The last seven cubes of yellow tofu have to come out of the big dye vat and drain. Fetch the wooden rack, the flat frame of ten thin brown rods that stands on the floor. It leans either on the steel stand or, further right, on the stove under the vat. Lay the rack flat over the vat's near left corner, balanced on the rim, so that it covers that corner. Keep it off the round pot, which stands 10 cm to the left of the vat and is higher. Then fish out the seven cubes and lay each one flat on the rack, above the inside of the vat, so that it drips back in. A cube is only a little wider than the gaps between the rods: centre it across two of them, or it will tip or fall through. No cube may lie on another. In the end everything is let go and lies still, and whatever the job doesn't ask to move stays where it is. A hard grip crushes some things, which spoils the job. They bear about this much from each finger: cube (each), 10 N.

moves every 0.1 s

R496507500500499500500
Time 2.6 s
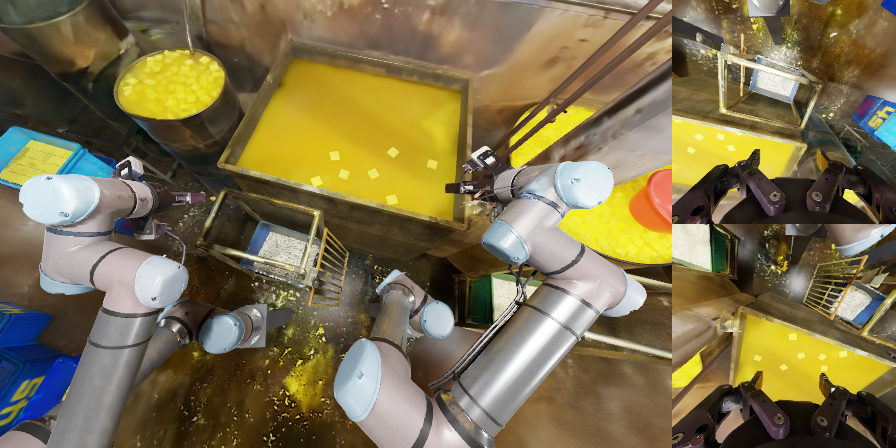C570 R594641333496587549400499493087 L394645323498589546400499497088

R491515499499497499500
R480534498498494498500
R469551496498490498500
R458569495497487497500
R450583494496484496500
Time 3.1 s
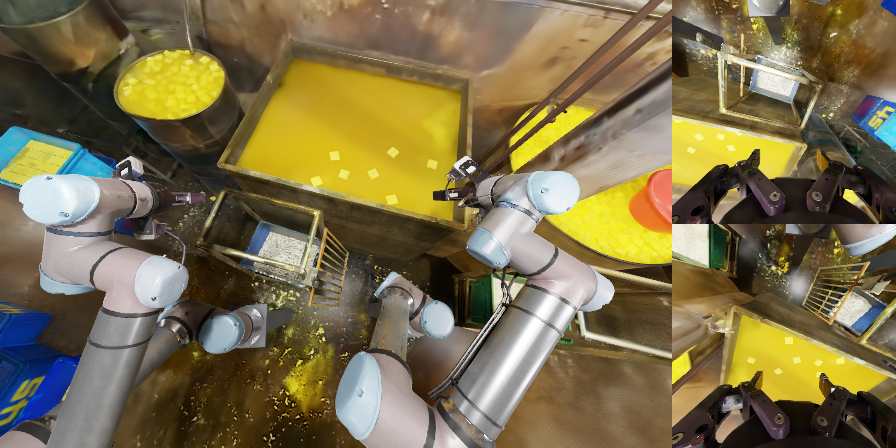C570 R588652332494588547401501485087 L394645323498589546400499497088

R446591494496483496500
R444595493496482496500
R442597492496482496500
R441599492496482496500
R441599492495482496500
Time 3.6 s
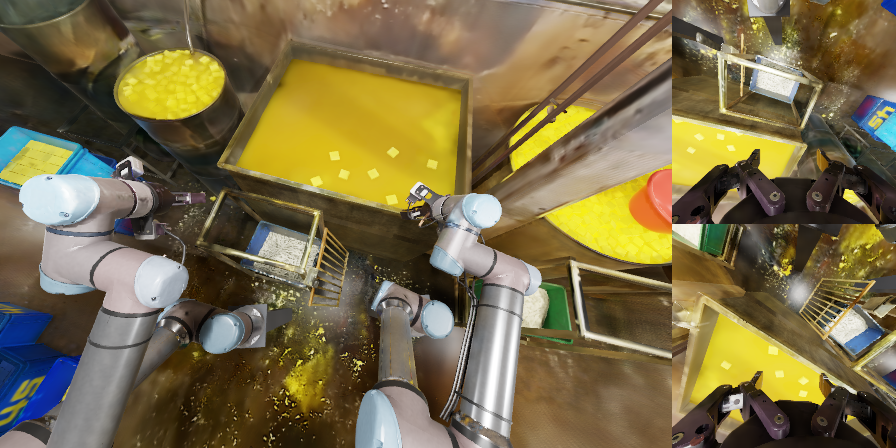C570 R571680331489590542406504467087 L394645323498589546400499497088

R442599491496482496500
R442600491496482495500
R443601491496481495500
R443600490496481496500
R444600490496482496500
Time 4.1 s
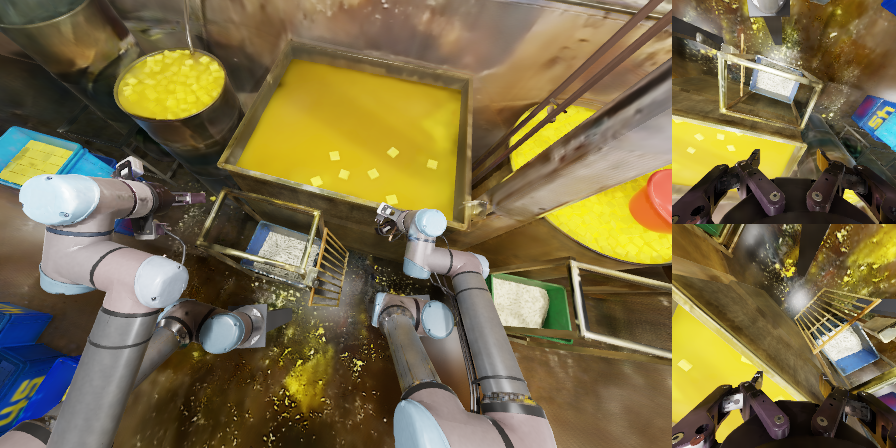C570 R554710329486593535414506450087 L394645323498589546400499497088

R444600490496482496500
R445601489496482496500
R446601489496482496500
R447601489496482497500
R448602489496482497500
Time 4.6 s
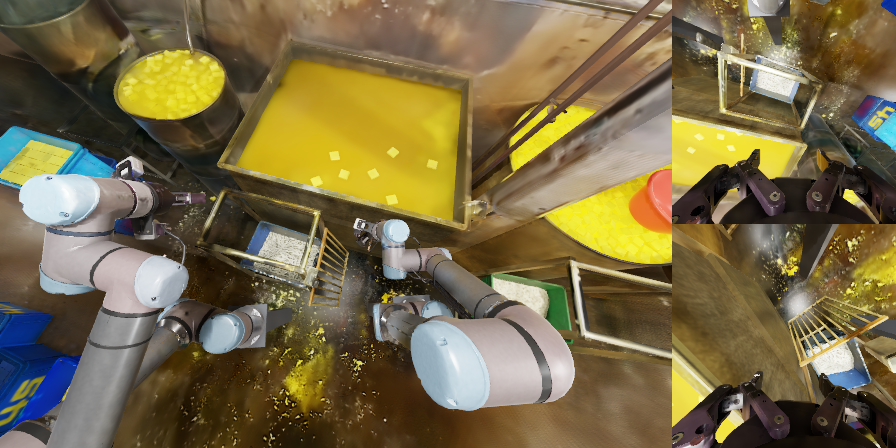C570 R539737327484594529424507436087 L394645323498589546400499497088

R448603489496482497500
R450603489496482497500
R451602490497482498500
R453603489497482498500
R454605489497482499500
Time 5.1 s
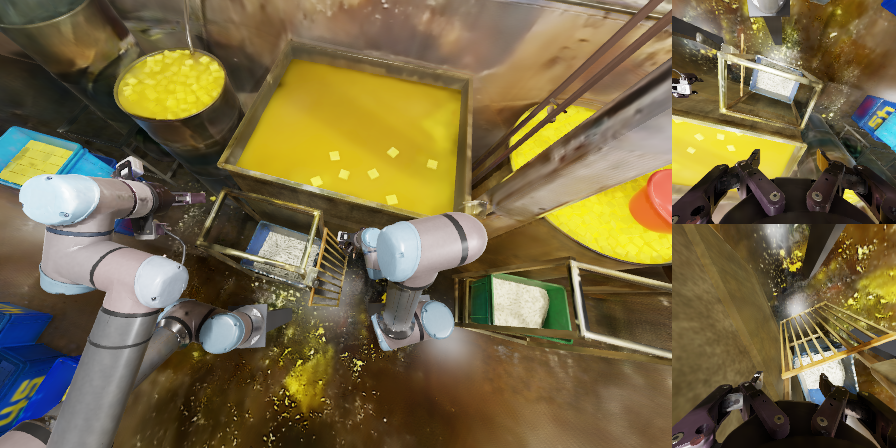C570 R522770324482596522439506421087 L394645323498589546400499497088

R456608488498482499500
R457610487498481500500
R458615486498480500500
R459620485498480501500
R461621484498480502500
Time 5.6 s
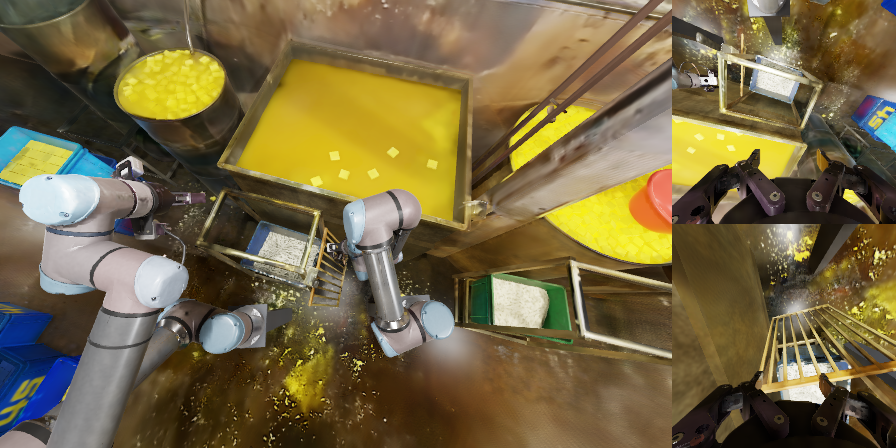C570 R511800321479596516454504411087 L394645323498589546400499497088

R464619484498480502500
R467612484498482502500
R470604485499483502500
R475589487499486502500
R479575489499488502500
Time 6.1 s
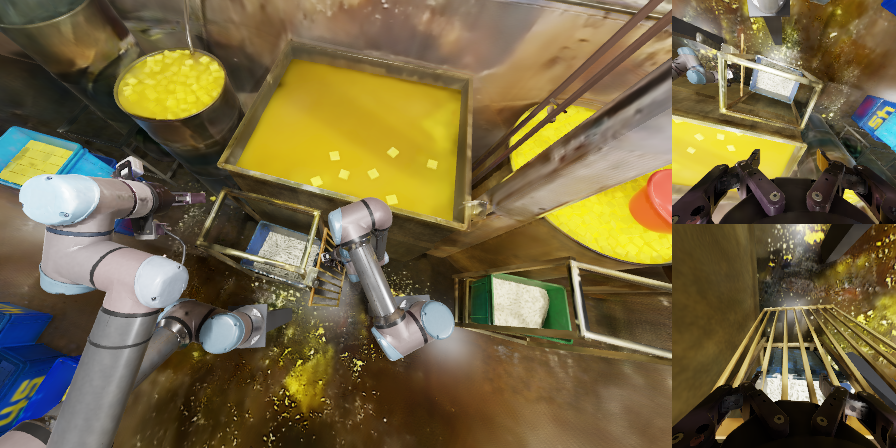C570 R500836317474596509473502404087 L394645323498589546400499497088

R484556492499491502500
R488540494500493501500
R493525496500496501500
R496515497
R498508498
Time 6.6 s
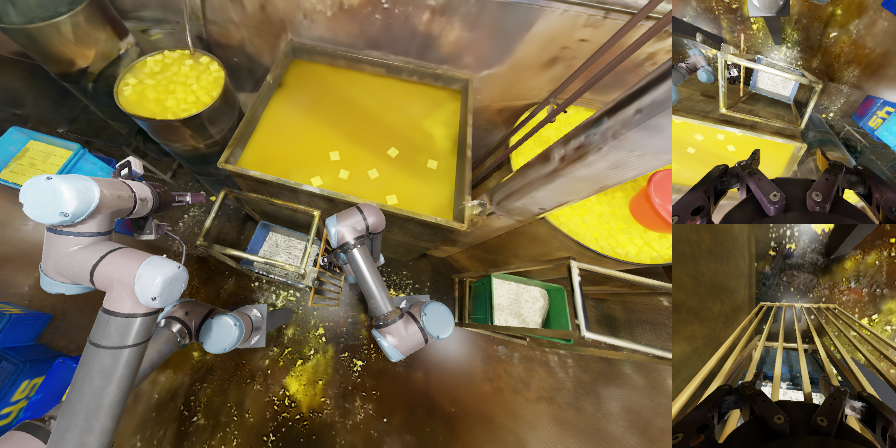C570 R496848315472596507479501402087 L394645323498589546400499497088

R499504499
R499502500
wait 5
R497500500500500501500
R495500501500500502500
R488501502501500505500
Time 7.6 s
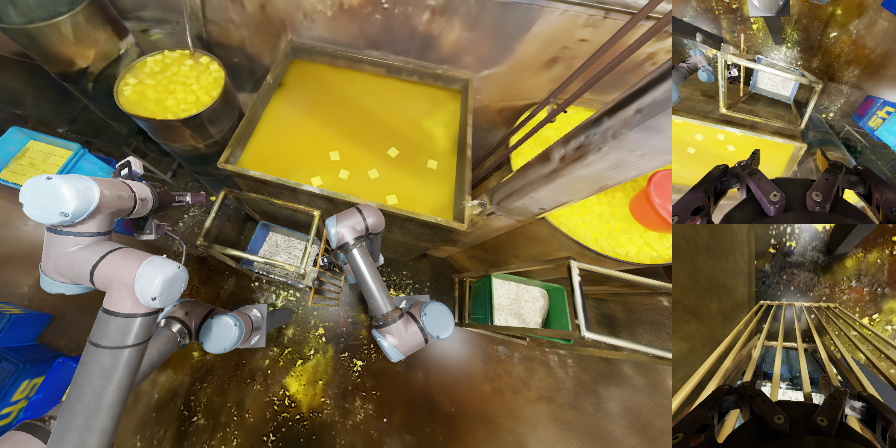C570 R496848315471596507480501402087 L394645323498589546400499497088

R482501504501500507500
R477502505502500509500
R474502505502500511500
R477502505502500510500
R481501504502500508500
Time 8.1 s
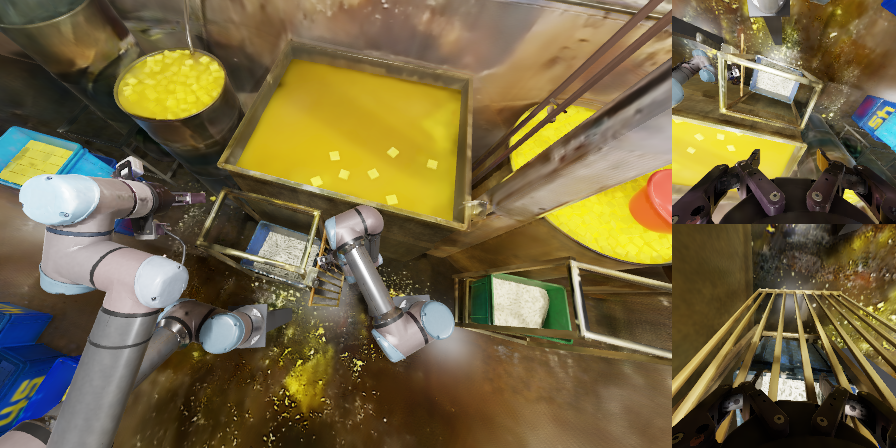C570 R490849316464593509480501402087 L394645323498589546400499497088

R487501503501500506500
R492500502501500503500
R496500501500500502460
R498499500500500501460
R499499500500500500460
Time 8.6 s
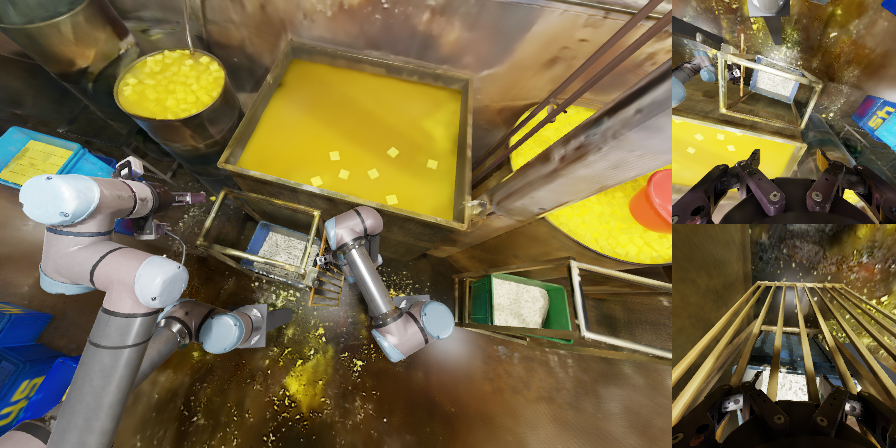C570 R487849317459591509480501402083 L394645323498589546400499497088

hold
R500499500500500500460
R500499500500500500460
R500497501500500500460
R500495501500500500460
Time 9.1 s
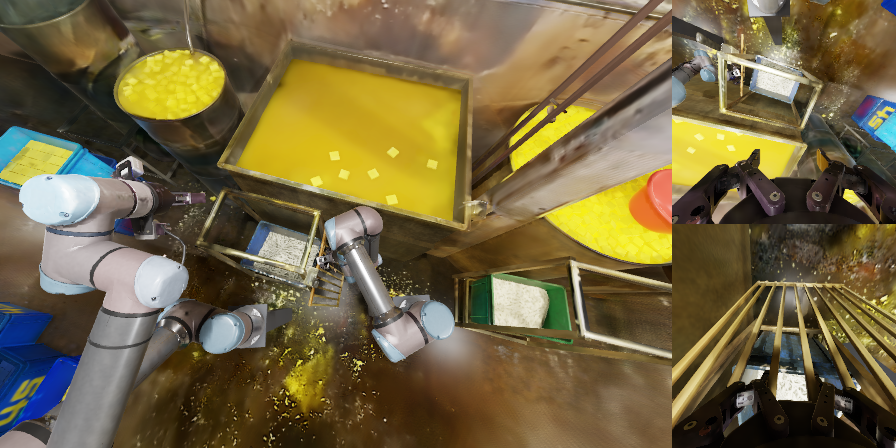C570 R487849317459591509480501402066 L394645323498589546400499497088

R502489499
R504484498
R513477491500499501490
R521472486499498502490
R535462476497497502490
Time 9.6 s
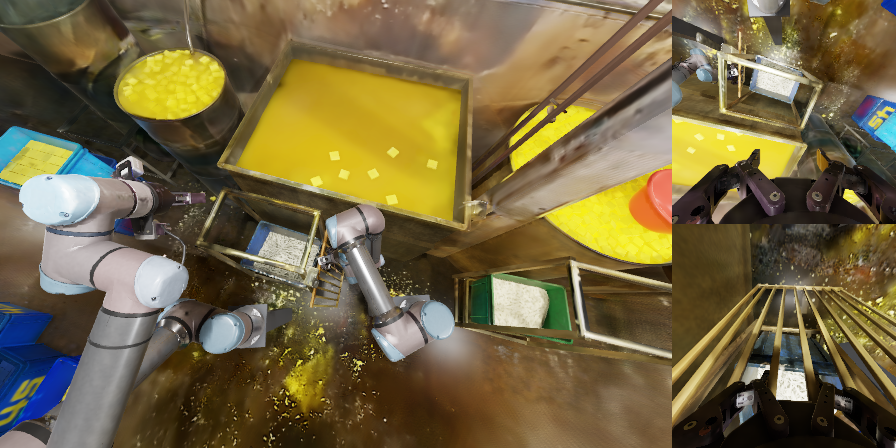C570 R488845316459591509480501402066 L394645323498589546400499497088

R546453468495497502490
R554438464493497501490
R558426461490497499490
R556412464488498497490
R553403467485499494490
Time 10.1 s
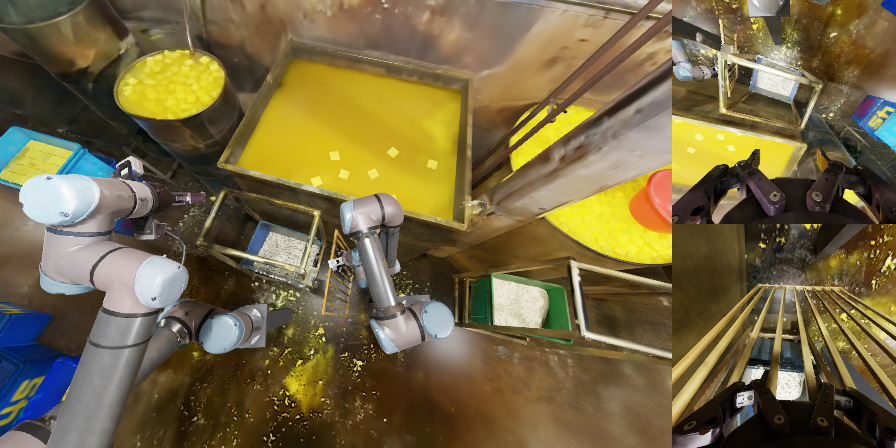C570 R505825305459591500483492402066 L394645323498589546400499497088

R547394473485501492490
R543389477484503491490
R539386482486505490490
R537384485487507489490
R536385488490510489490
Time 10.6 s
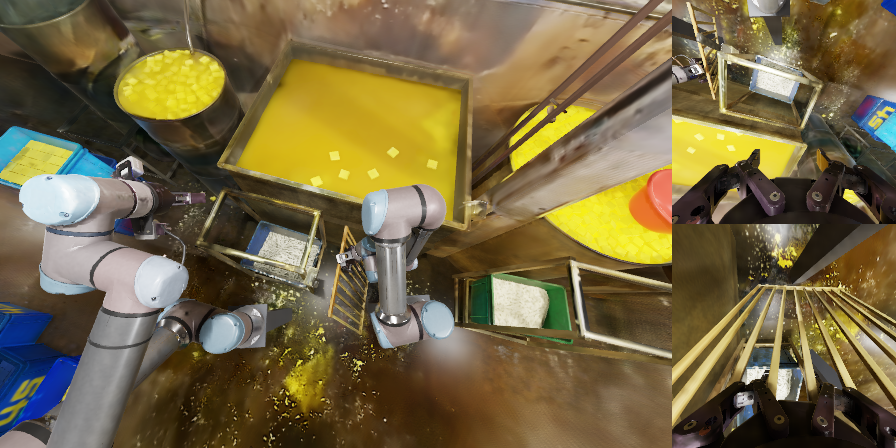C570 R516795300467593488480480404066 L394645323498589546400499497088

R535385491493511489490
R537387494496514490490
R539388497498515491490
R543389500501518492490
R548389503503521493490
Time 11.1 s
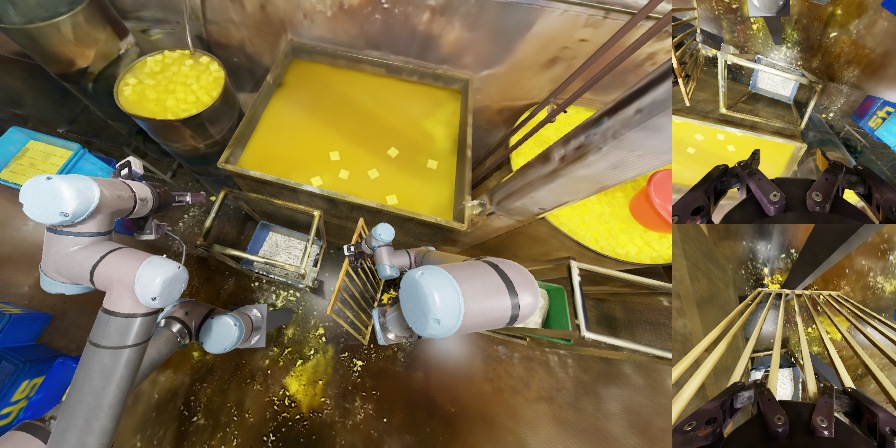C570 R529757299475596487463478410066 L394645323498589546400499497088

R553391507505523494490
R558392512506525495490
R562394516507527496490
R566396519508528498490
R568399522508529499490
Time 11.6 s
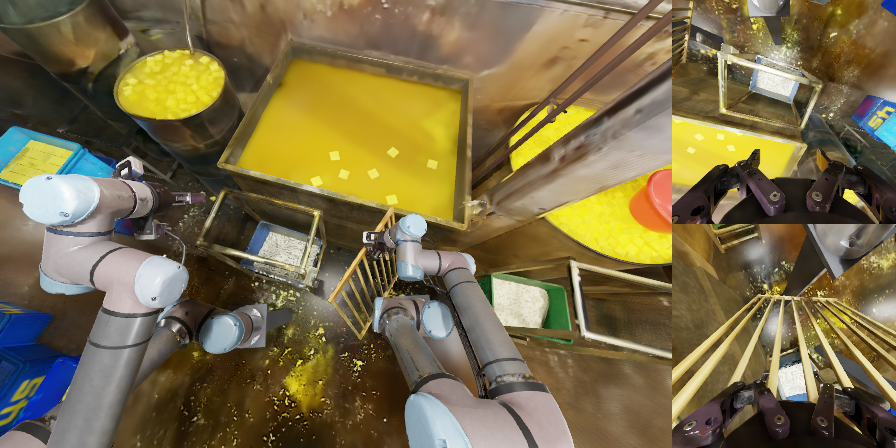C570 R546725304478598499440486422066 L394645323498589546400499497088

R570401525508530500490
R571401527508531500490
R571401529508531500490
R569399530509532500490
R568398532509532500490
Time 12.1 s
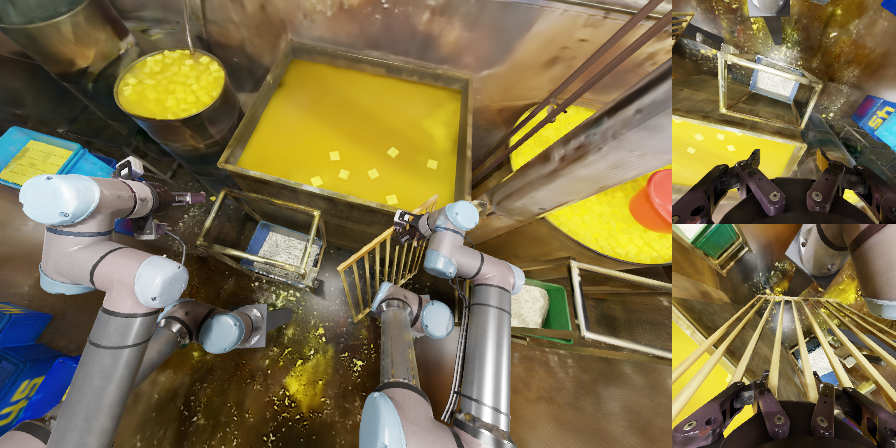C570 R567696313480597514418492444066 L394645323498589546400499497088

R564394533509532500490 L506500502502501499500
R561390534509532499490 L511499503504502499500
R554387534508532498490 L527499508509504497500
R548386534508531498490 L540499512513505496500
R538385534508530497490 L559498518520508494500
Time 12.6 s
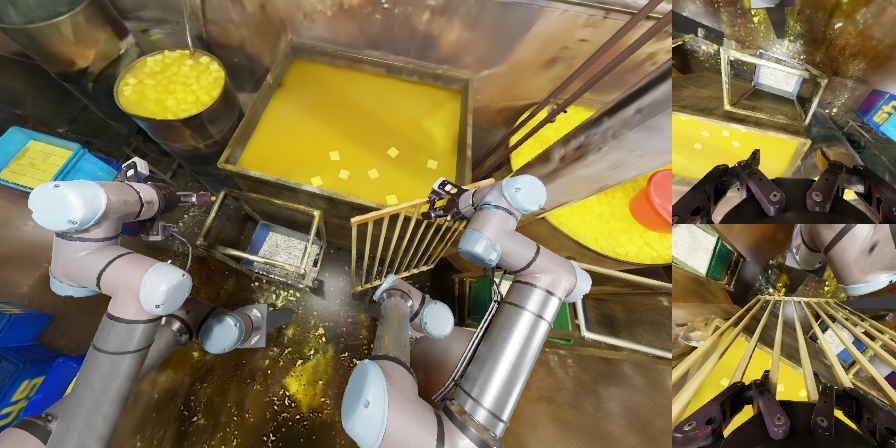C570 R584663323489595528404496473066 L399644324501586551400501500088

R530384534507530496490 L575497523525510492500
R516384535507529496490 L587496526530512491500
R505384536507529496490 L594495528532513490500
R487387538507529496490 L597495527533514489500
R473390540508529496490 L598495527533514489500
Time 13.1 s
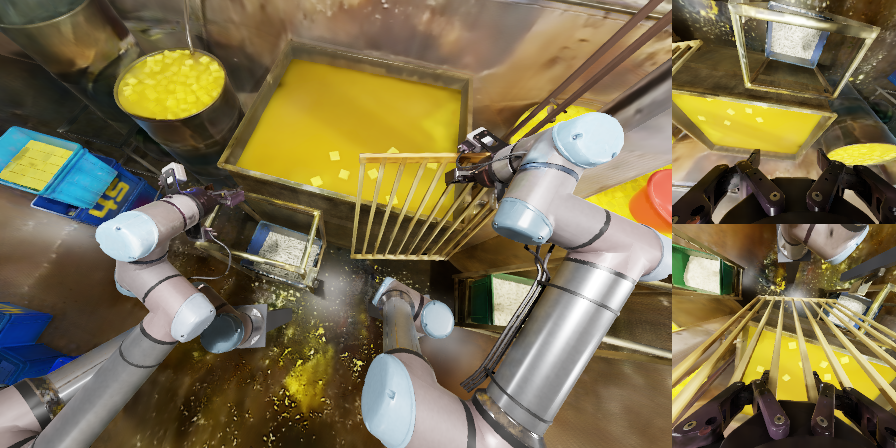C570 R589629334503593536400502503066 L425643333515566574401507514088

R453400542508528497490 L598494526533514489500
R437408544508527498490 L599494526533514489500
R420423544508525498490 L598495525533514489500
R408434543508523499490 L597496525533514489500
R396449541507521499490 L597496524533514489500
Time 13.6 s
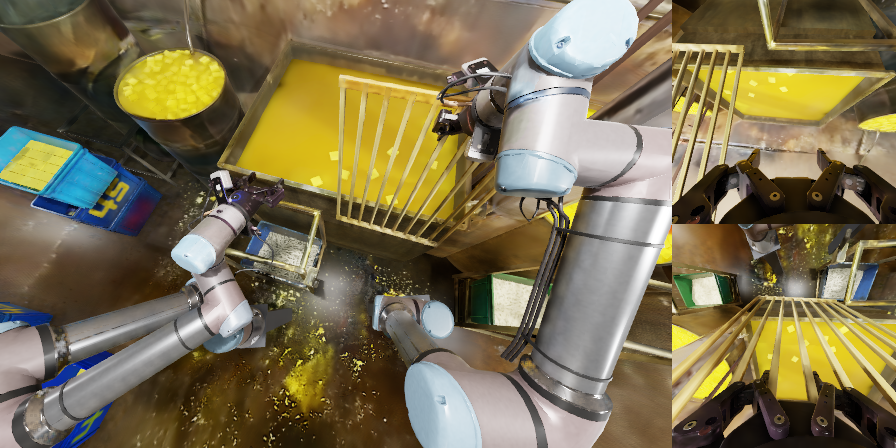C570 R573605345515591540404503529066 L452641341532538587405510530088

R387459540507519499490 L597496524533514489500
R382471537506518499490 L598496525534514489500
R380479534506517499490 L601497526535514489500
R389487529505515498490 L595498524533513490500
R398493525504513498490 L588497523531512490500
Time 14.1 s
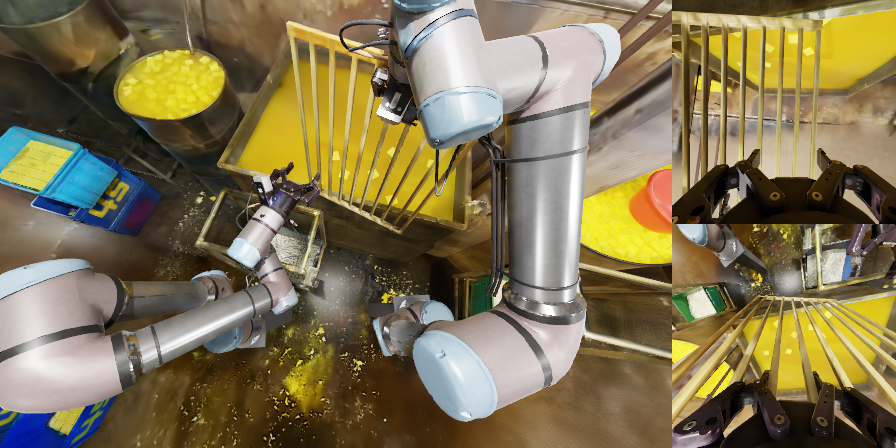C570 R536594357524588541412502548066 L482639349547502588412507547088

R420497518503510498490 L570499518526510492500
R439499513502507498490 L553501513520507494500
R461500508501504499490 L533501509513504497500
R477500505 L519501505507502498500
R488500503 L510501503504501499500
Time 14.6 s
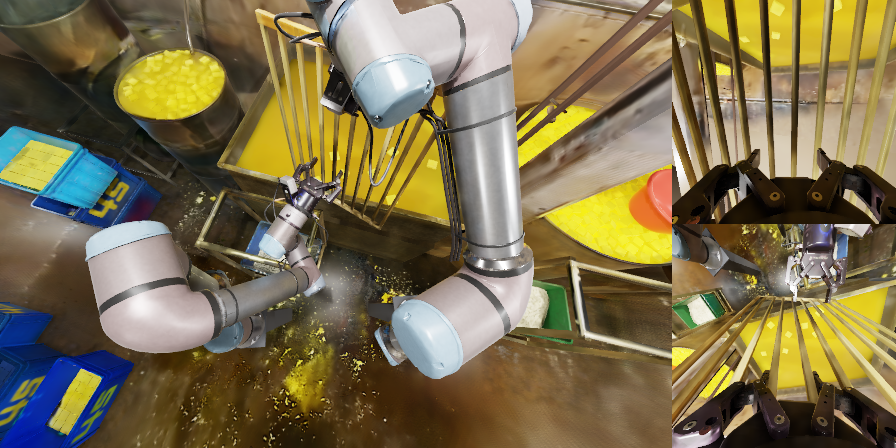C570 R519594361529587541416502554066 L498639353553482583416502554088

R494500502 L505500501
R497499501 L502500501
hold
hold
hold
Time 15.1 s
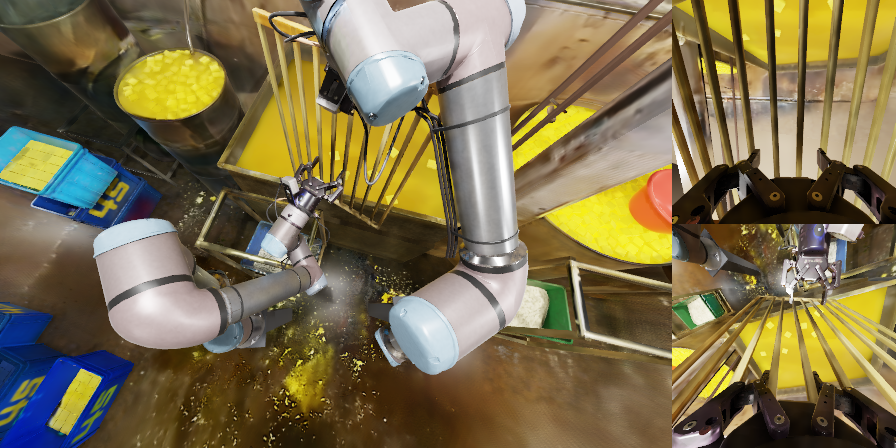C570 R517594362529587541416502554066 L499639353553481582416502555088

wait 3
L503500504498500501500
L505499509497501501500
L511499518496501502500
L515498525496501501500
L519500530496501501500
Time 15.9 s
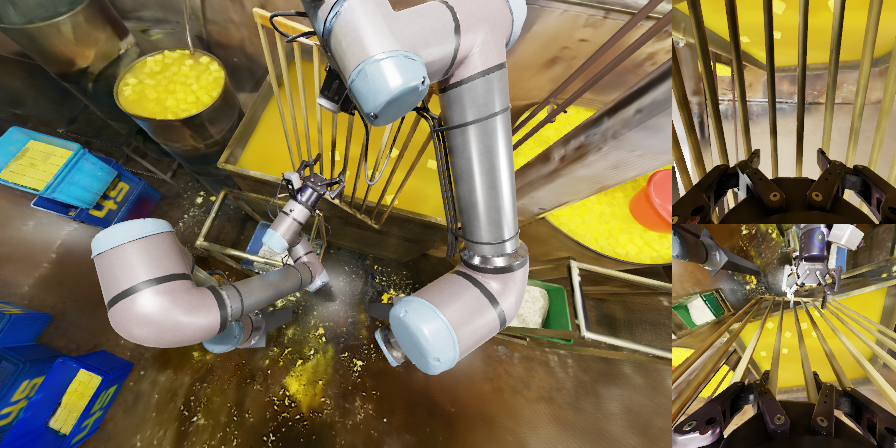C570 R518594362529587541416502554066 L501639357554484583417502555088

L522502533
L520503529
L517502525
L512502517500500500460
L507501511500500500460
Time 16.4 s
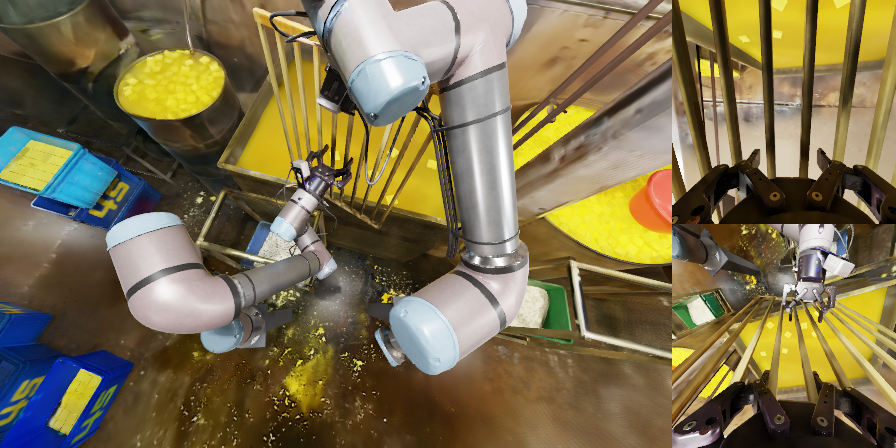C570 R518594361529587541416502554066 L506639365554486583417503555087

L504501506500500500460
L502501503
L501501501500500500460
L500501501500500500460
L500501501500500500460
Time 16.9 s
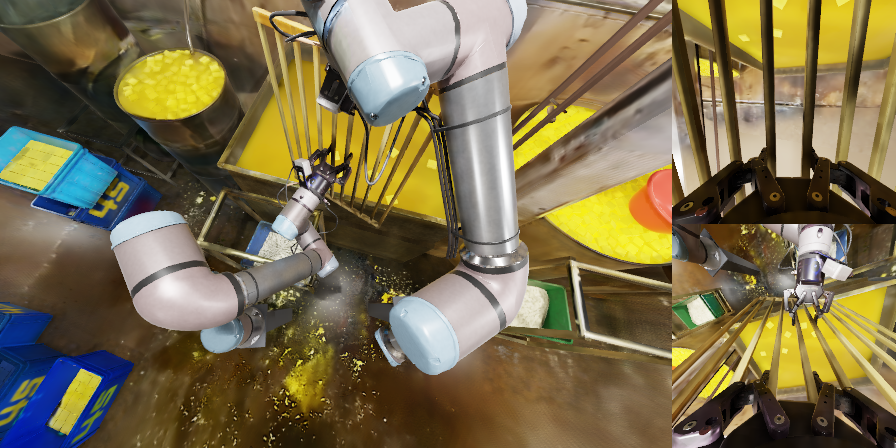C570 R518594362529587541416502554066 L507639366555486583417503556064

L500501501500500500460
hold
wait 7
R500500500500500500521
R500500500500500500521
R500500500500500500521
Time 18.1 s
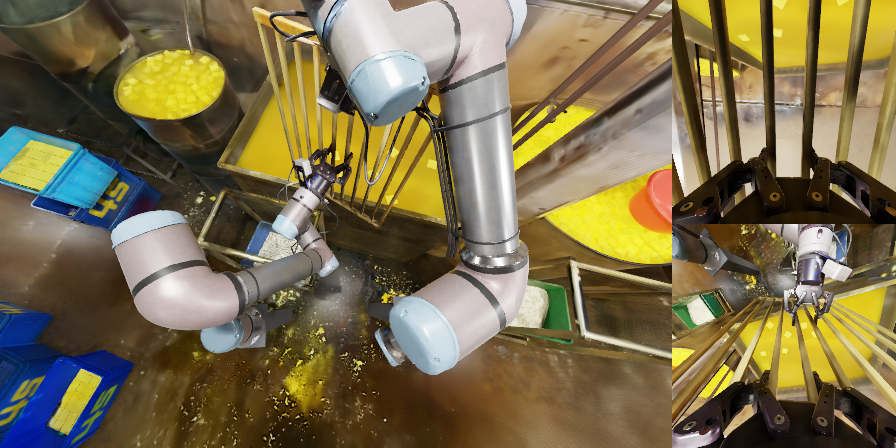C570 R518594362529587541416502554066 L507639366555485582417503556064

R500500500500500500521
R499500497500500500521 L501500502
R497501494500500500508 L502498503
R492501486 L506497510
R487501479 L510496516
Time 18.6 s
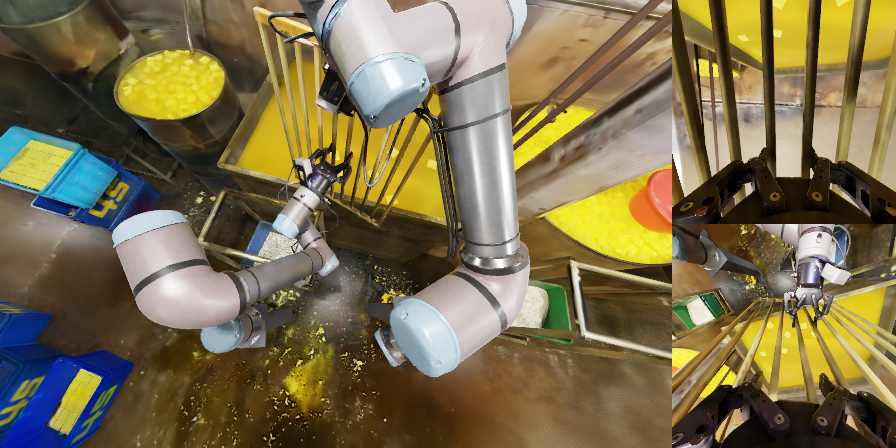C570 R517594360529587541416502555087 L507639367554486583417503555064

R492505471500498499500 L510498527498500501490
R497508466499495499500 L509499536495500503490
R517517460499490499500 L498505547490499506490
R536525455498485500500 L487511555485498509490
R556534451498479500500 L471519560480498512490
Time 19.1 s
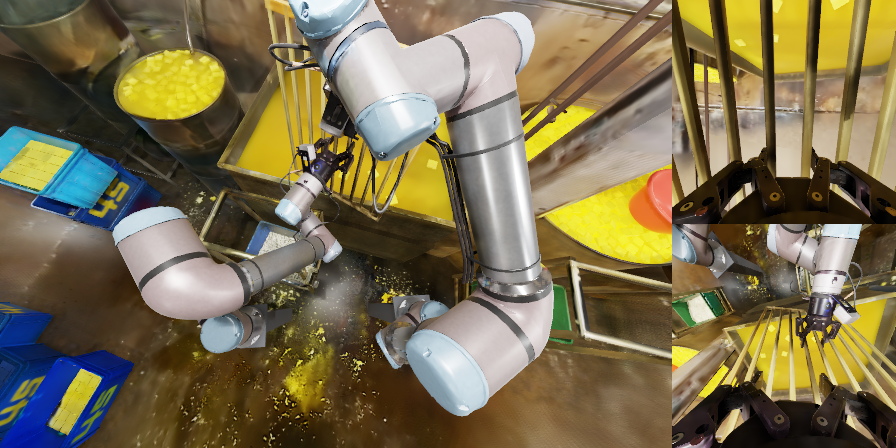C570 R519596350526587542413503548087 L508641379554495584416503555064

R572541448497476500500 L458524563476497514490
R583547449497472500500 L445529564473497515490
R591552450496470500500 L437534565471496516490
R594556458496469500500 L432539565470496516490
R596559466496468500500 L429543564469495516490
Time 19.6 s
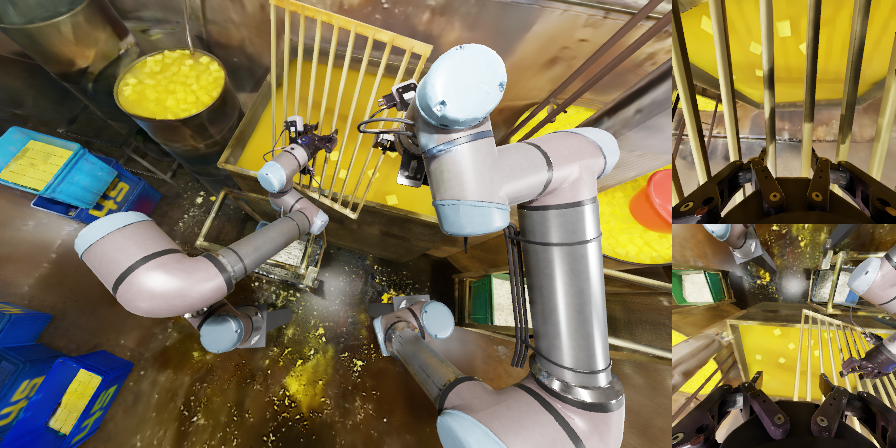C570 R545610335513589544402504522087 L493651399550527583414504550064

R596565481496468500500 L428546563470495515490
R595569494497468500500 L429549562470495515490
R590572511497469499500 L431554561470496514490
R585573524497470499500 L432555561471496514490
R579575539497472499500 L433559560471496514490
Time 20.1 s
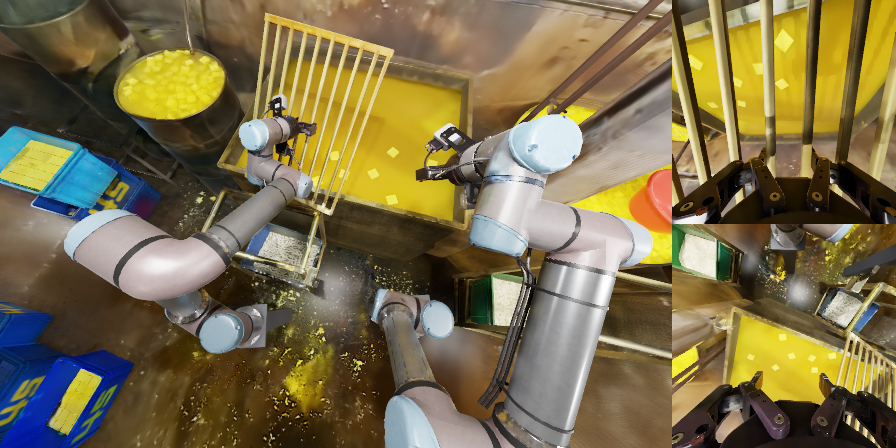C570 R572630335500591542401505489087 L472666418539558571411505545064

R574577549496473499500 L433561560471496514490
R569578559496475499500 L434562558471496513490
R565580565496476498500 L435563556472496512490
R560581569496477498500 L435563553473496512490
R557582572496478498500 L435563551475496511490
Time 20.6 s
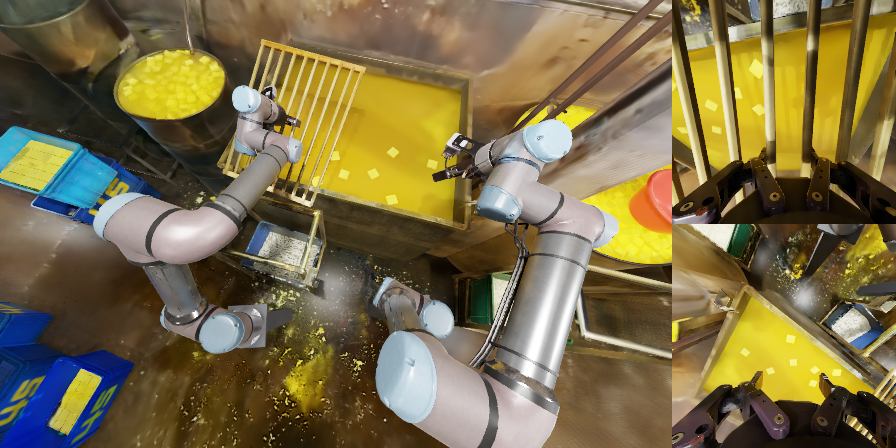C570 R593653353491592537407506463087 L453686436526581552408505539064

R554583575495478498500 L434564550476495511490
R552585578495478498500 L432565549478495510490
R550585579495478498500 L431566547480495510490
R549584580495478498500 L431567545481495509490
R548584581495478498500 L433568541484495509490
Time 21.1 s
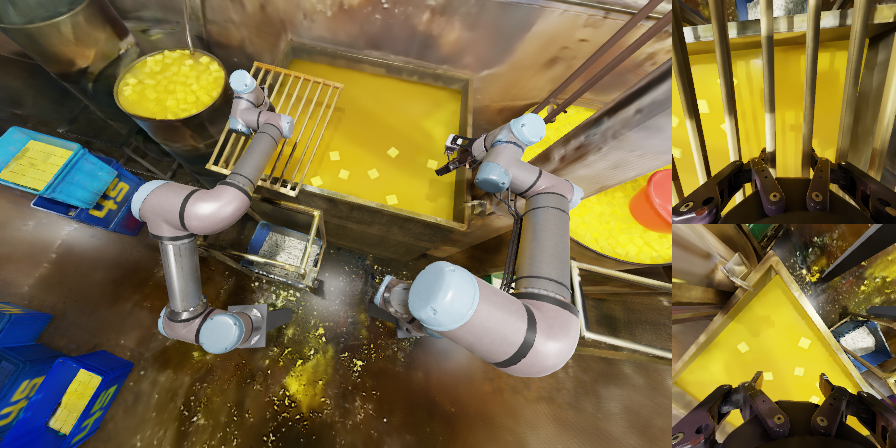C570 R607675374486594530417505445087 L434703450516593534406503534064

R548585583496478497500 L436568537486495508490
R547583582496479497500 L444567532488495507490
R546581581496479497500 L450565527490496506490
R546580581496479498500 L461558520493497504490
R546579581495479498500 L470551515495497503490
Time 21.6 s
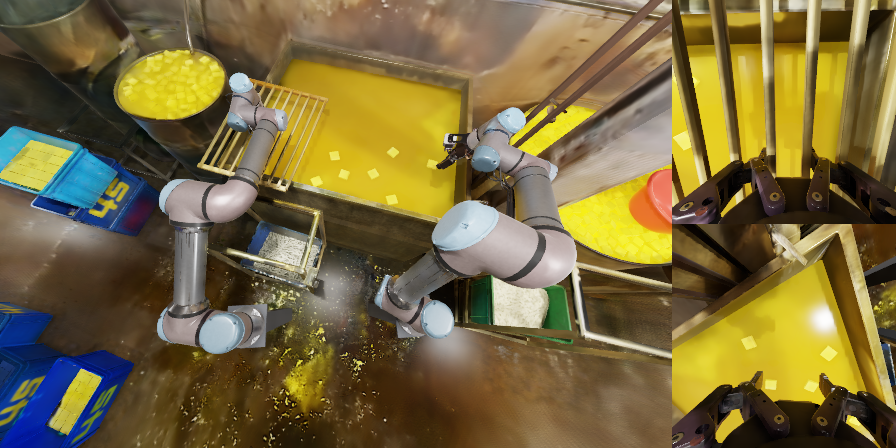C570 R623701401482596522433504426087 L416725460507597521404500529064

R546579580495479498500 L480539510497498502490
R546579578495479498500 L487528506
R544581576495479498500 L493517504
R543583573496480498500 L496510502
R538582564496482498500 L498504501
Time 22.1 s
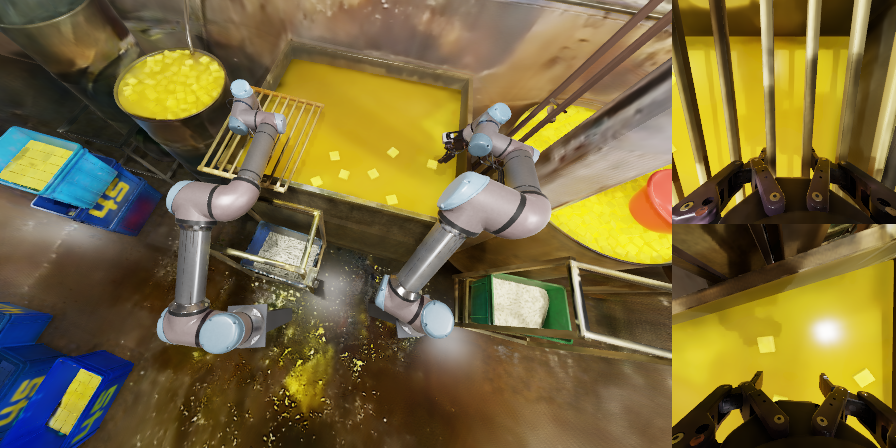C570 R637724424481597513450502413087 L412734462505598519404500527064

R533580556497485498500 L500502501
R526572543497488499500
R519565532498491499500
R512551521498494500500
R507539513499496500500
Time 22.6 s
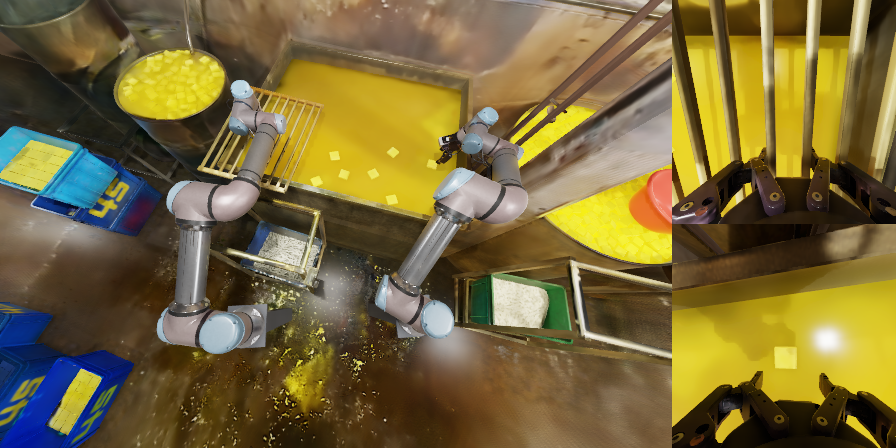C570 R644744437481598509461500408087 L412734462505598519404499527064

R504525507
R502516504
R501509502
R500505501
R500504500
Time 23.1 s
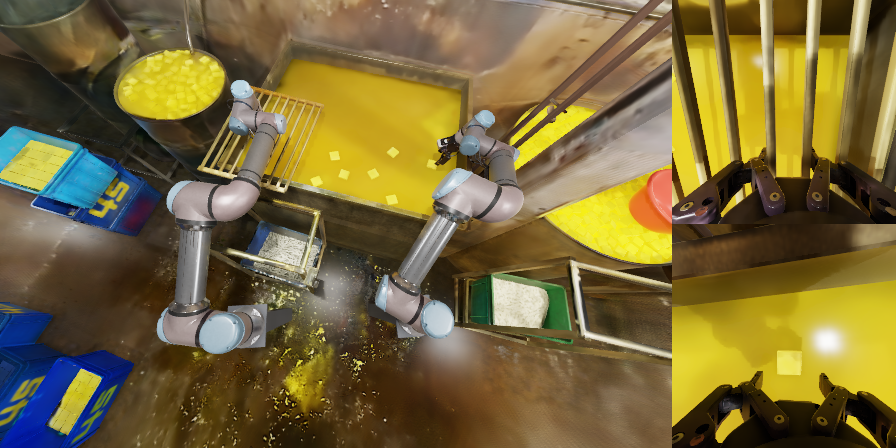C570 R645748439481598508462500407087 L412734462505598520404499527064

R500503500
R500502500
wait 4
L499501500
L499504500
L498508500
L498513499
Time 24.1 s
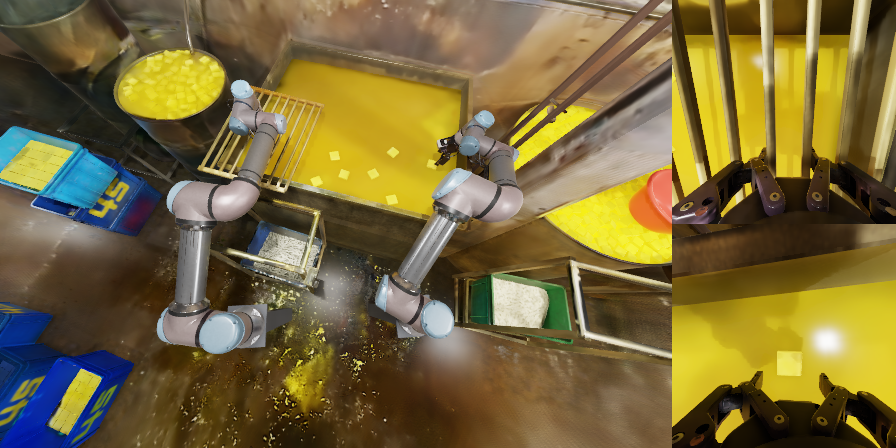C570 R645749439481598508462500407087 L412734462505598520404499527064

L498515499
L497515499
L498512499
L498508499
L499506499500500500518
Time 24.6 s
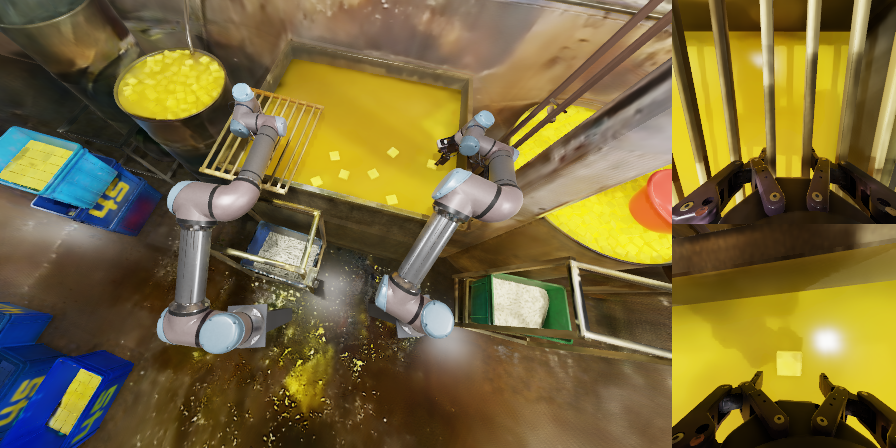C570 R645749438481598508462500407087 L412737462505598520404499527064

L499504499500500500518
L499503499500500500518
L499501500500500500518
L499497500500500500515
L499493500
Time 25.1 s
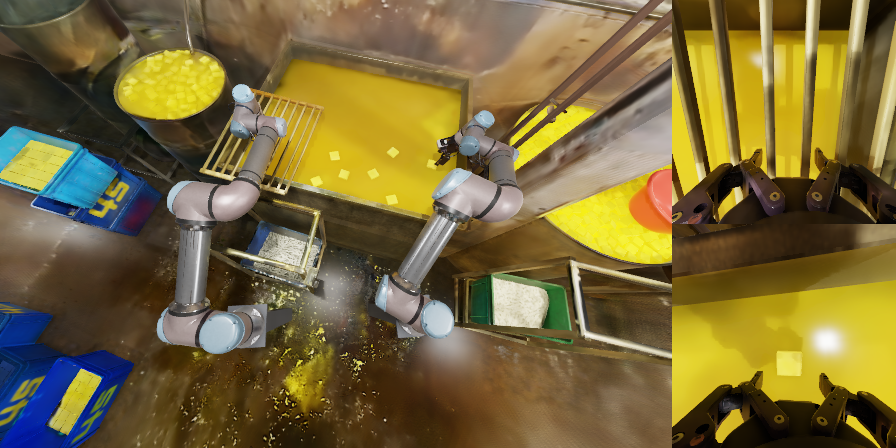C570 R645749438481598508462500407087 L411738462505598520404499527082

L500484500
L500474500
L503463500
L505456499
L519456495500502500492
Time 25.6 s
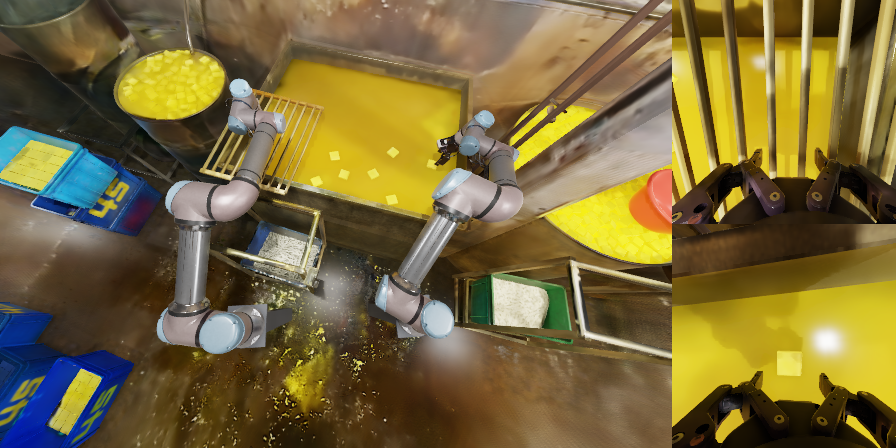C570 R645749439481598508462500407087 L411731462505598520404499527082

L533457491500505500492
L556463484501508500492
L574470478501512500490
L592480471501515500500
L605486467502517500500
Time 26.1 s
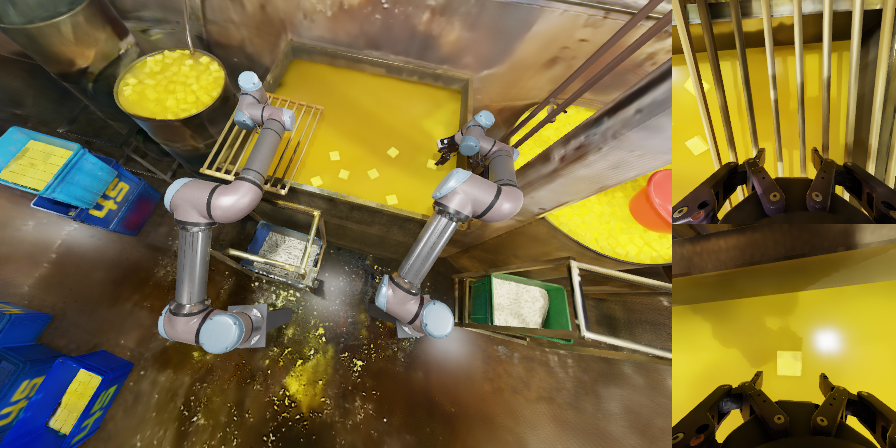C570 R645749439481598508462500407087 L425722458506598520406499534074

L612493465502518500500
L615498464502518500500
L616504464502518500500
L616508464502518499500
L616512463501519499500
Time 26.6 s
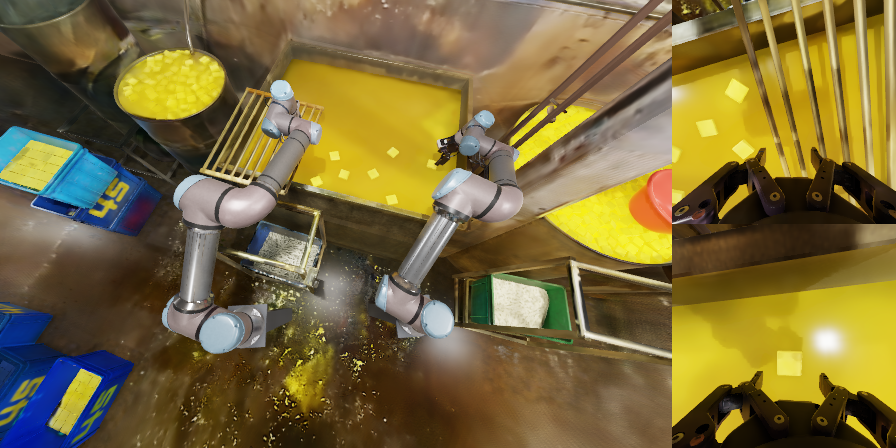C570 R645749439481598508462500407087 L462722447510597520415498553072

L616516463501519499500
L615519463501520499500
L615521463501520498500
L616522463501520498500
L617526461500520498500
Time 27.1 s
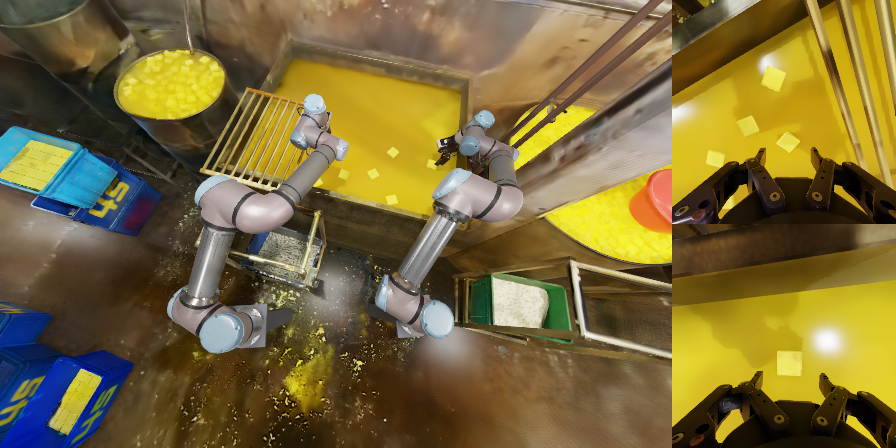C570 R645749439481598508462500407087 L493726438515597519426499567072

L616526461500520498500
L616524461500520498500
L613526463501520498500
L611528464501519498500
L601534469501517498500
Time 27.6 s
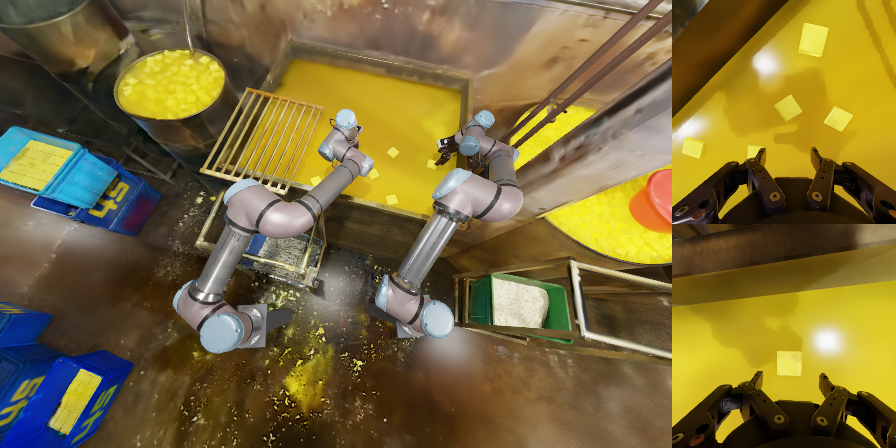C570 R645749439481598508462500407087 L530735426521596515443500582072

L592539474500515499500
L574541481500512499500
L558541486500509499500
L540534491500506500500
L527528495500504500500
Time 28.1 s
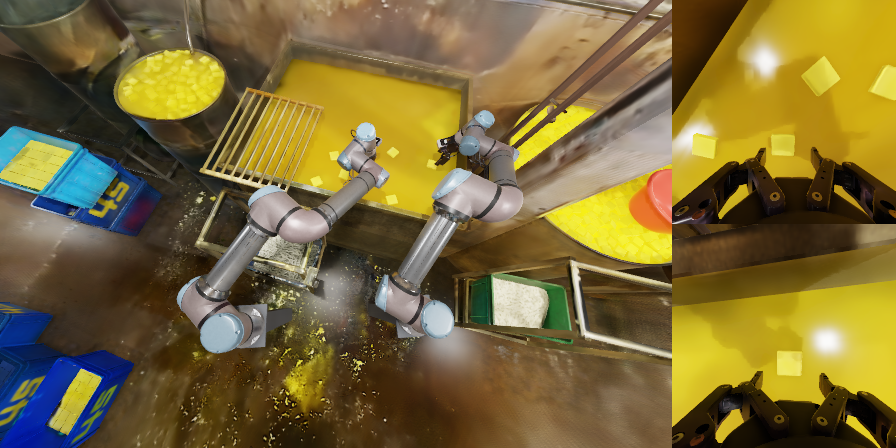C570 R645749439481598508462500407087 L551746420524596513453500588072

L517518497
L510511498
L506507499
L503504499
L502502499
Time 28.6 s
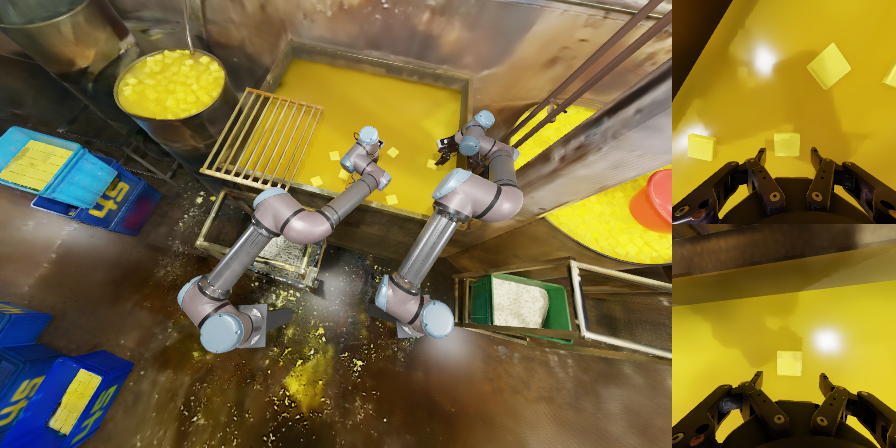C570 R645749439481598508462500407087 L554750420524596513454500589072

L502501499
L502501499
hold
hold
hold
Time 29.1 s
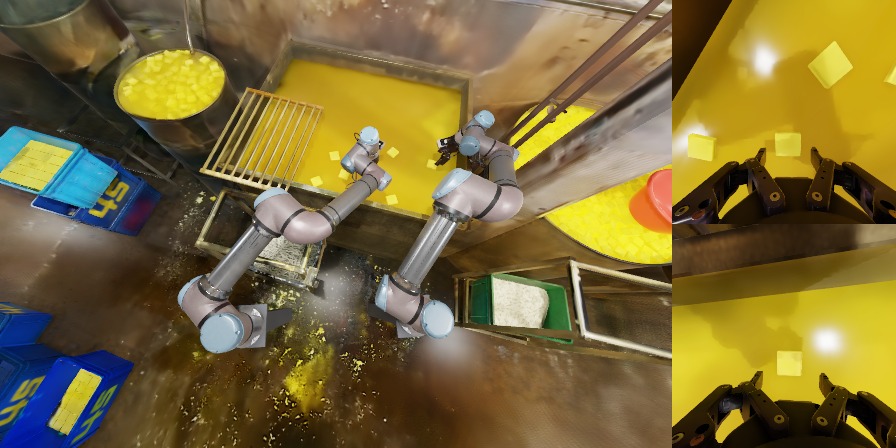C570 R645749439481598508462500407087 L555750420524596512455500589072

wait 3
L500504501
L501508501
L503517503
L505525504
L506528505
L507530505
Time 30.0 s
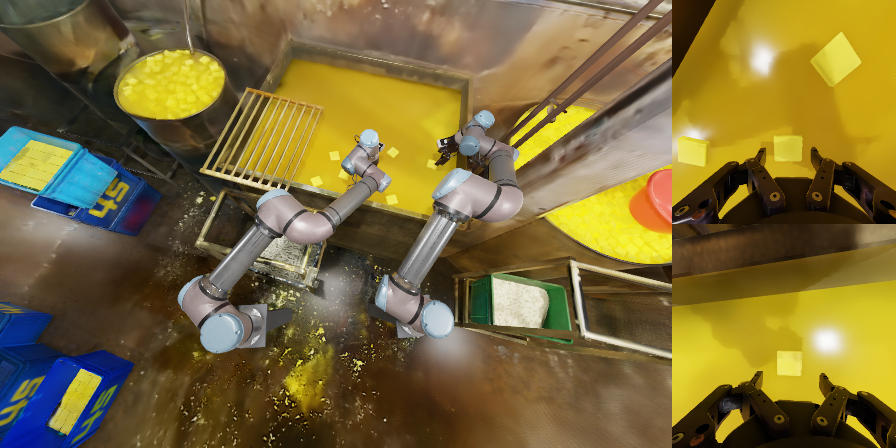C570 R645749439481598508462500407087 L555755420524596512454500589072

L507529504
L507528504
L506523503
L505519503
L503512502
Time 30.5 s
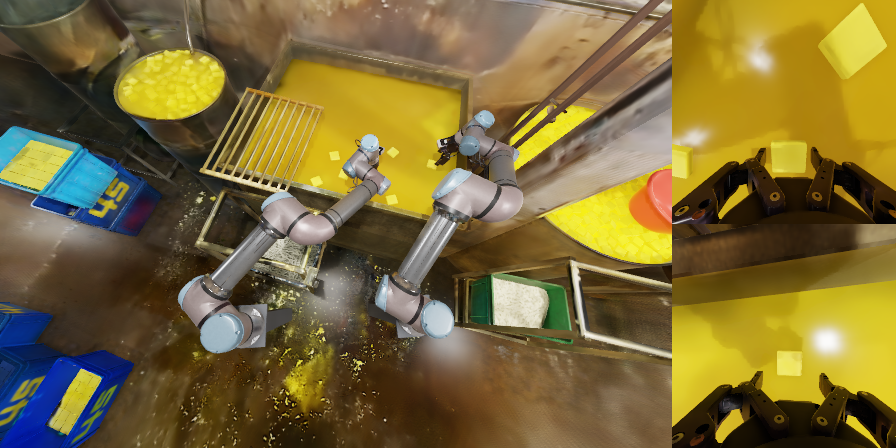C570 R645749439481598508462500407087 L557763421524596512454500589072

L502507501
L501504501500500500477
L501501501500500500477
L500500501500500500477
hold
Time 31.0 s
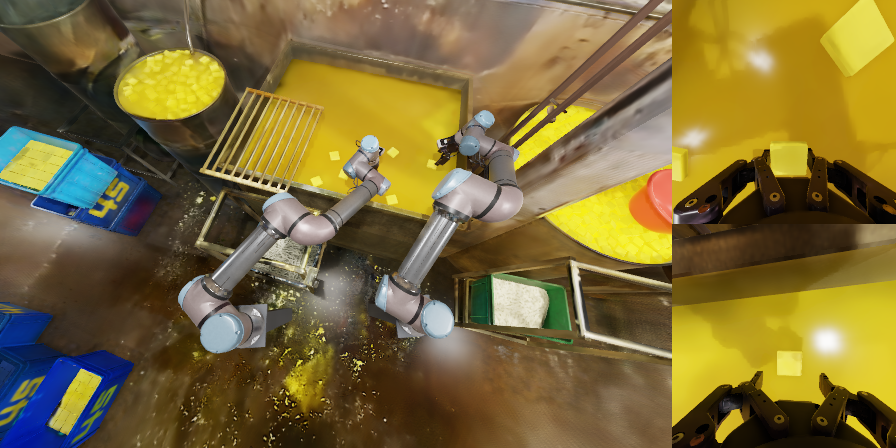C570 R645749439481598508462500407087 L558764422524596512454500589053

L500500500500500500492
hold
L499496499
L498493499
L495483498
L493472497
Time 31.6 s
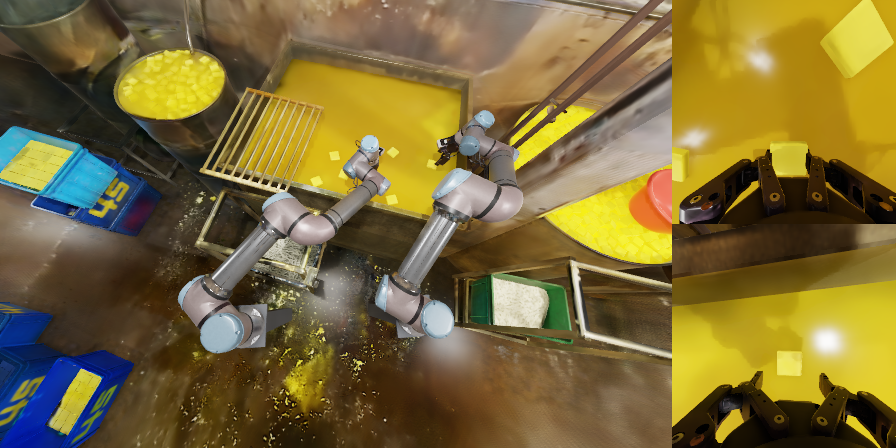C570 R645749439481598508462500407087 L557764421524596512455500589049

L488460497
L483451497
L470444499
L458439501
L437438506
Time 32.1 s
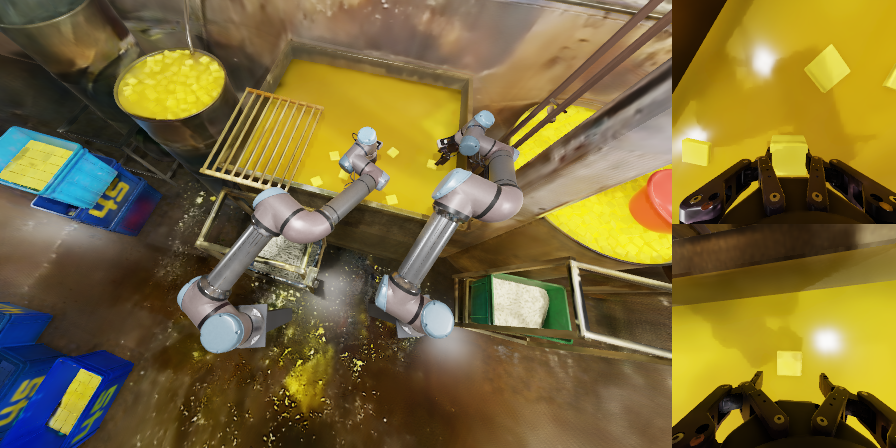C570 R645749439481598508462500407087 L552752421524596512455500589049

L420438511501499500500
L404443517
L394448521
L386454524501499501500
L382459526
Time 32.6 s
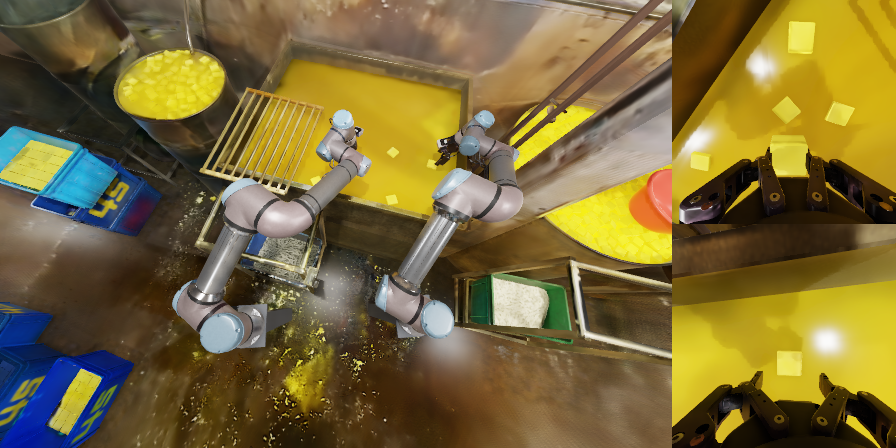C570 R645749439481598508462500407087 L526735425524596513454500589049

L380462526
L379464526501499501500
L379465526
L379466526
L379467525501499501500
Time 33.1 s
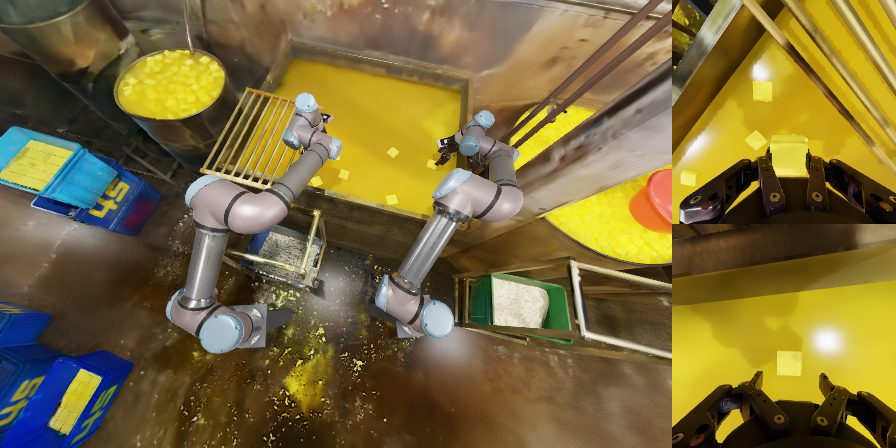C570 R645749439481598508462500407087 L490725433522597513453499588049

L379469525
L379471524
L379474524
L380476525
L380479525500499499500
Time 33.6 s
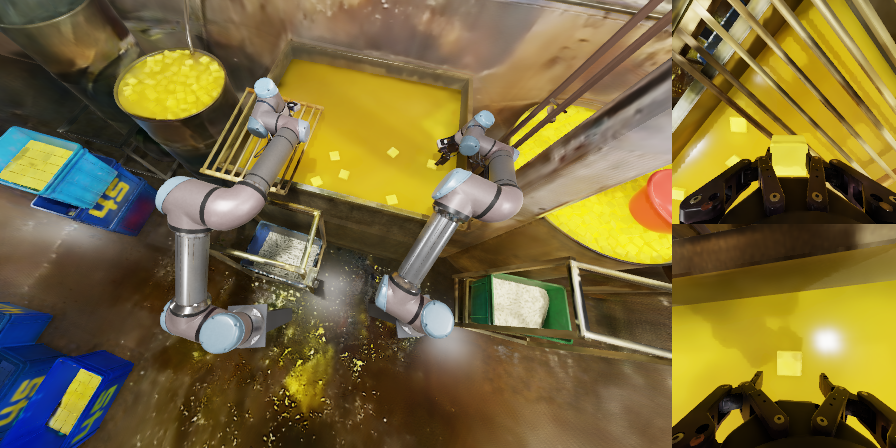C570 R645749439481598508462500407087 L451716442522597514453498588049

L380484525
L380492525499499499500
L383497524498499499500
L386501524
L401509520
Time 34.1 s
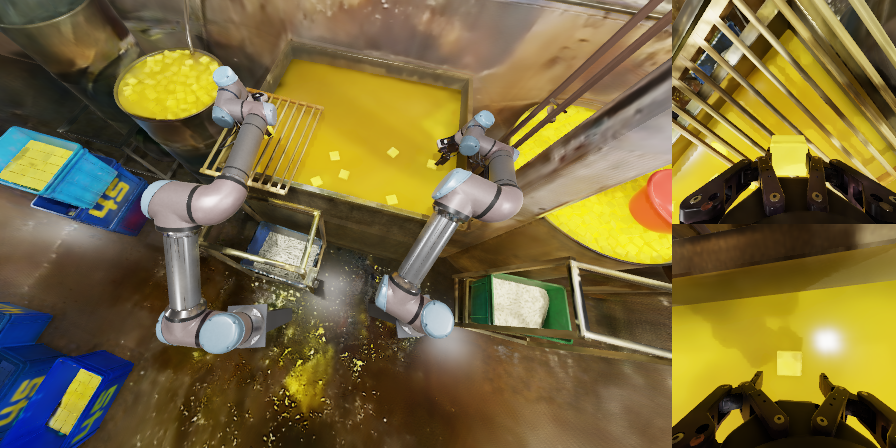C570 R645749439481598508462500407087 L416714450522597513452499588049

L415515517499499499500
L438522512
L456528508
L473531505
L485532503
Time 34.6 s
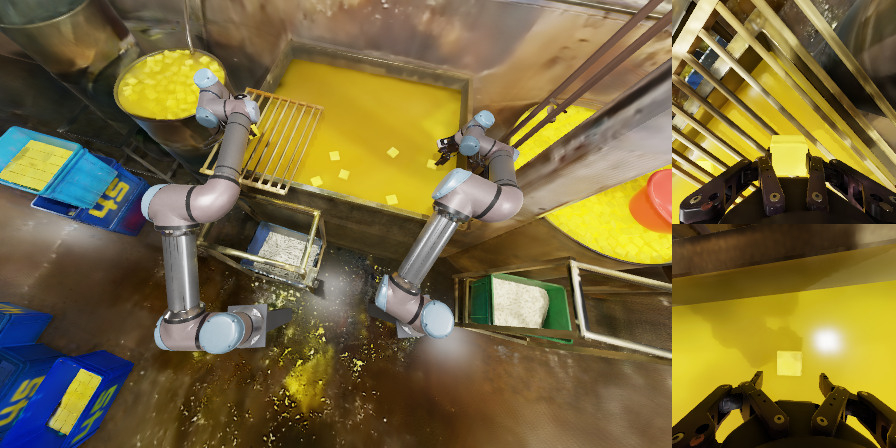C570 R645749439481598508462500407087 L398720453523597512451501587049

L492527502
L496523500
L498516500
L498510500
L499506500
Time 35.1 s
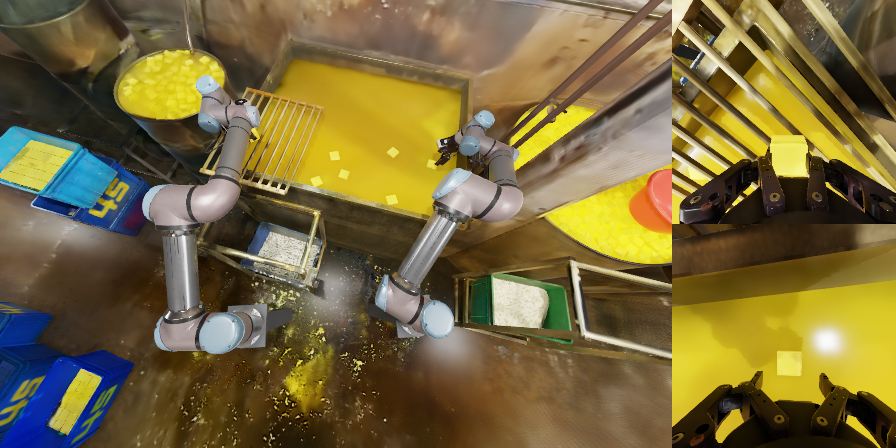C570 R645749439481598508462500407087 L396727454523597513451500587049

L499503500
L499502499
hold
hold
hold
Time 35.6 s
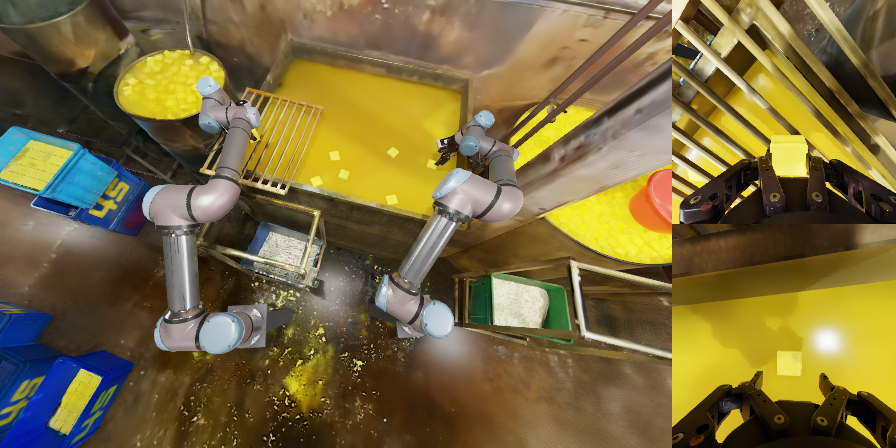C570 R645749439481598508462500407087 L396728453523597512451501587049

hold
L500497501
L500497501
L500497501
L501501501
L501506500
L501507500
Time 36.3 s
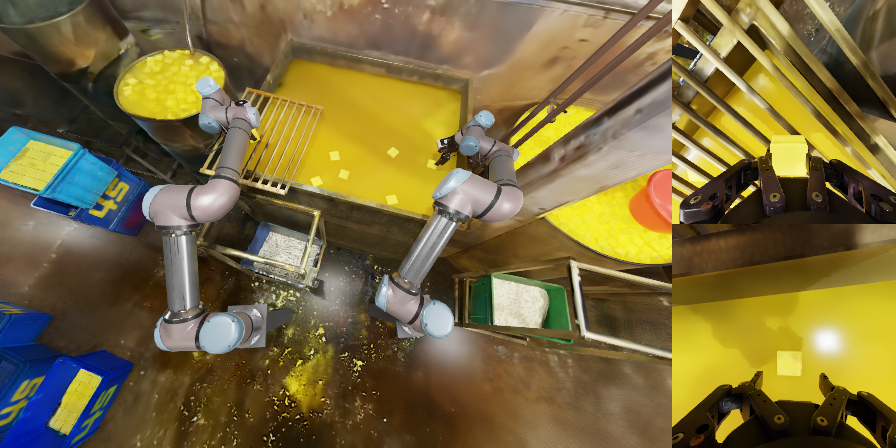C570 R645749439481598508462500407087 L396728453523596513451500587049

L501507500
L501506500500501500515
L501504500500501500515
L501500500499501500515
L501497499499501500515
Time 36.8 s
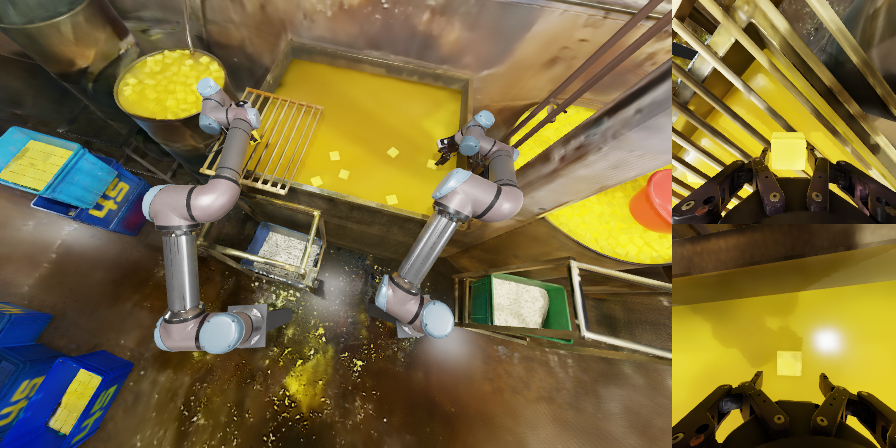C570 R645749439481598508462500407087 L396728454523596513452500587063

L501487499
L502480499
L512473497499499500510
L521468494499498500510
L544467489498496501510
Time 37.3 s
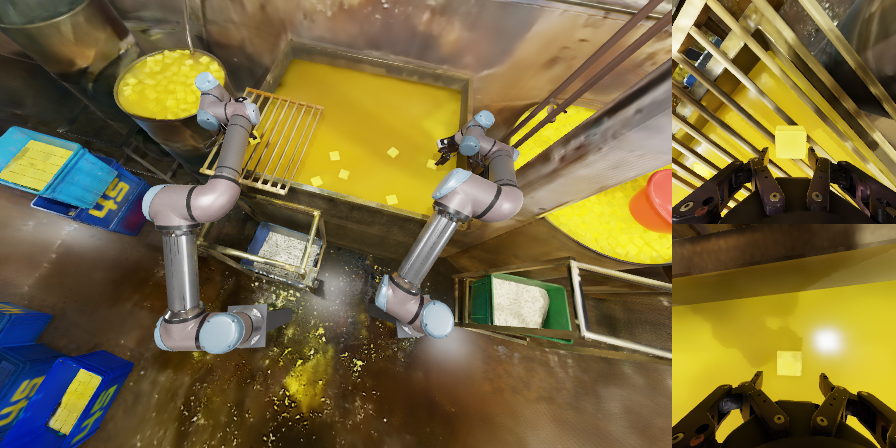C570 R645749439481598508462500407087 L398722453523597512451501587069

L563469484497494502510
L582479478495492502500
L595485475495491502500
L605492473494489503500
L612497471494488503500
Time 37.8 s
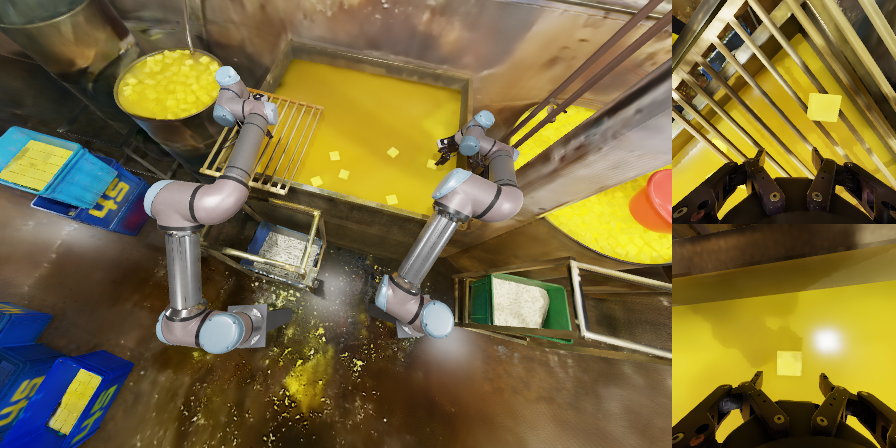C570 R645749439481598508462500407087 L422715447520597509444504583074

L615504470493487503500
L616509470493486503500
L615516470492485503500
L613523471492483504500
L612530471491481505500
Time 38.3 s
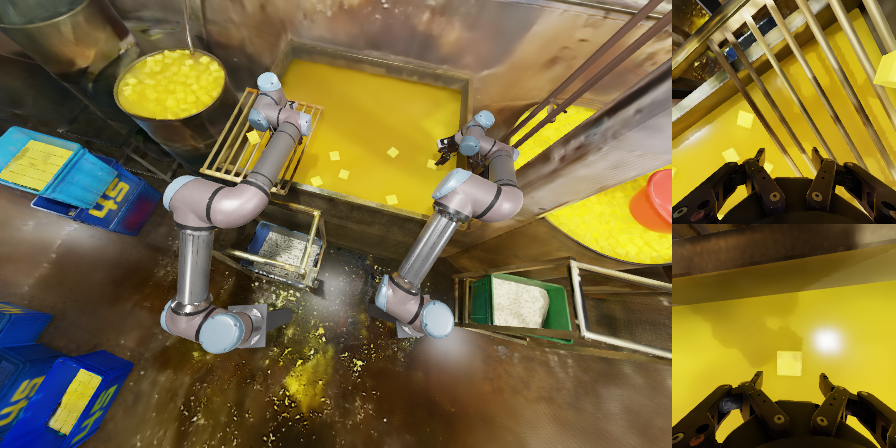C570 R645749439481598508462500407087 L453717440517598506434507575074

L611538470491478506500
L609543468492477507500
L608542467493475508500
L606543466495475508500
L605544465496475509500
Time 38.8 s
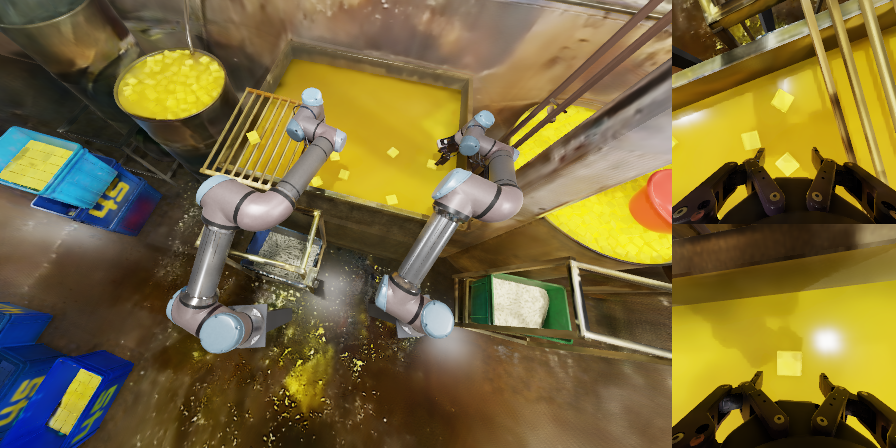C570 R645749439481598508462500407087 L486727431510600501418508557074

L594546467498478509500
L583549470499481508500
L564550476499485507500
L548550482499489505500
L531542488500493503500
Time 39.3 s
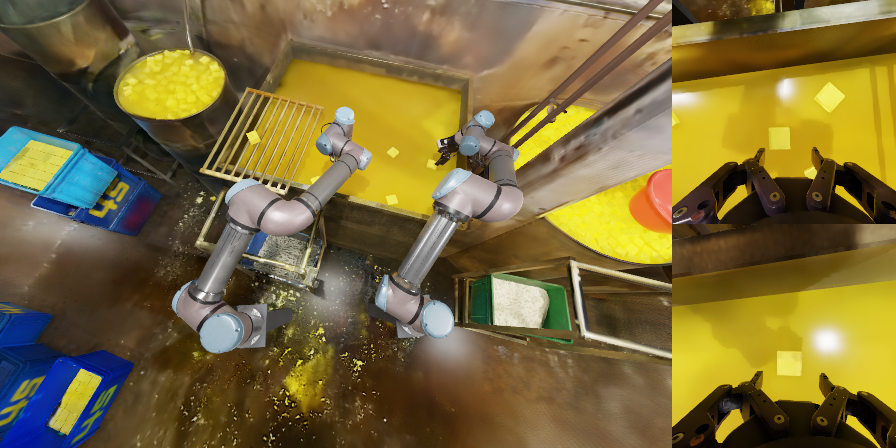C570 R645749439481598508462500407087 L512742422502600500407501538074

L519534493500496502500
L511523496
L505516497
L502511498
L501508498
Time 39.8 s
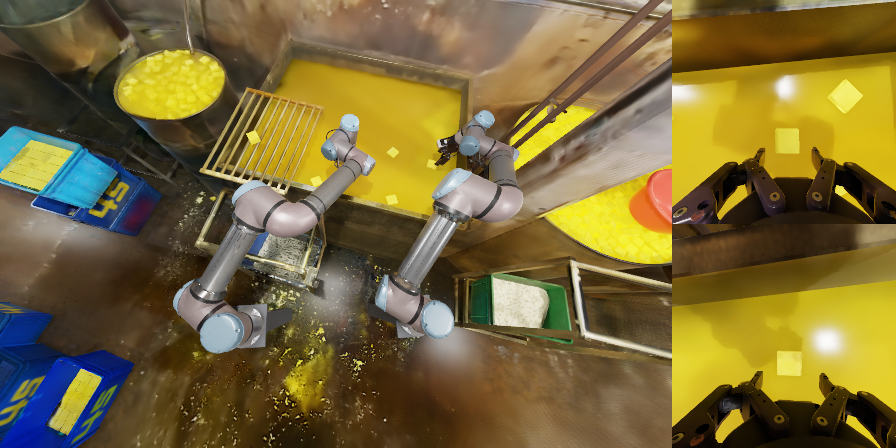C570 R645749439481598508462500407087 L516748421501600500406500535074

L500506498
L500506498
L500505499
L500504499
L500502500
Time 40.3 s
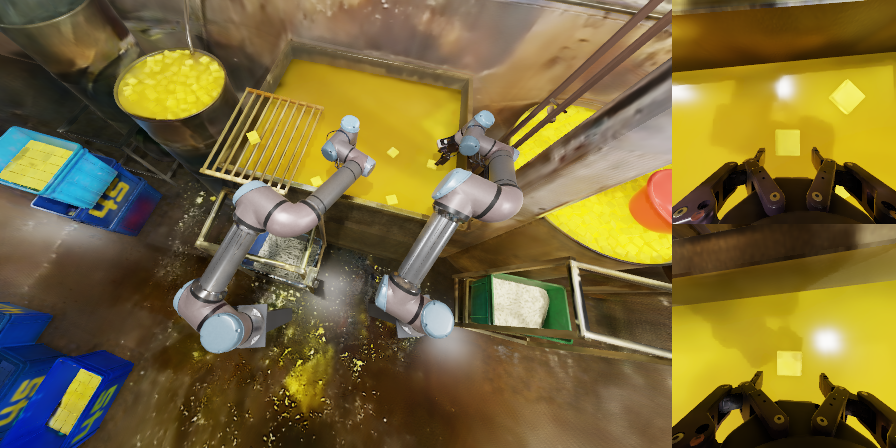C570 R645749439481598508462500407087 L516749420500600500406500535074

hold
hold
hold
L500498500
L500498500
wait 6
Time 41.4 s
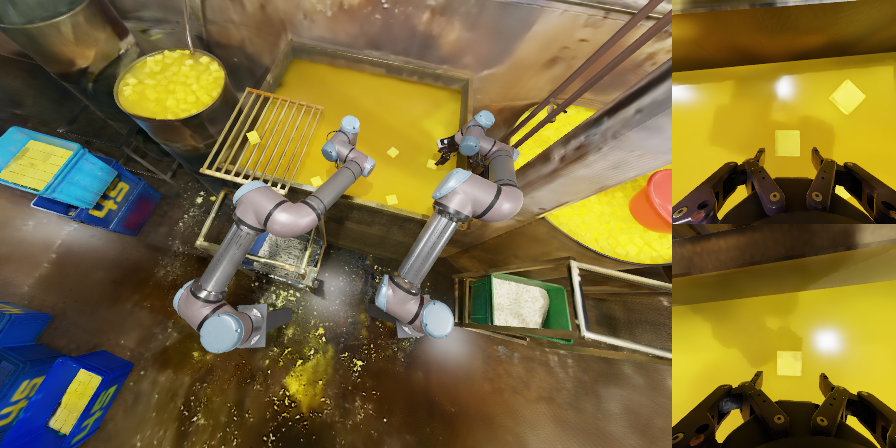C570 R645749439481598508462500407087 L516749420500600500406500535074

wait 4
L500505500
L500509500
L499519500
L499529499
L499535499
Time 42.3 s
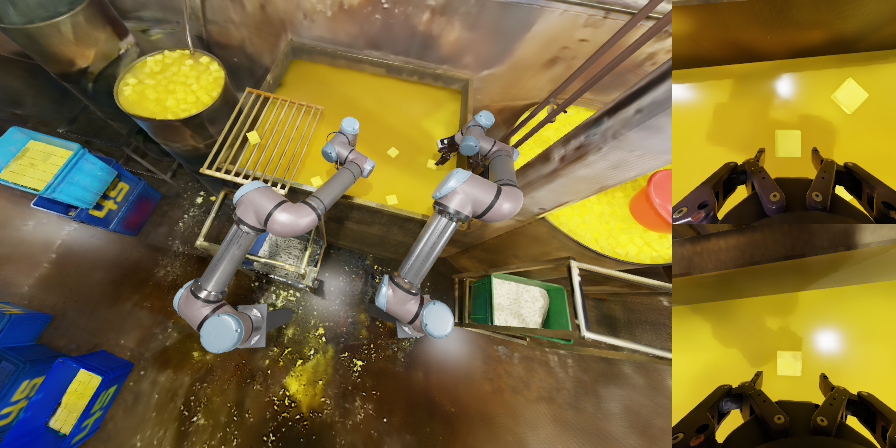C570 R645749439481598508462500407087 L516751420500600500406500535074

L498538499
L499537499
L499535499
L499530499
L499525499
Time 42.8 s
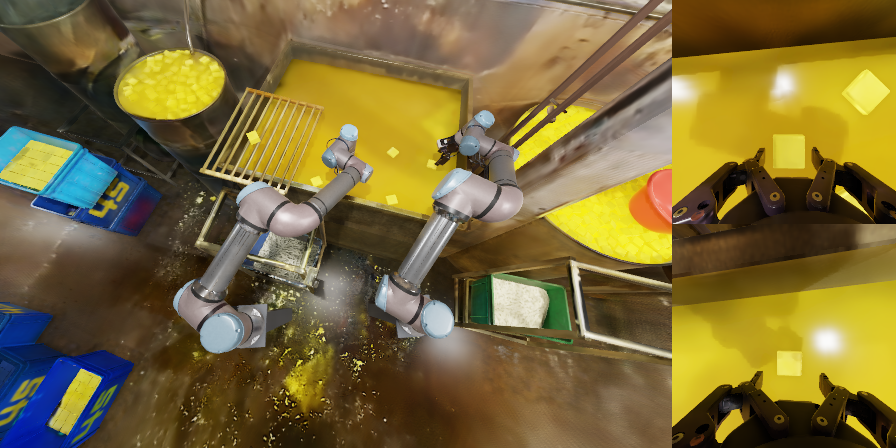C570 R645749439481598508462500407087 L516761420500600500406500535074

L499518499
L499513499
L499509499499499501474
L499506499499499501474
L499504499499499501474
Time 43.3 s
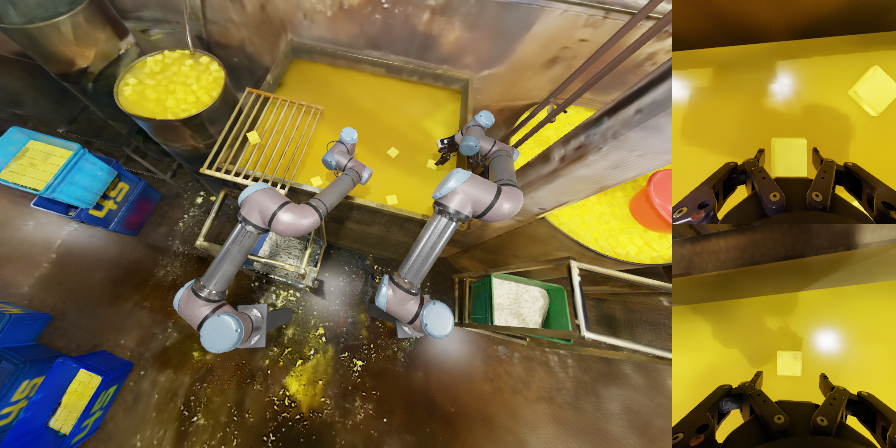C570 R645749439481598508462500407087 L516765420500600500406500535067

hold
L500499500500500500489
hold
L500495500
L500492500
L500482500
L500472500
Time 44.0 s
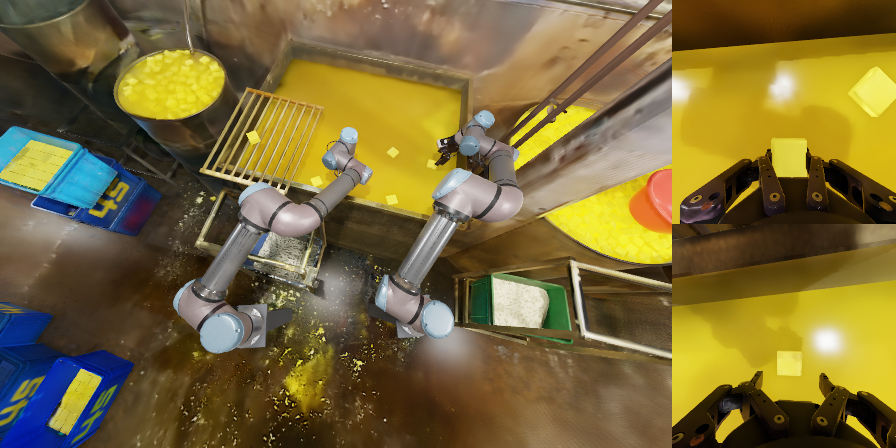C570 R645749439481598508462500407087 L516764420499600499406500534048

L499459501
L497450502
L488438505501503500500
L478430508500506500500
L459426512500510500500
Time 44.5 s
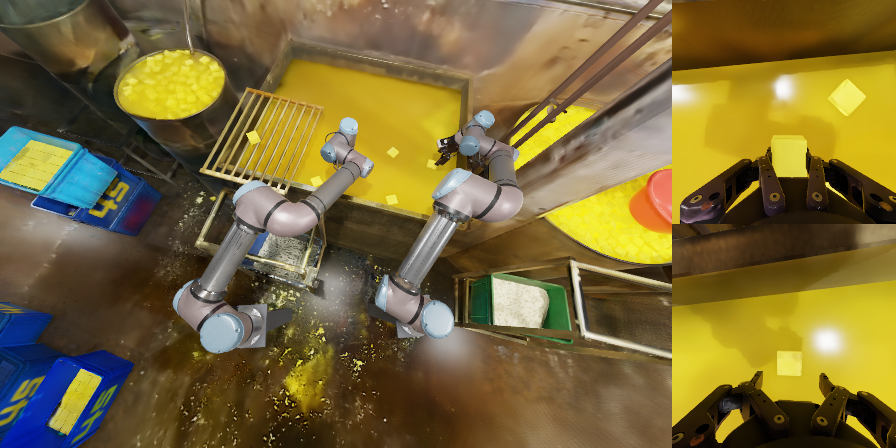C570 R645749439481598508462500407087 L514752420499600499407500536048

L442424516500514500500
L425430520500518500500
L413436523500521500500
L404443523500523500500
L399449524500523500500
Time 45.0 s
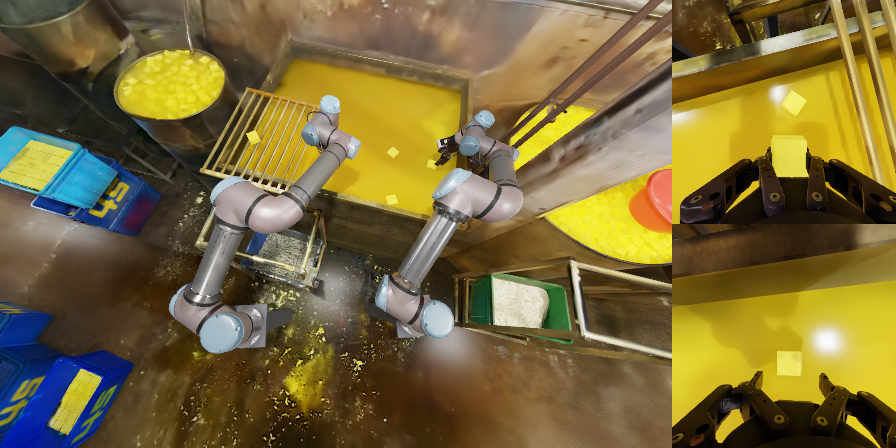C570 R645749439481598508462500407087 L491731426499600499415499553048

L394453525501524500500
L390455526501524500500
L388461527501524500500
L387465528501523500500
L389471530501522500500
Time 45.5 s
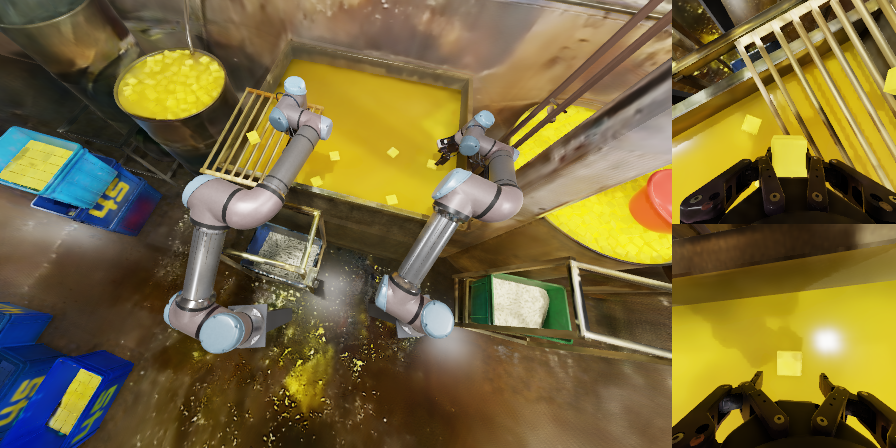C570 R645749439481598508462500407087 L459719434498600499431499572048

L390476530501522500500
L397486530500520499500
L403497529499519499500
L421507524499515499500
L437515520499512499500
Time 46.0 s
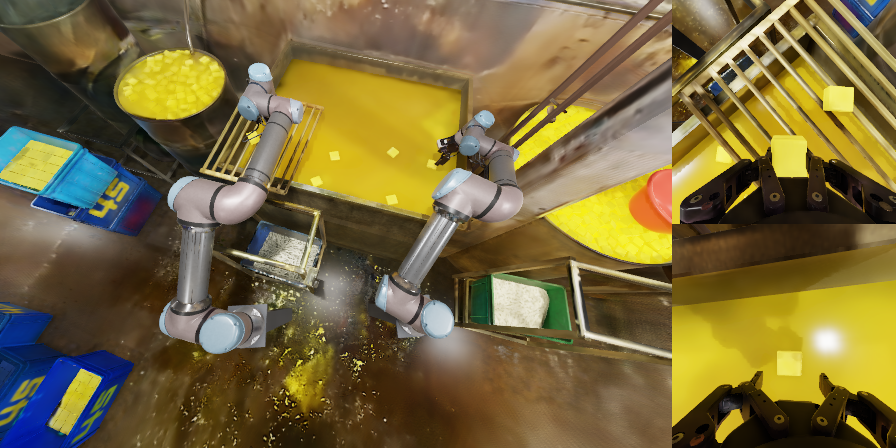C570 R645749439481598508462500407087 L431715443499600500445500584048

L458523514499508500500
L474528509499505500500
L485530505
L492531503
L496526502
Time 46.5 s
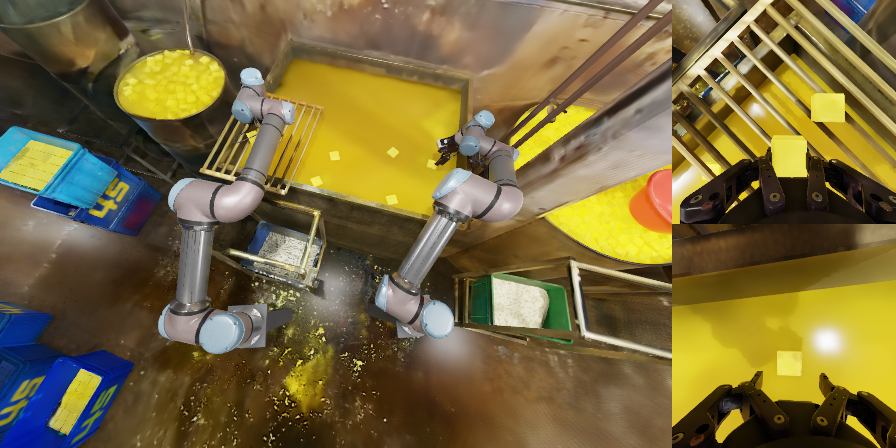C570 R645749439481598508462500407087 L421723446499600499451501587048

L498522501
L499514500
L499509500
L499505500
L499503500
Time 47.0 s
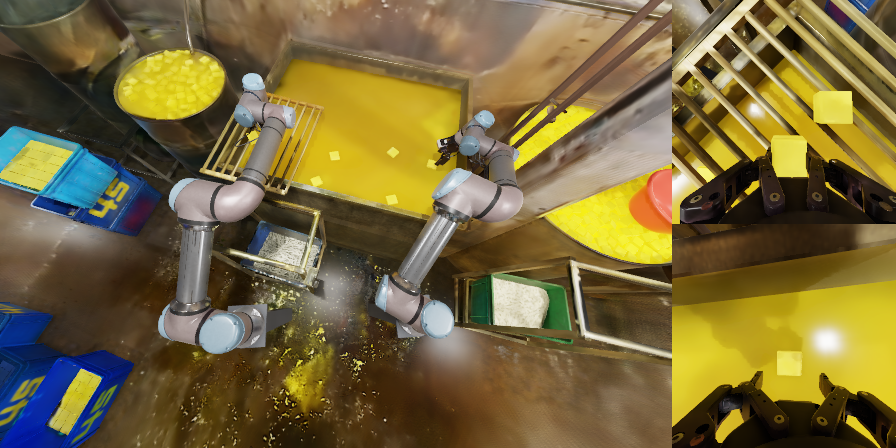C570 R645749439481598508462500407087 L421728446499600498451501587048

hold
hold
hold
hold
hold
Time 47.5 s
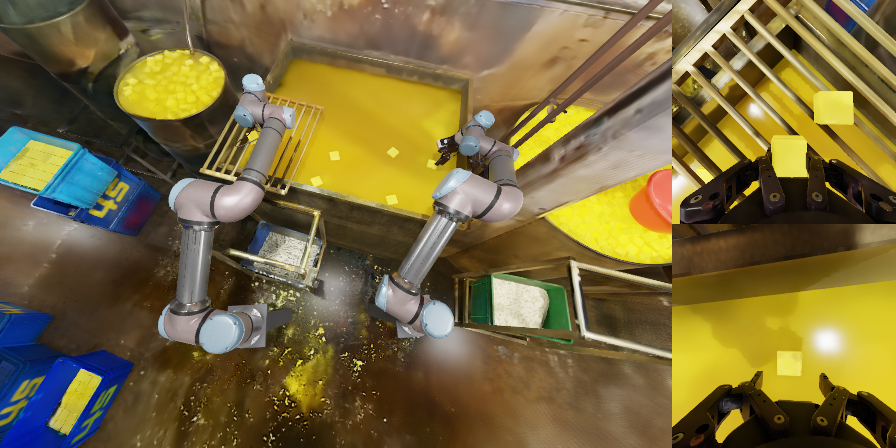C570 R645749439481598508462500407087 L420729446499600498451501587048

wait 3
L500500500
L500503500
L499503500
L499502500
L500501500501500500516
L500500500501500500516
L500495500501500500516
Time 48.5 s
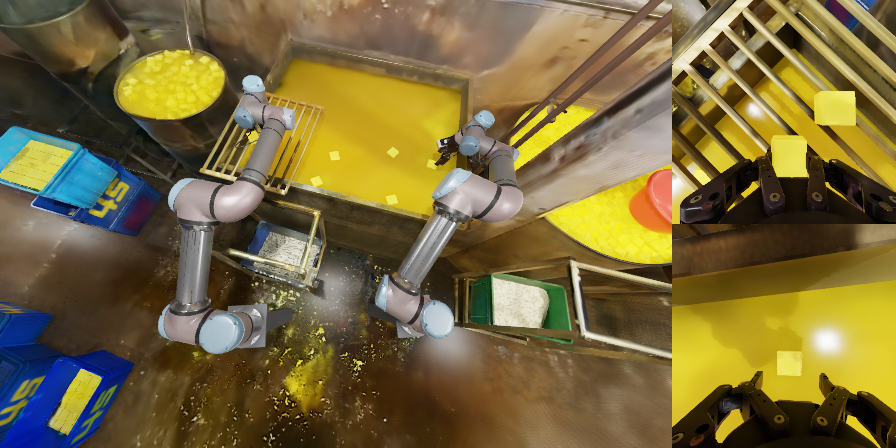C570 R645749439481598508462500407087 L420730446499600499451501587055

L500491500500500500515
L501481500
L502473500500499500500
L512467500502495499510
L522465500504491499510
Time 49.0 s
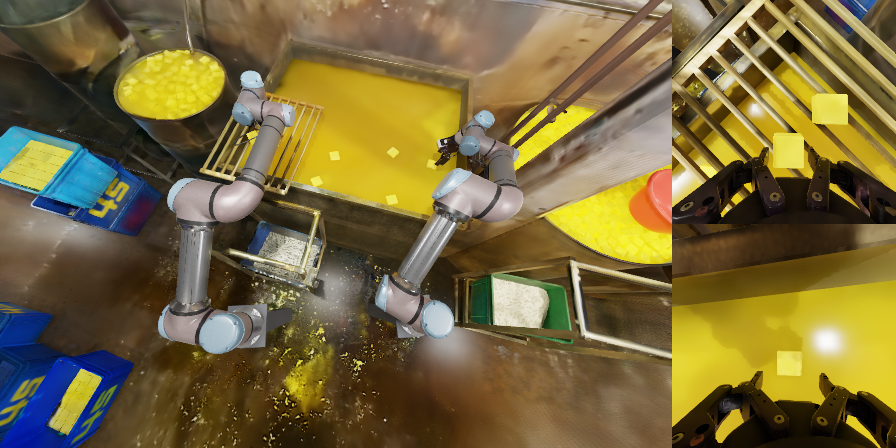C570 R645749439481598508462500407087 L421724446499600499450500587064

L547470501508483497510
L569477501511475496510
L591490502514467495500
L607500502515460494500
L616508504516456494500
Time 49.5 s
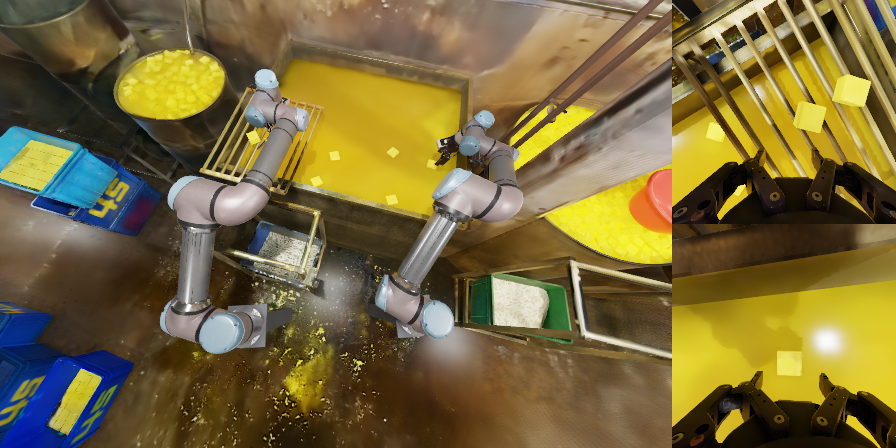C570 R645749439481598508462500407087 L442719447501599511429493570074

L620515505517454493500
L620521507517453492500
L618526508517452491500
L612534509516452490500
L607545509515453490500
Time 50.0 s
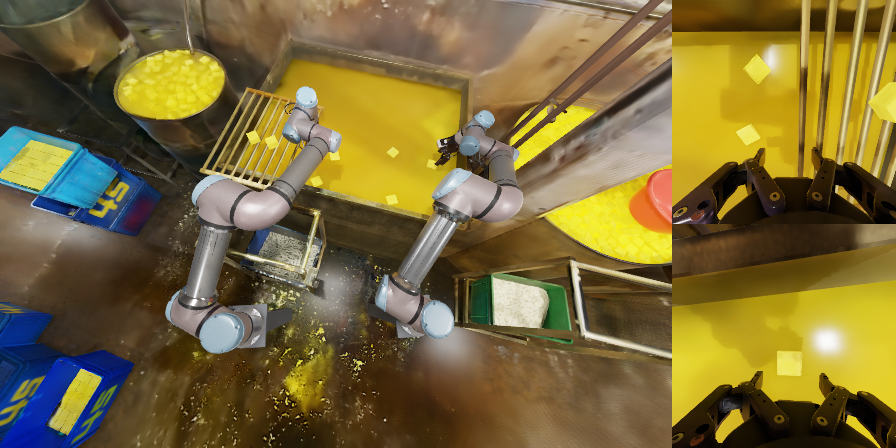C570 R645749439481598508462500407087 L477725449499596529404491526074

L593554509514458491500
L580559509513462492500
L561560507510471493500
L544560505507478495500
L529549503505486497500
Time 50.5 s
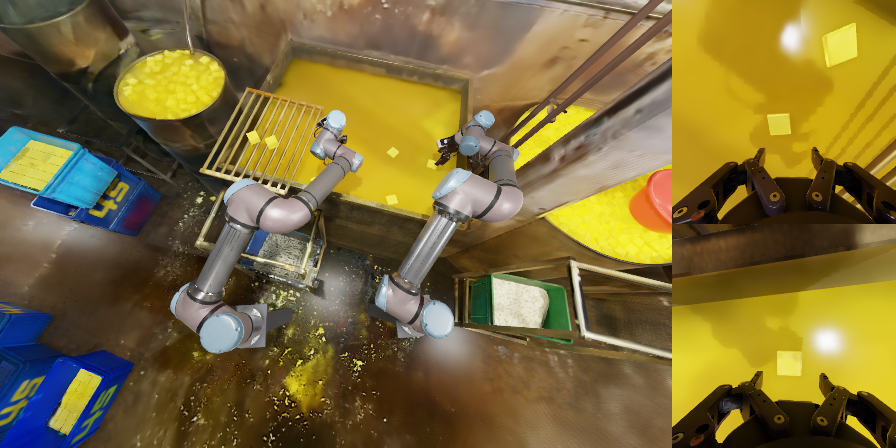C570 R645749439481598508462500407087 L499741452494592539401498489074

L518539502503492498500
L510526501501496499500
L506516501
L503510500
L502506500
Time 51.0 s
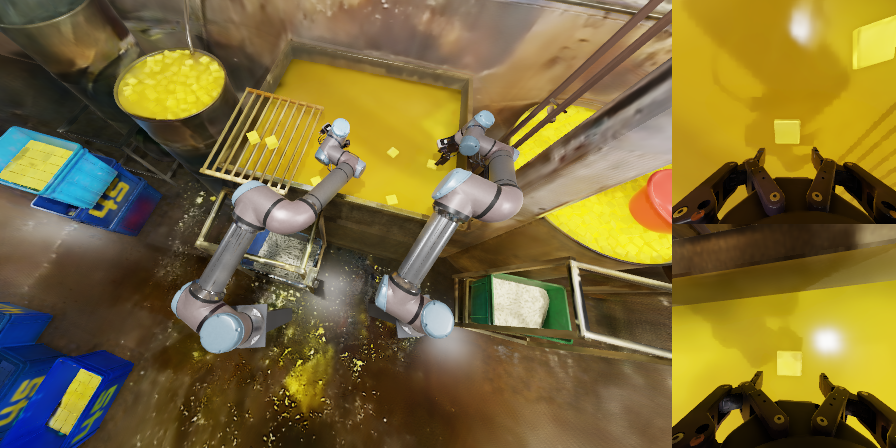C570 R645749439481598508462500407087 L502748452493591540401500484074

L502504500
L502503500
L502502500
L501502500
hold
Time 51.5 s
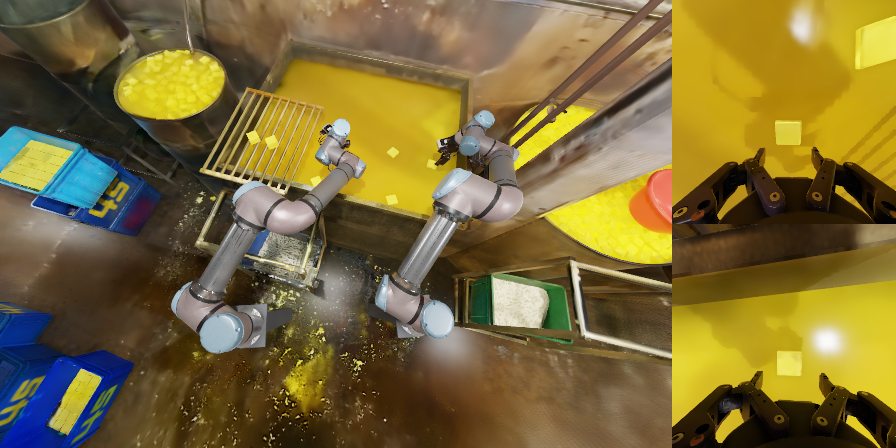C570 R645749439481598508462500407087 L502749452493591540401500484074

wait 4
L499504500
L499508499
L499517499
L498527499
L498531499
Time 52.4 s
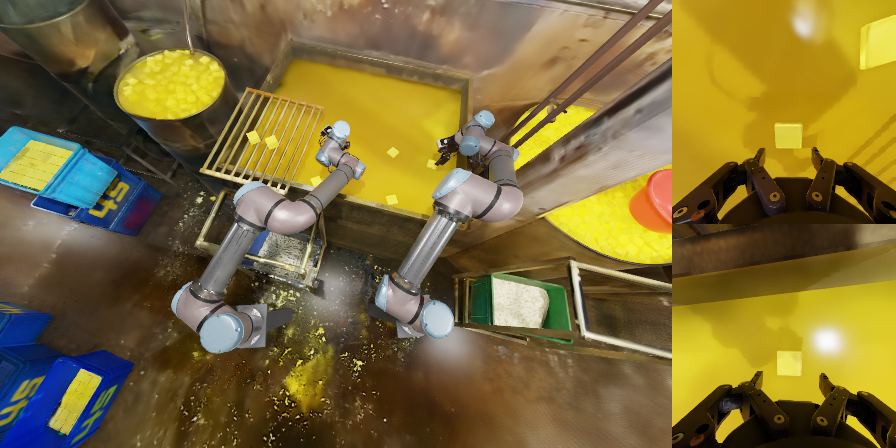C570 R645749439481598508462500407087 L502752452493591540401500484074

L498533500
L498532500
L499530500
L499526500
L499521500
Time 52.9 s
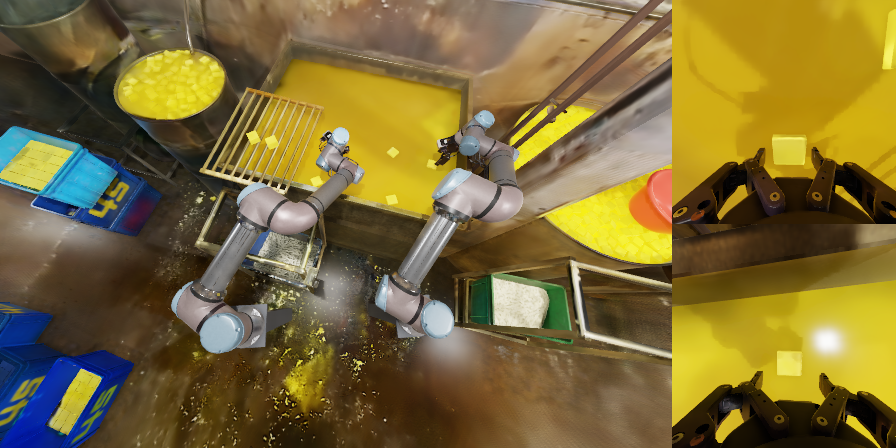C570 R645749439481598508462500407087 L502761452493591540401500484074

L499514500
L499509500
L499504500501499500474
L499502500501499500474
L499501500501499500474
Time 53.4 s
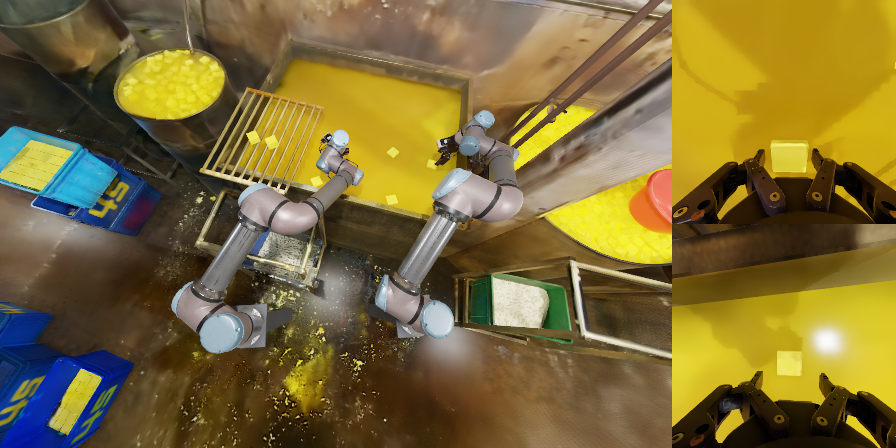C570 R645749439481598508462500407087 L502764452493591540401500484066

hold
L500499500500500500489
hold
L500495500
L500492500
L500482500
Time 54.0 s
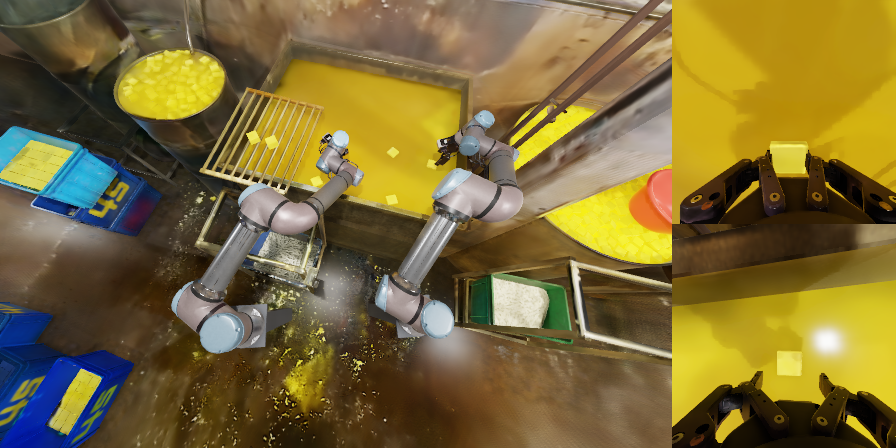C570 R645749439481598508462500407087 L502764452493591540401500483048

L500473500
L499460501
L498452501
L493441502500499500500
L488432503500498500500
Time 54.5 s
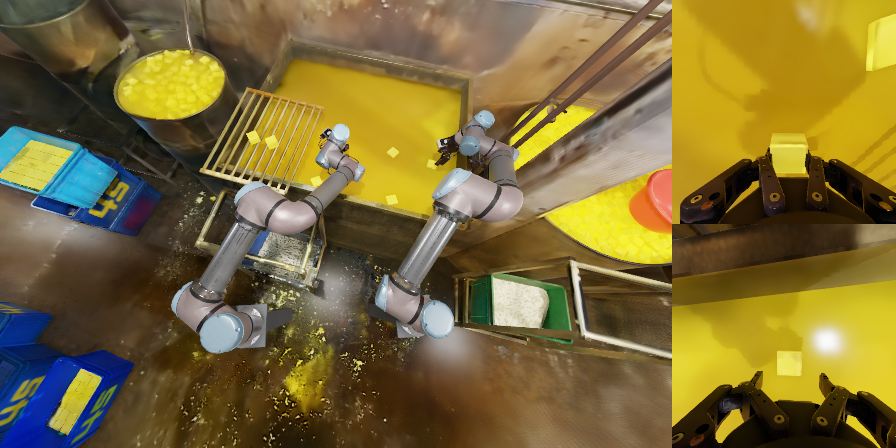C570 R645749439481598508462500407087 L501753452493591540401500483048

L474423506499495500500
L462416510499493500500
L443416514499490500500
L428419517499488501500
L412428520499486501500
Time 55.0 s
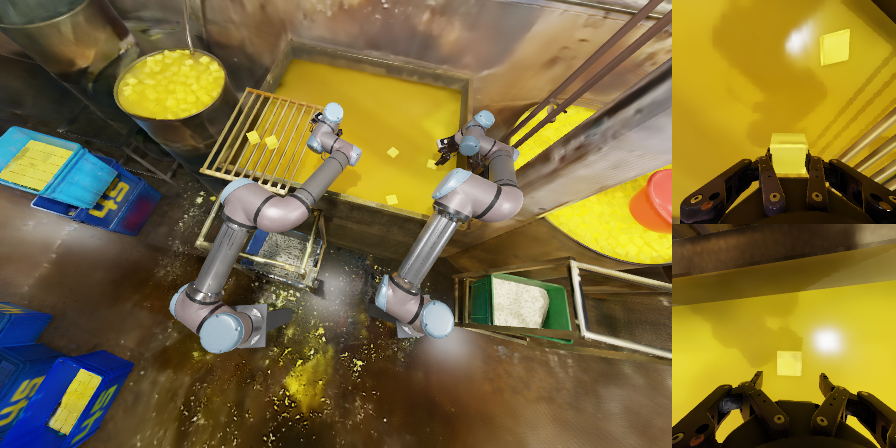C570 R645749439481598508462500407087 L489731455489592538403499475048

L399437522499485501500
L391449524500486500500
L386458525500486500500
L385469525501487500500
L386476525501488500500
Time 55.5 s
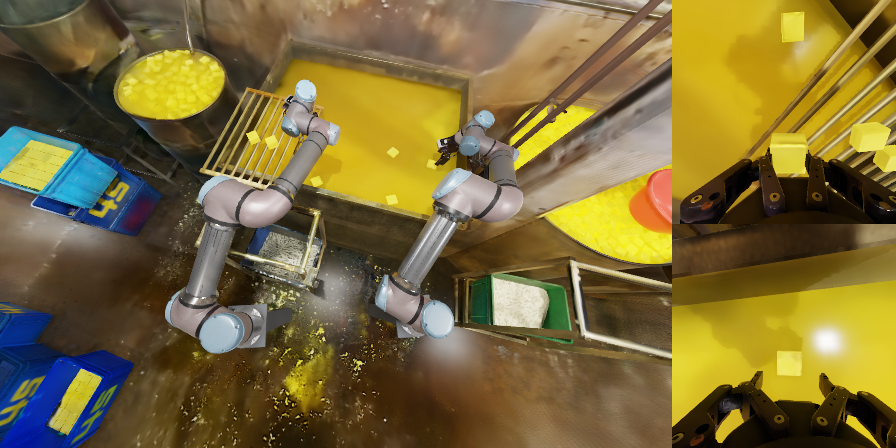C570 R645749439481598508462500407087 L457717462483592535408498461048

L395487522501489500500
L404495520502490500500
L424508516501492500500
L440519512501494500500
L460525509501496500500
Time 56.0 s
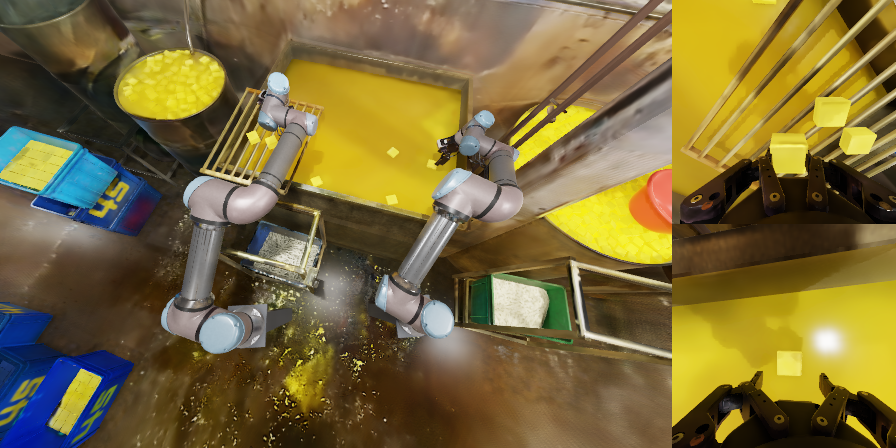C570 R645749439481598508462500407087 L431716467480591535412499453048

L475530506
L486533503
L492533501
L495527501
L497522500
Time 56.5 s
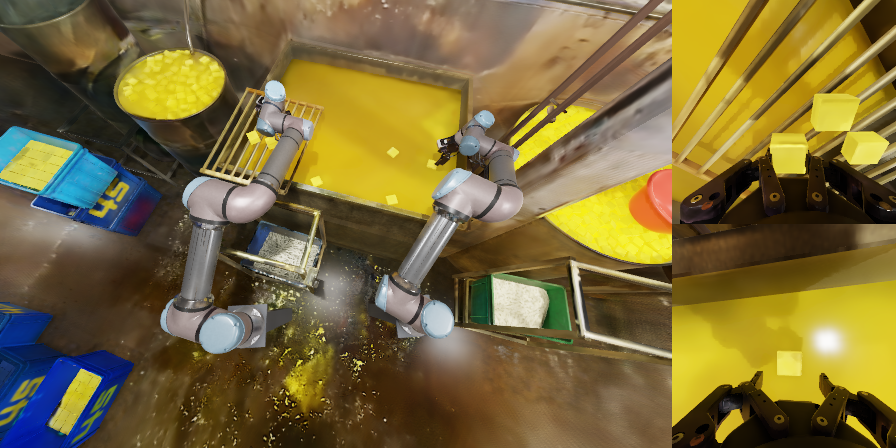C570 R645749439481598508462500407087 L426725468479591535413499451048

L498514500
L498509500
L499505500
L499503500
L499502500
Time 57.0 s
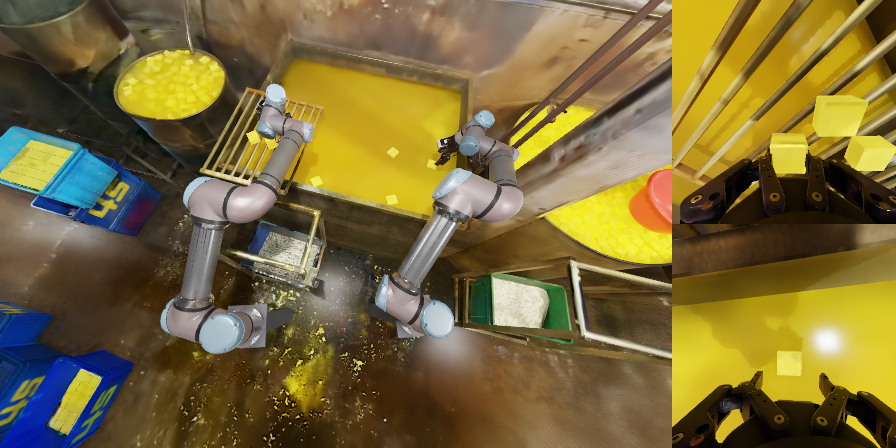C570 R645749439481598508462500407087 L426728468479591535413499451048

L499501500
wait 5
L499502501
L498504501
L498504501
L498502501
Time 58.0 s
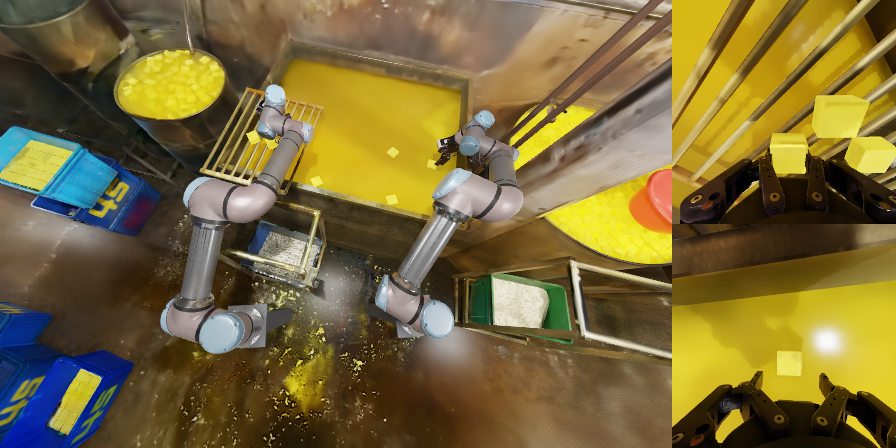C570 R645749439481598508462500407087 L426729468479591535413499451048

L499501501500500500516
L499500501500500500516
L500497501500500500516
L500493500500500500516
L501483500
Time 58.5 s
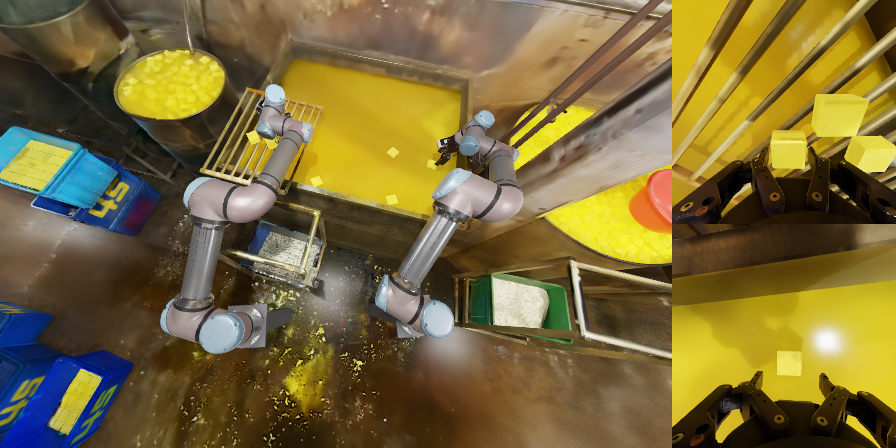C570 R645749439481598508462500407087 L425729469479591535413499451064

L501474499499501500500
L507467493498505500510
L513461488497510501510
L526467475494519502510
L539475463491527503510
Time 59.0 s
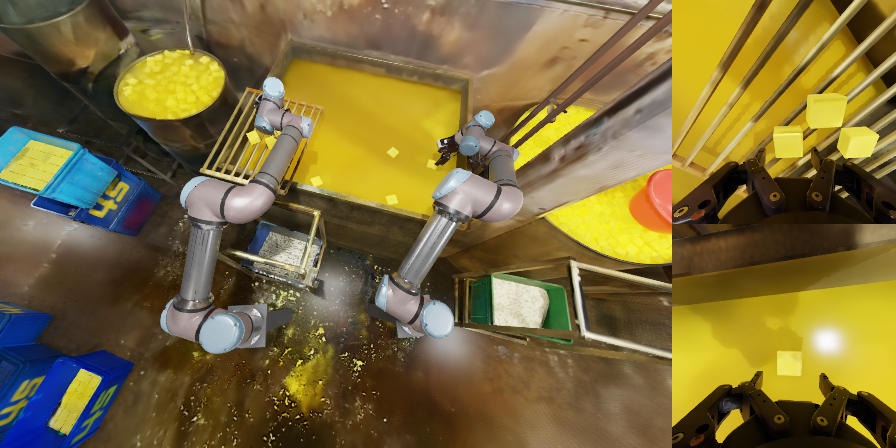C570 R645749439481598508462500407087 L428721466481592533409496458073

L550488451487534504500
L557496444485539505500
L563502438484543506500
L567505435483545506500
L568506433483546506500
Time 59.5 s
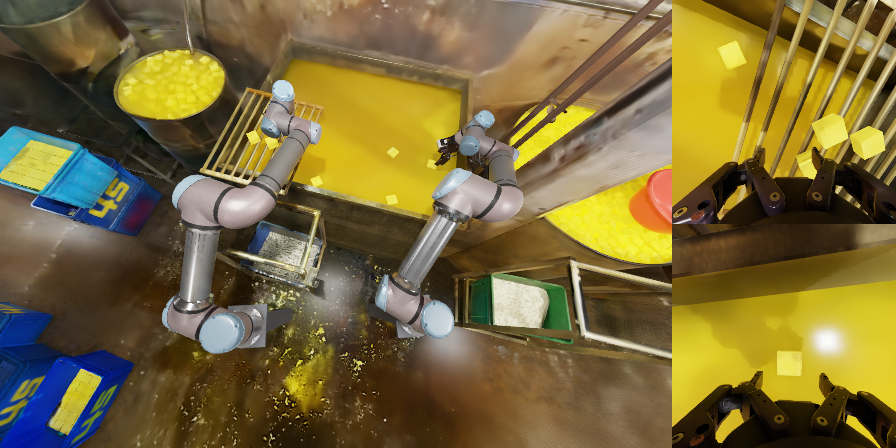C570 R645749439481598508462500407087 L443720452487596526401489493074

L568507433483546506500
L565509434483547506500
L563511434483547506500
L556515436483547505500
L551518437483546505500
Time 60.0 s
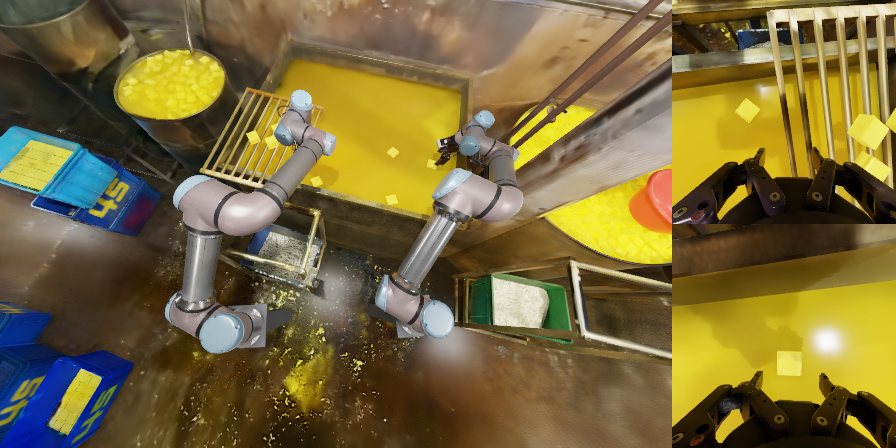C570 R645749439481598508462500407087 L464724430491599512413486547074

L543527440482545504500
L538535441482545504500
L531545447483541503500
L525553453485537503500
L518555463488529502500
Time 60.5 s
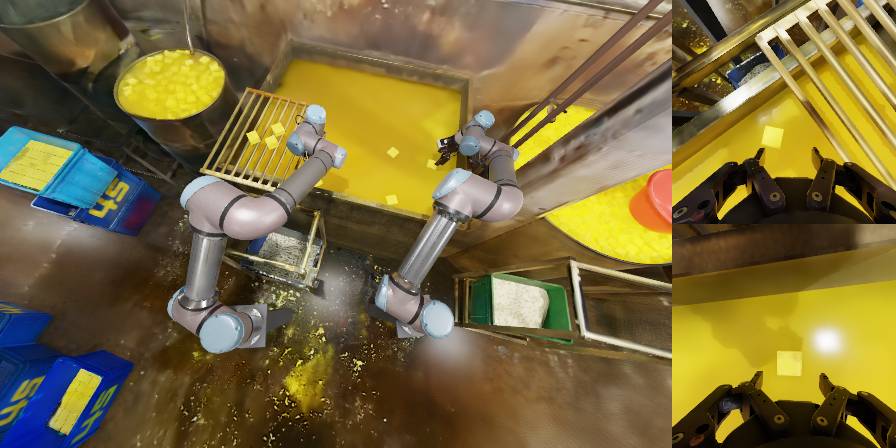C570 R645749439481598508462500407087 L475735414489599499442495582074

L512558472491522502500
L508547482494515501500
L505536488496509501500
L503524493498505500500
L502514496
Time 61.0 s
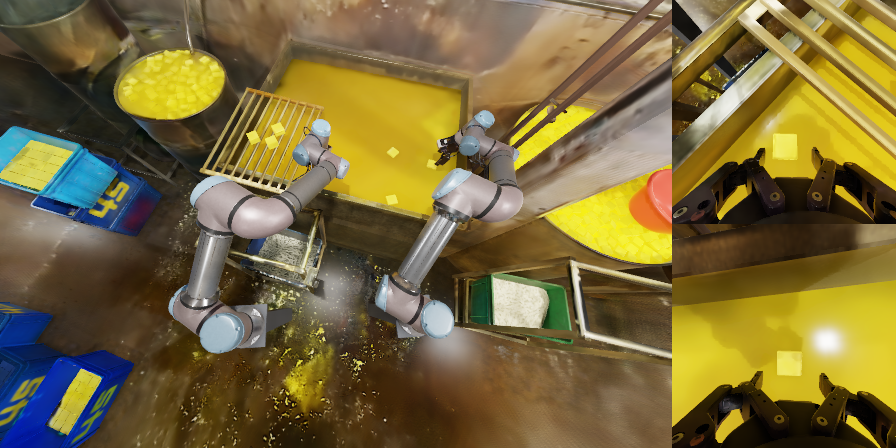C570 R645749439481598508462500407087 L477747409488599494456500590074

L502508497
L501504498
L501502499
L501502499
hold
hold
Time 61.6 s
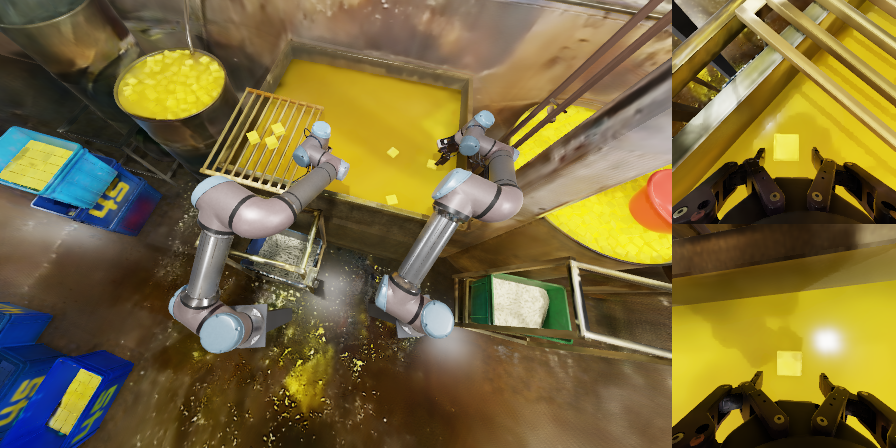C570 R645749439481598508462500407087 L477749408488599494456500590074

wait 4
L500504500
L500508500
L500518499
L500526499
L500531499
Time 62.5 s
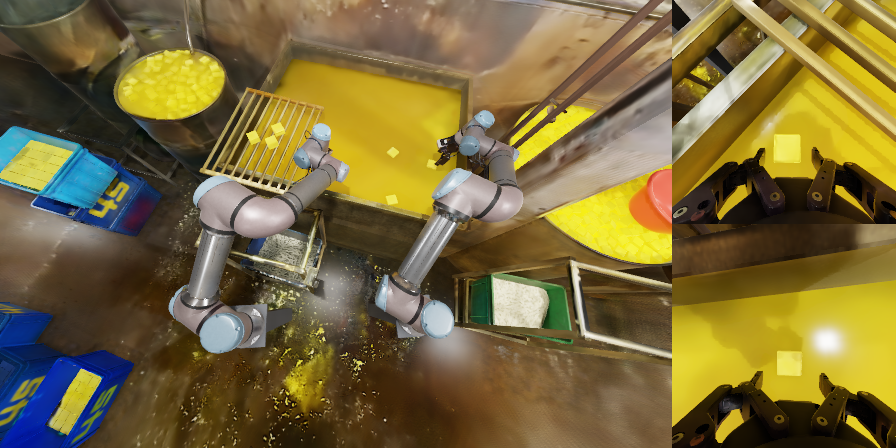C570 R645749439481598508462500407087 L477753408488599494457500590074

L500533499
L500532500
L500531500
L500526500
L500521500
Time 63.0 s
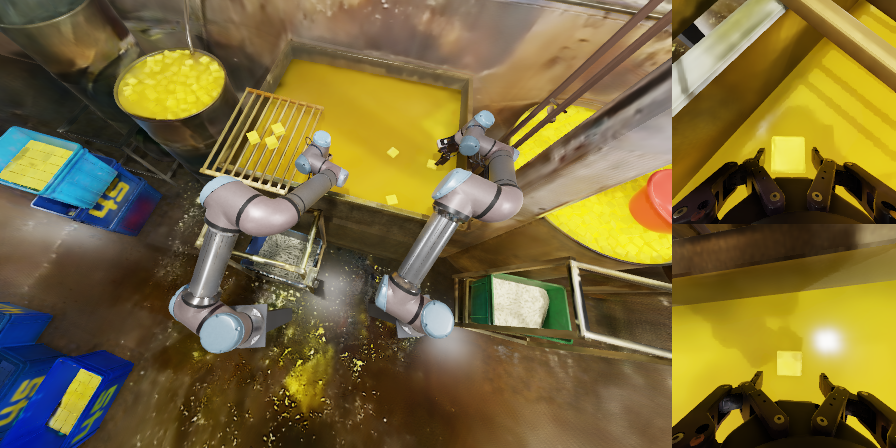C570 R645749439481598508462500407087 L477762408488599494457500590074

L500514500
L500509500
L500504500500500501474
L500502500500500501474
L500500500500500501474
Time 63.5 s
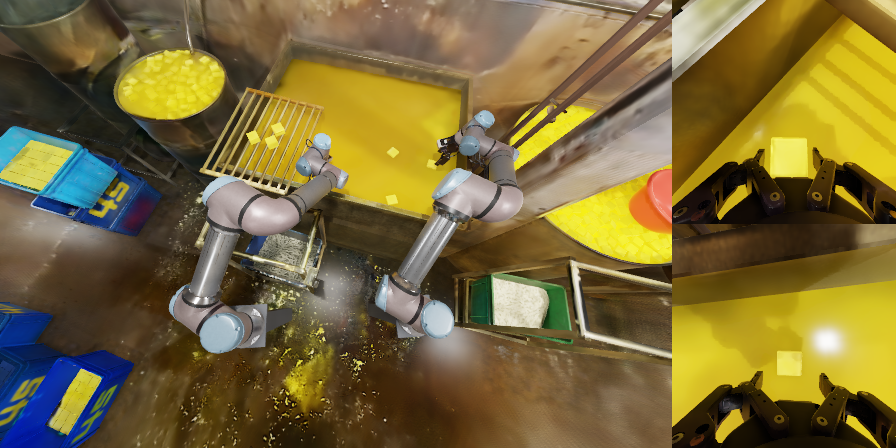C570 R645749439481598508462500407087 L477765408487599494457500590067

hold
L500498501500500500489
L500497501
L500494501
L500491500
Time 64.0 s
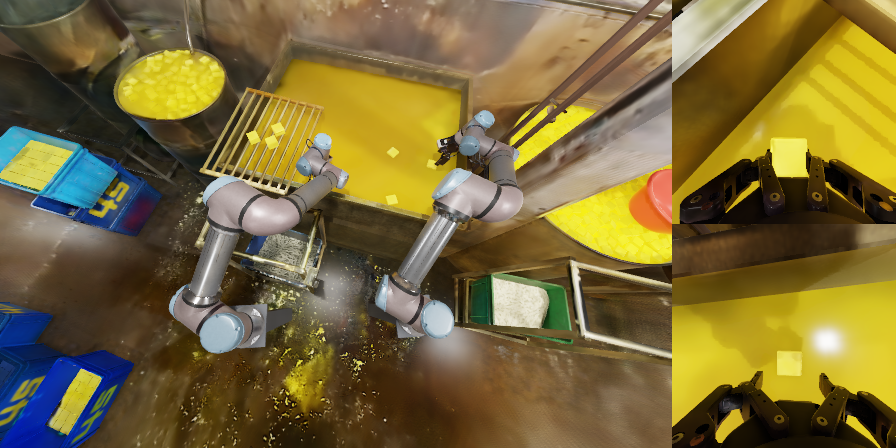C570 R645749439481598508462500407087 L477765408487599494457500590049

L500482500
L500472500
L501459501
L500450502
L499437503
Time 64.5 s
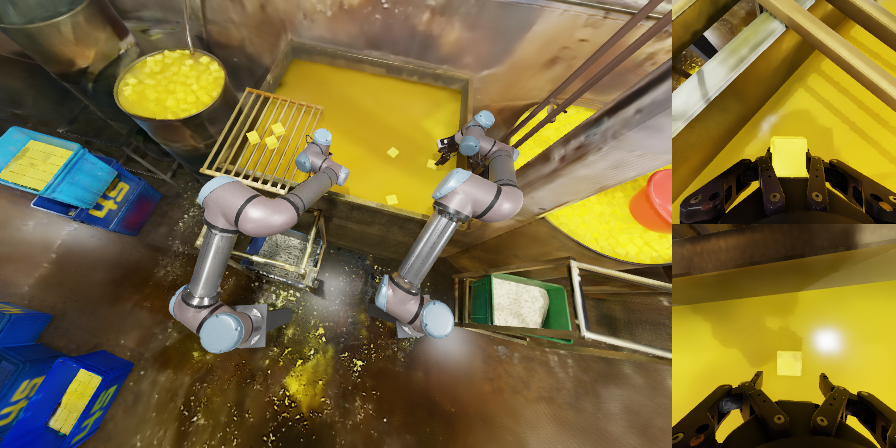C570 R645749439481598508462500407087 L477757408487599494457500590049

L497426504
L488414507500499500500
L478405510
L459409515500498501500
L442415519
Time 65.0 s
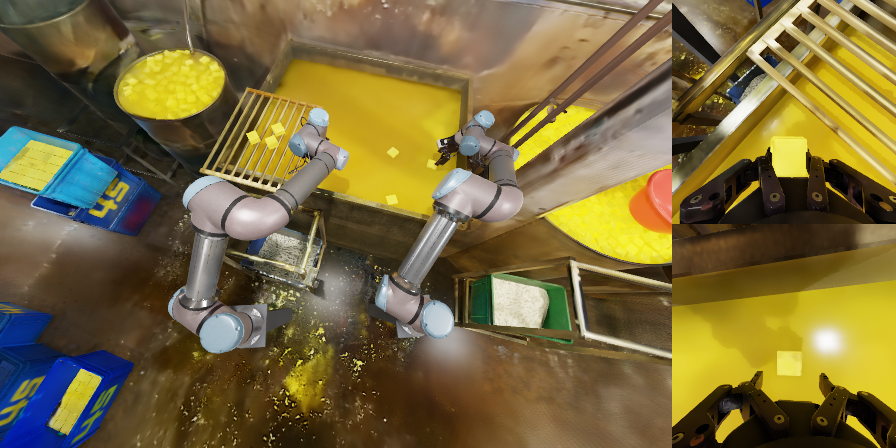C570 R645749439481598508462500407087 L474735410487599493456500590049

L421433523
L405448525500498500500
L392464527
L384475528
L380482529500498500500
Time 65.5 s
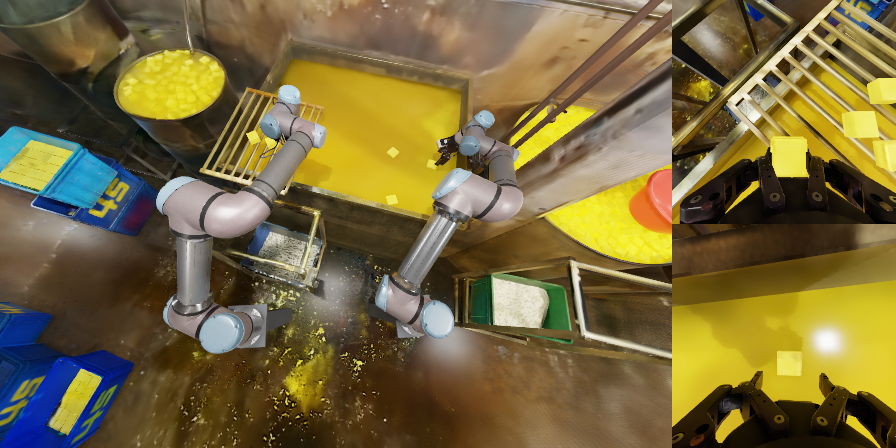C570 R645749439481598508462500407087 L445718418486599493454500589049

L377486529
L379488529
L381492528500498500500
L389495526
L396499525
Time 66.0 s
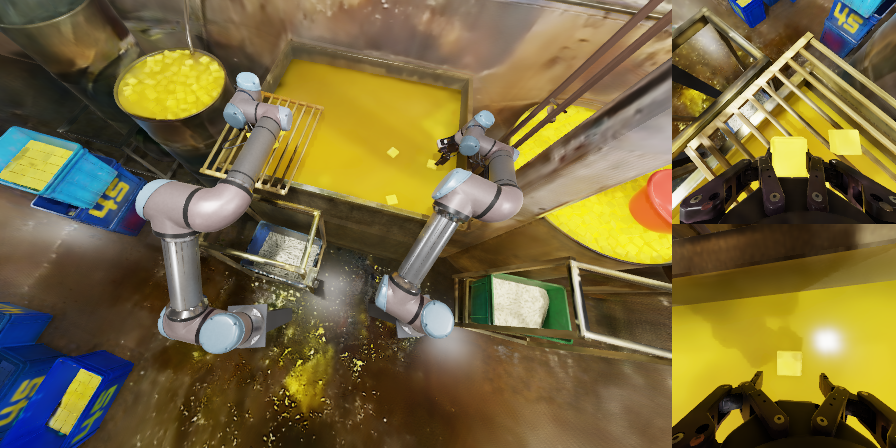C570 R645749439481598508462500407087 L410715427486599493453500588049

L415507520
L431515516500499500500
L453524511
L469530507
L482532504
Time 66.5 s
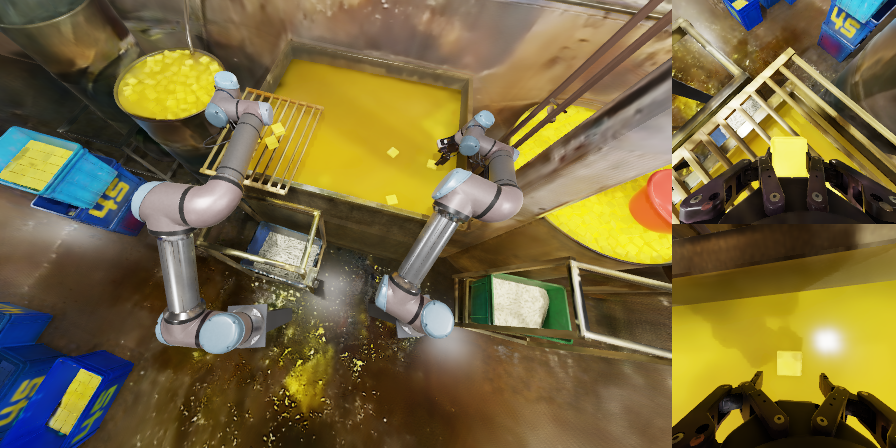C570 R645749439481598508462500407087 L391719431486599492452500588049

L490532502
L495529500
L497524500
L498516500
L498511500
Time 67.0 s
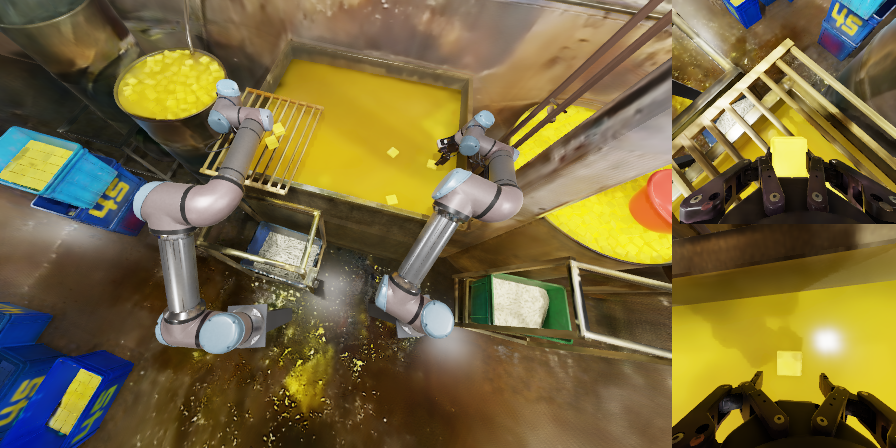C570 R645749439481598508462500407087 L389726432486599493452500588049

L499506499
L499504499
L499503499
L499502499
hold
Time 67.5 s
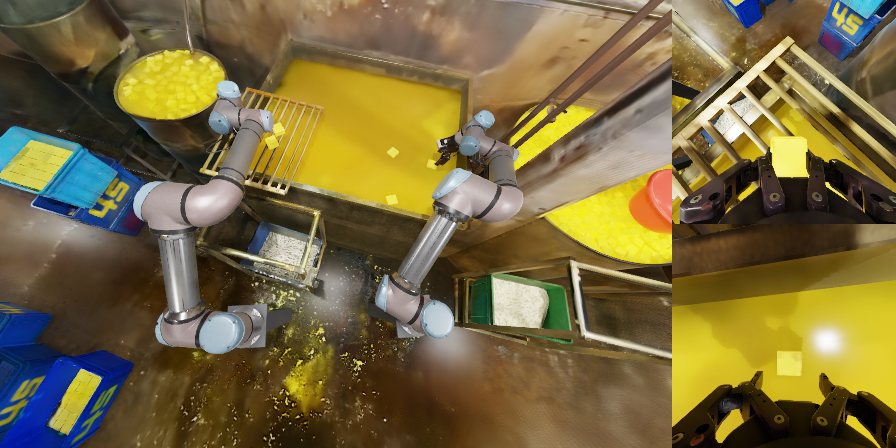C570 R645749439481598508462500407087 L389728432486599492452500588049

hold
hold
hold
hold
hold
R499505500500500500486 L502501500
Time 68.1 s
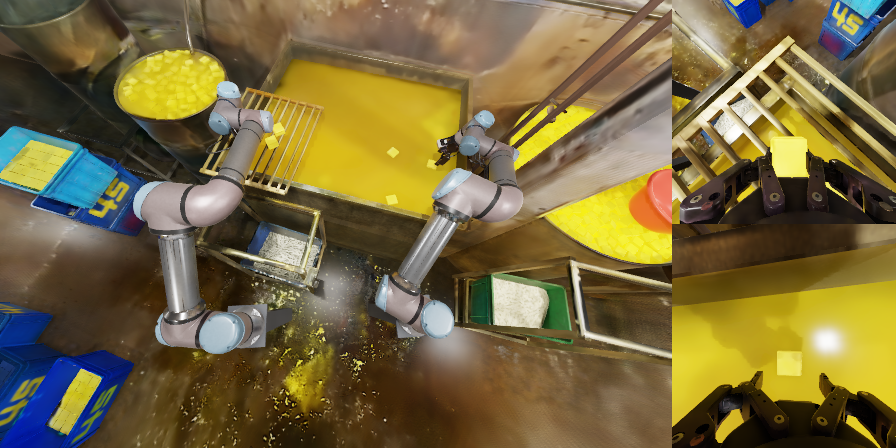C570 R645749439481598508462500407087 L389728431486599492452500588049

R499509501500500500486 L503504500500499499500
R498519501500499500486 L503504500
R497529502 L503504500
R497534502500499500492 L502503500500499500515
R497535502 L501502499500499500515
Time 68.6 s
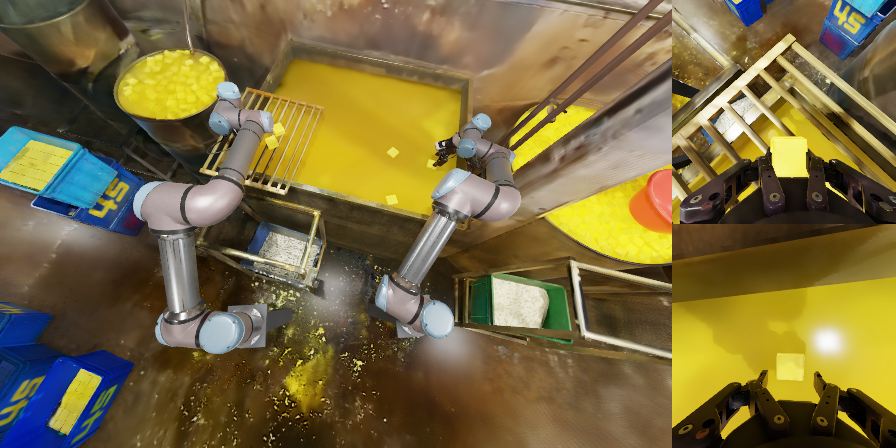C570 R645753439481598508463500407073 L389728431487599492451500587049

R498534501 L501499499499500500515
R498533500 L500495500499500500515
R499528500 L500485500
R499523500 L500476500
R499516500 L494466498500500500510
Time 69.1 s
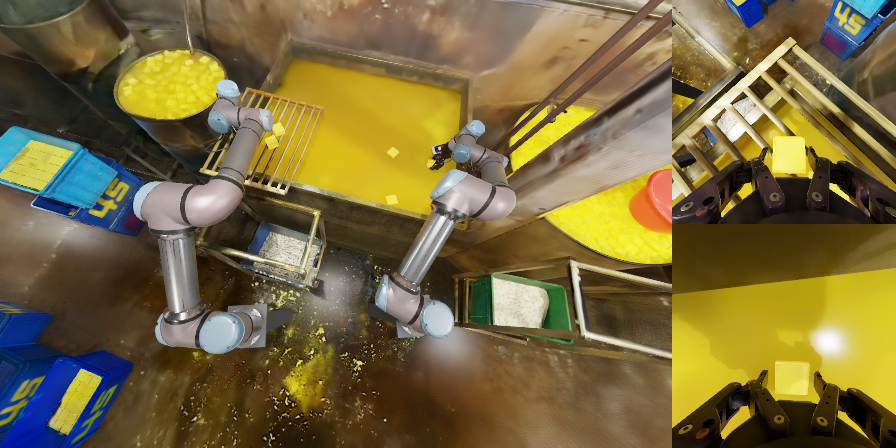C570 R644762439481598508463500407073 L389727431487599492451501587064

R499510500 L489457495500500500510
R499506499499499500475 L472450488501500500510
R499504499499499500475 L456447481501500500510
R499502499499499500475 L438447473
L424447466
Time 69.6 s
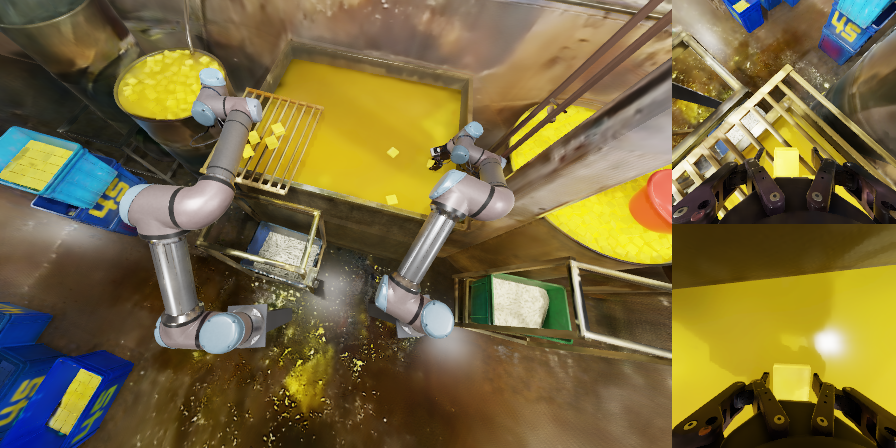C570 R644765439481598507464500407058 L380713427487599492451501587074

R500499500500500500482 L416447462
R500498501 L413447460
R500494500 L415449460
R500491501 L419452462
R500481500 L430459467
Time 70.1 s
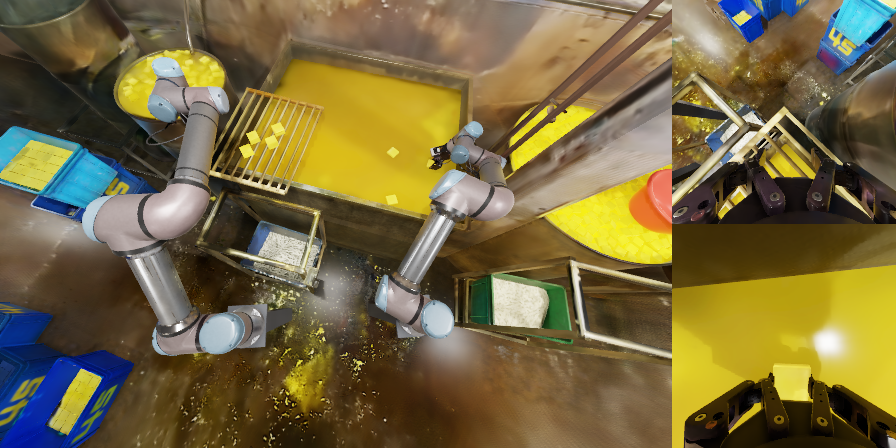C570 R644765439481598507464499407048 L357699417487599492451501587074

R500472501 L441465472
R497459501 L457473480
R493451500 L469480486
R477445499501503500500 L481486491
R462441497501504500500 L489491495
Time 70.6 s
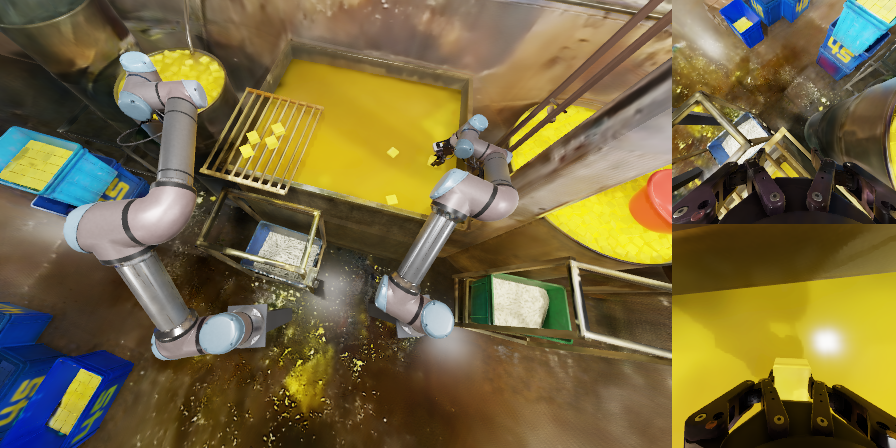C570 R642754439481598507463500407048 L342691410487599492451501587074

R438445494500507500500 L494494498
R419450491500508500500 L497495499
R403459490500510500500 L498496500
R393467489500511500500 L499497500
R386474488500511500500 L500498500
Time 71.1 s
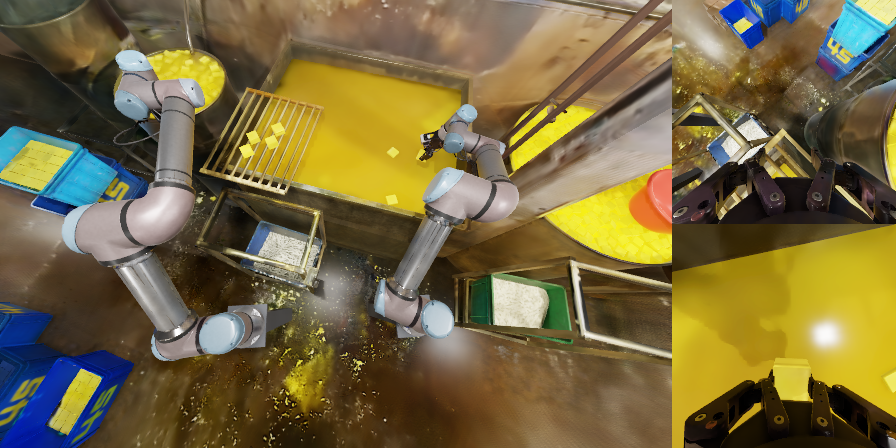C570 R621741437481598508457499410048 L341690410487599492451501587074

R381480487500512500500
R379483487501512500500
R377485487501512500500
R378486487501512500500
R379486487500512500500
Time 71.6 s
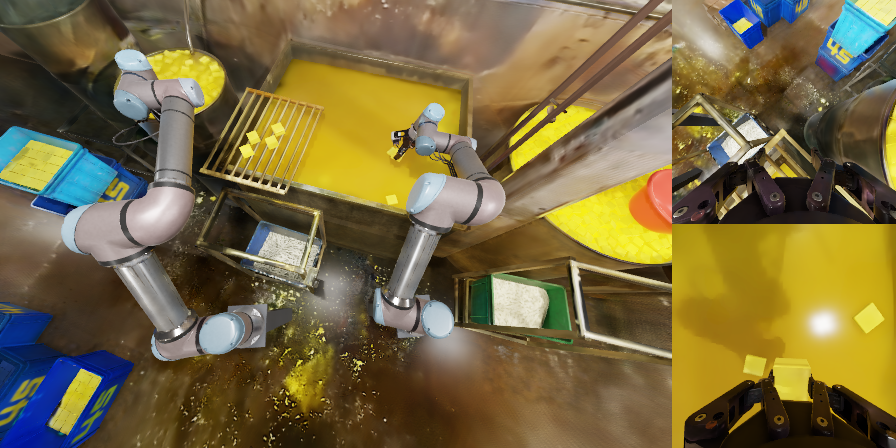C570 R585736434482598511446499416048 L341689410487599492451500587074

R379485486500512500500
R378483486500512500500
R377481486500512500500
R376479486500512500500
R376478486500512500500
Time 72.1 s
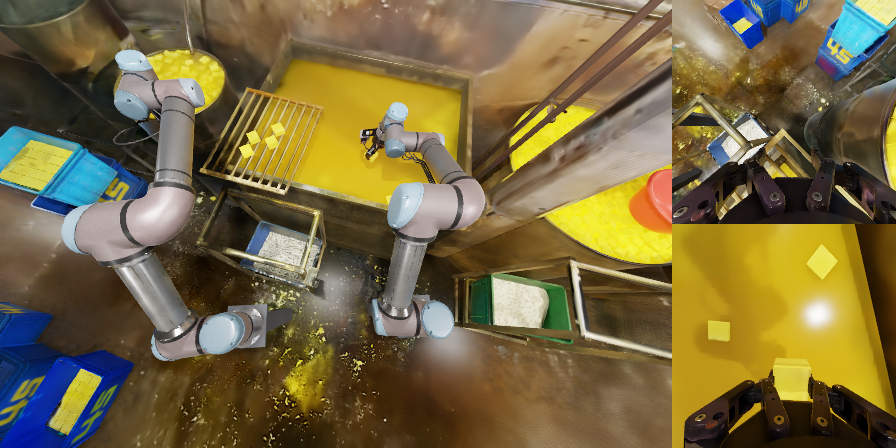C570 R548732430484598512436499423048 L341690410487599492451500587074

R377476488501512500500
R379475488501512500500
R381476488501511500500
R380478487500511500500
R379478487500511501500
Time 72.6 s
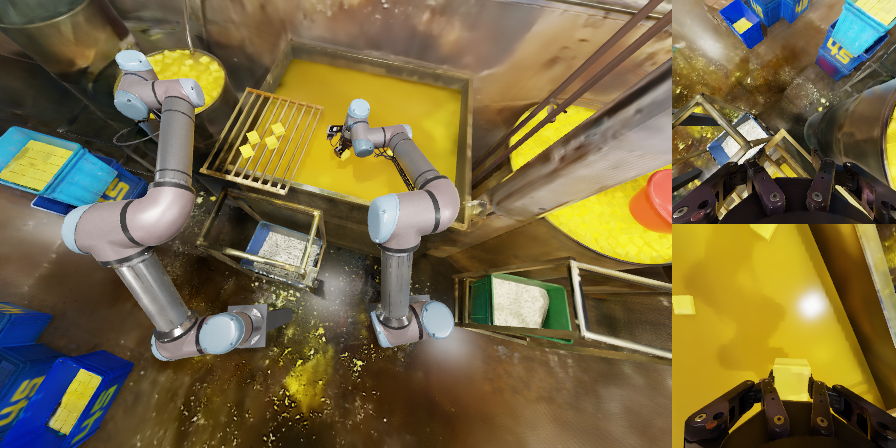C570 R512725426486598514427500431048 L341690410487599492451500587074

R377478487500512501500
R376478486500512501500
R378480486500512500500
R379481486500512500500
R384485487500511500500
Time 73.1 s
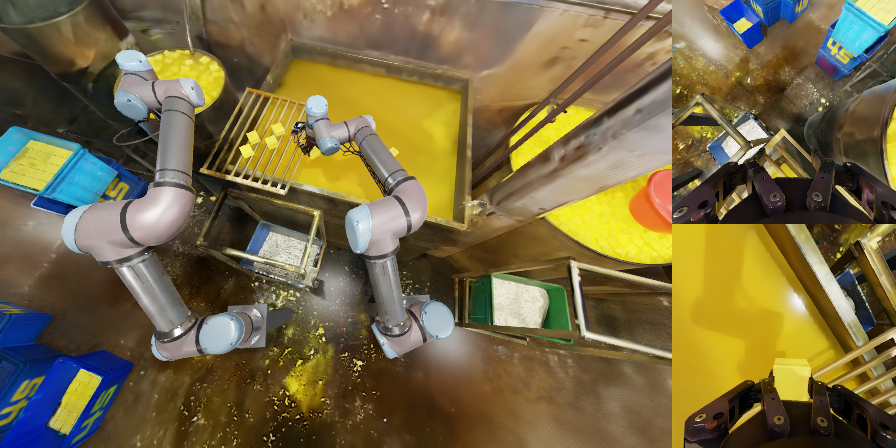C570 R475718423487598516420499441048 L341690410487599492451500587074

R388488487500511500500
R402496489500510500500
R415503490500509500500
R437513492500506500500
R456522494500505500500
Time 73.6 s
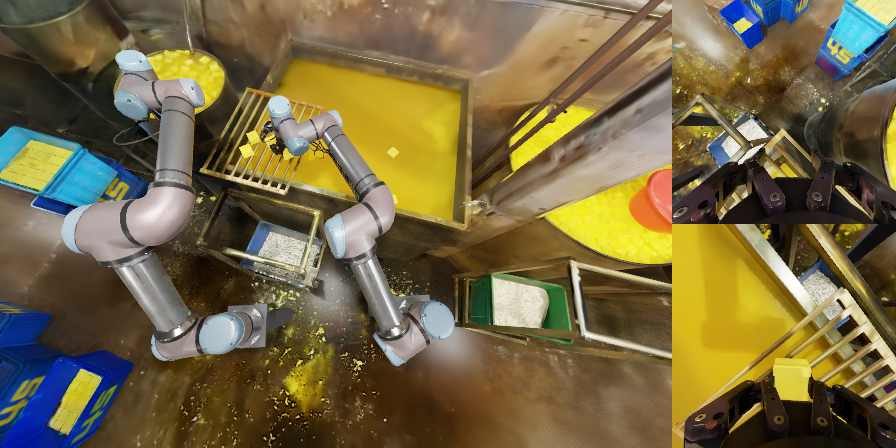C570 R444717419489598517414499450048 L341690410487599492451500587074

R473527496
R485529497
R493525499
R497520500
R499515500
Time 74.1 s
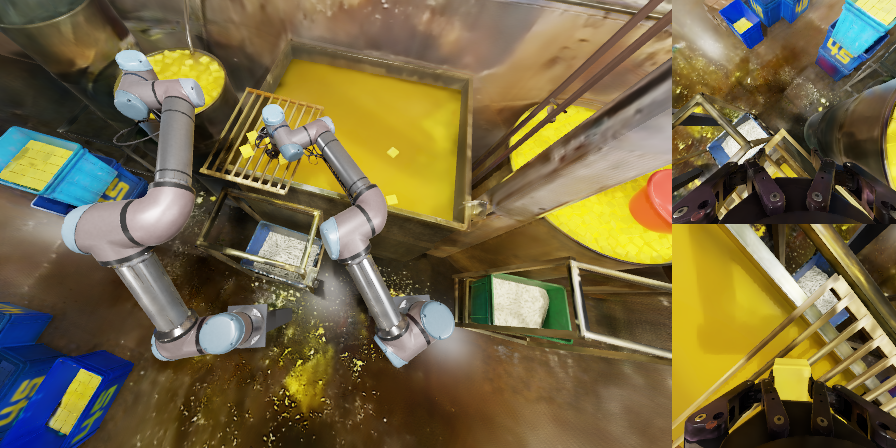C570 R438724418490598517413499451048 L341690410487599492451501587074

R500510500
R500506500
R500503500
R500502500
hold
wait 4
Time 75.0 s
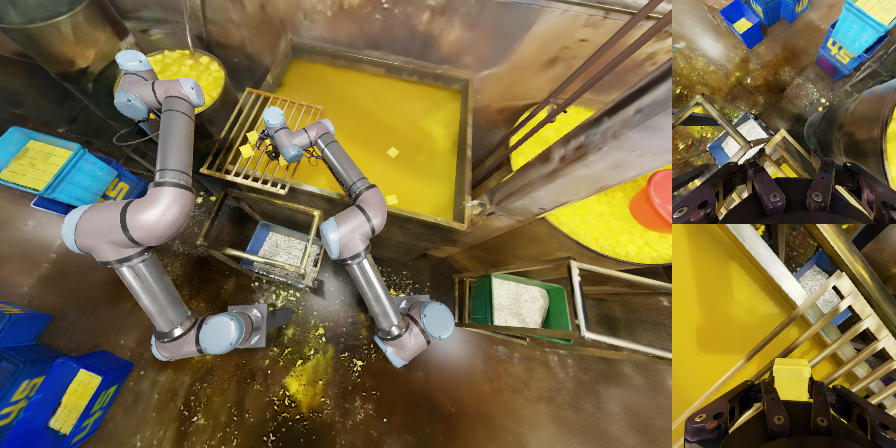C570 R438726418490598517413499452048 L341690410487599492451500587074

hold
R501504499
R501508498
R501508498
R501505498
R500500499500500501515
R500498500500500501515
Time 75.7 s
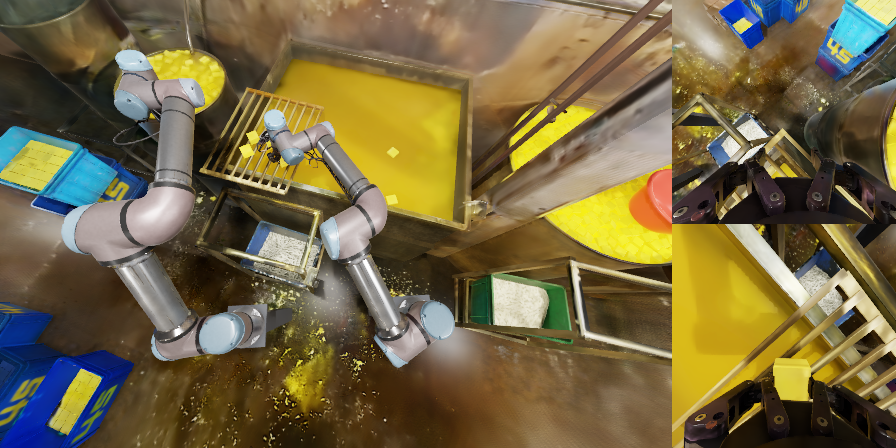C570 R439730418490598517413499452048 L341690410487599492451500587074

R500493500500500501515
R500489500501500501515
R501480501501500500509
R502473500
R512468498501497501510
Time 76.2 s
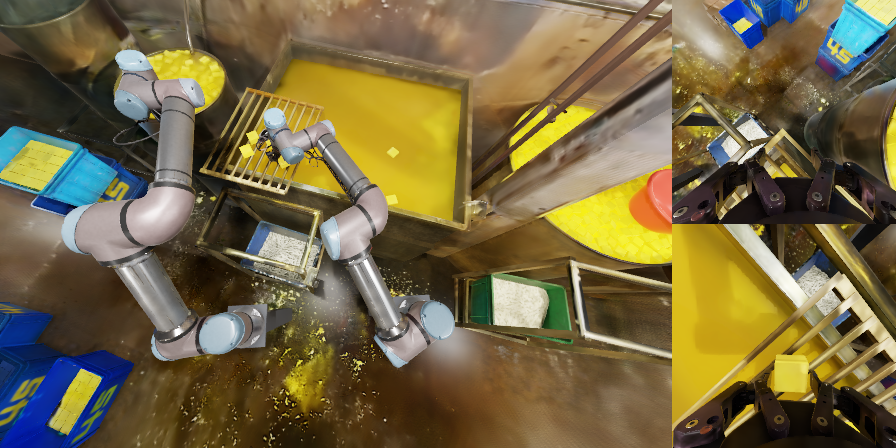C570 R439726418489598517413499451063 L341690410487599492451500587074

R522464495501495502510
R544472490502489503510
R562481485502484504510
R581493479503479506506
R595503475503476507500
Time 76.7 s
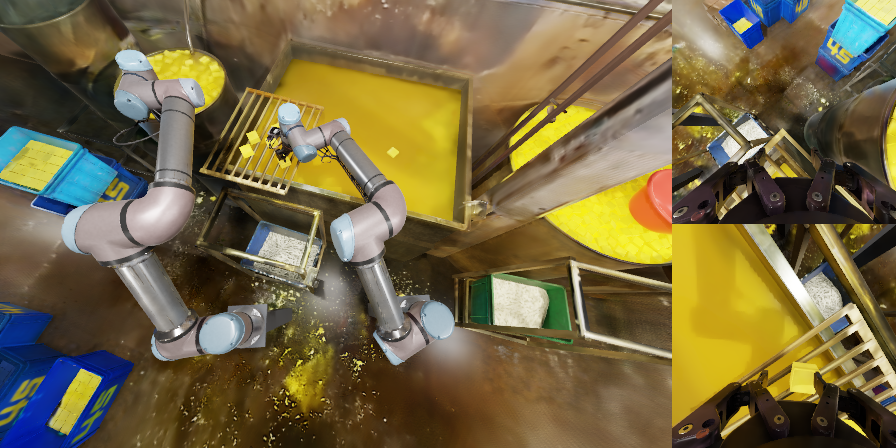C570 R450719415485597517418497443073 L341690410487599492451500587074

R604511472504474507500
R609516469504473507500
R611520468505472508500
R611521468505472508500
R611522468505471508500
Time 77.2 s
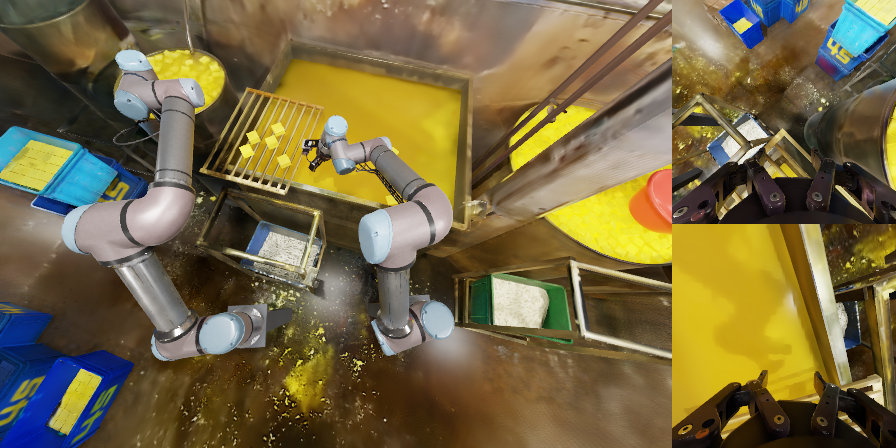C570 R485724406472595514439494421073 L341690410487599492451500587074

R611522469505471508500
R609520470504472508500
R606519471504473508500
R603516471504474507500
R601514472504474507500
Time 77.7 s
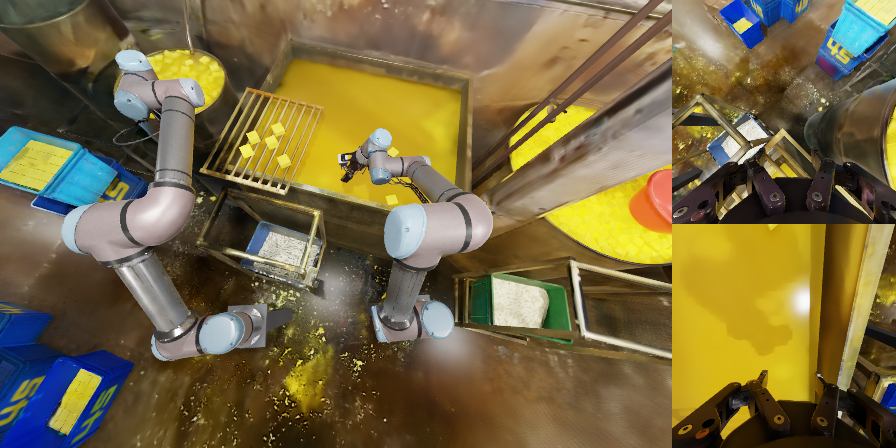C570 R517731398461592508465493406073 L341690410487599492451500587074

R599512472504475507500
R598510473504475507500
R597509473504475507500
R596509473504475507500
R594512474503476507500
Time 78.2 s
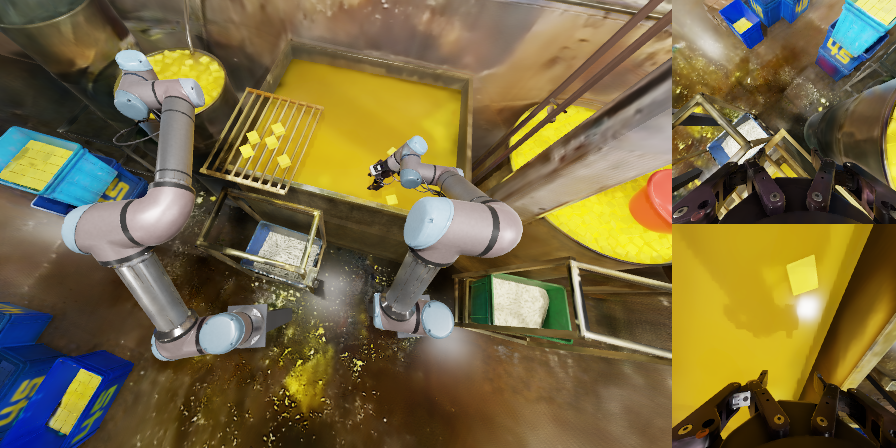C570 R544734391454589501489495401073 L341690410487599492451500587074

R592514474503476507500
R586522476503478507500
R580529478503480506500
R565535482502484505500
R551537487502487504500
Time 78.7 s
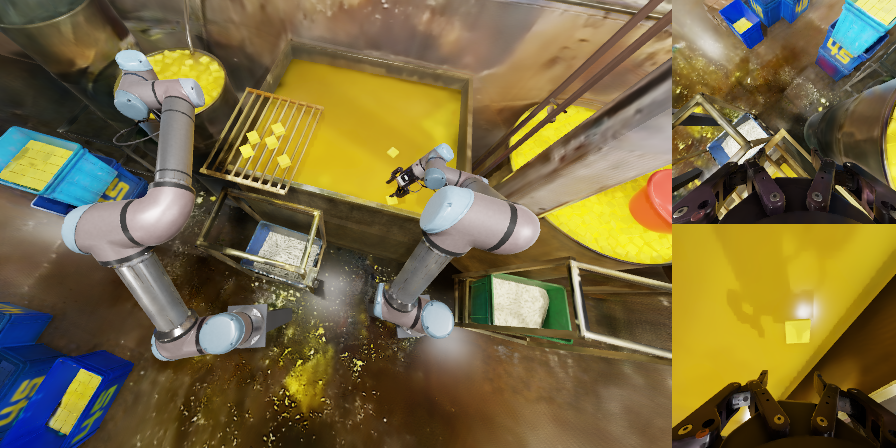C570 R572741383449586492513499401073 L341690410487599492451500587074

R535532491501491503500
R522526495501494502500
R513518497500497501500
R507511499
R504506500
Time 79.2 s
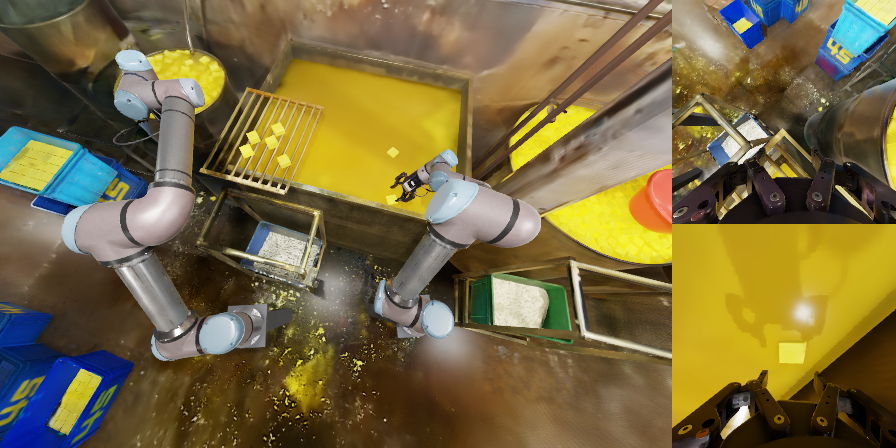C570 R578749381448584489519500402073 L341690410487599492451500587074

R503503500
R502501501
hold
hold
hold
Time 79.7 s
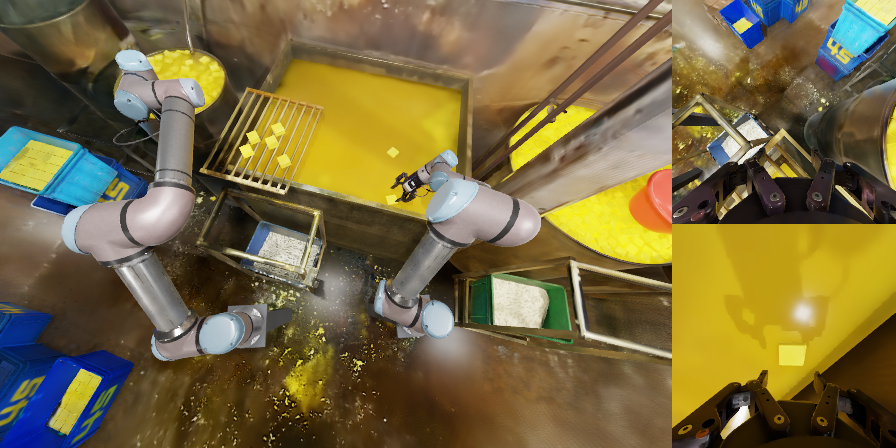C570 R579749381448585489520500402073 L341690410487599492451500587074

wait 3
R499504499
R499508499
R499518498501499500500
R499526496
R499530496
R499531497
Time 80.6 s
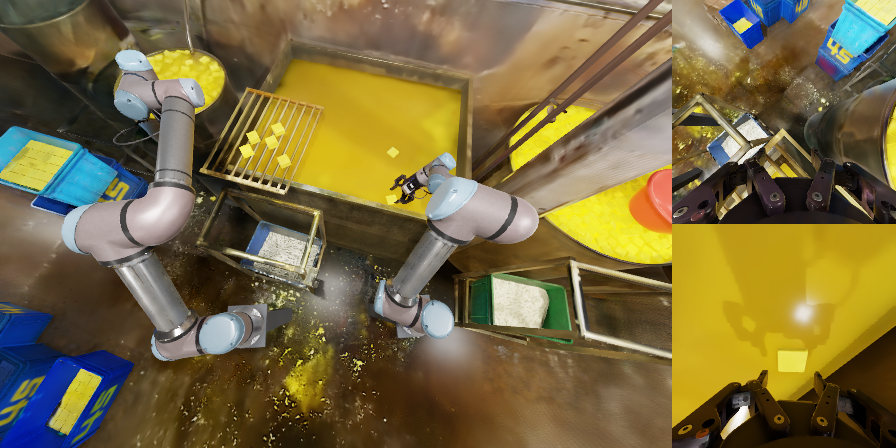C570 R579753381448585489520500402073 L341690410487599492451500587074

R499531498
R499530498
R499525499
R500521499
R500514499
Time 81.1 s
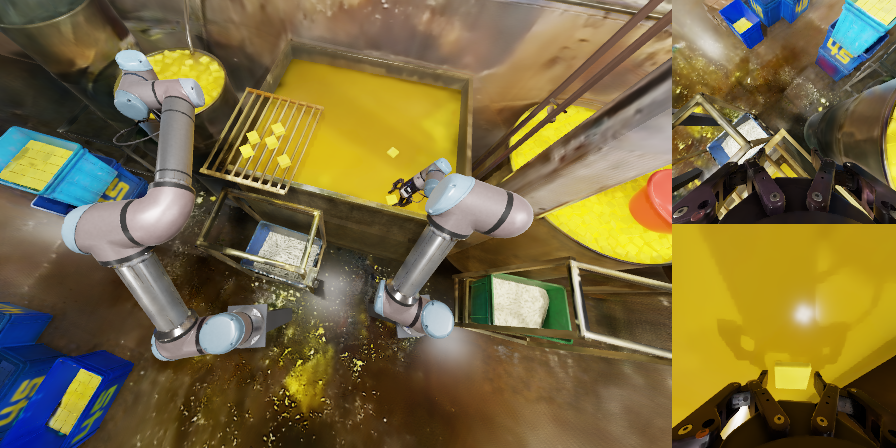C570 R579762381448585489520500402073 L341690410487599492451500587074

R500509499
R500505499500499500473
R500502499500499500473
R499501499500500500473
hold
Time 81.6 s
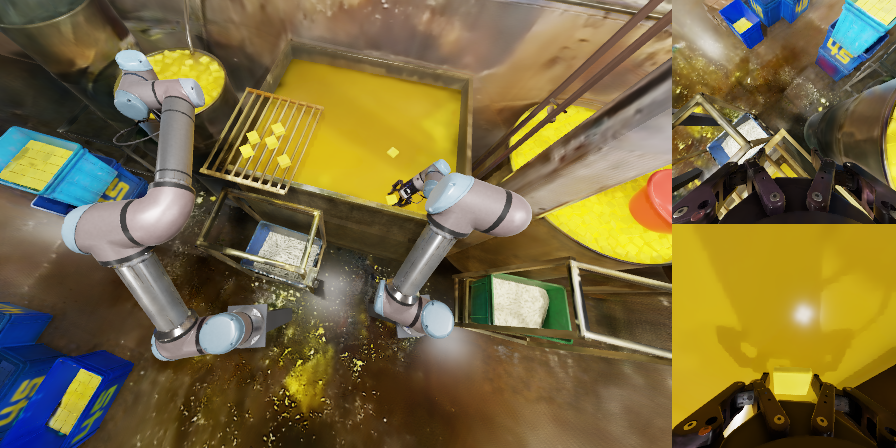C570 R579764381448585489521500402059 L341690410487599492451500587074

R499499500500500500481
hold
R499495500
R499491500
R499481500
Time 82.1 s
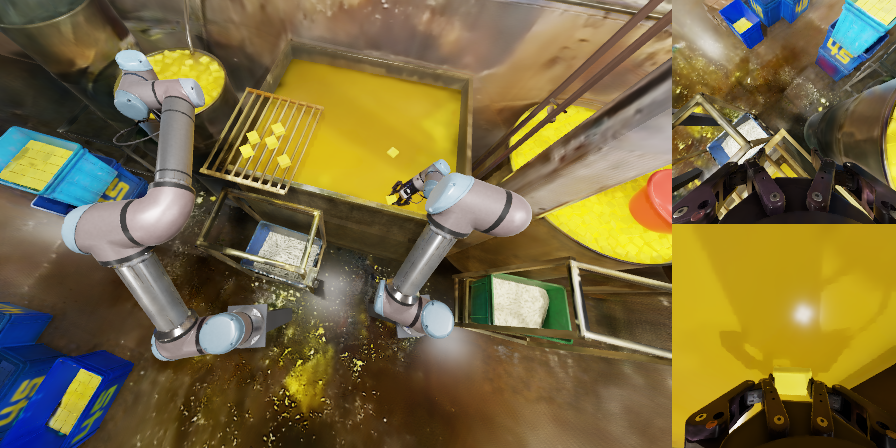C570 R579764380448585489521500402047 L341690410487599492451500587074

R500471500
R497459502500501500500
R493451503
R480445507500505500500
R468441510500507500500
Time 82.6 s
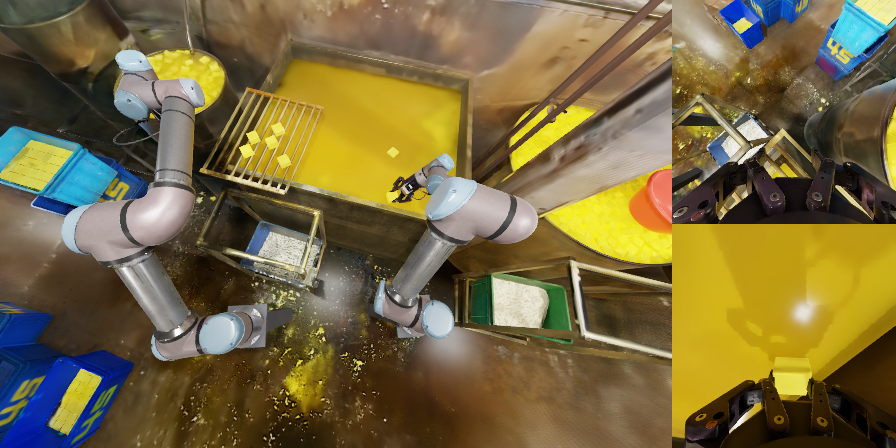C570 R577752381448585489519500402047 L341690410487599492451500587074

R451445515500511500500
R437449518500514500500
R425458522500517500500
R417465523500518500500
R411472524500519500500
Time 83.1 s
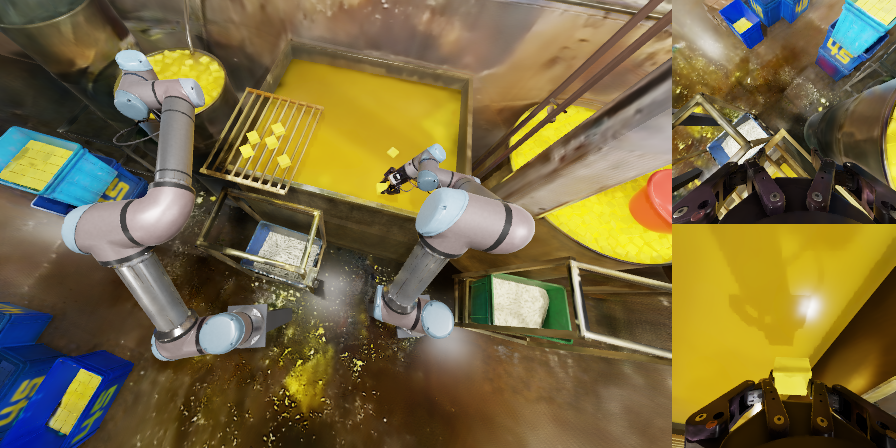C570 R558739386447585497505499400047 L341690410487599492451500587074

R408476525500520500500
R405479526500521500500
R403481526500521500500
R400481527500522500500
R398481527500522501500
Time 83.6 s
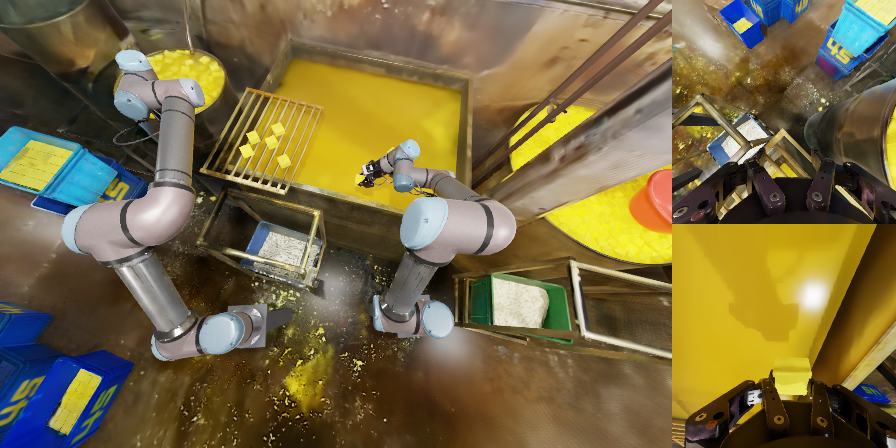C570 R530733394448585508483499401047 L341690410487599492451500587074

R395478528500523501500
R393476529500523501500
R390473530500524501500
R388472530500524500500
R386470531500525500500
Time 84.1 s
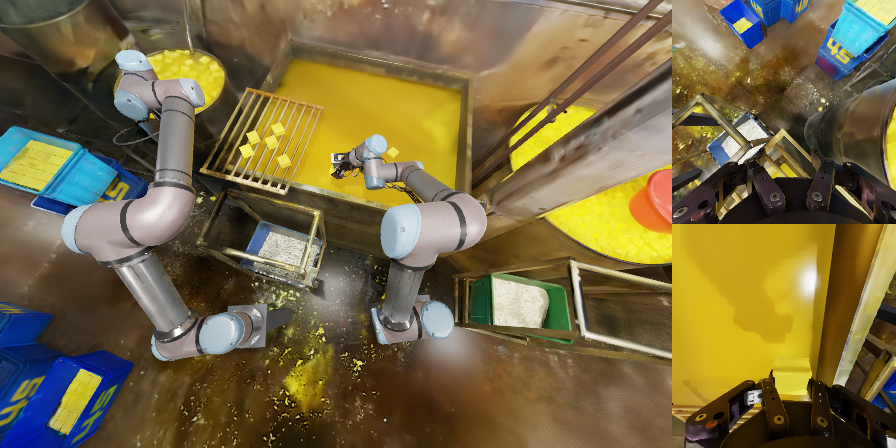C570 R498727403451585520460499408047 L341690410487599492451500587074

R384470531500525500500
R382470531500526501500
R380471532501526501500
R379473532501527501500
R379475532501527501500
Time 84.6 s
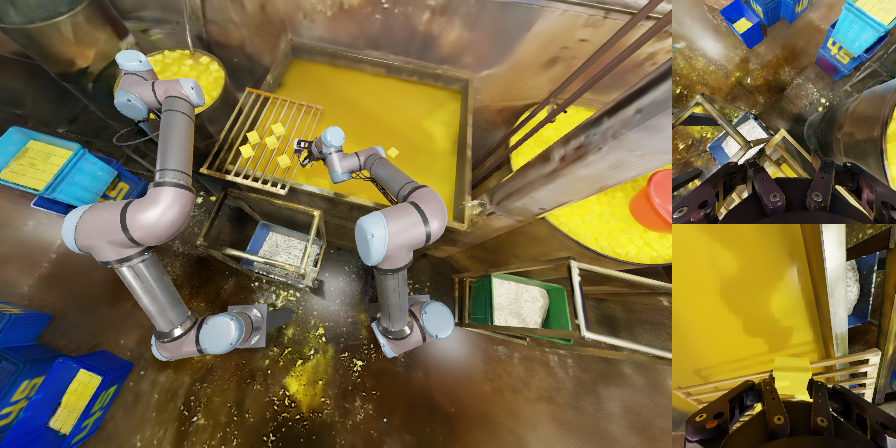C570 R464719413459585532437499422047 L341690410487599492451500587074

R379479531500527500500
R380483530500526500500
R386489528500525500500
R393494525500523500500
R412503520501519501500
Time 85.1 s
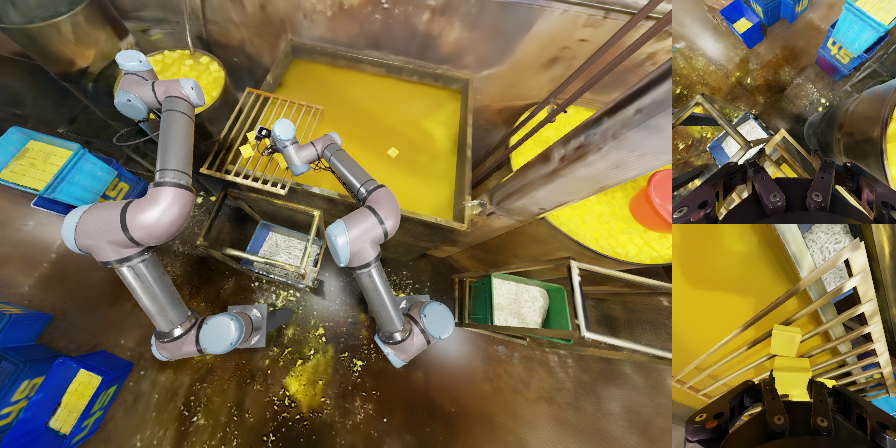C570 R432715422468585541420499440047 L341690410487599492451500587074

R429511515501516501500
R452520509501511501500
R469527505500507500500
R482530503500504500500
R491531501
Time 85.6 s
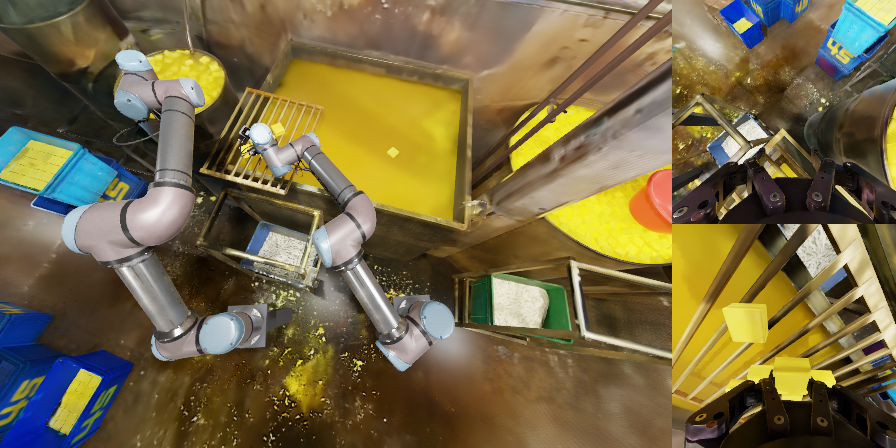C570 R415721426474585546413499451047 L341690410487599492451500587074

R495526500
R497520500
R498513500
R499509500
R499504500
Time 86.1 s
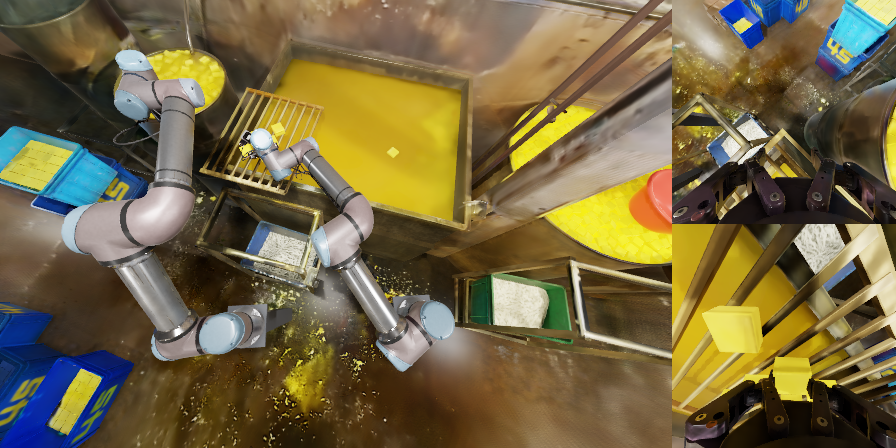C570 R414727426474585546412499452047 L341690410487599492451500587074

hold
hold
hold
hold
hold
hold
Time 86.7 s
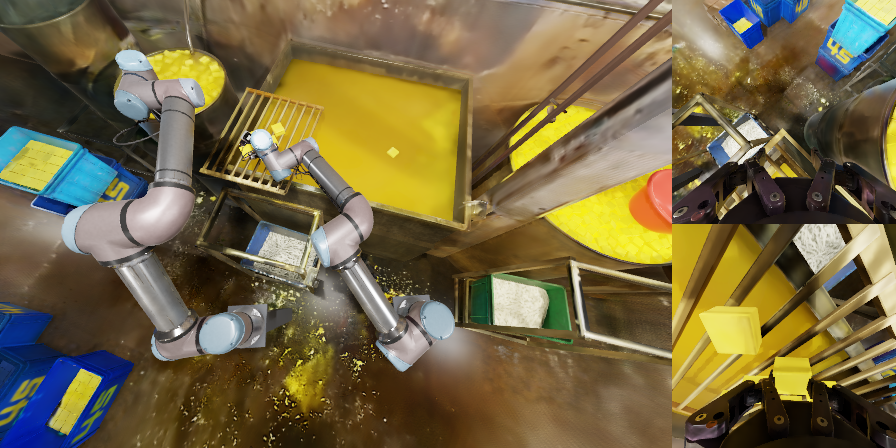C570 R414728426474585546412499452047 L341690410487599492451500587074

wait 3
R501503500
R501505500
R501505500
R501505500
R501503500500500500516
R501502500500500500516
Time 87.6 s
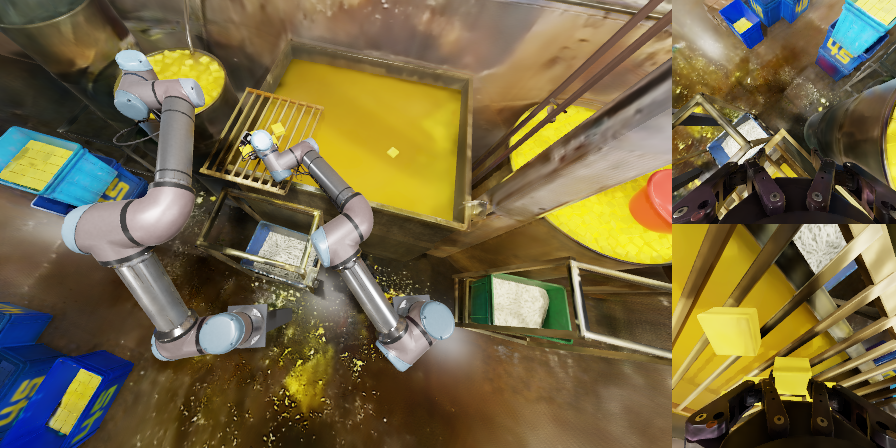C570 R414728426474585546412499452047 L341690410487599492451500587074

R501498500500500500516
R500493501500500500516
R501482501500500500510
R503472501
R513465503500499500510
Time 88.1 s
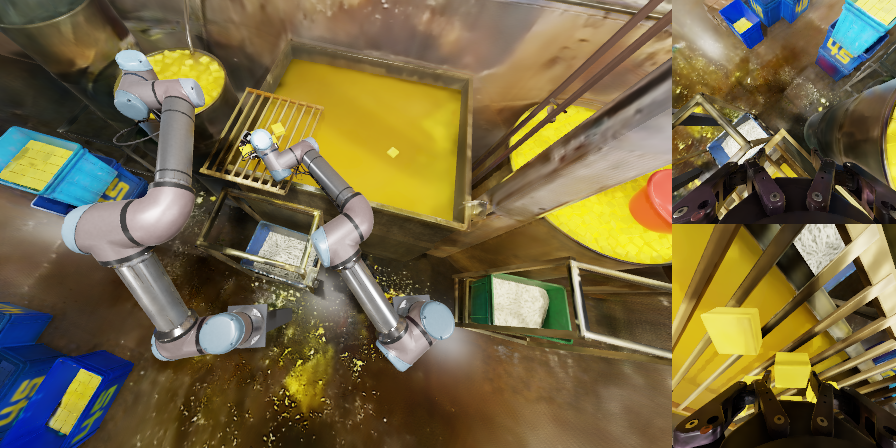C570 R414728426474585545412499452063 L341690410487599492451500587074

R523462504500499500510
R546470508499498499510
R566479511499497499510
R586488514499496499505
R601496516499495499500
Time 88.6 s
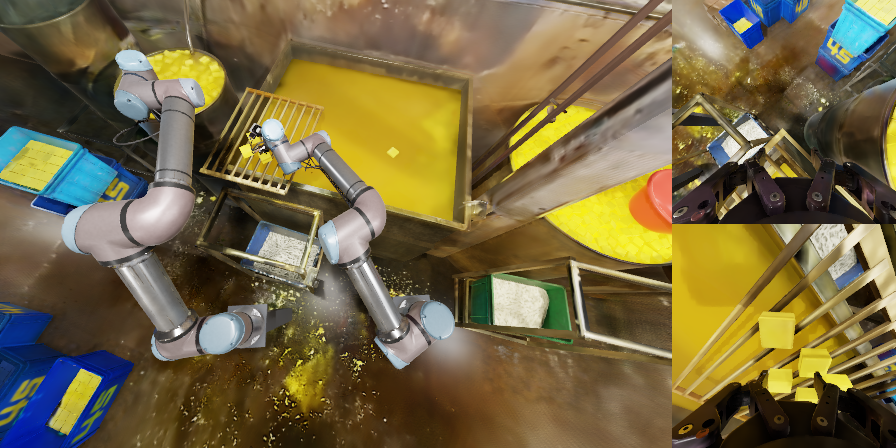C570 R429719429474586544414499450073 L341690410487599492451500587074

R610503517498494499500
R616508518498494499500
R617512519498494499500
R617514519498494499500
R617516520498494499500
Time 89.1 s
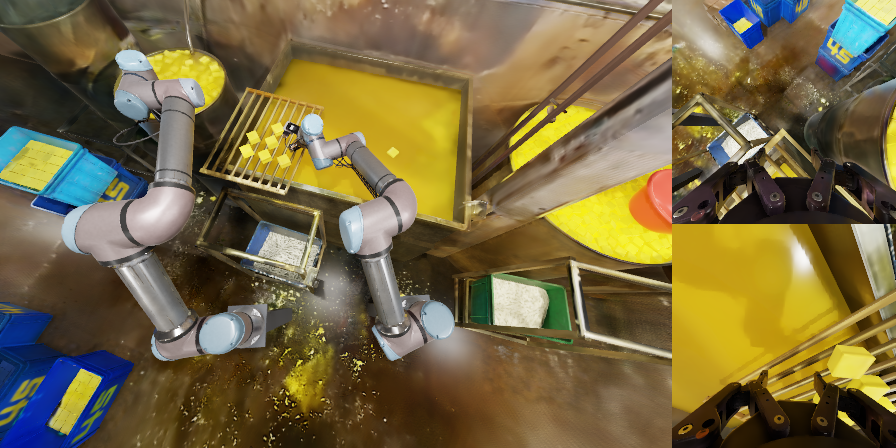C570 R463723434472587540417499444073 L341690410487599492451500587074

R618517521499495499500
R618518522499495498500
R619518523499495498500
R619517524498495498500
R619516524498495498500
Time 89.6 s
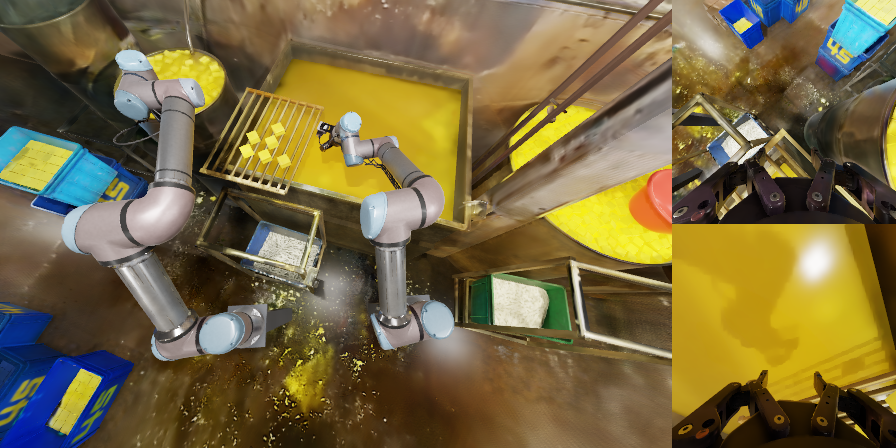C570 R495728440472588538420500440073 L341690410487599492451500587074

R618514524498495498500
R617513524498495498500
R618511524498495499500
R620509524498495499500
R622510524498495499500
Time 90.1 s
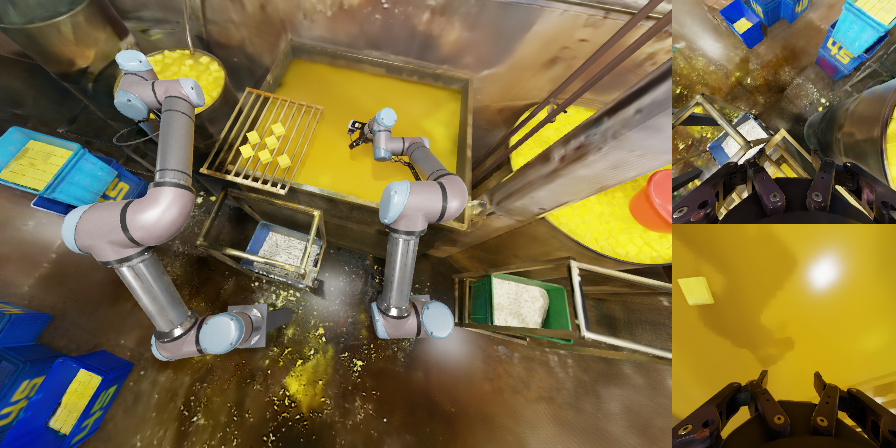C570 R530733448472590534423500436073 L341690410487599492451500587074

R623510524498495498500
R621513524498495498500
R619516523498495498500
R608522521498495499500
R598528518499496499500
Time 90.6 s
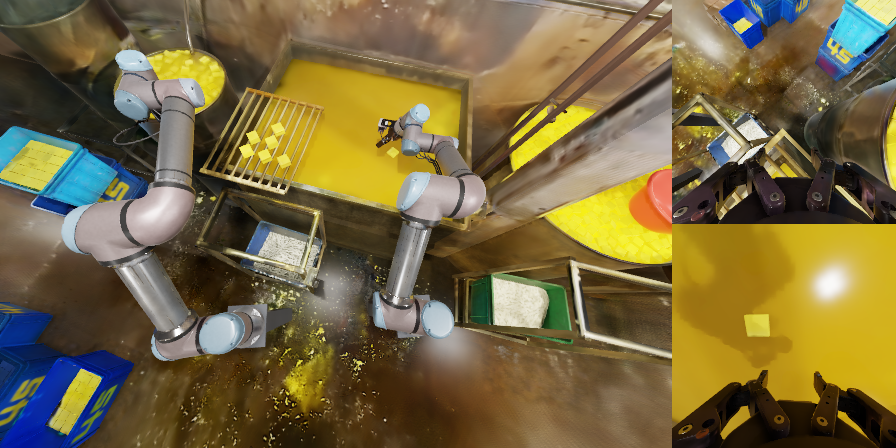C570 R569738456472591531427500432073 L341690410487599492451500587074

R578533514499496499500
R561536511499497499500
R541531508
R527526505
R516517503
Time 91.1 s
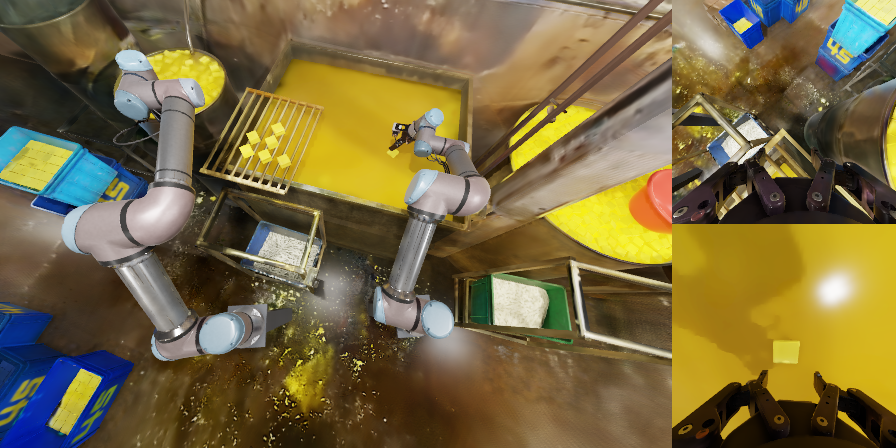C570 R586747459472591529429500430073 L341690410487599492451500587074

R508510502
R504505502
R502502502
R501500501
R501500501
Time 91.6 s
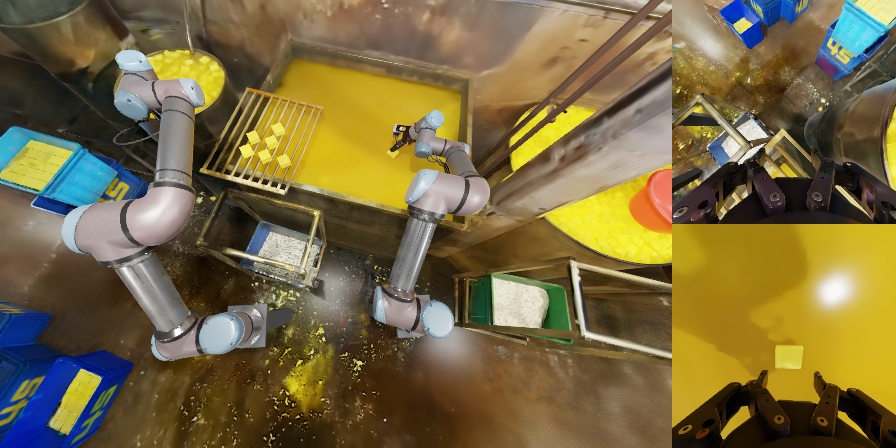C570 R588749459472591529429500430073 L341690410487599492451500587074

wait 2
R501504501
R500508500
R501517500
R501526500
R501530500
R501533500
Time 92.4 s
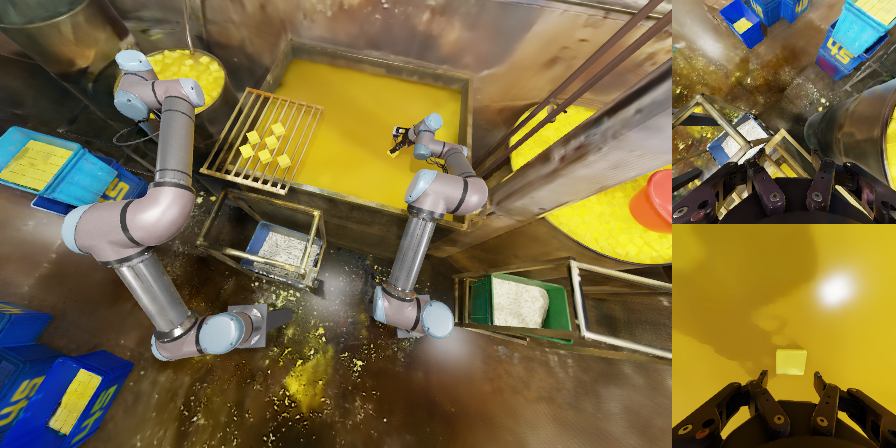C570 R588754460472591529429500430073 L341690410487599492451500587074

R500532499
R500531499
R500526499
R499521499
R499515499
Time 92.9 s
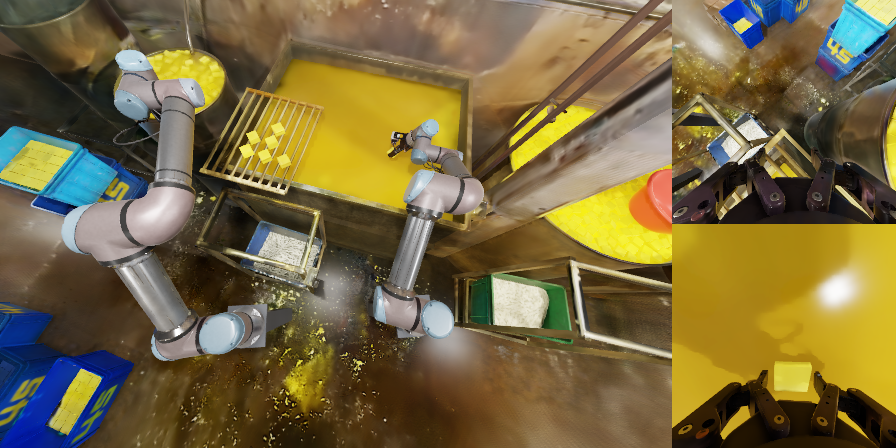C570 R589762460472591529429500430073 L341690410487599492451500587074

R499509499
R499505499500500500476
R499503499500500500476
R499501499500500500476
hold
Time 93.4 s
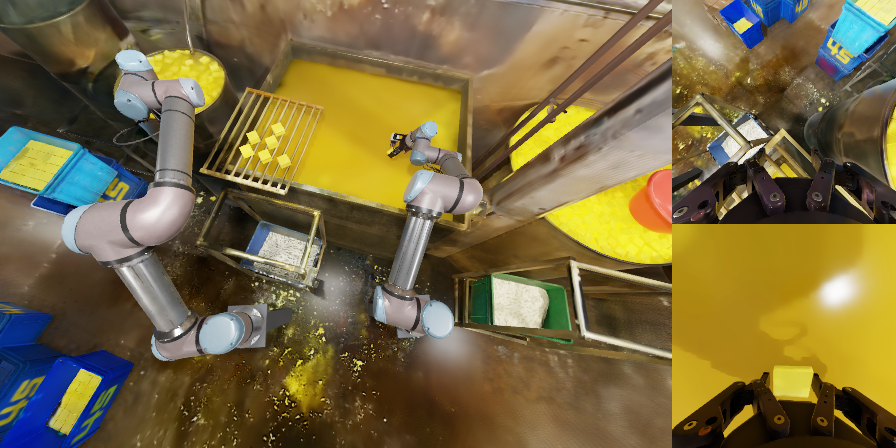C570 R589764460472591529429500430059 L341690410487599492451500587074

R500500499500500500484
R500499499
R500495499
R500491499
R500480500
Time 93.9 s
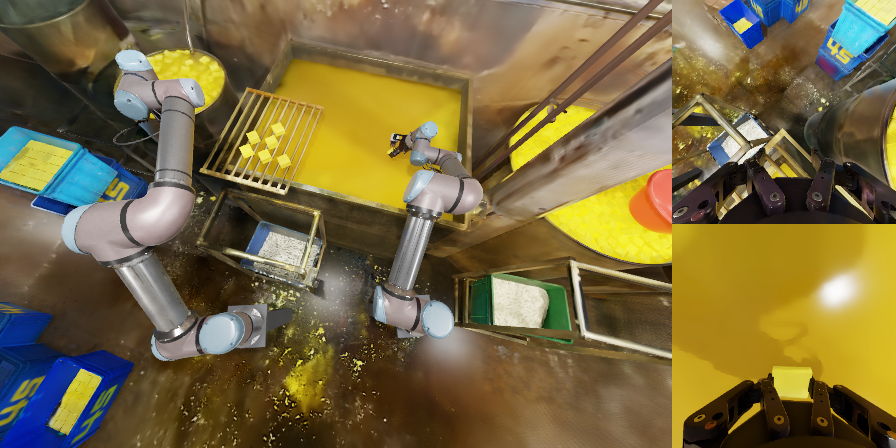C570 R588764459471591529429500430050 L341690410487599492451500587074

R500469500
R496456501
R492447500
R476441498500501500500
R462436496500502500500
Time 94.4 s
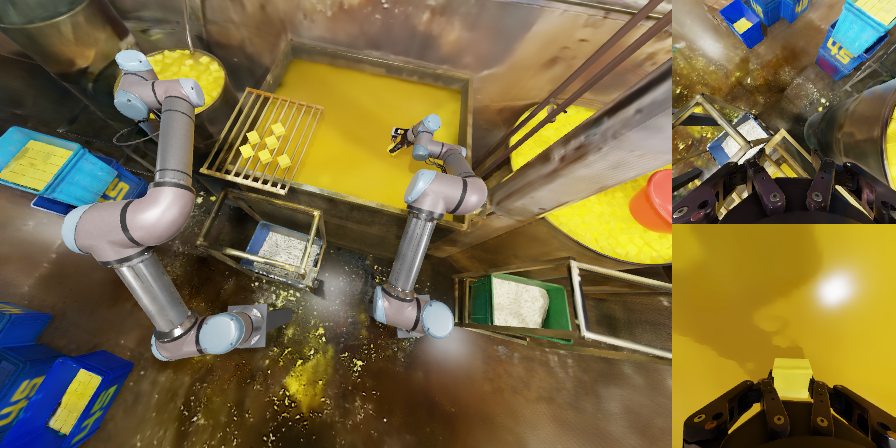C570 R586752459471591529429500430050 L341690410487599492451500587074

R438441492500504500500
R418445489500505500500
R400455487500506500500
R388463485500506500500
R382470484500507500500
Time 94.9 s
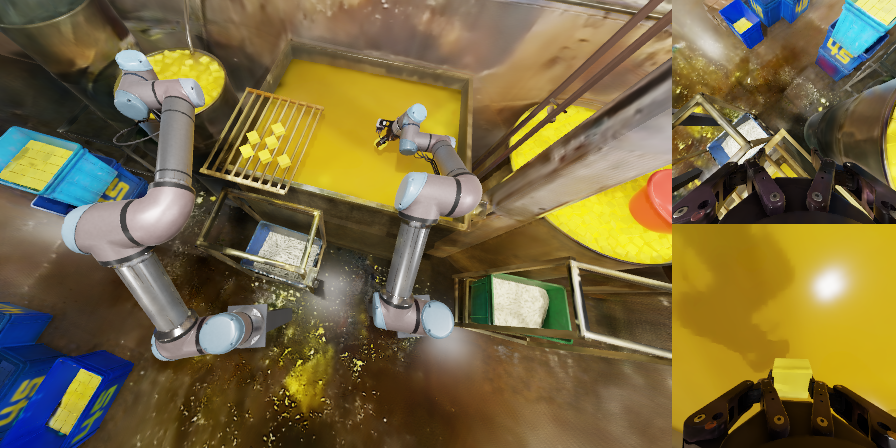C570 R561738456473592530425499434050 L341690410487599492451500587074

R380474484501507500500
R379475484501507500500
R378475484501507500500
R377472484501507500500
R375468484500507500500
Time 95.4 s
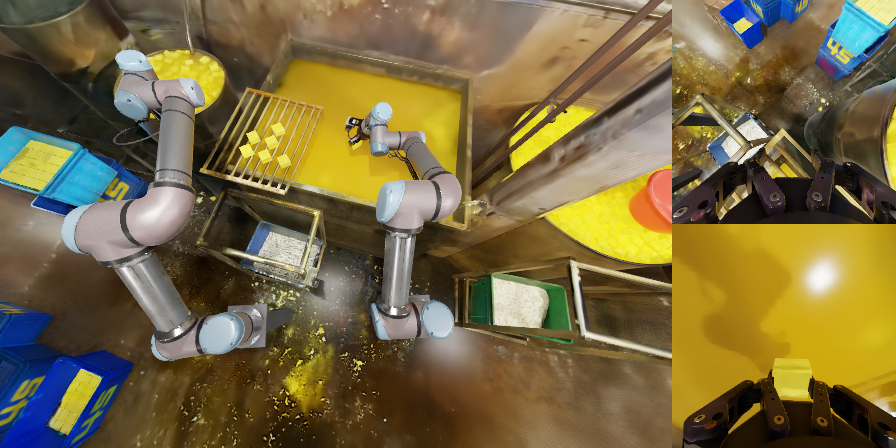C570 R529733451475592531421499439050 L341690410487599492451500587074

R376465484501506500500
R378465484500506500500
R380468484500506500500
R382468484500506500500
R382469484500507501500
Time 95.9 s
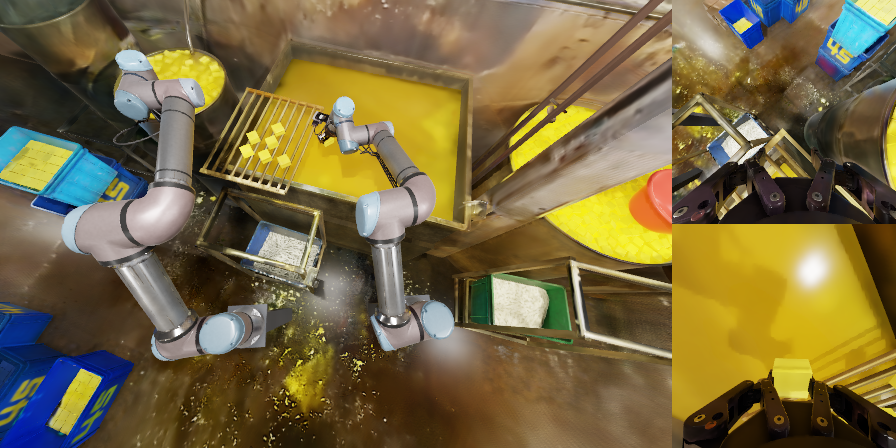C570 R492723447477592533417500444050 L341690410487599492451500587074

R381470484500507501500
R387475484500506501500
R393480485500506500500
R410491487500505500500
R426501489500504500500
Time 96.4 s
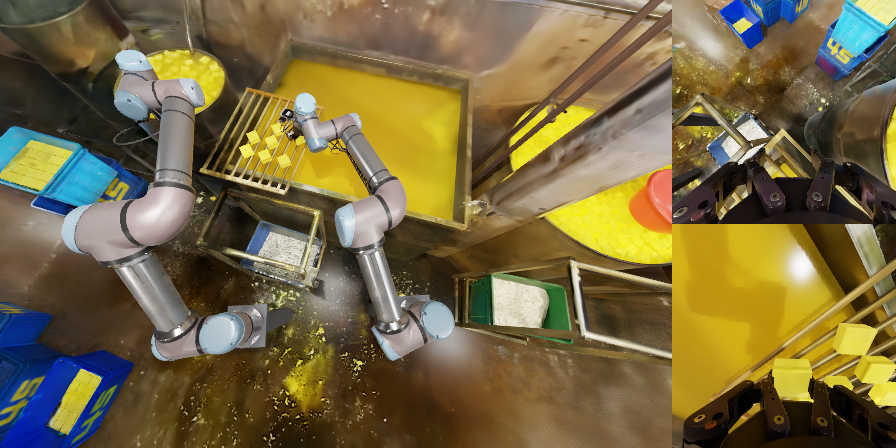C570 R456716442479592534413499450050 L341690410487599492451500587074

R448513492500503500500
R466522494
R480527497
R490530498
R495525500
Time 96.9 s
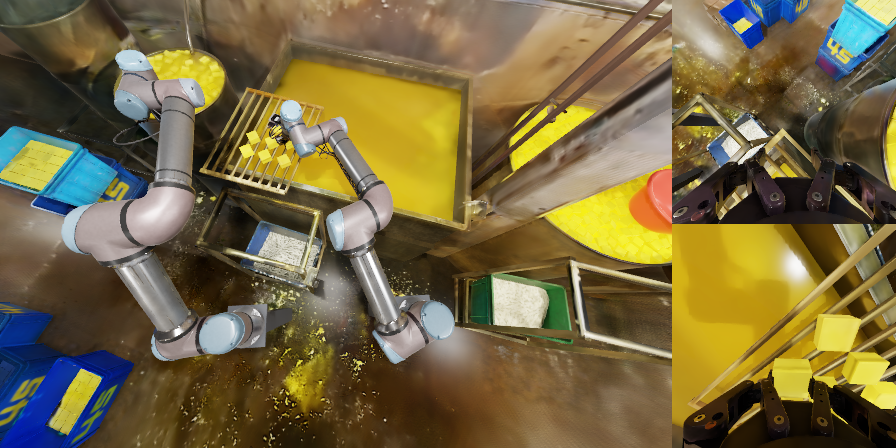C570 R445723440480592535412499452050 L341690410487599492451500587074

R498521500
R499515500
R499508500
R500504500
hold
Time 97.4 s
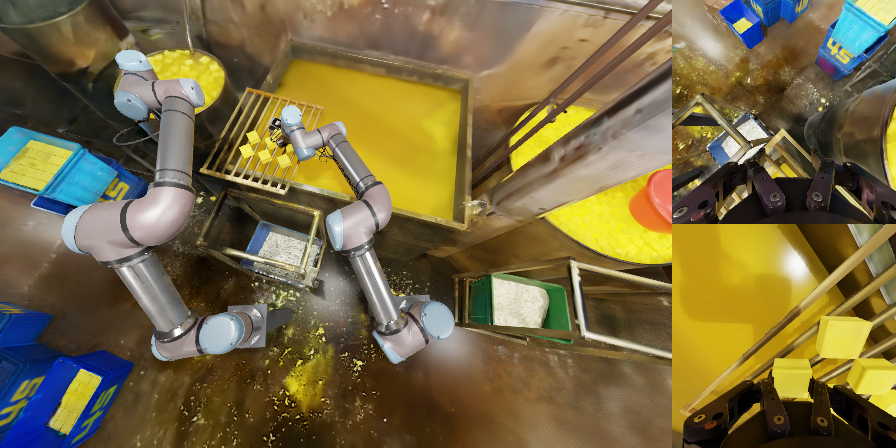C570 R445727440480592535412499452050 L341690410487599492451500587074

hold
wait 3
R500501499
R500503499
R500503499
hold
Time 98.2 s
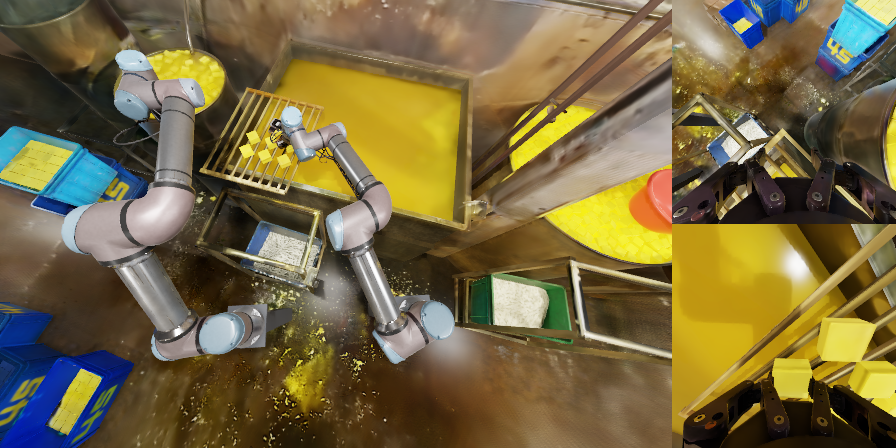C570 R445728440480592535412499452050 L341690410487599492451500587074

R500499499501501500513
R500498499501501500514
R500494500501500500513
R500490500500500500514
R500482500500500500508
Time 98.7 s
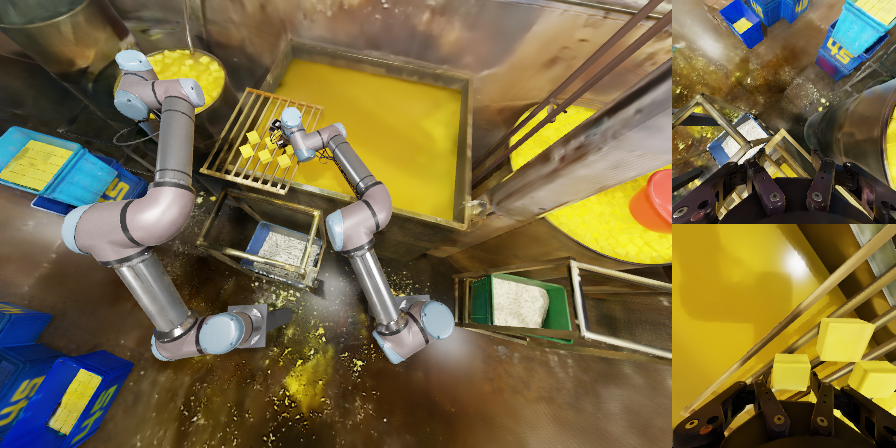C570 R445728440480591535412499452063 L341690410487599492451500587074

R500476500
R506465496500500500510
R512459492500500500510
R530457481500500500510
R547458471500500500510
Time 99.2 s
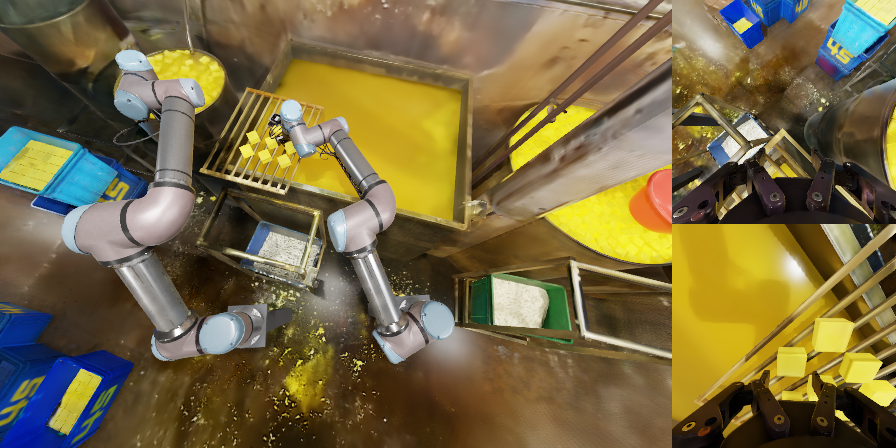C570 R446719438480591535412499452068 L341690410487599492451500587074

R563462461500500500505
R574465453
R580468448
R584469446
R580471447
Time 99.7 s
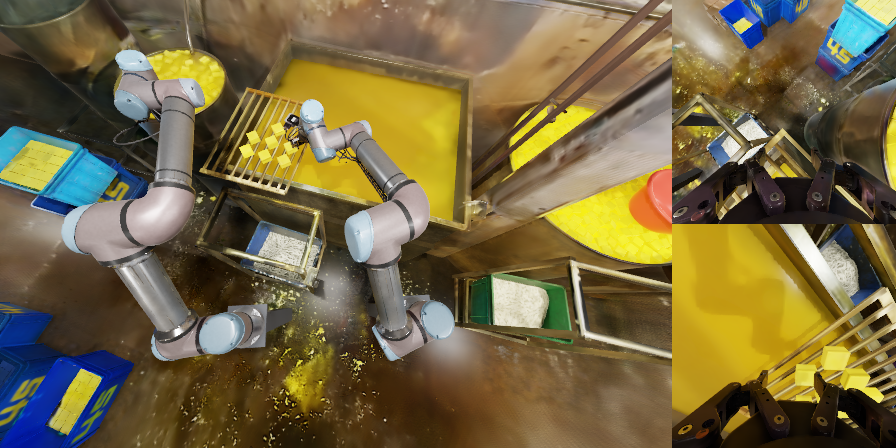C570 R469707424480591536412500452073 L341690410487599492451500587074

R577473450
R565478457
R555482464
R540487474
R529490481
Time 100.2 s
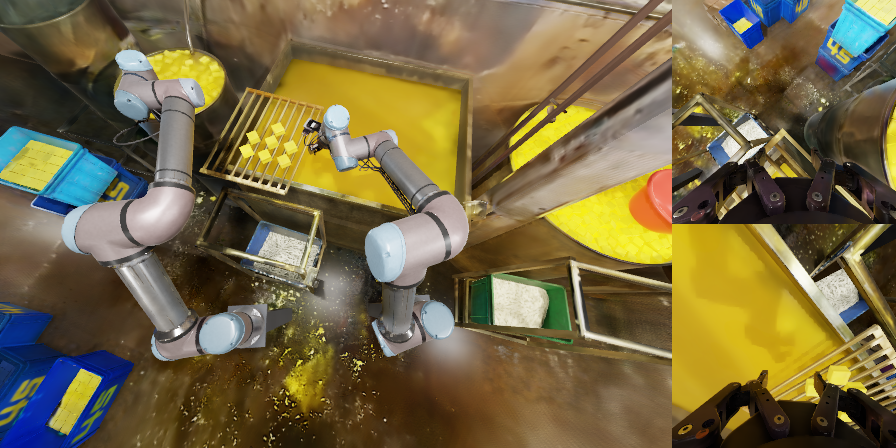C570 R487701413480591536412500452073 L341690410487599492451500587074

R518494489
R511496494
R506498497
R503499499
hold
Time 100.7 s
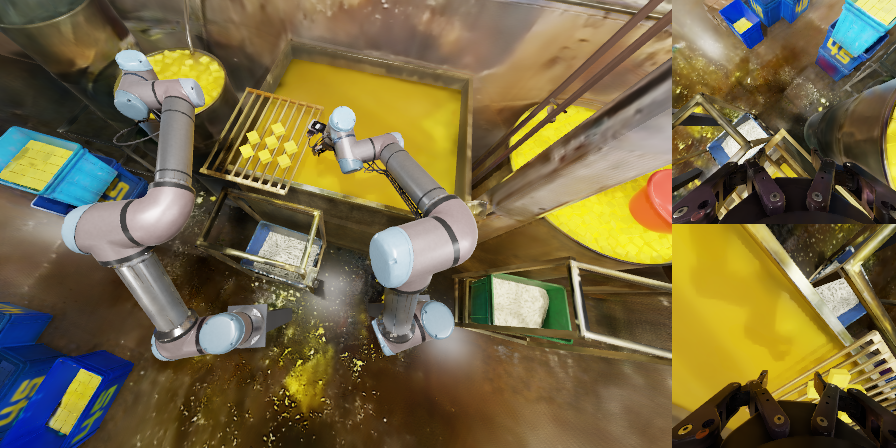C570 R491699410480591536412499452073 L341690410487599492451500587074

hold
hold
hold
hold
hold
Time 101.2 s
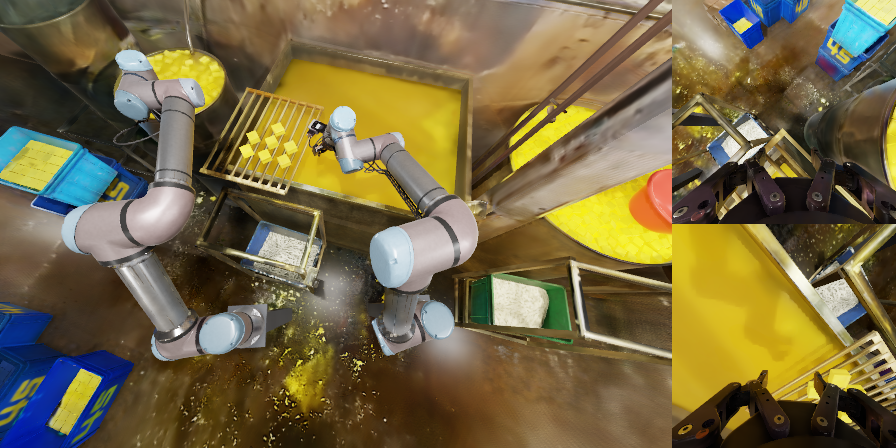C570 R491699410480591535412499452073 L341690410487599492451500587074

hold
hold
hold
hold
hold
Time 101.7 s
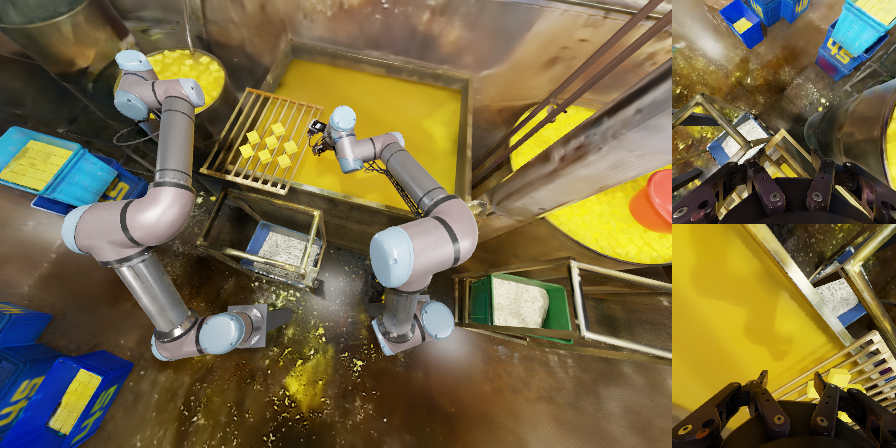C570 R491699410480591535412499452073 L341690410487599492451500587074

hold
hold
hold
hold
hold
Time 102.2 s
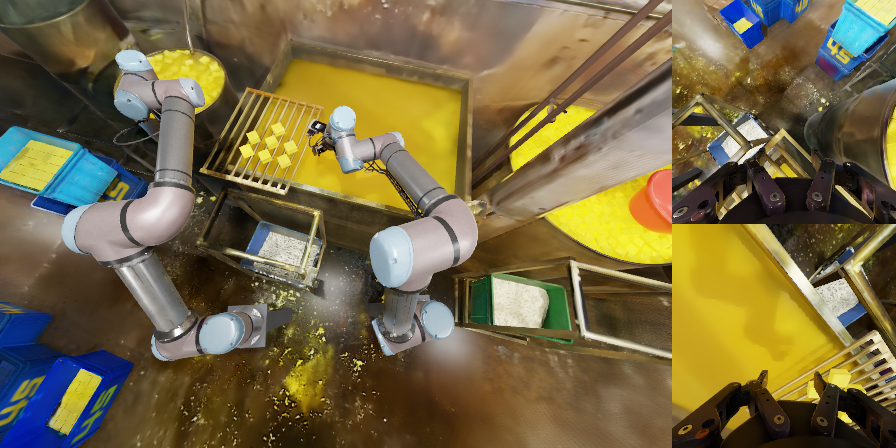C570 R491699410480591535412499452073 L341690410487599492451500587074

done
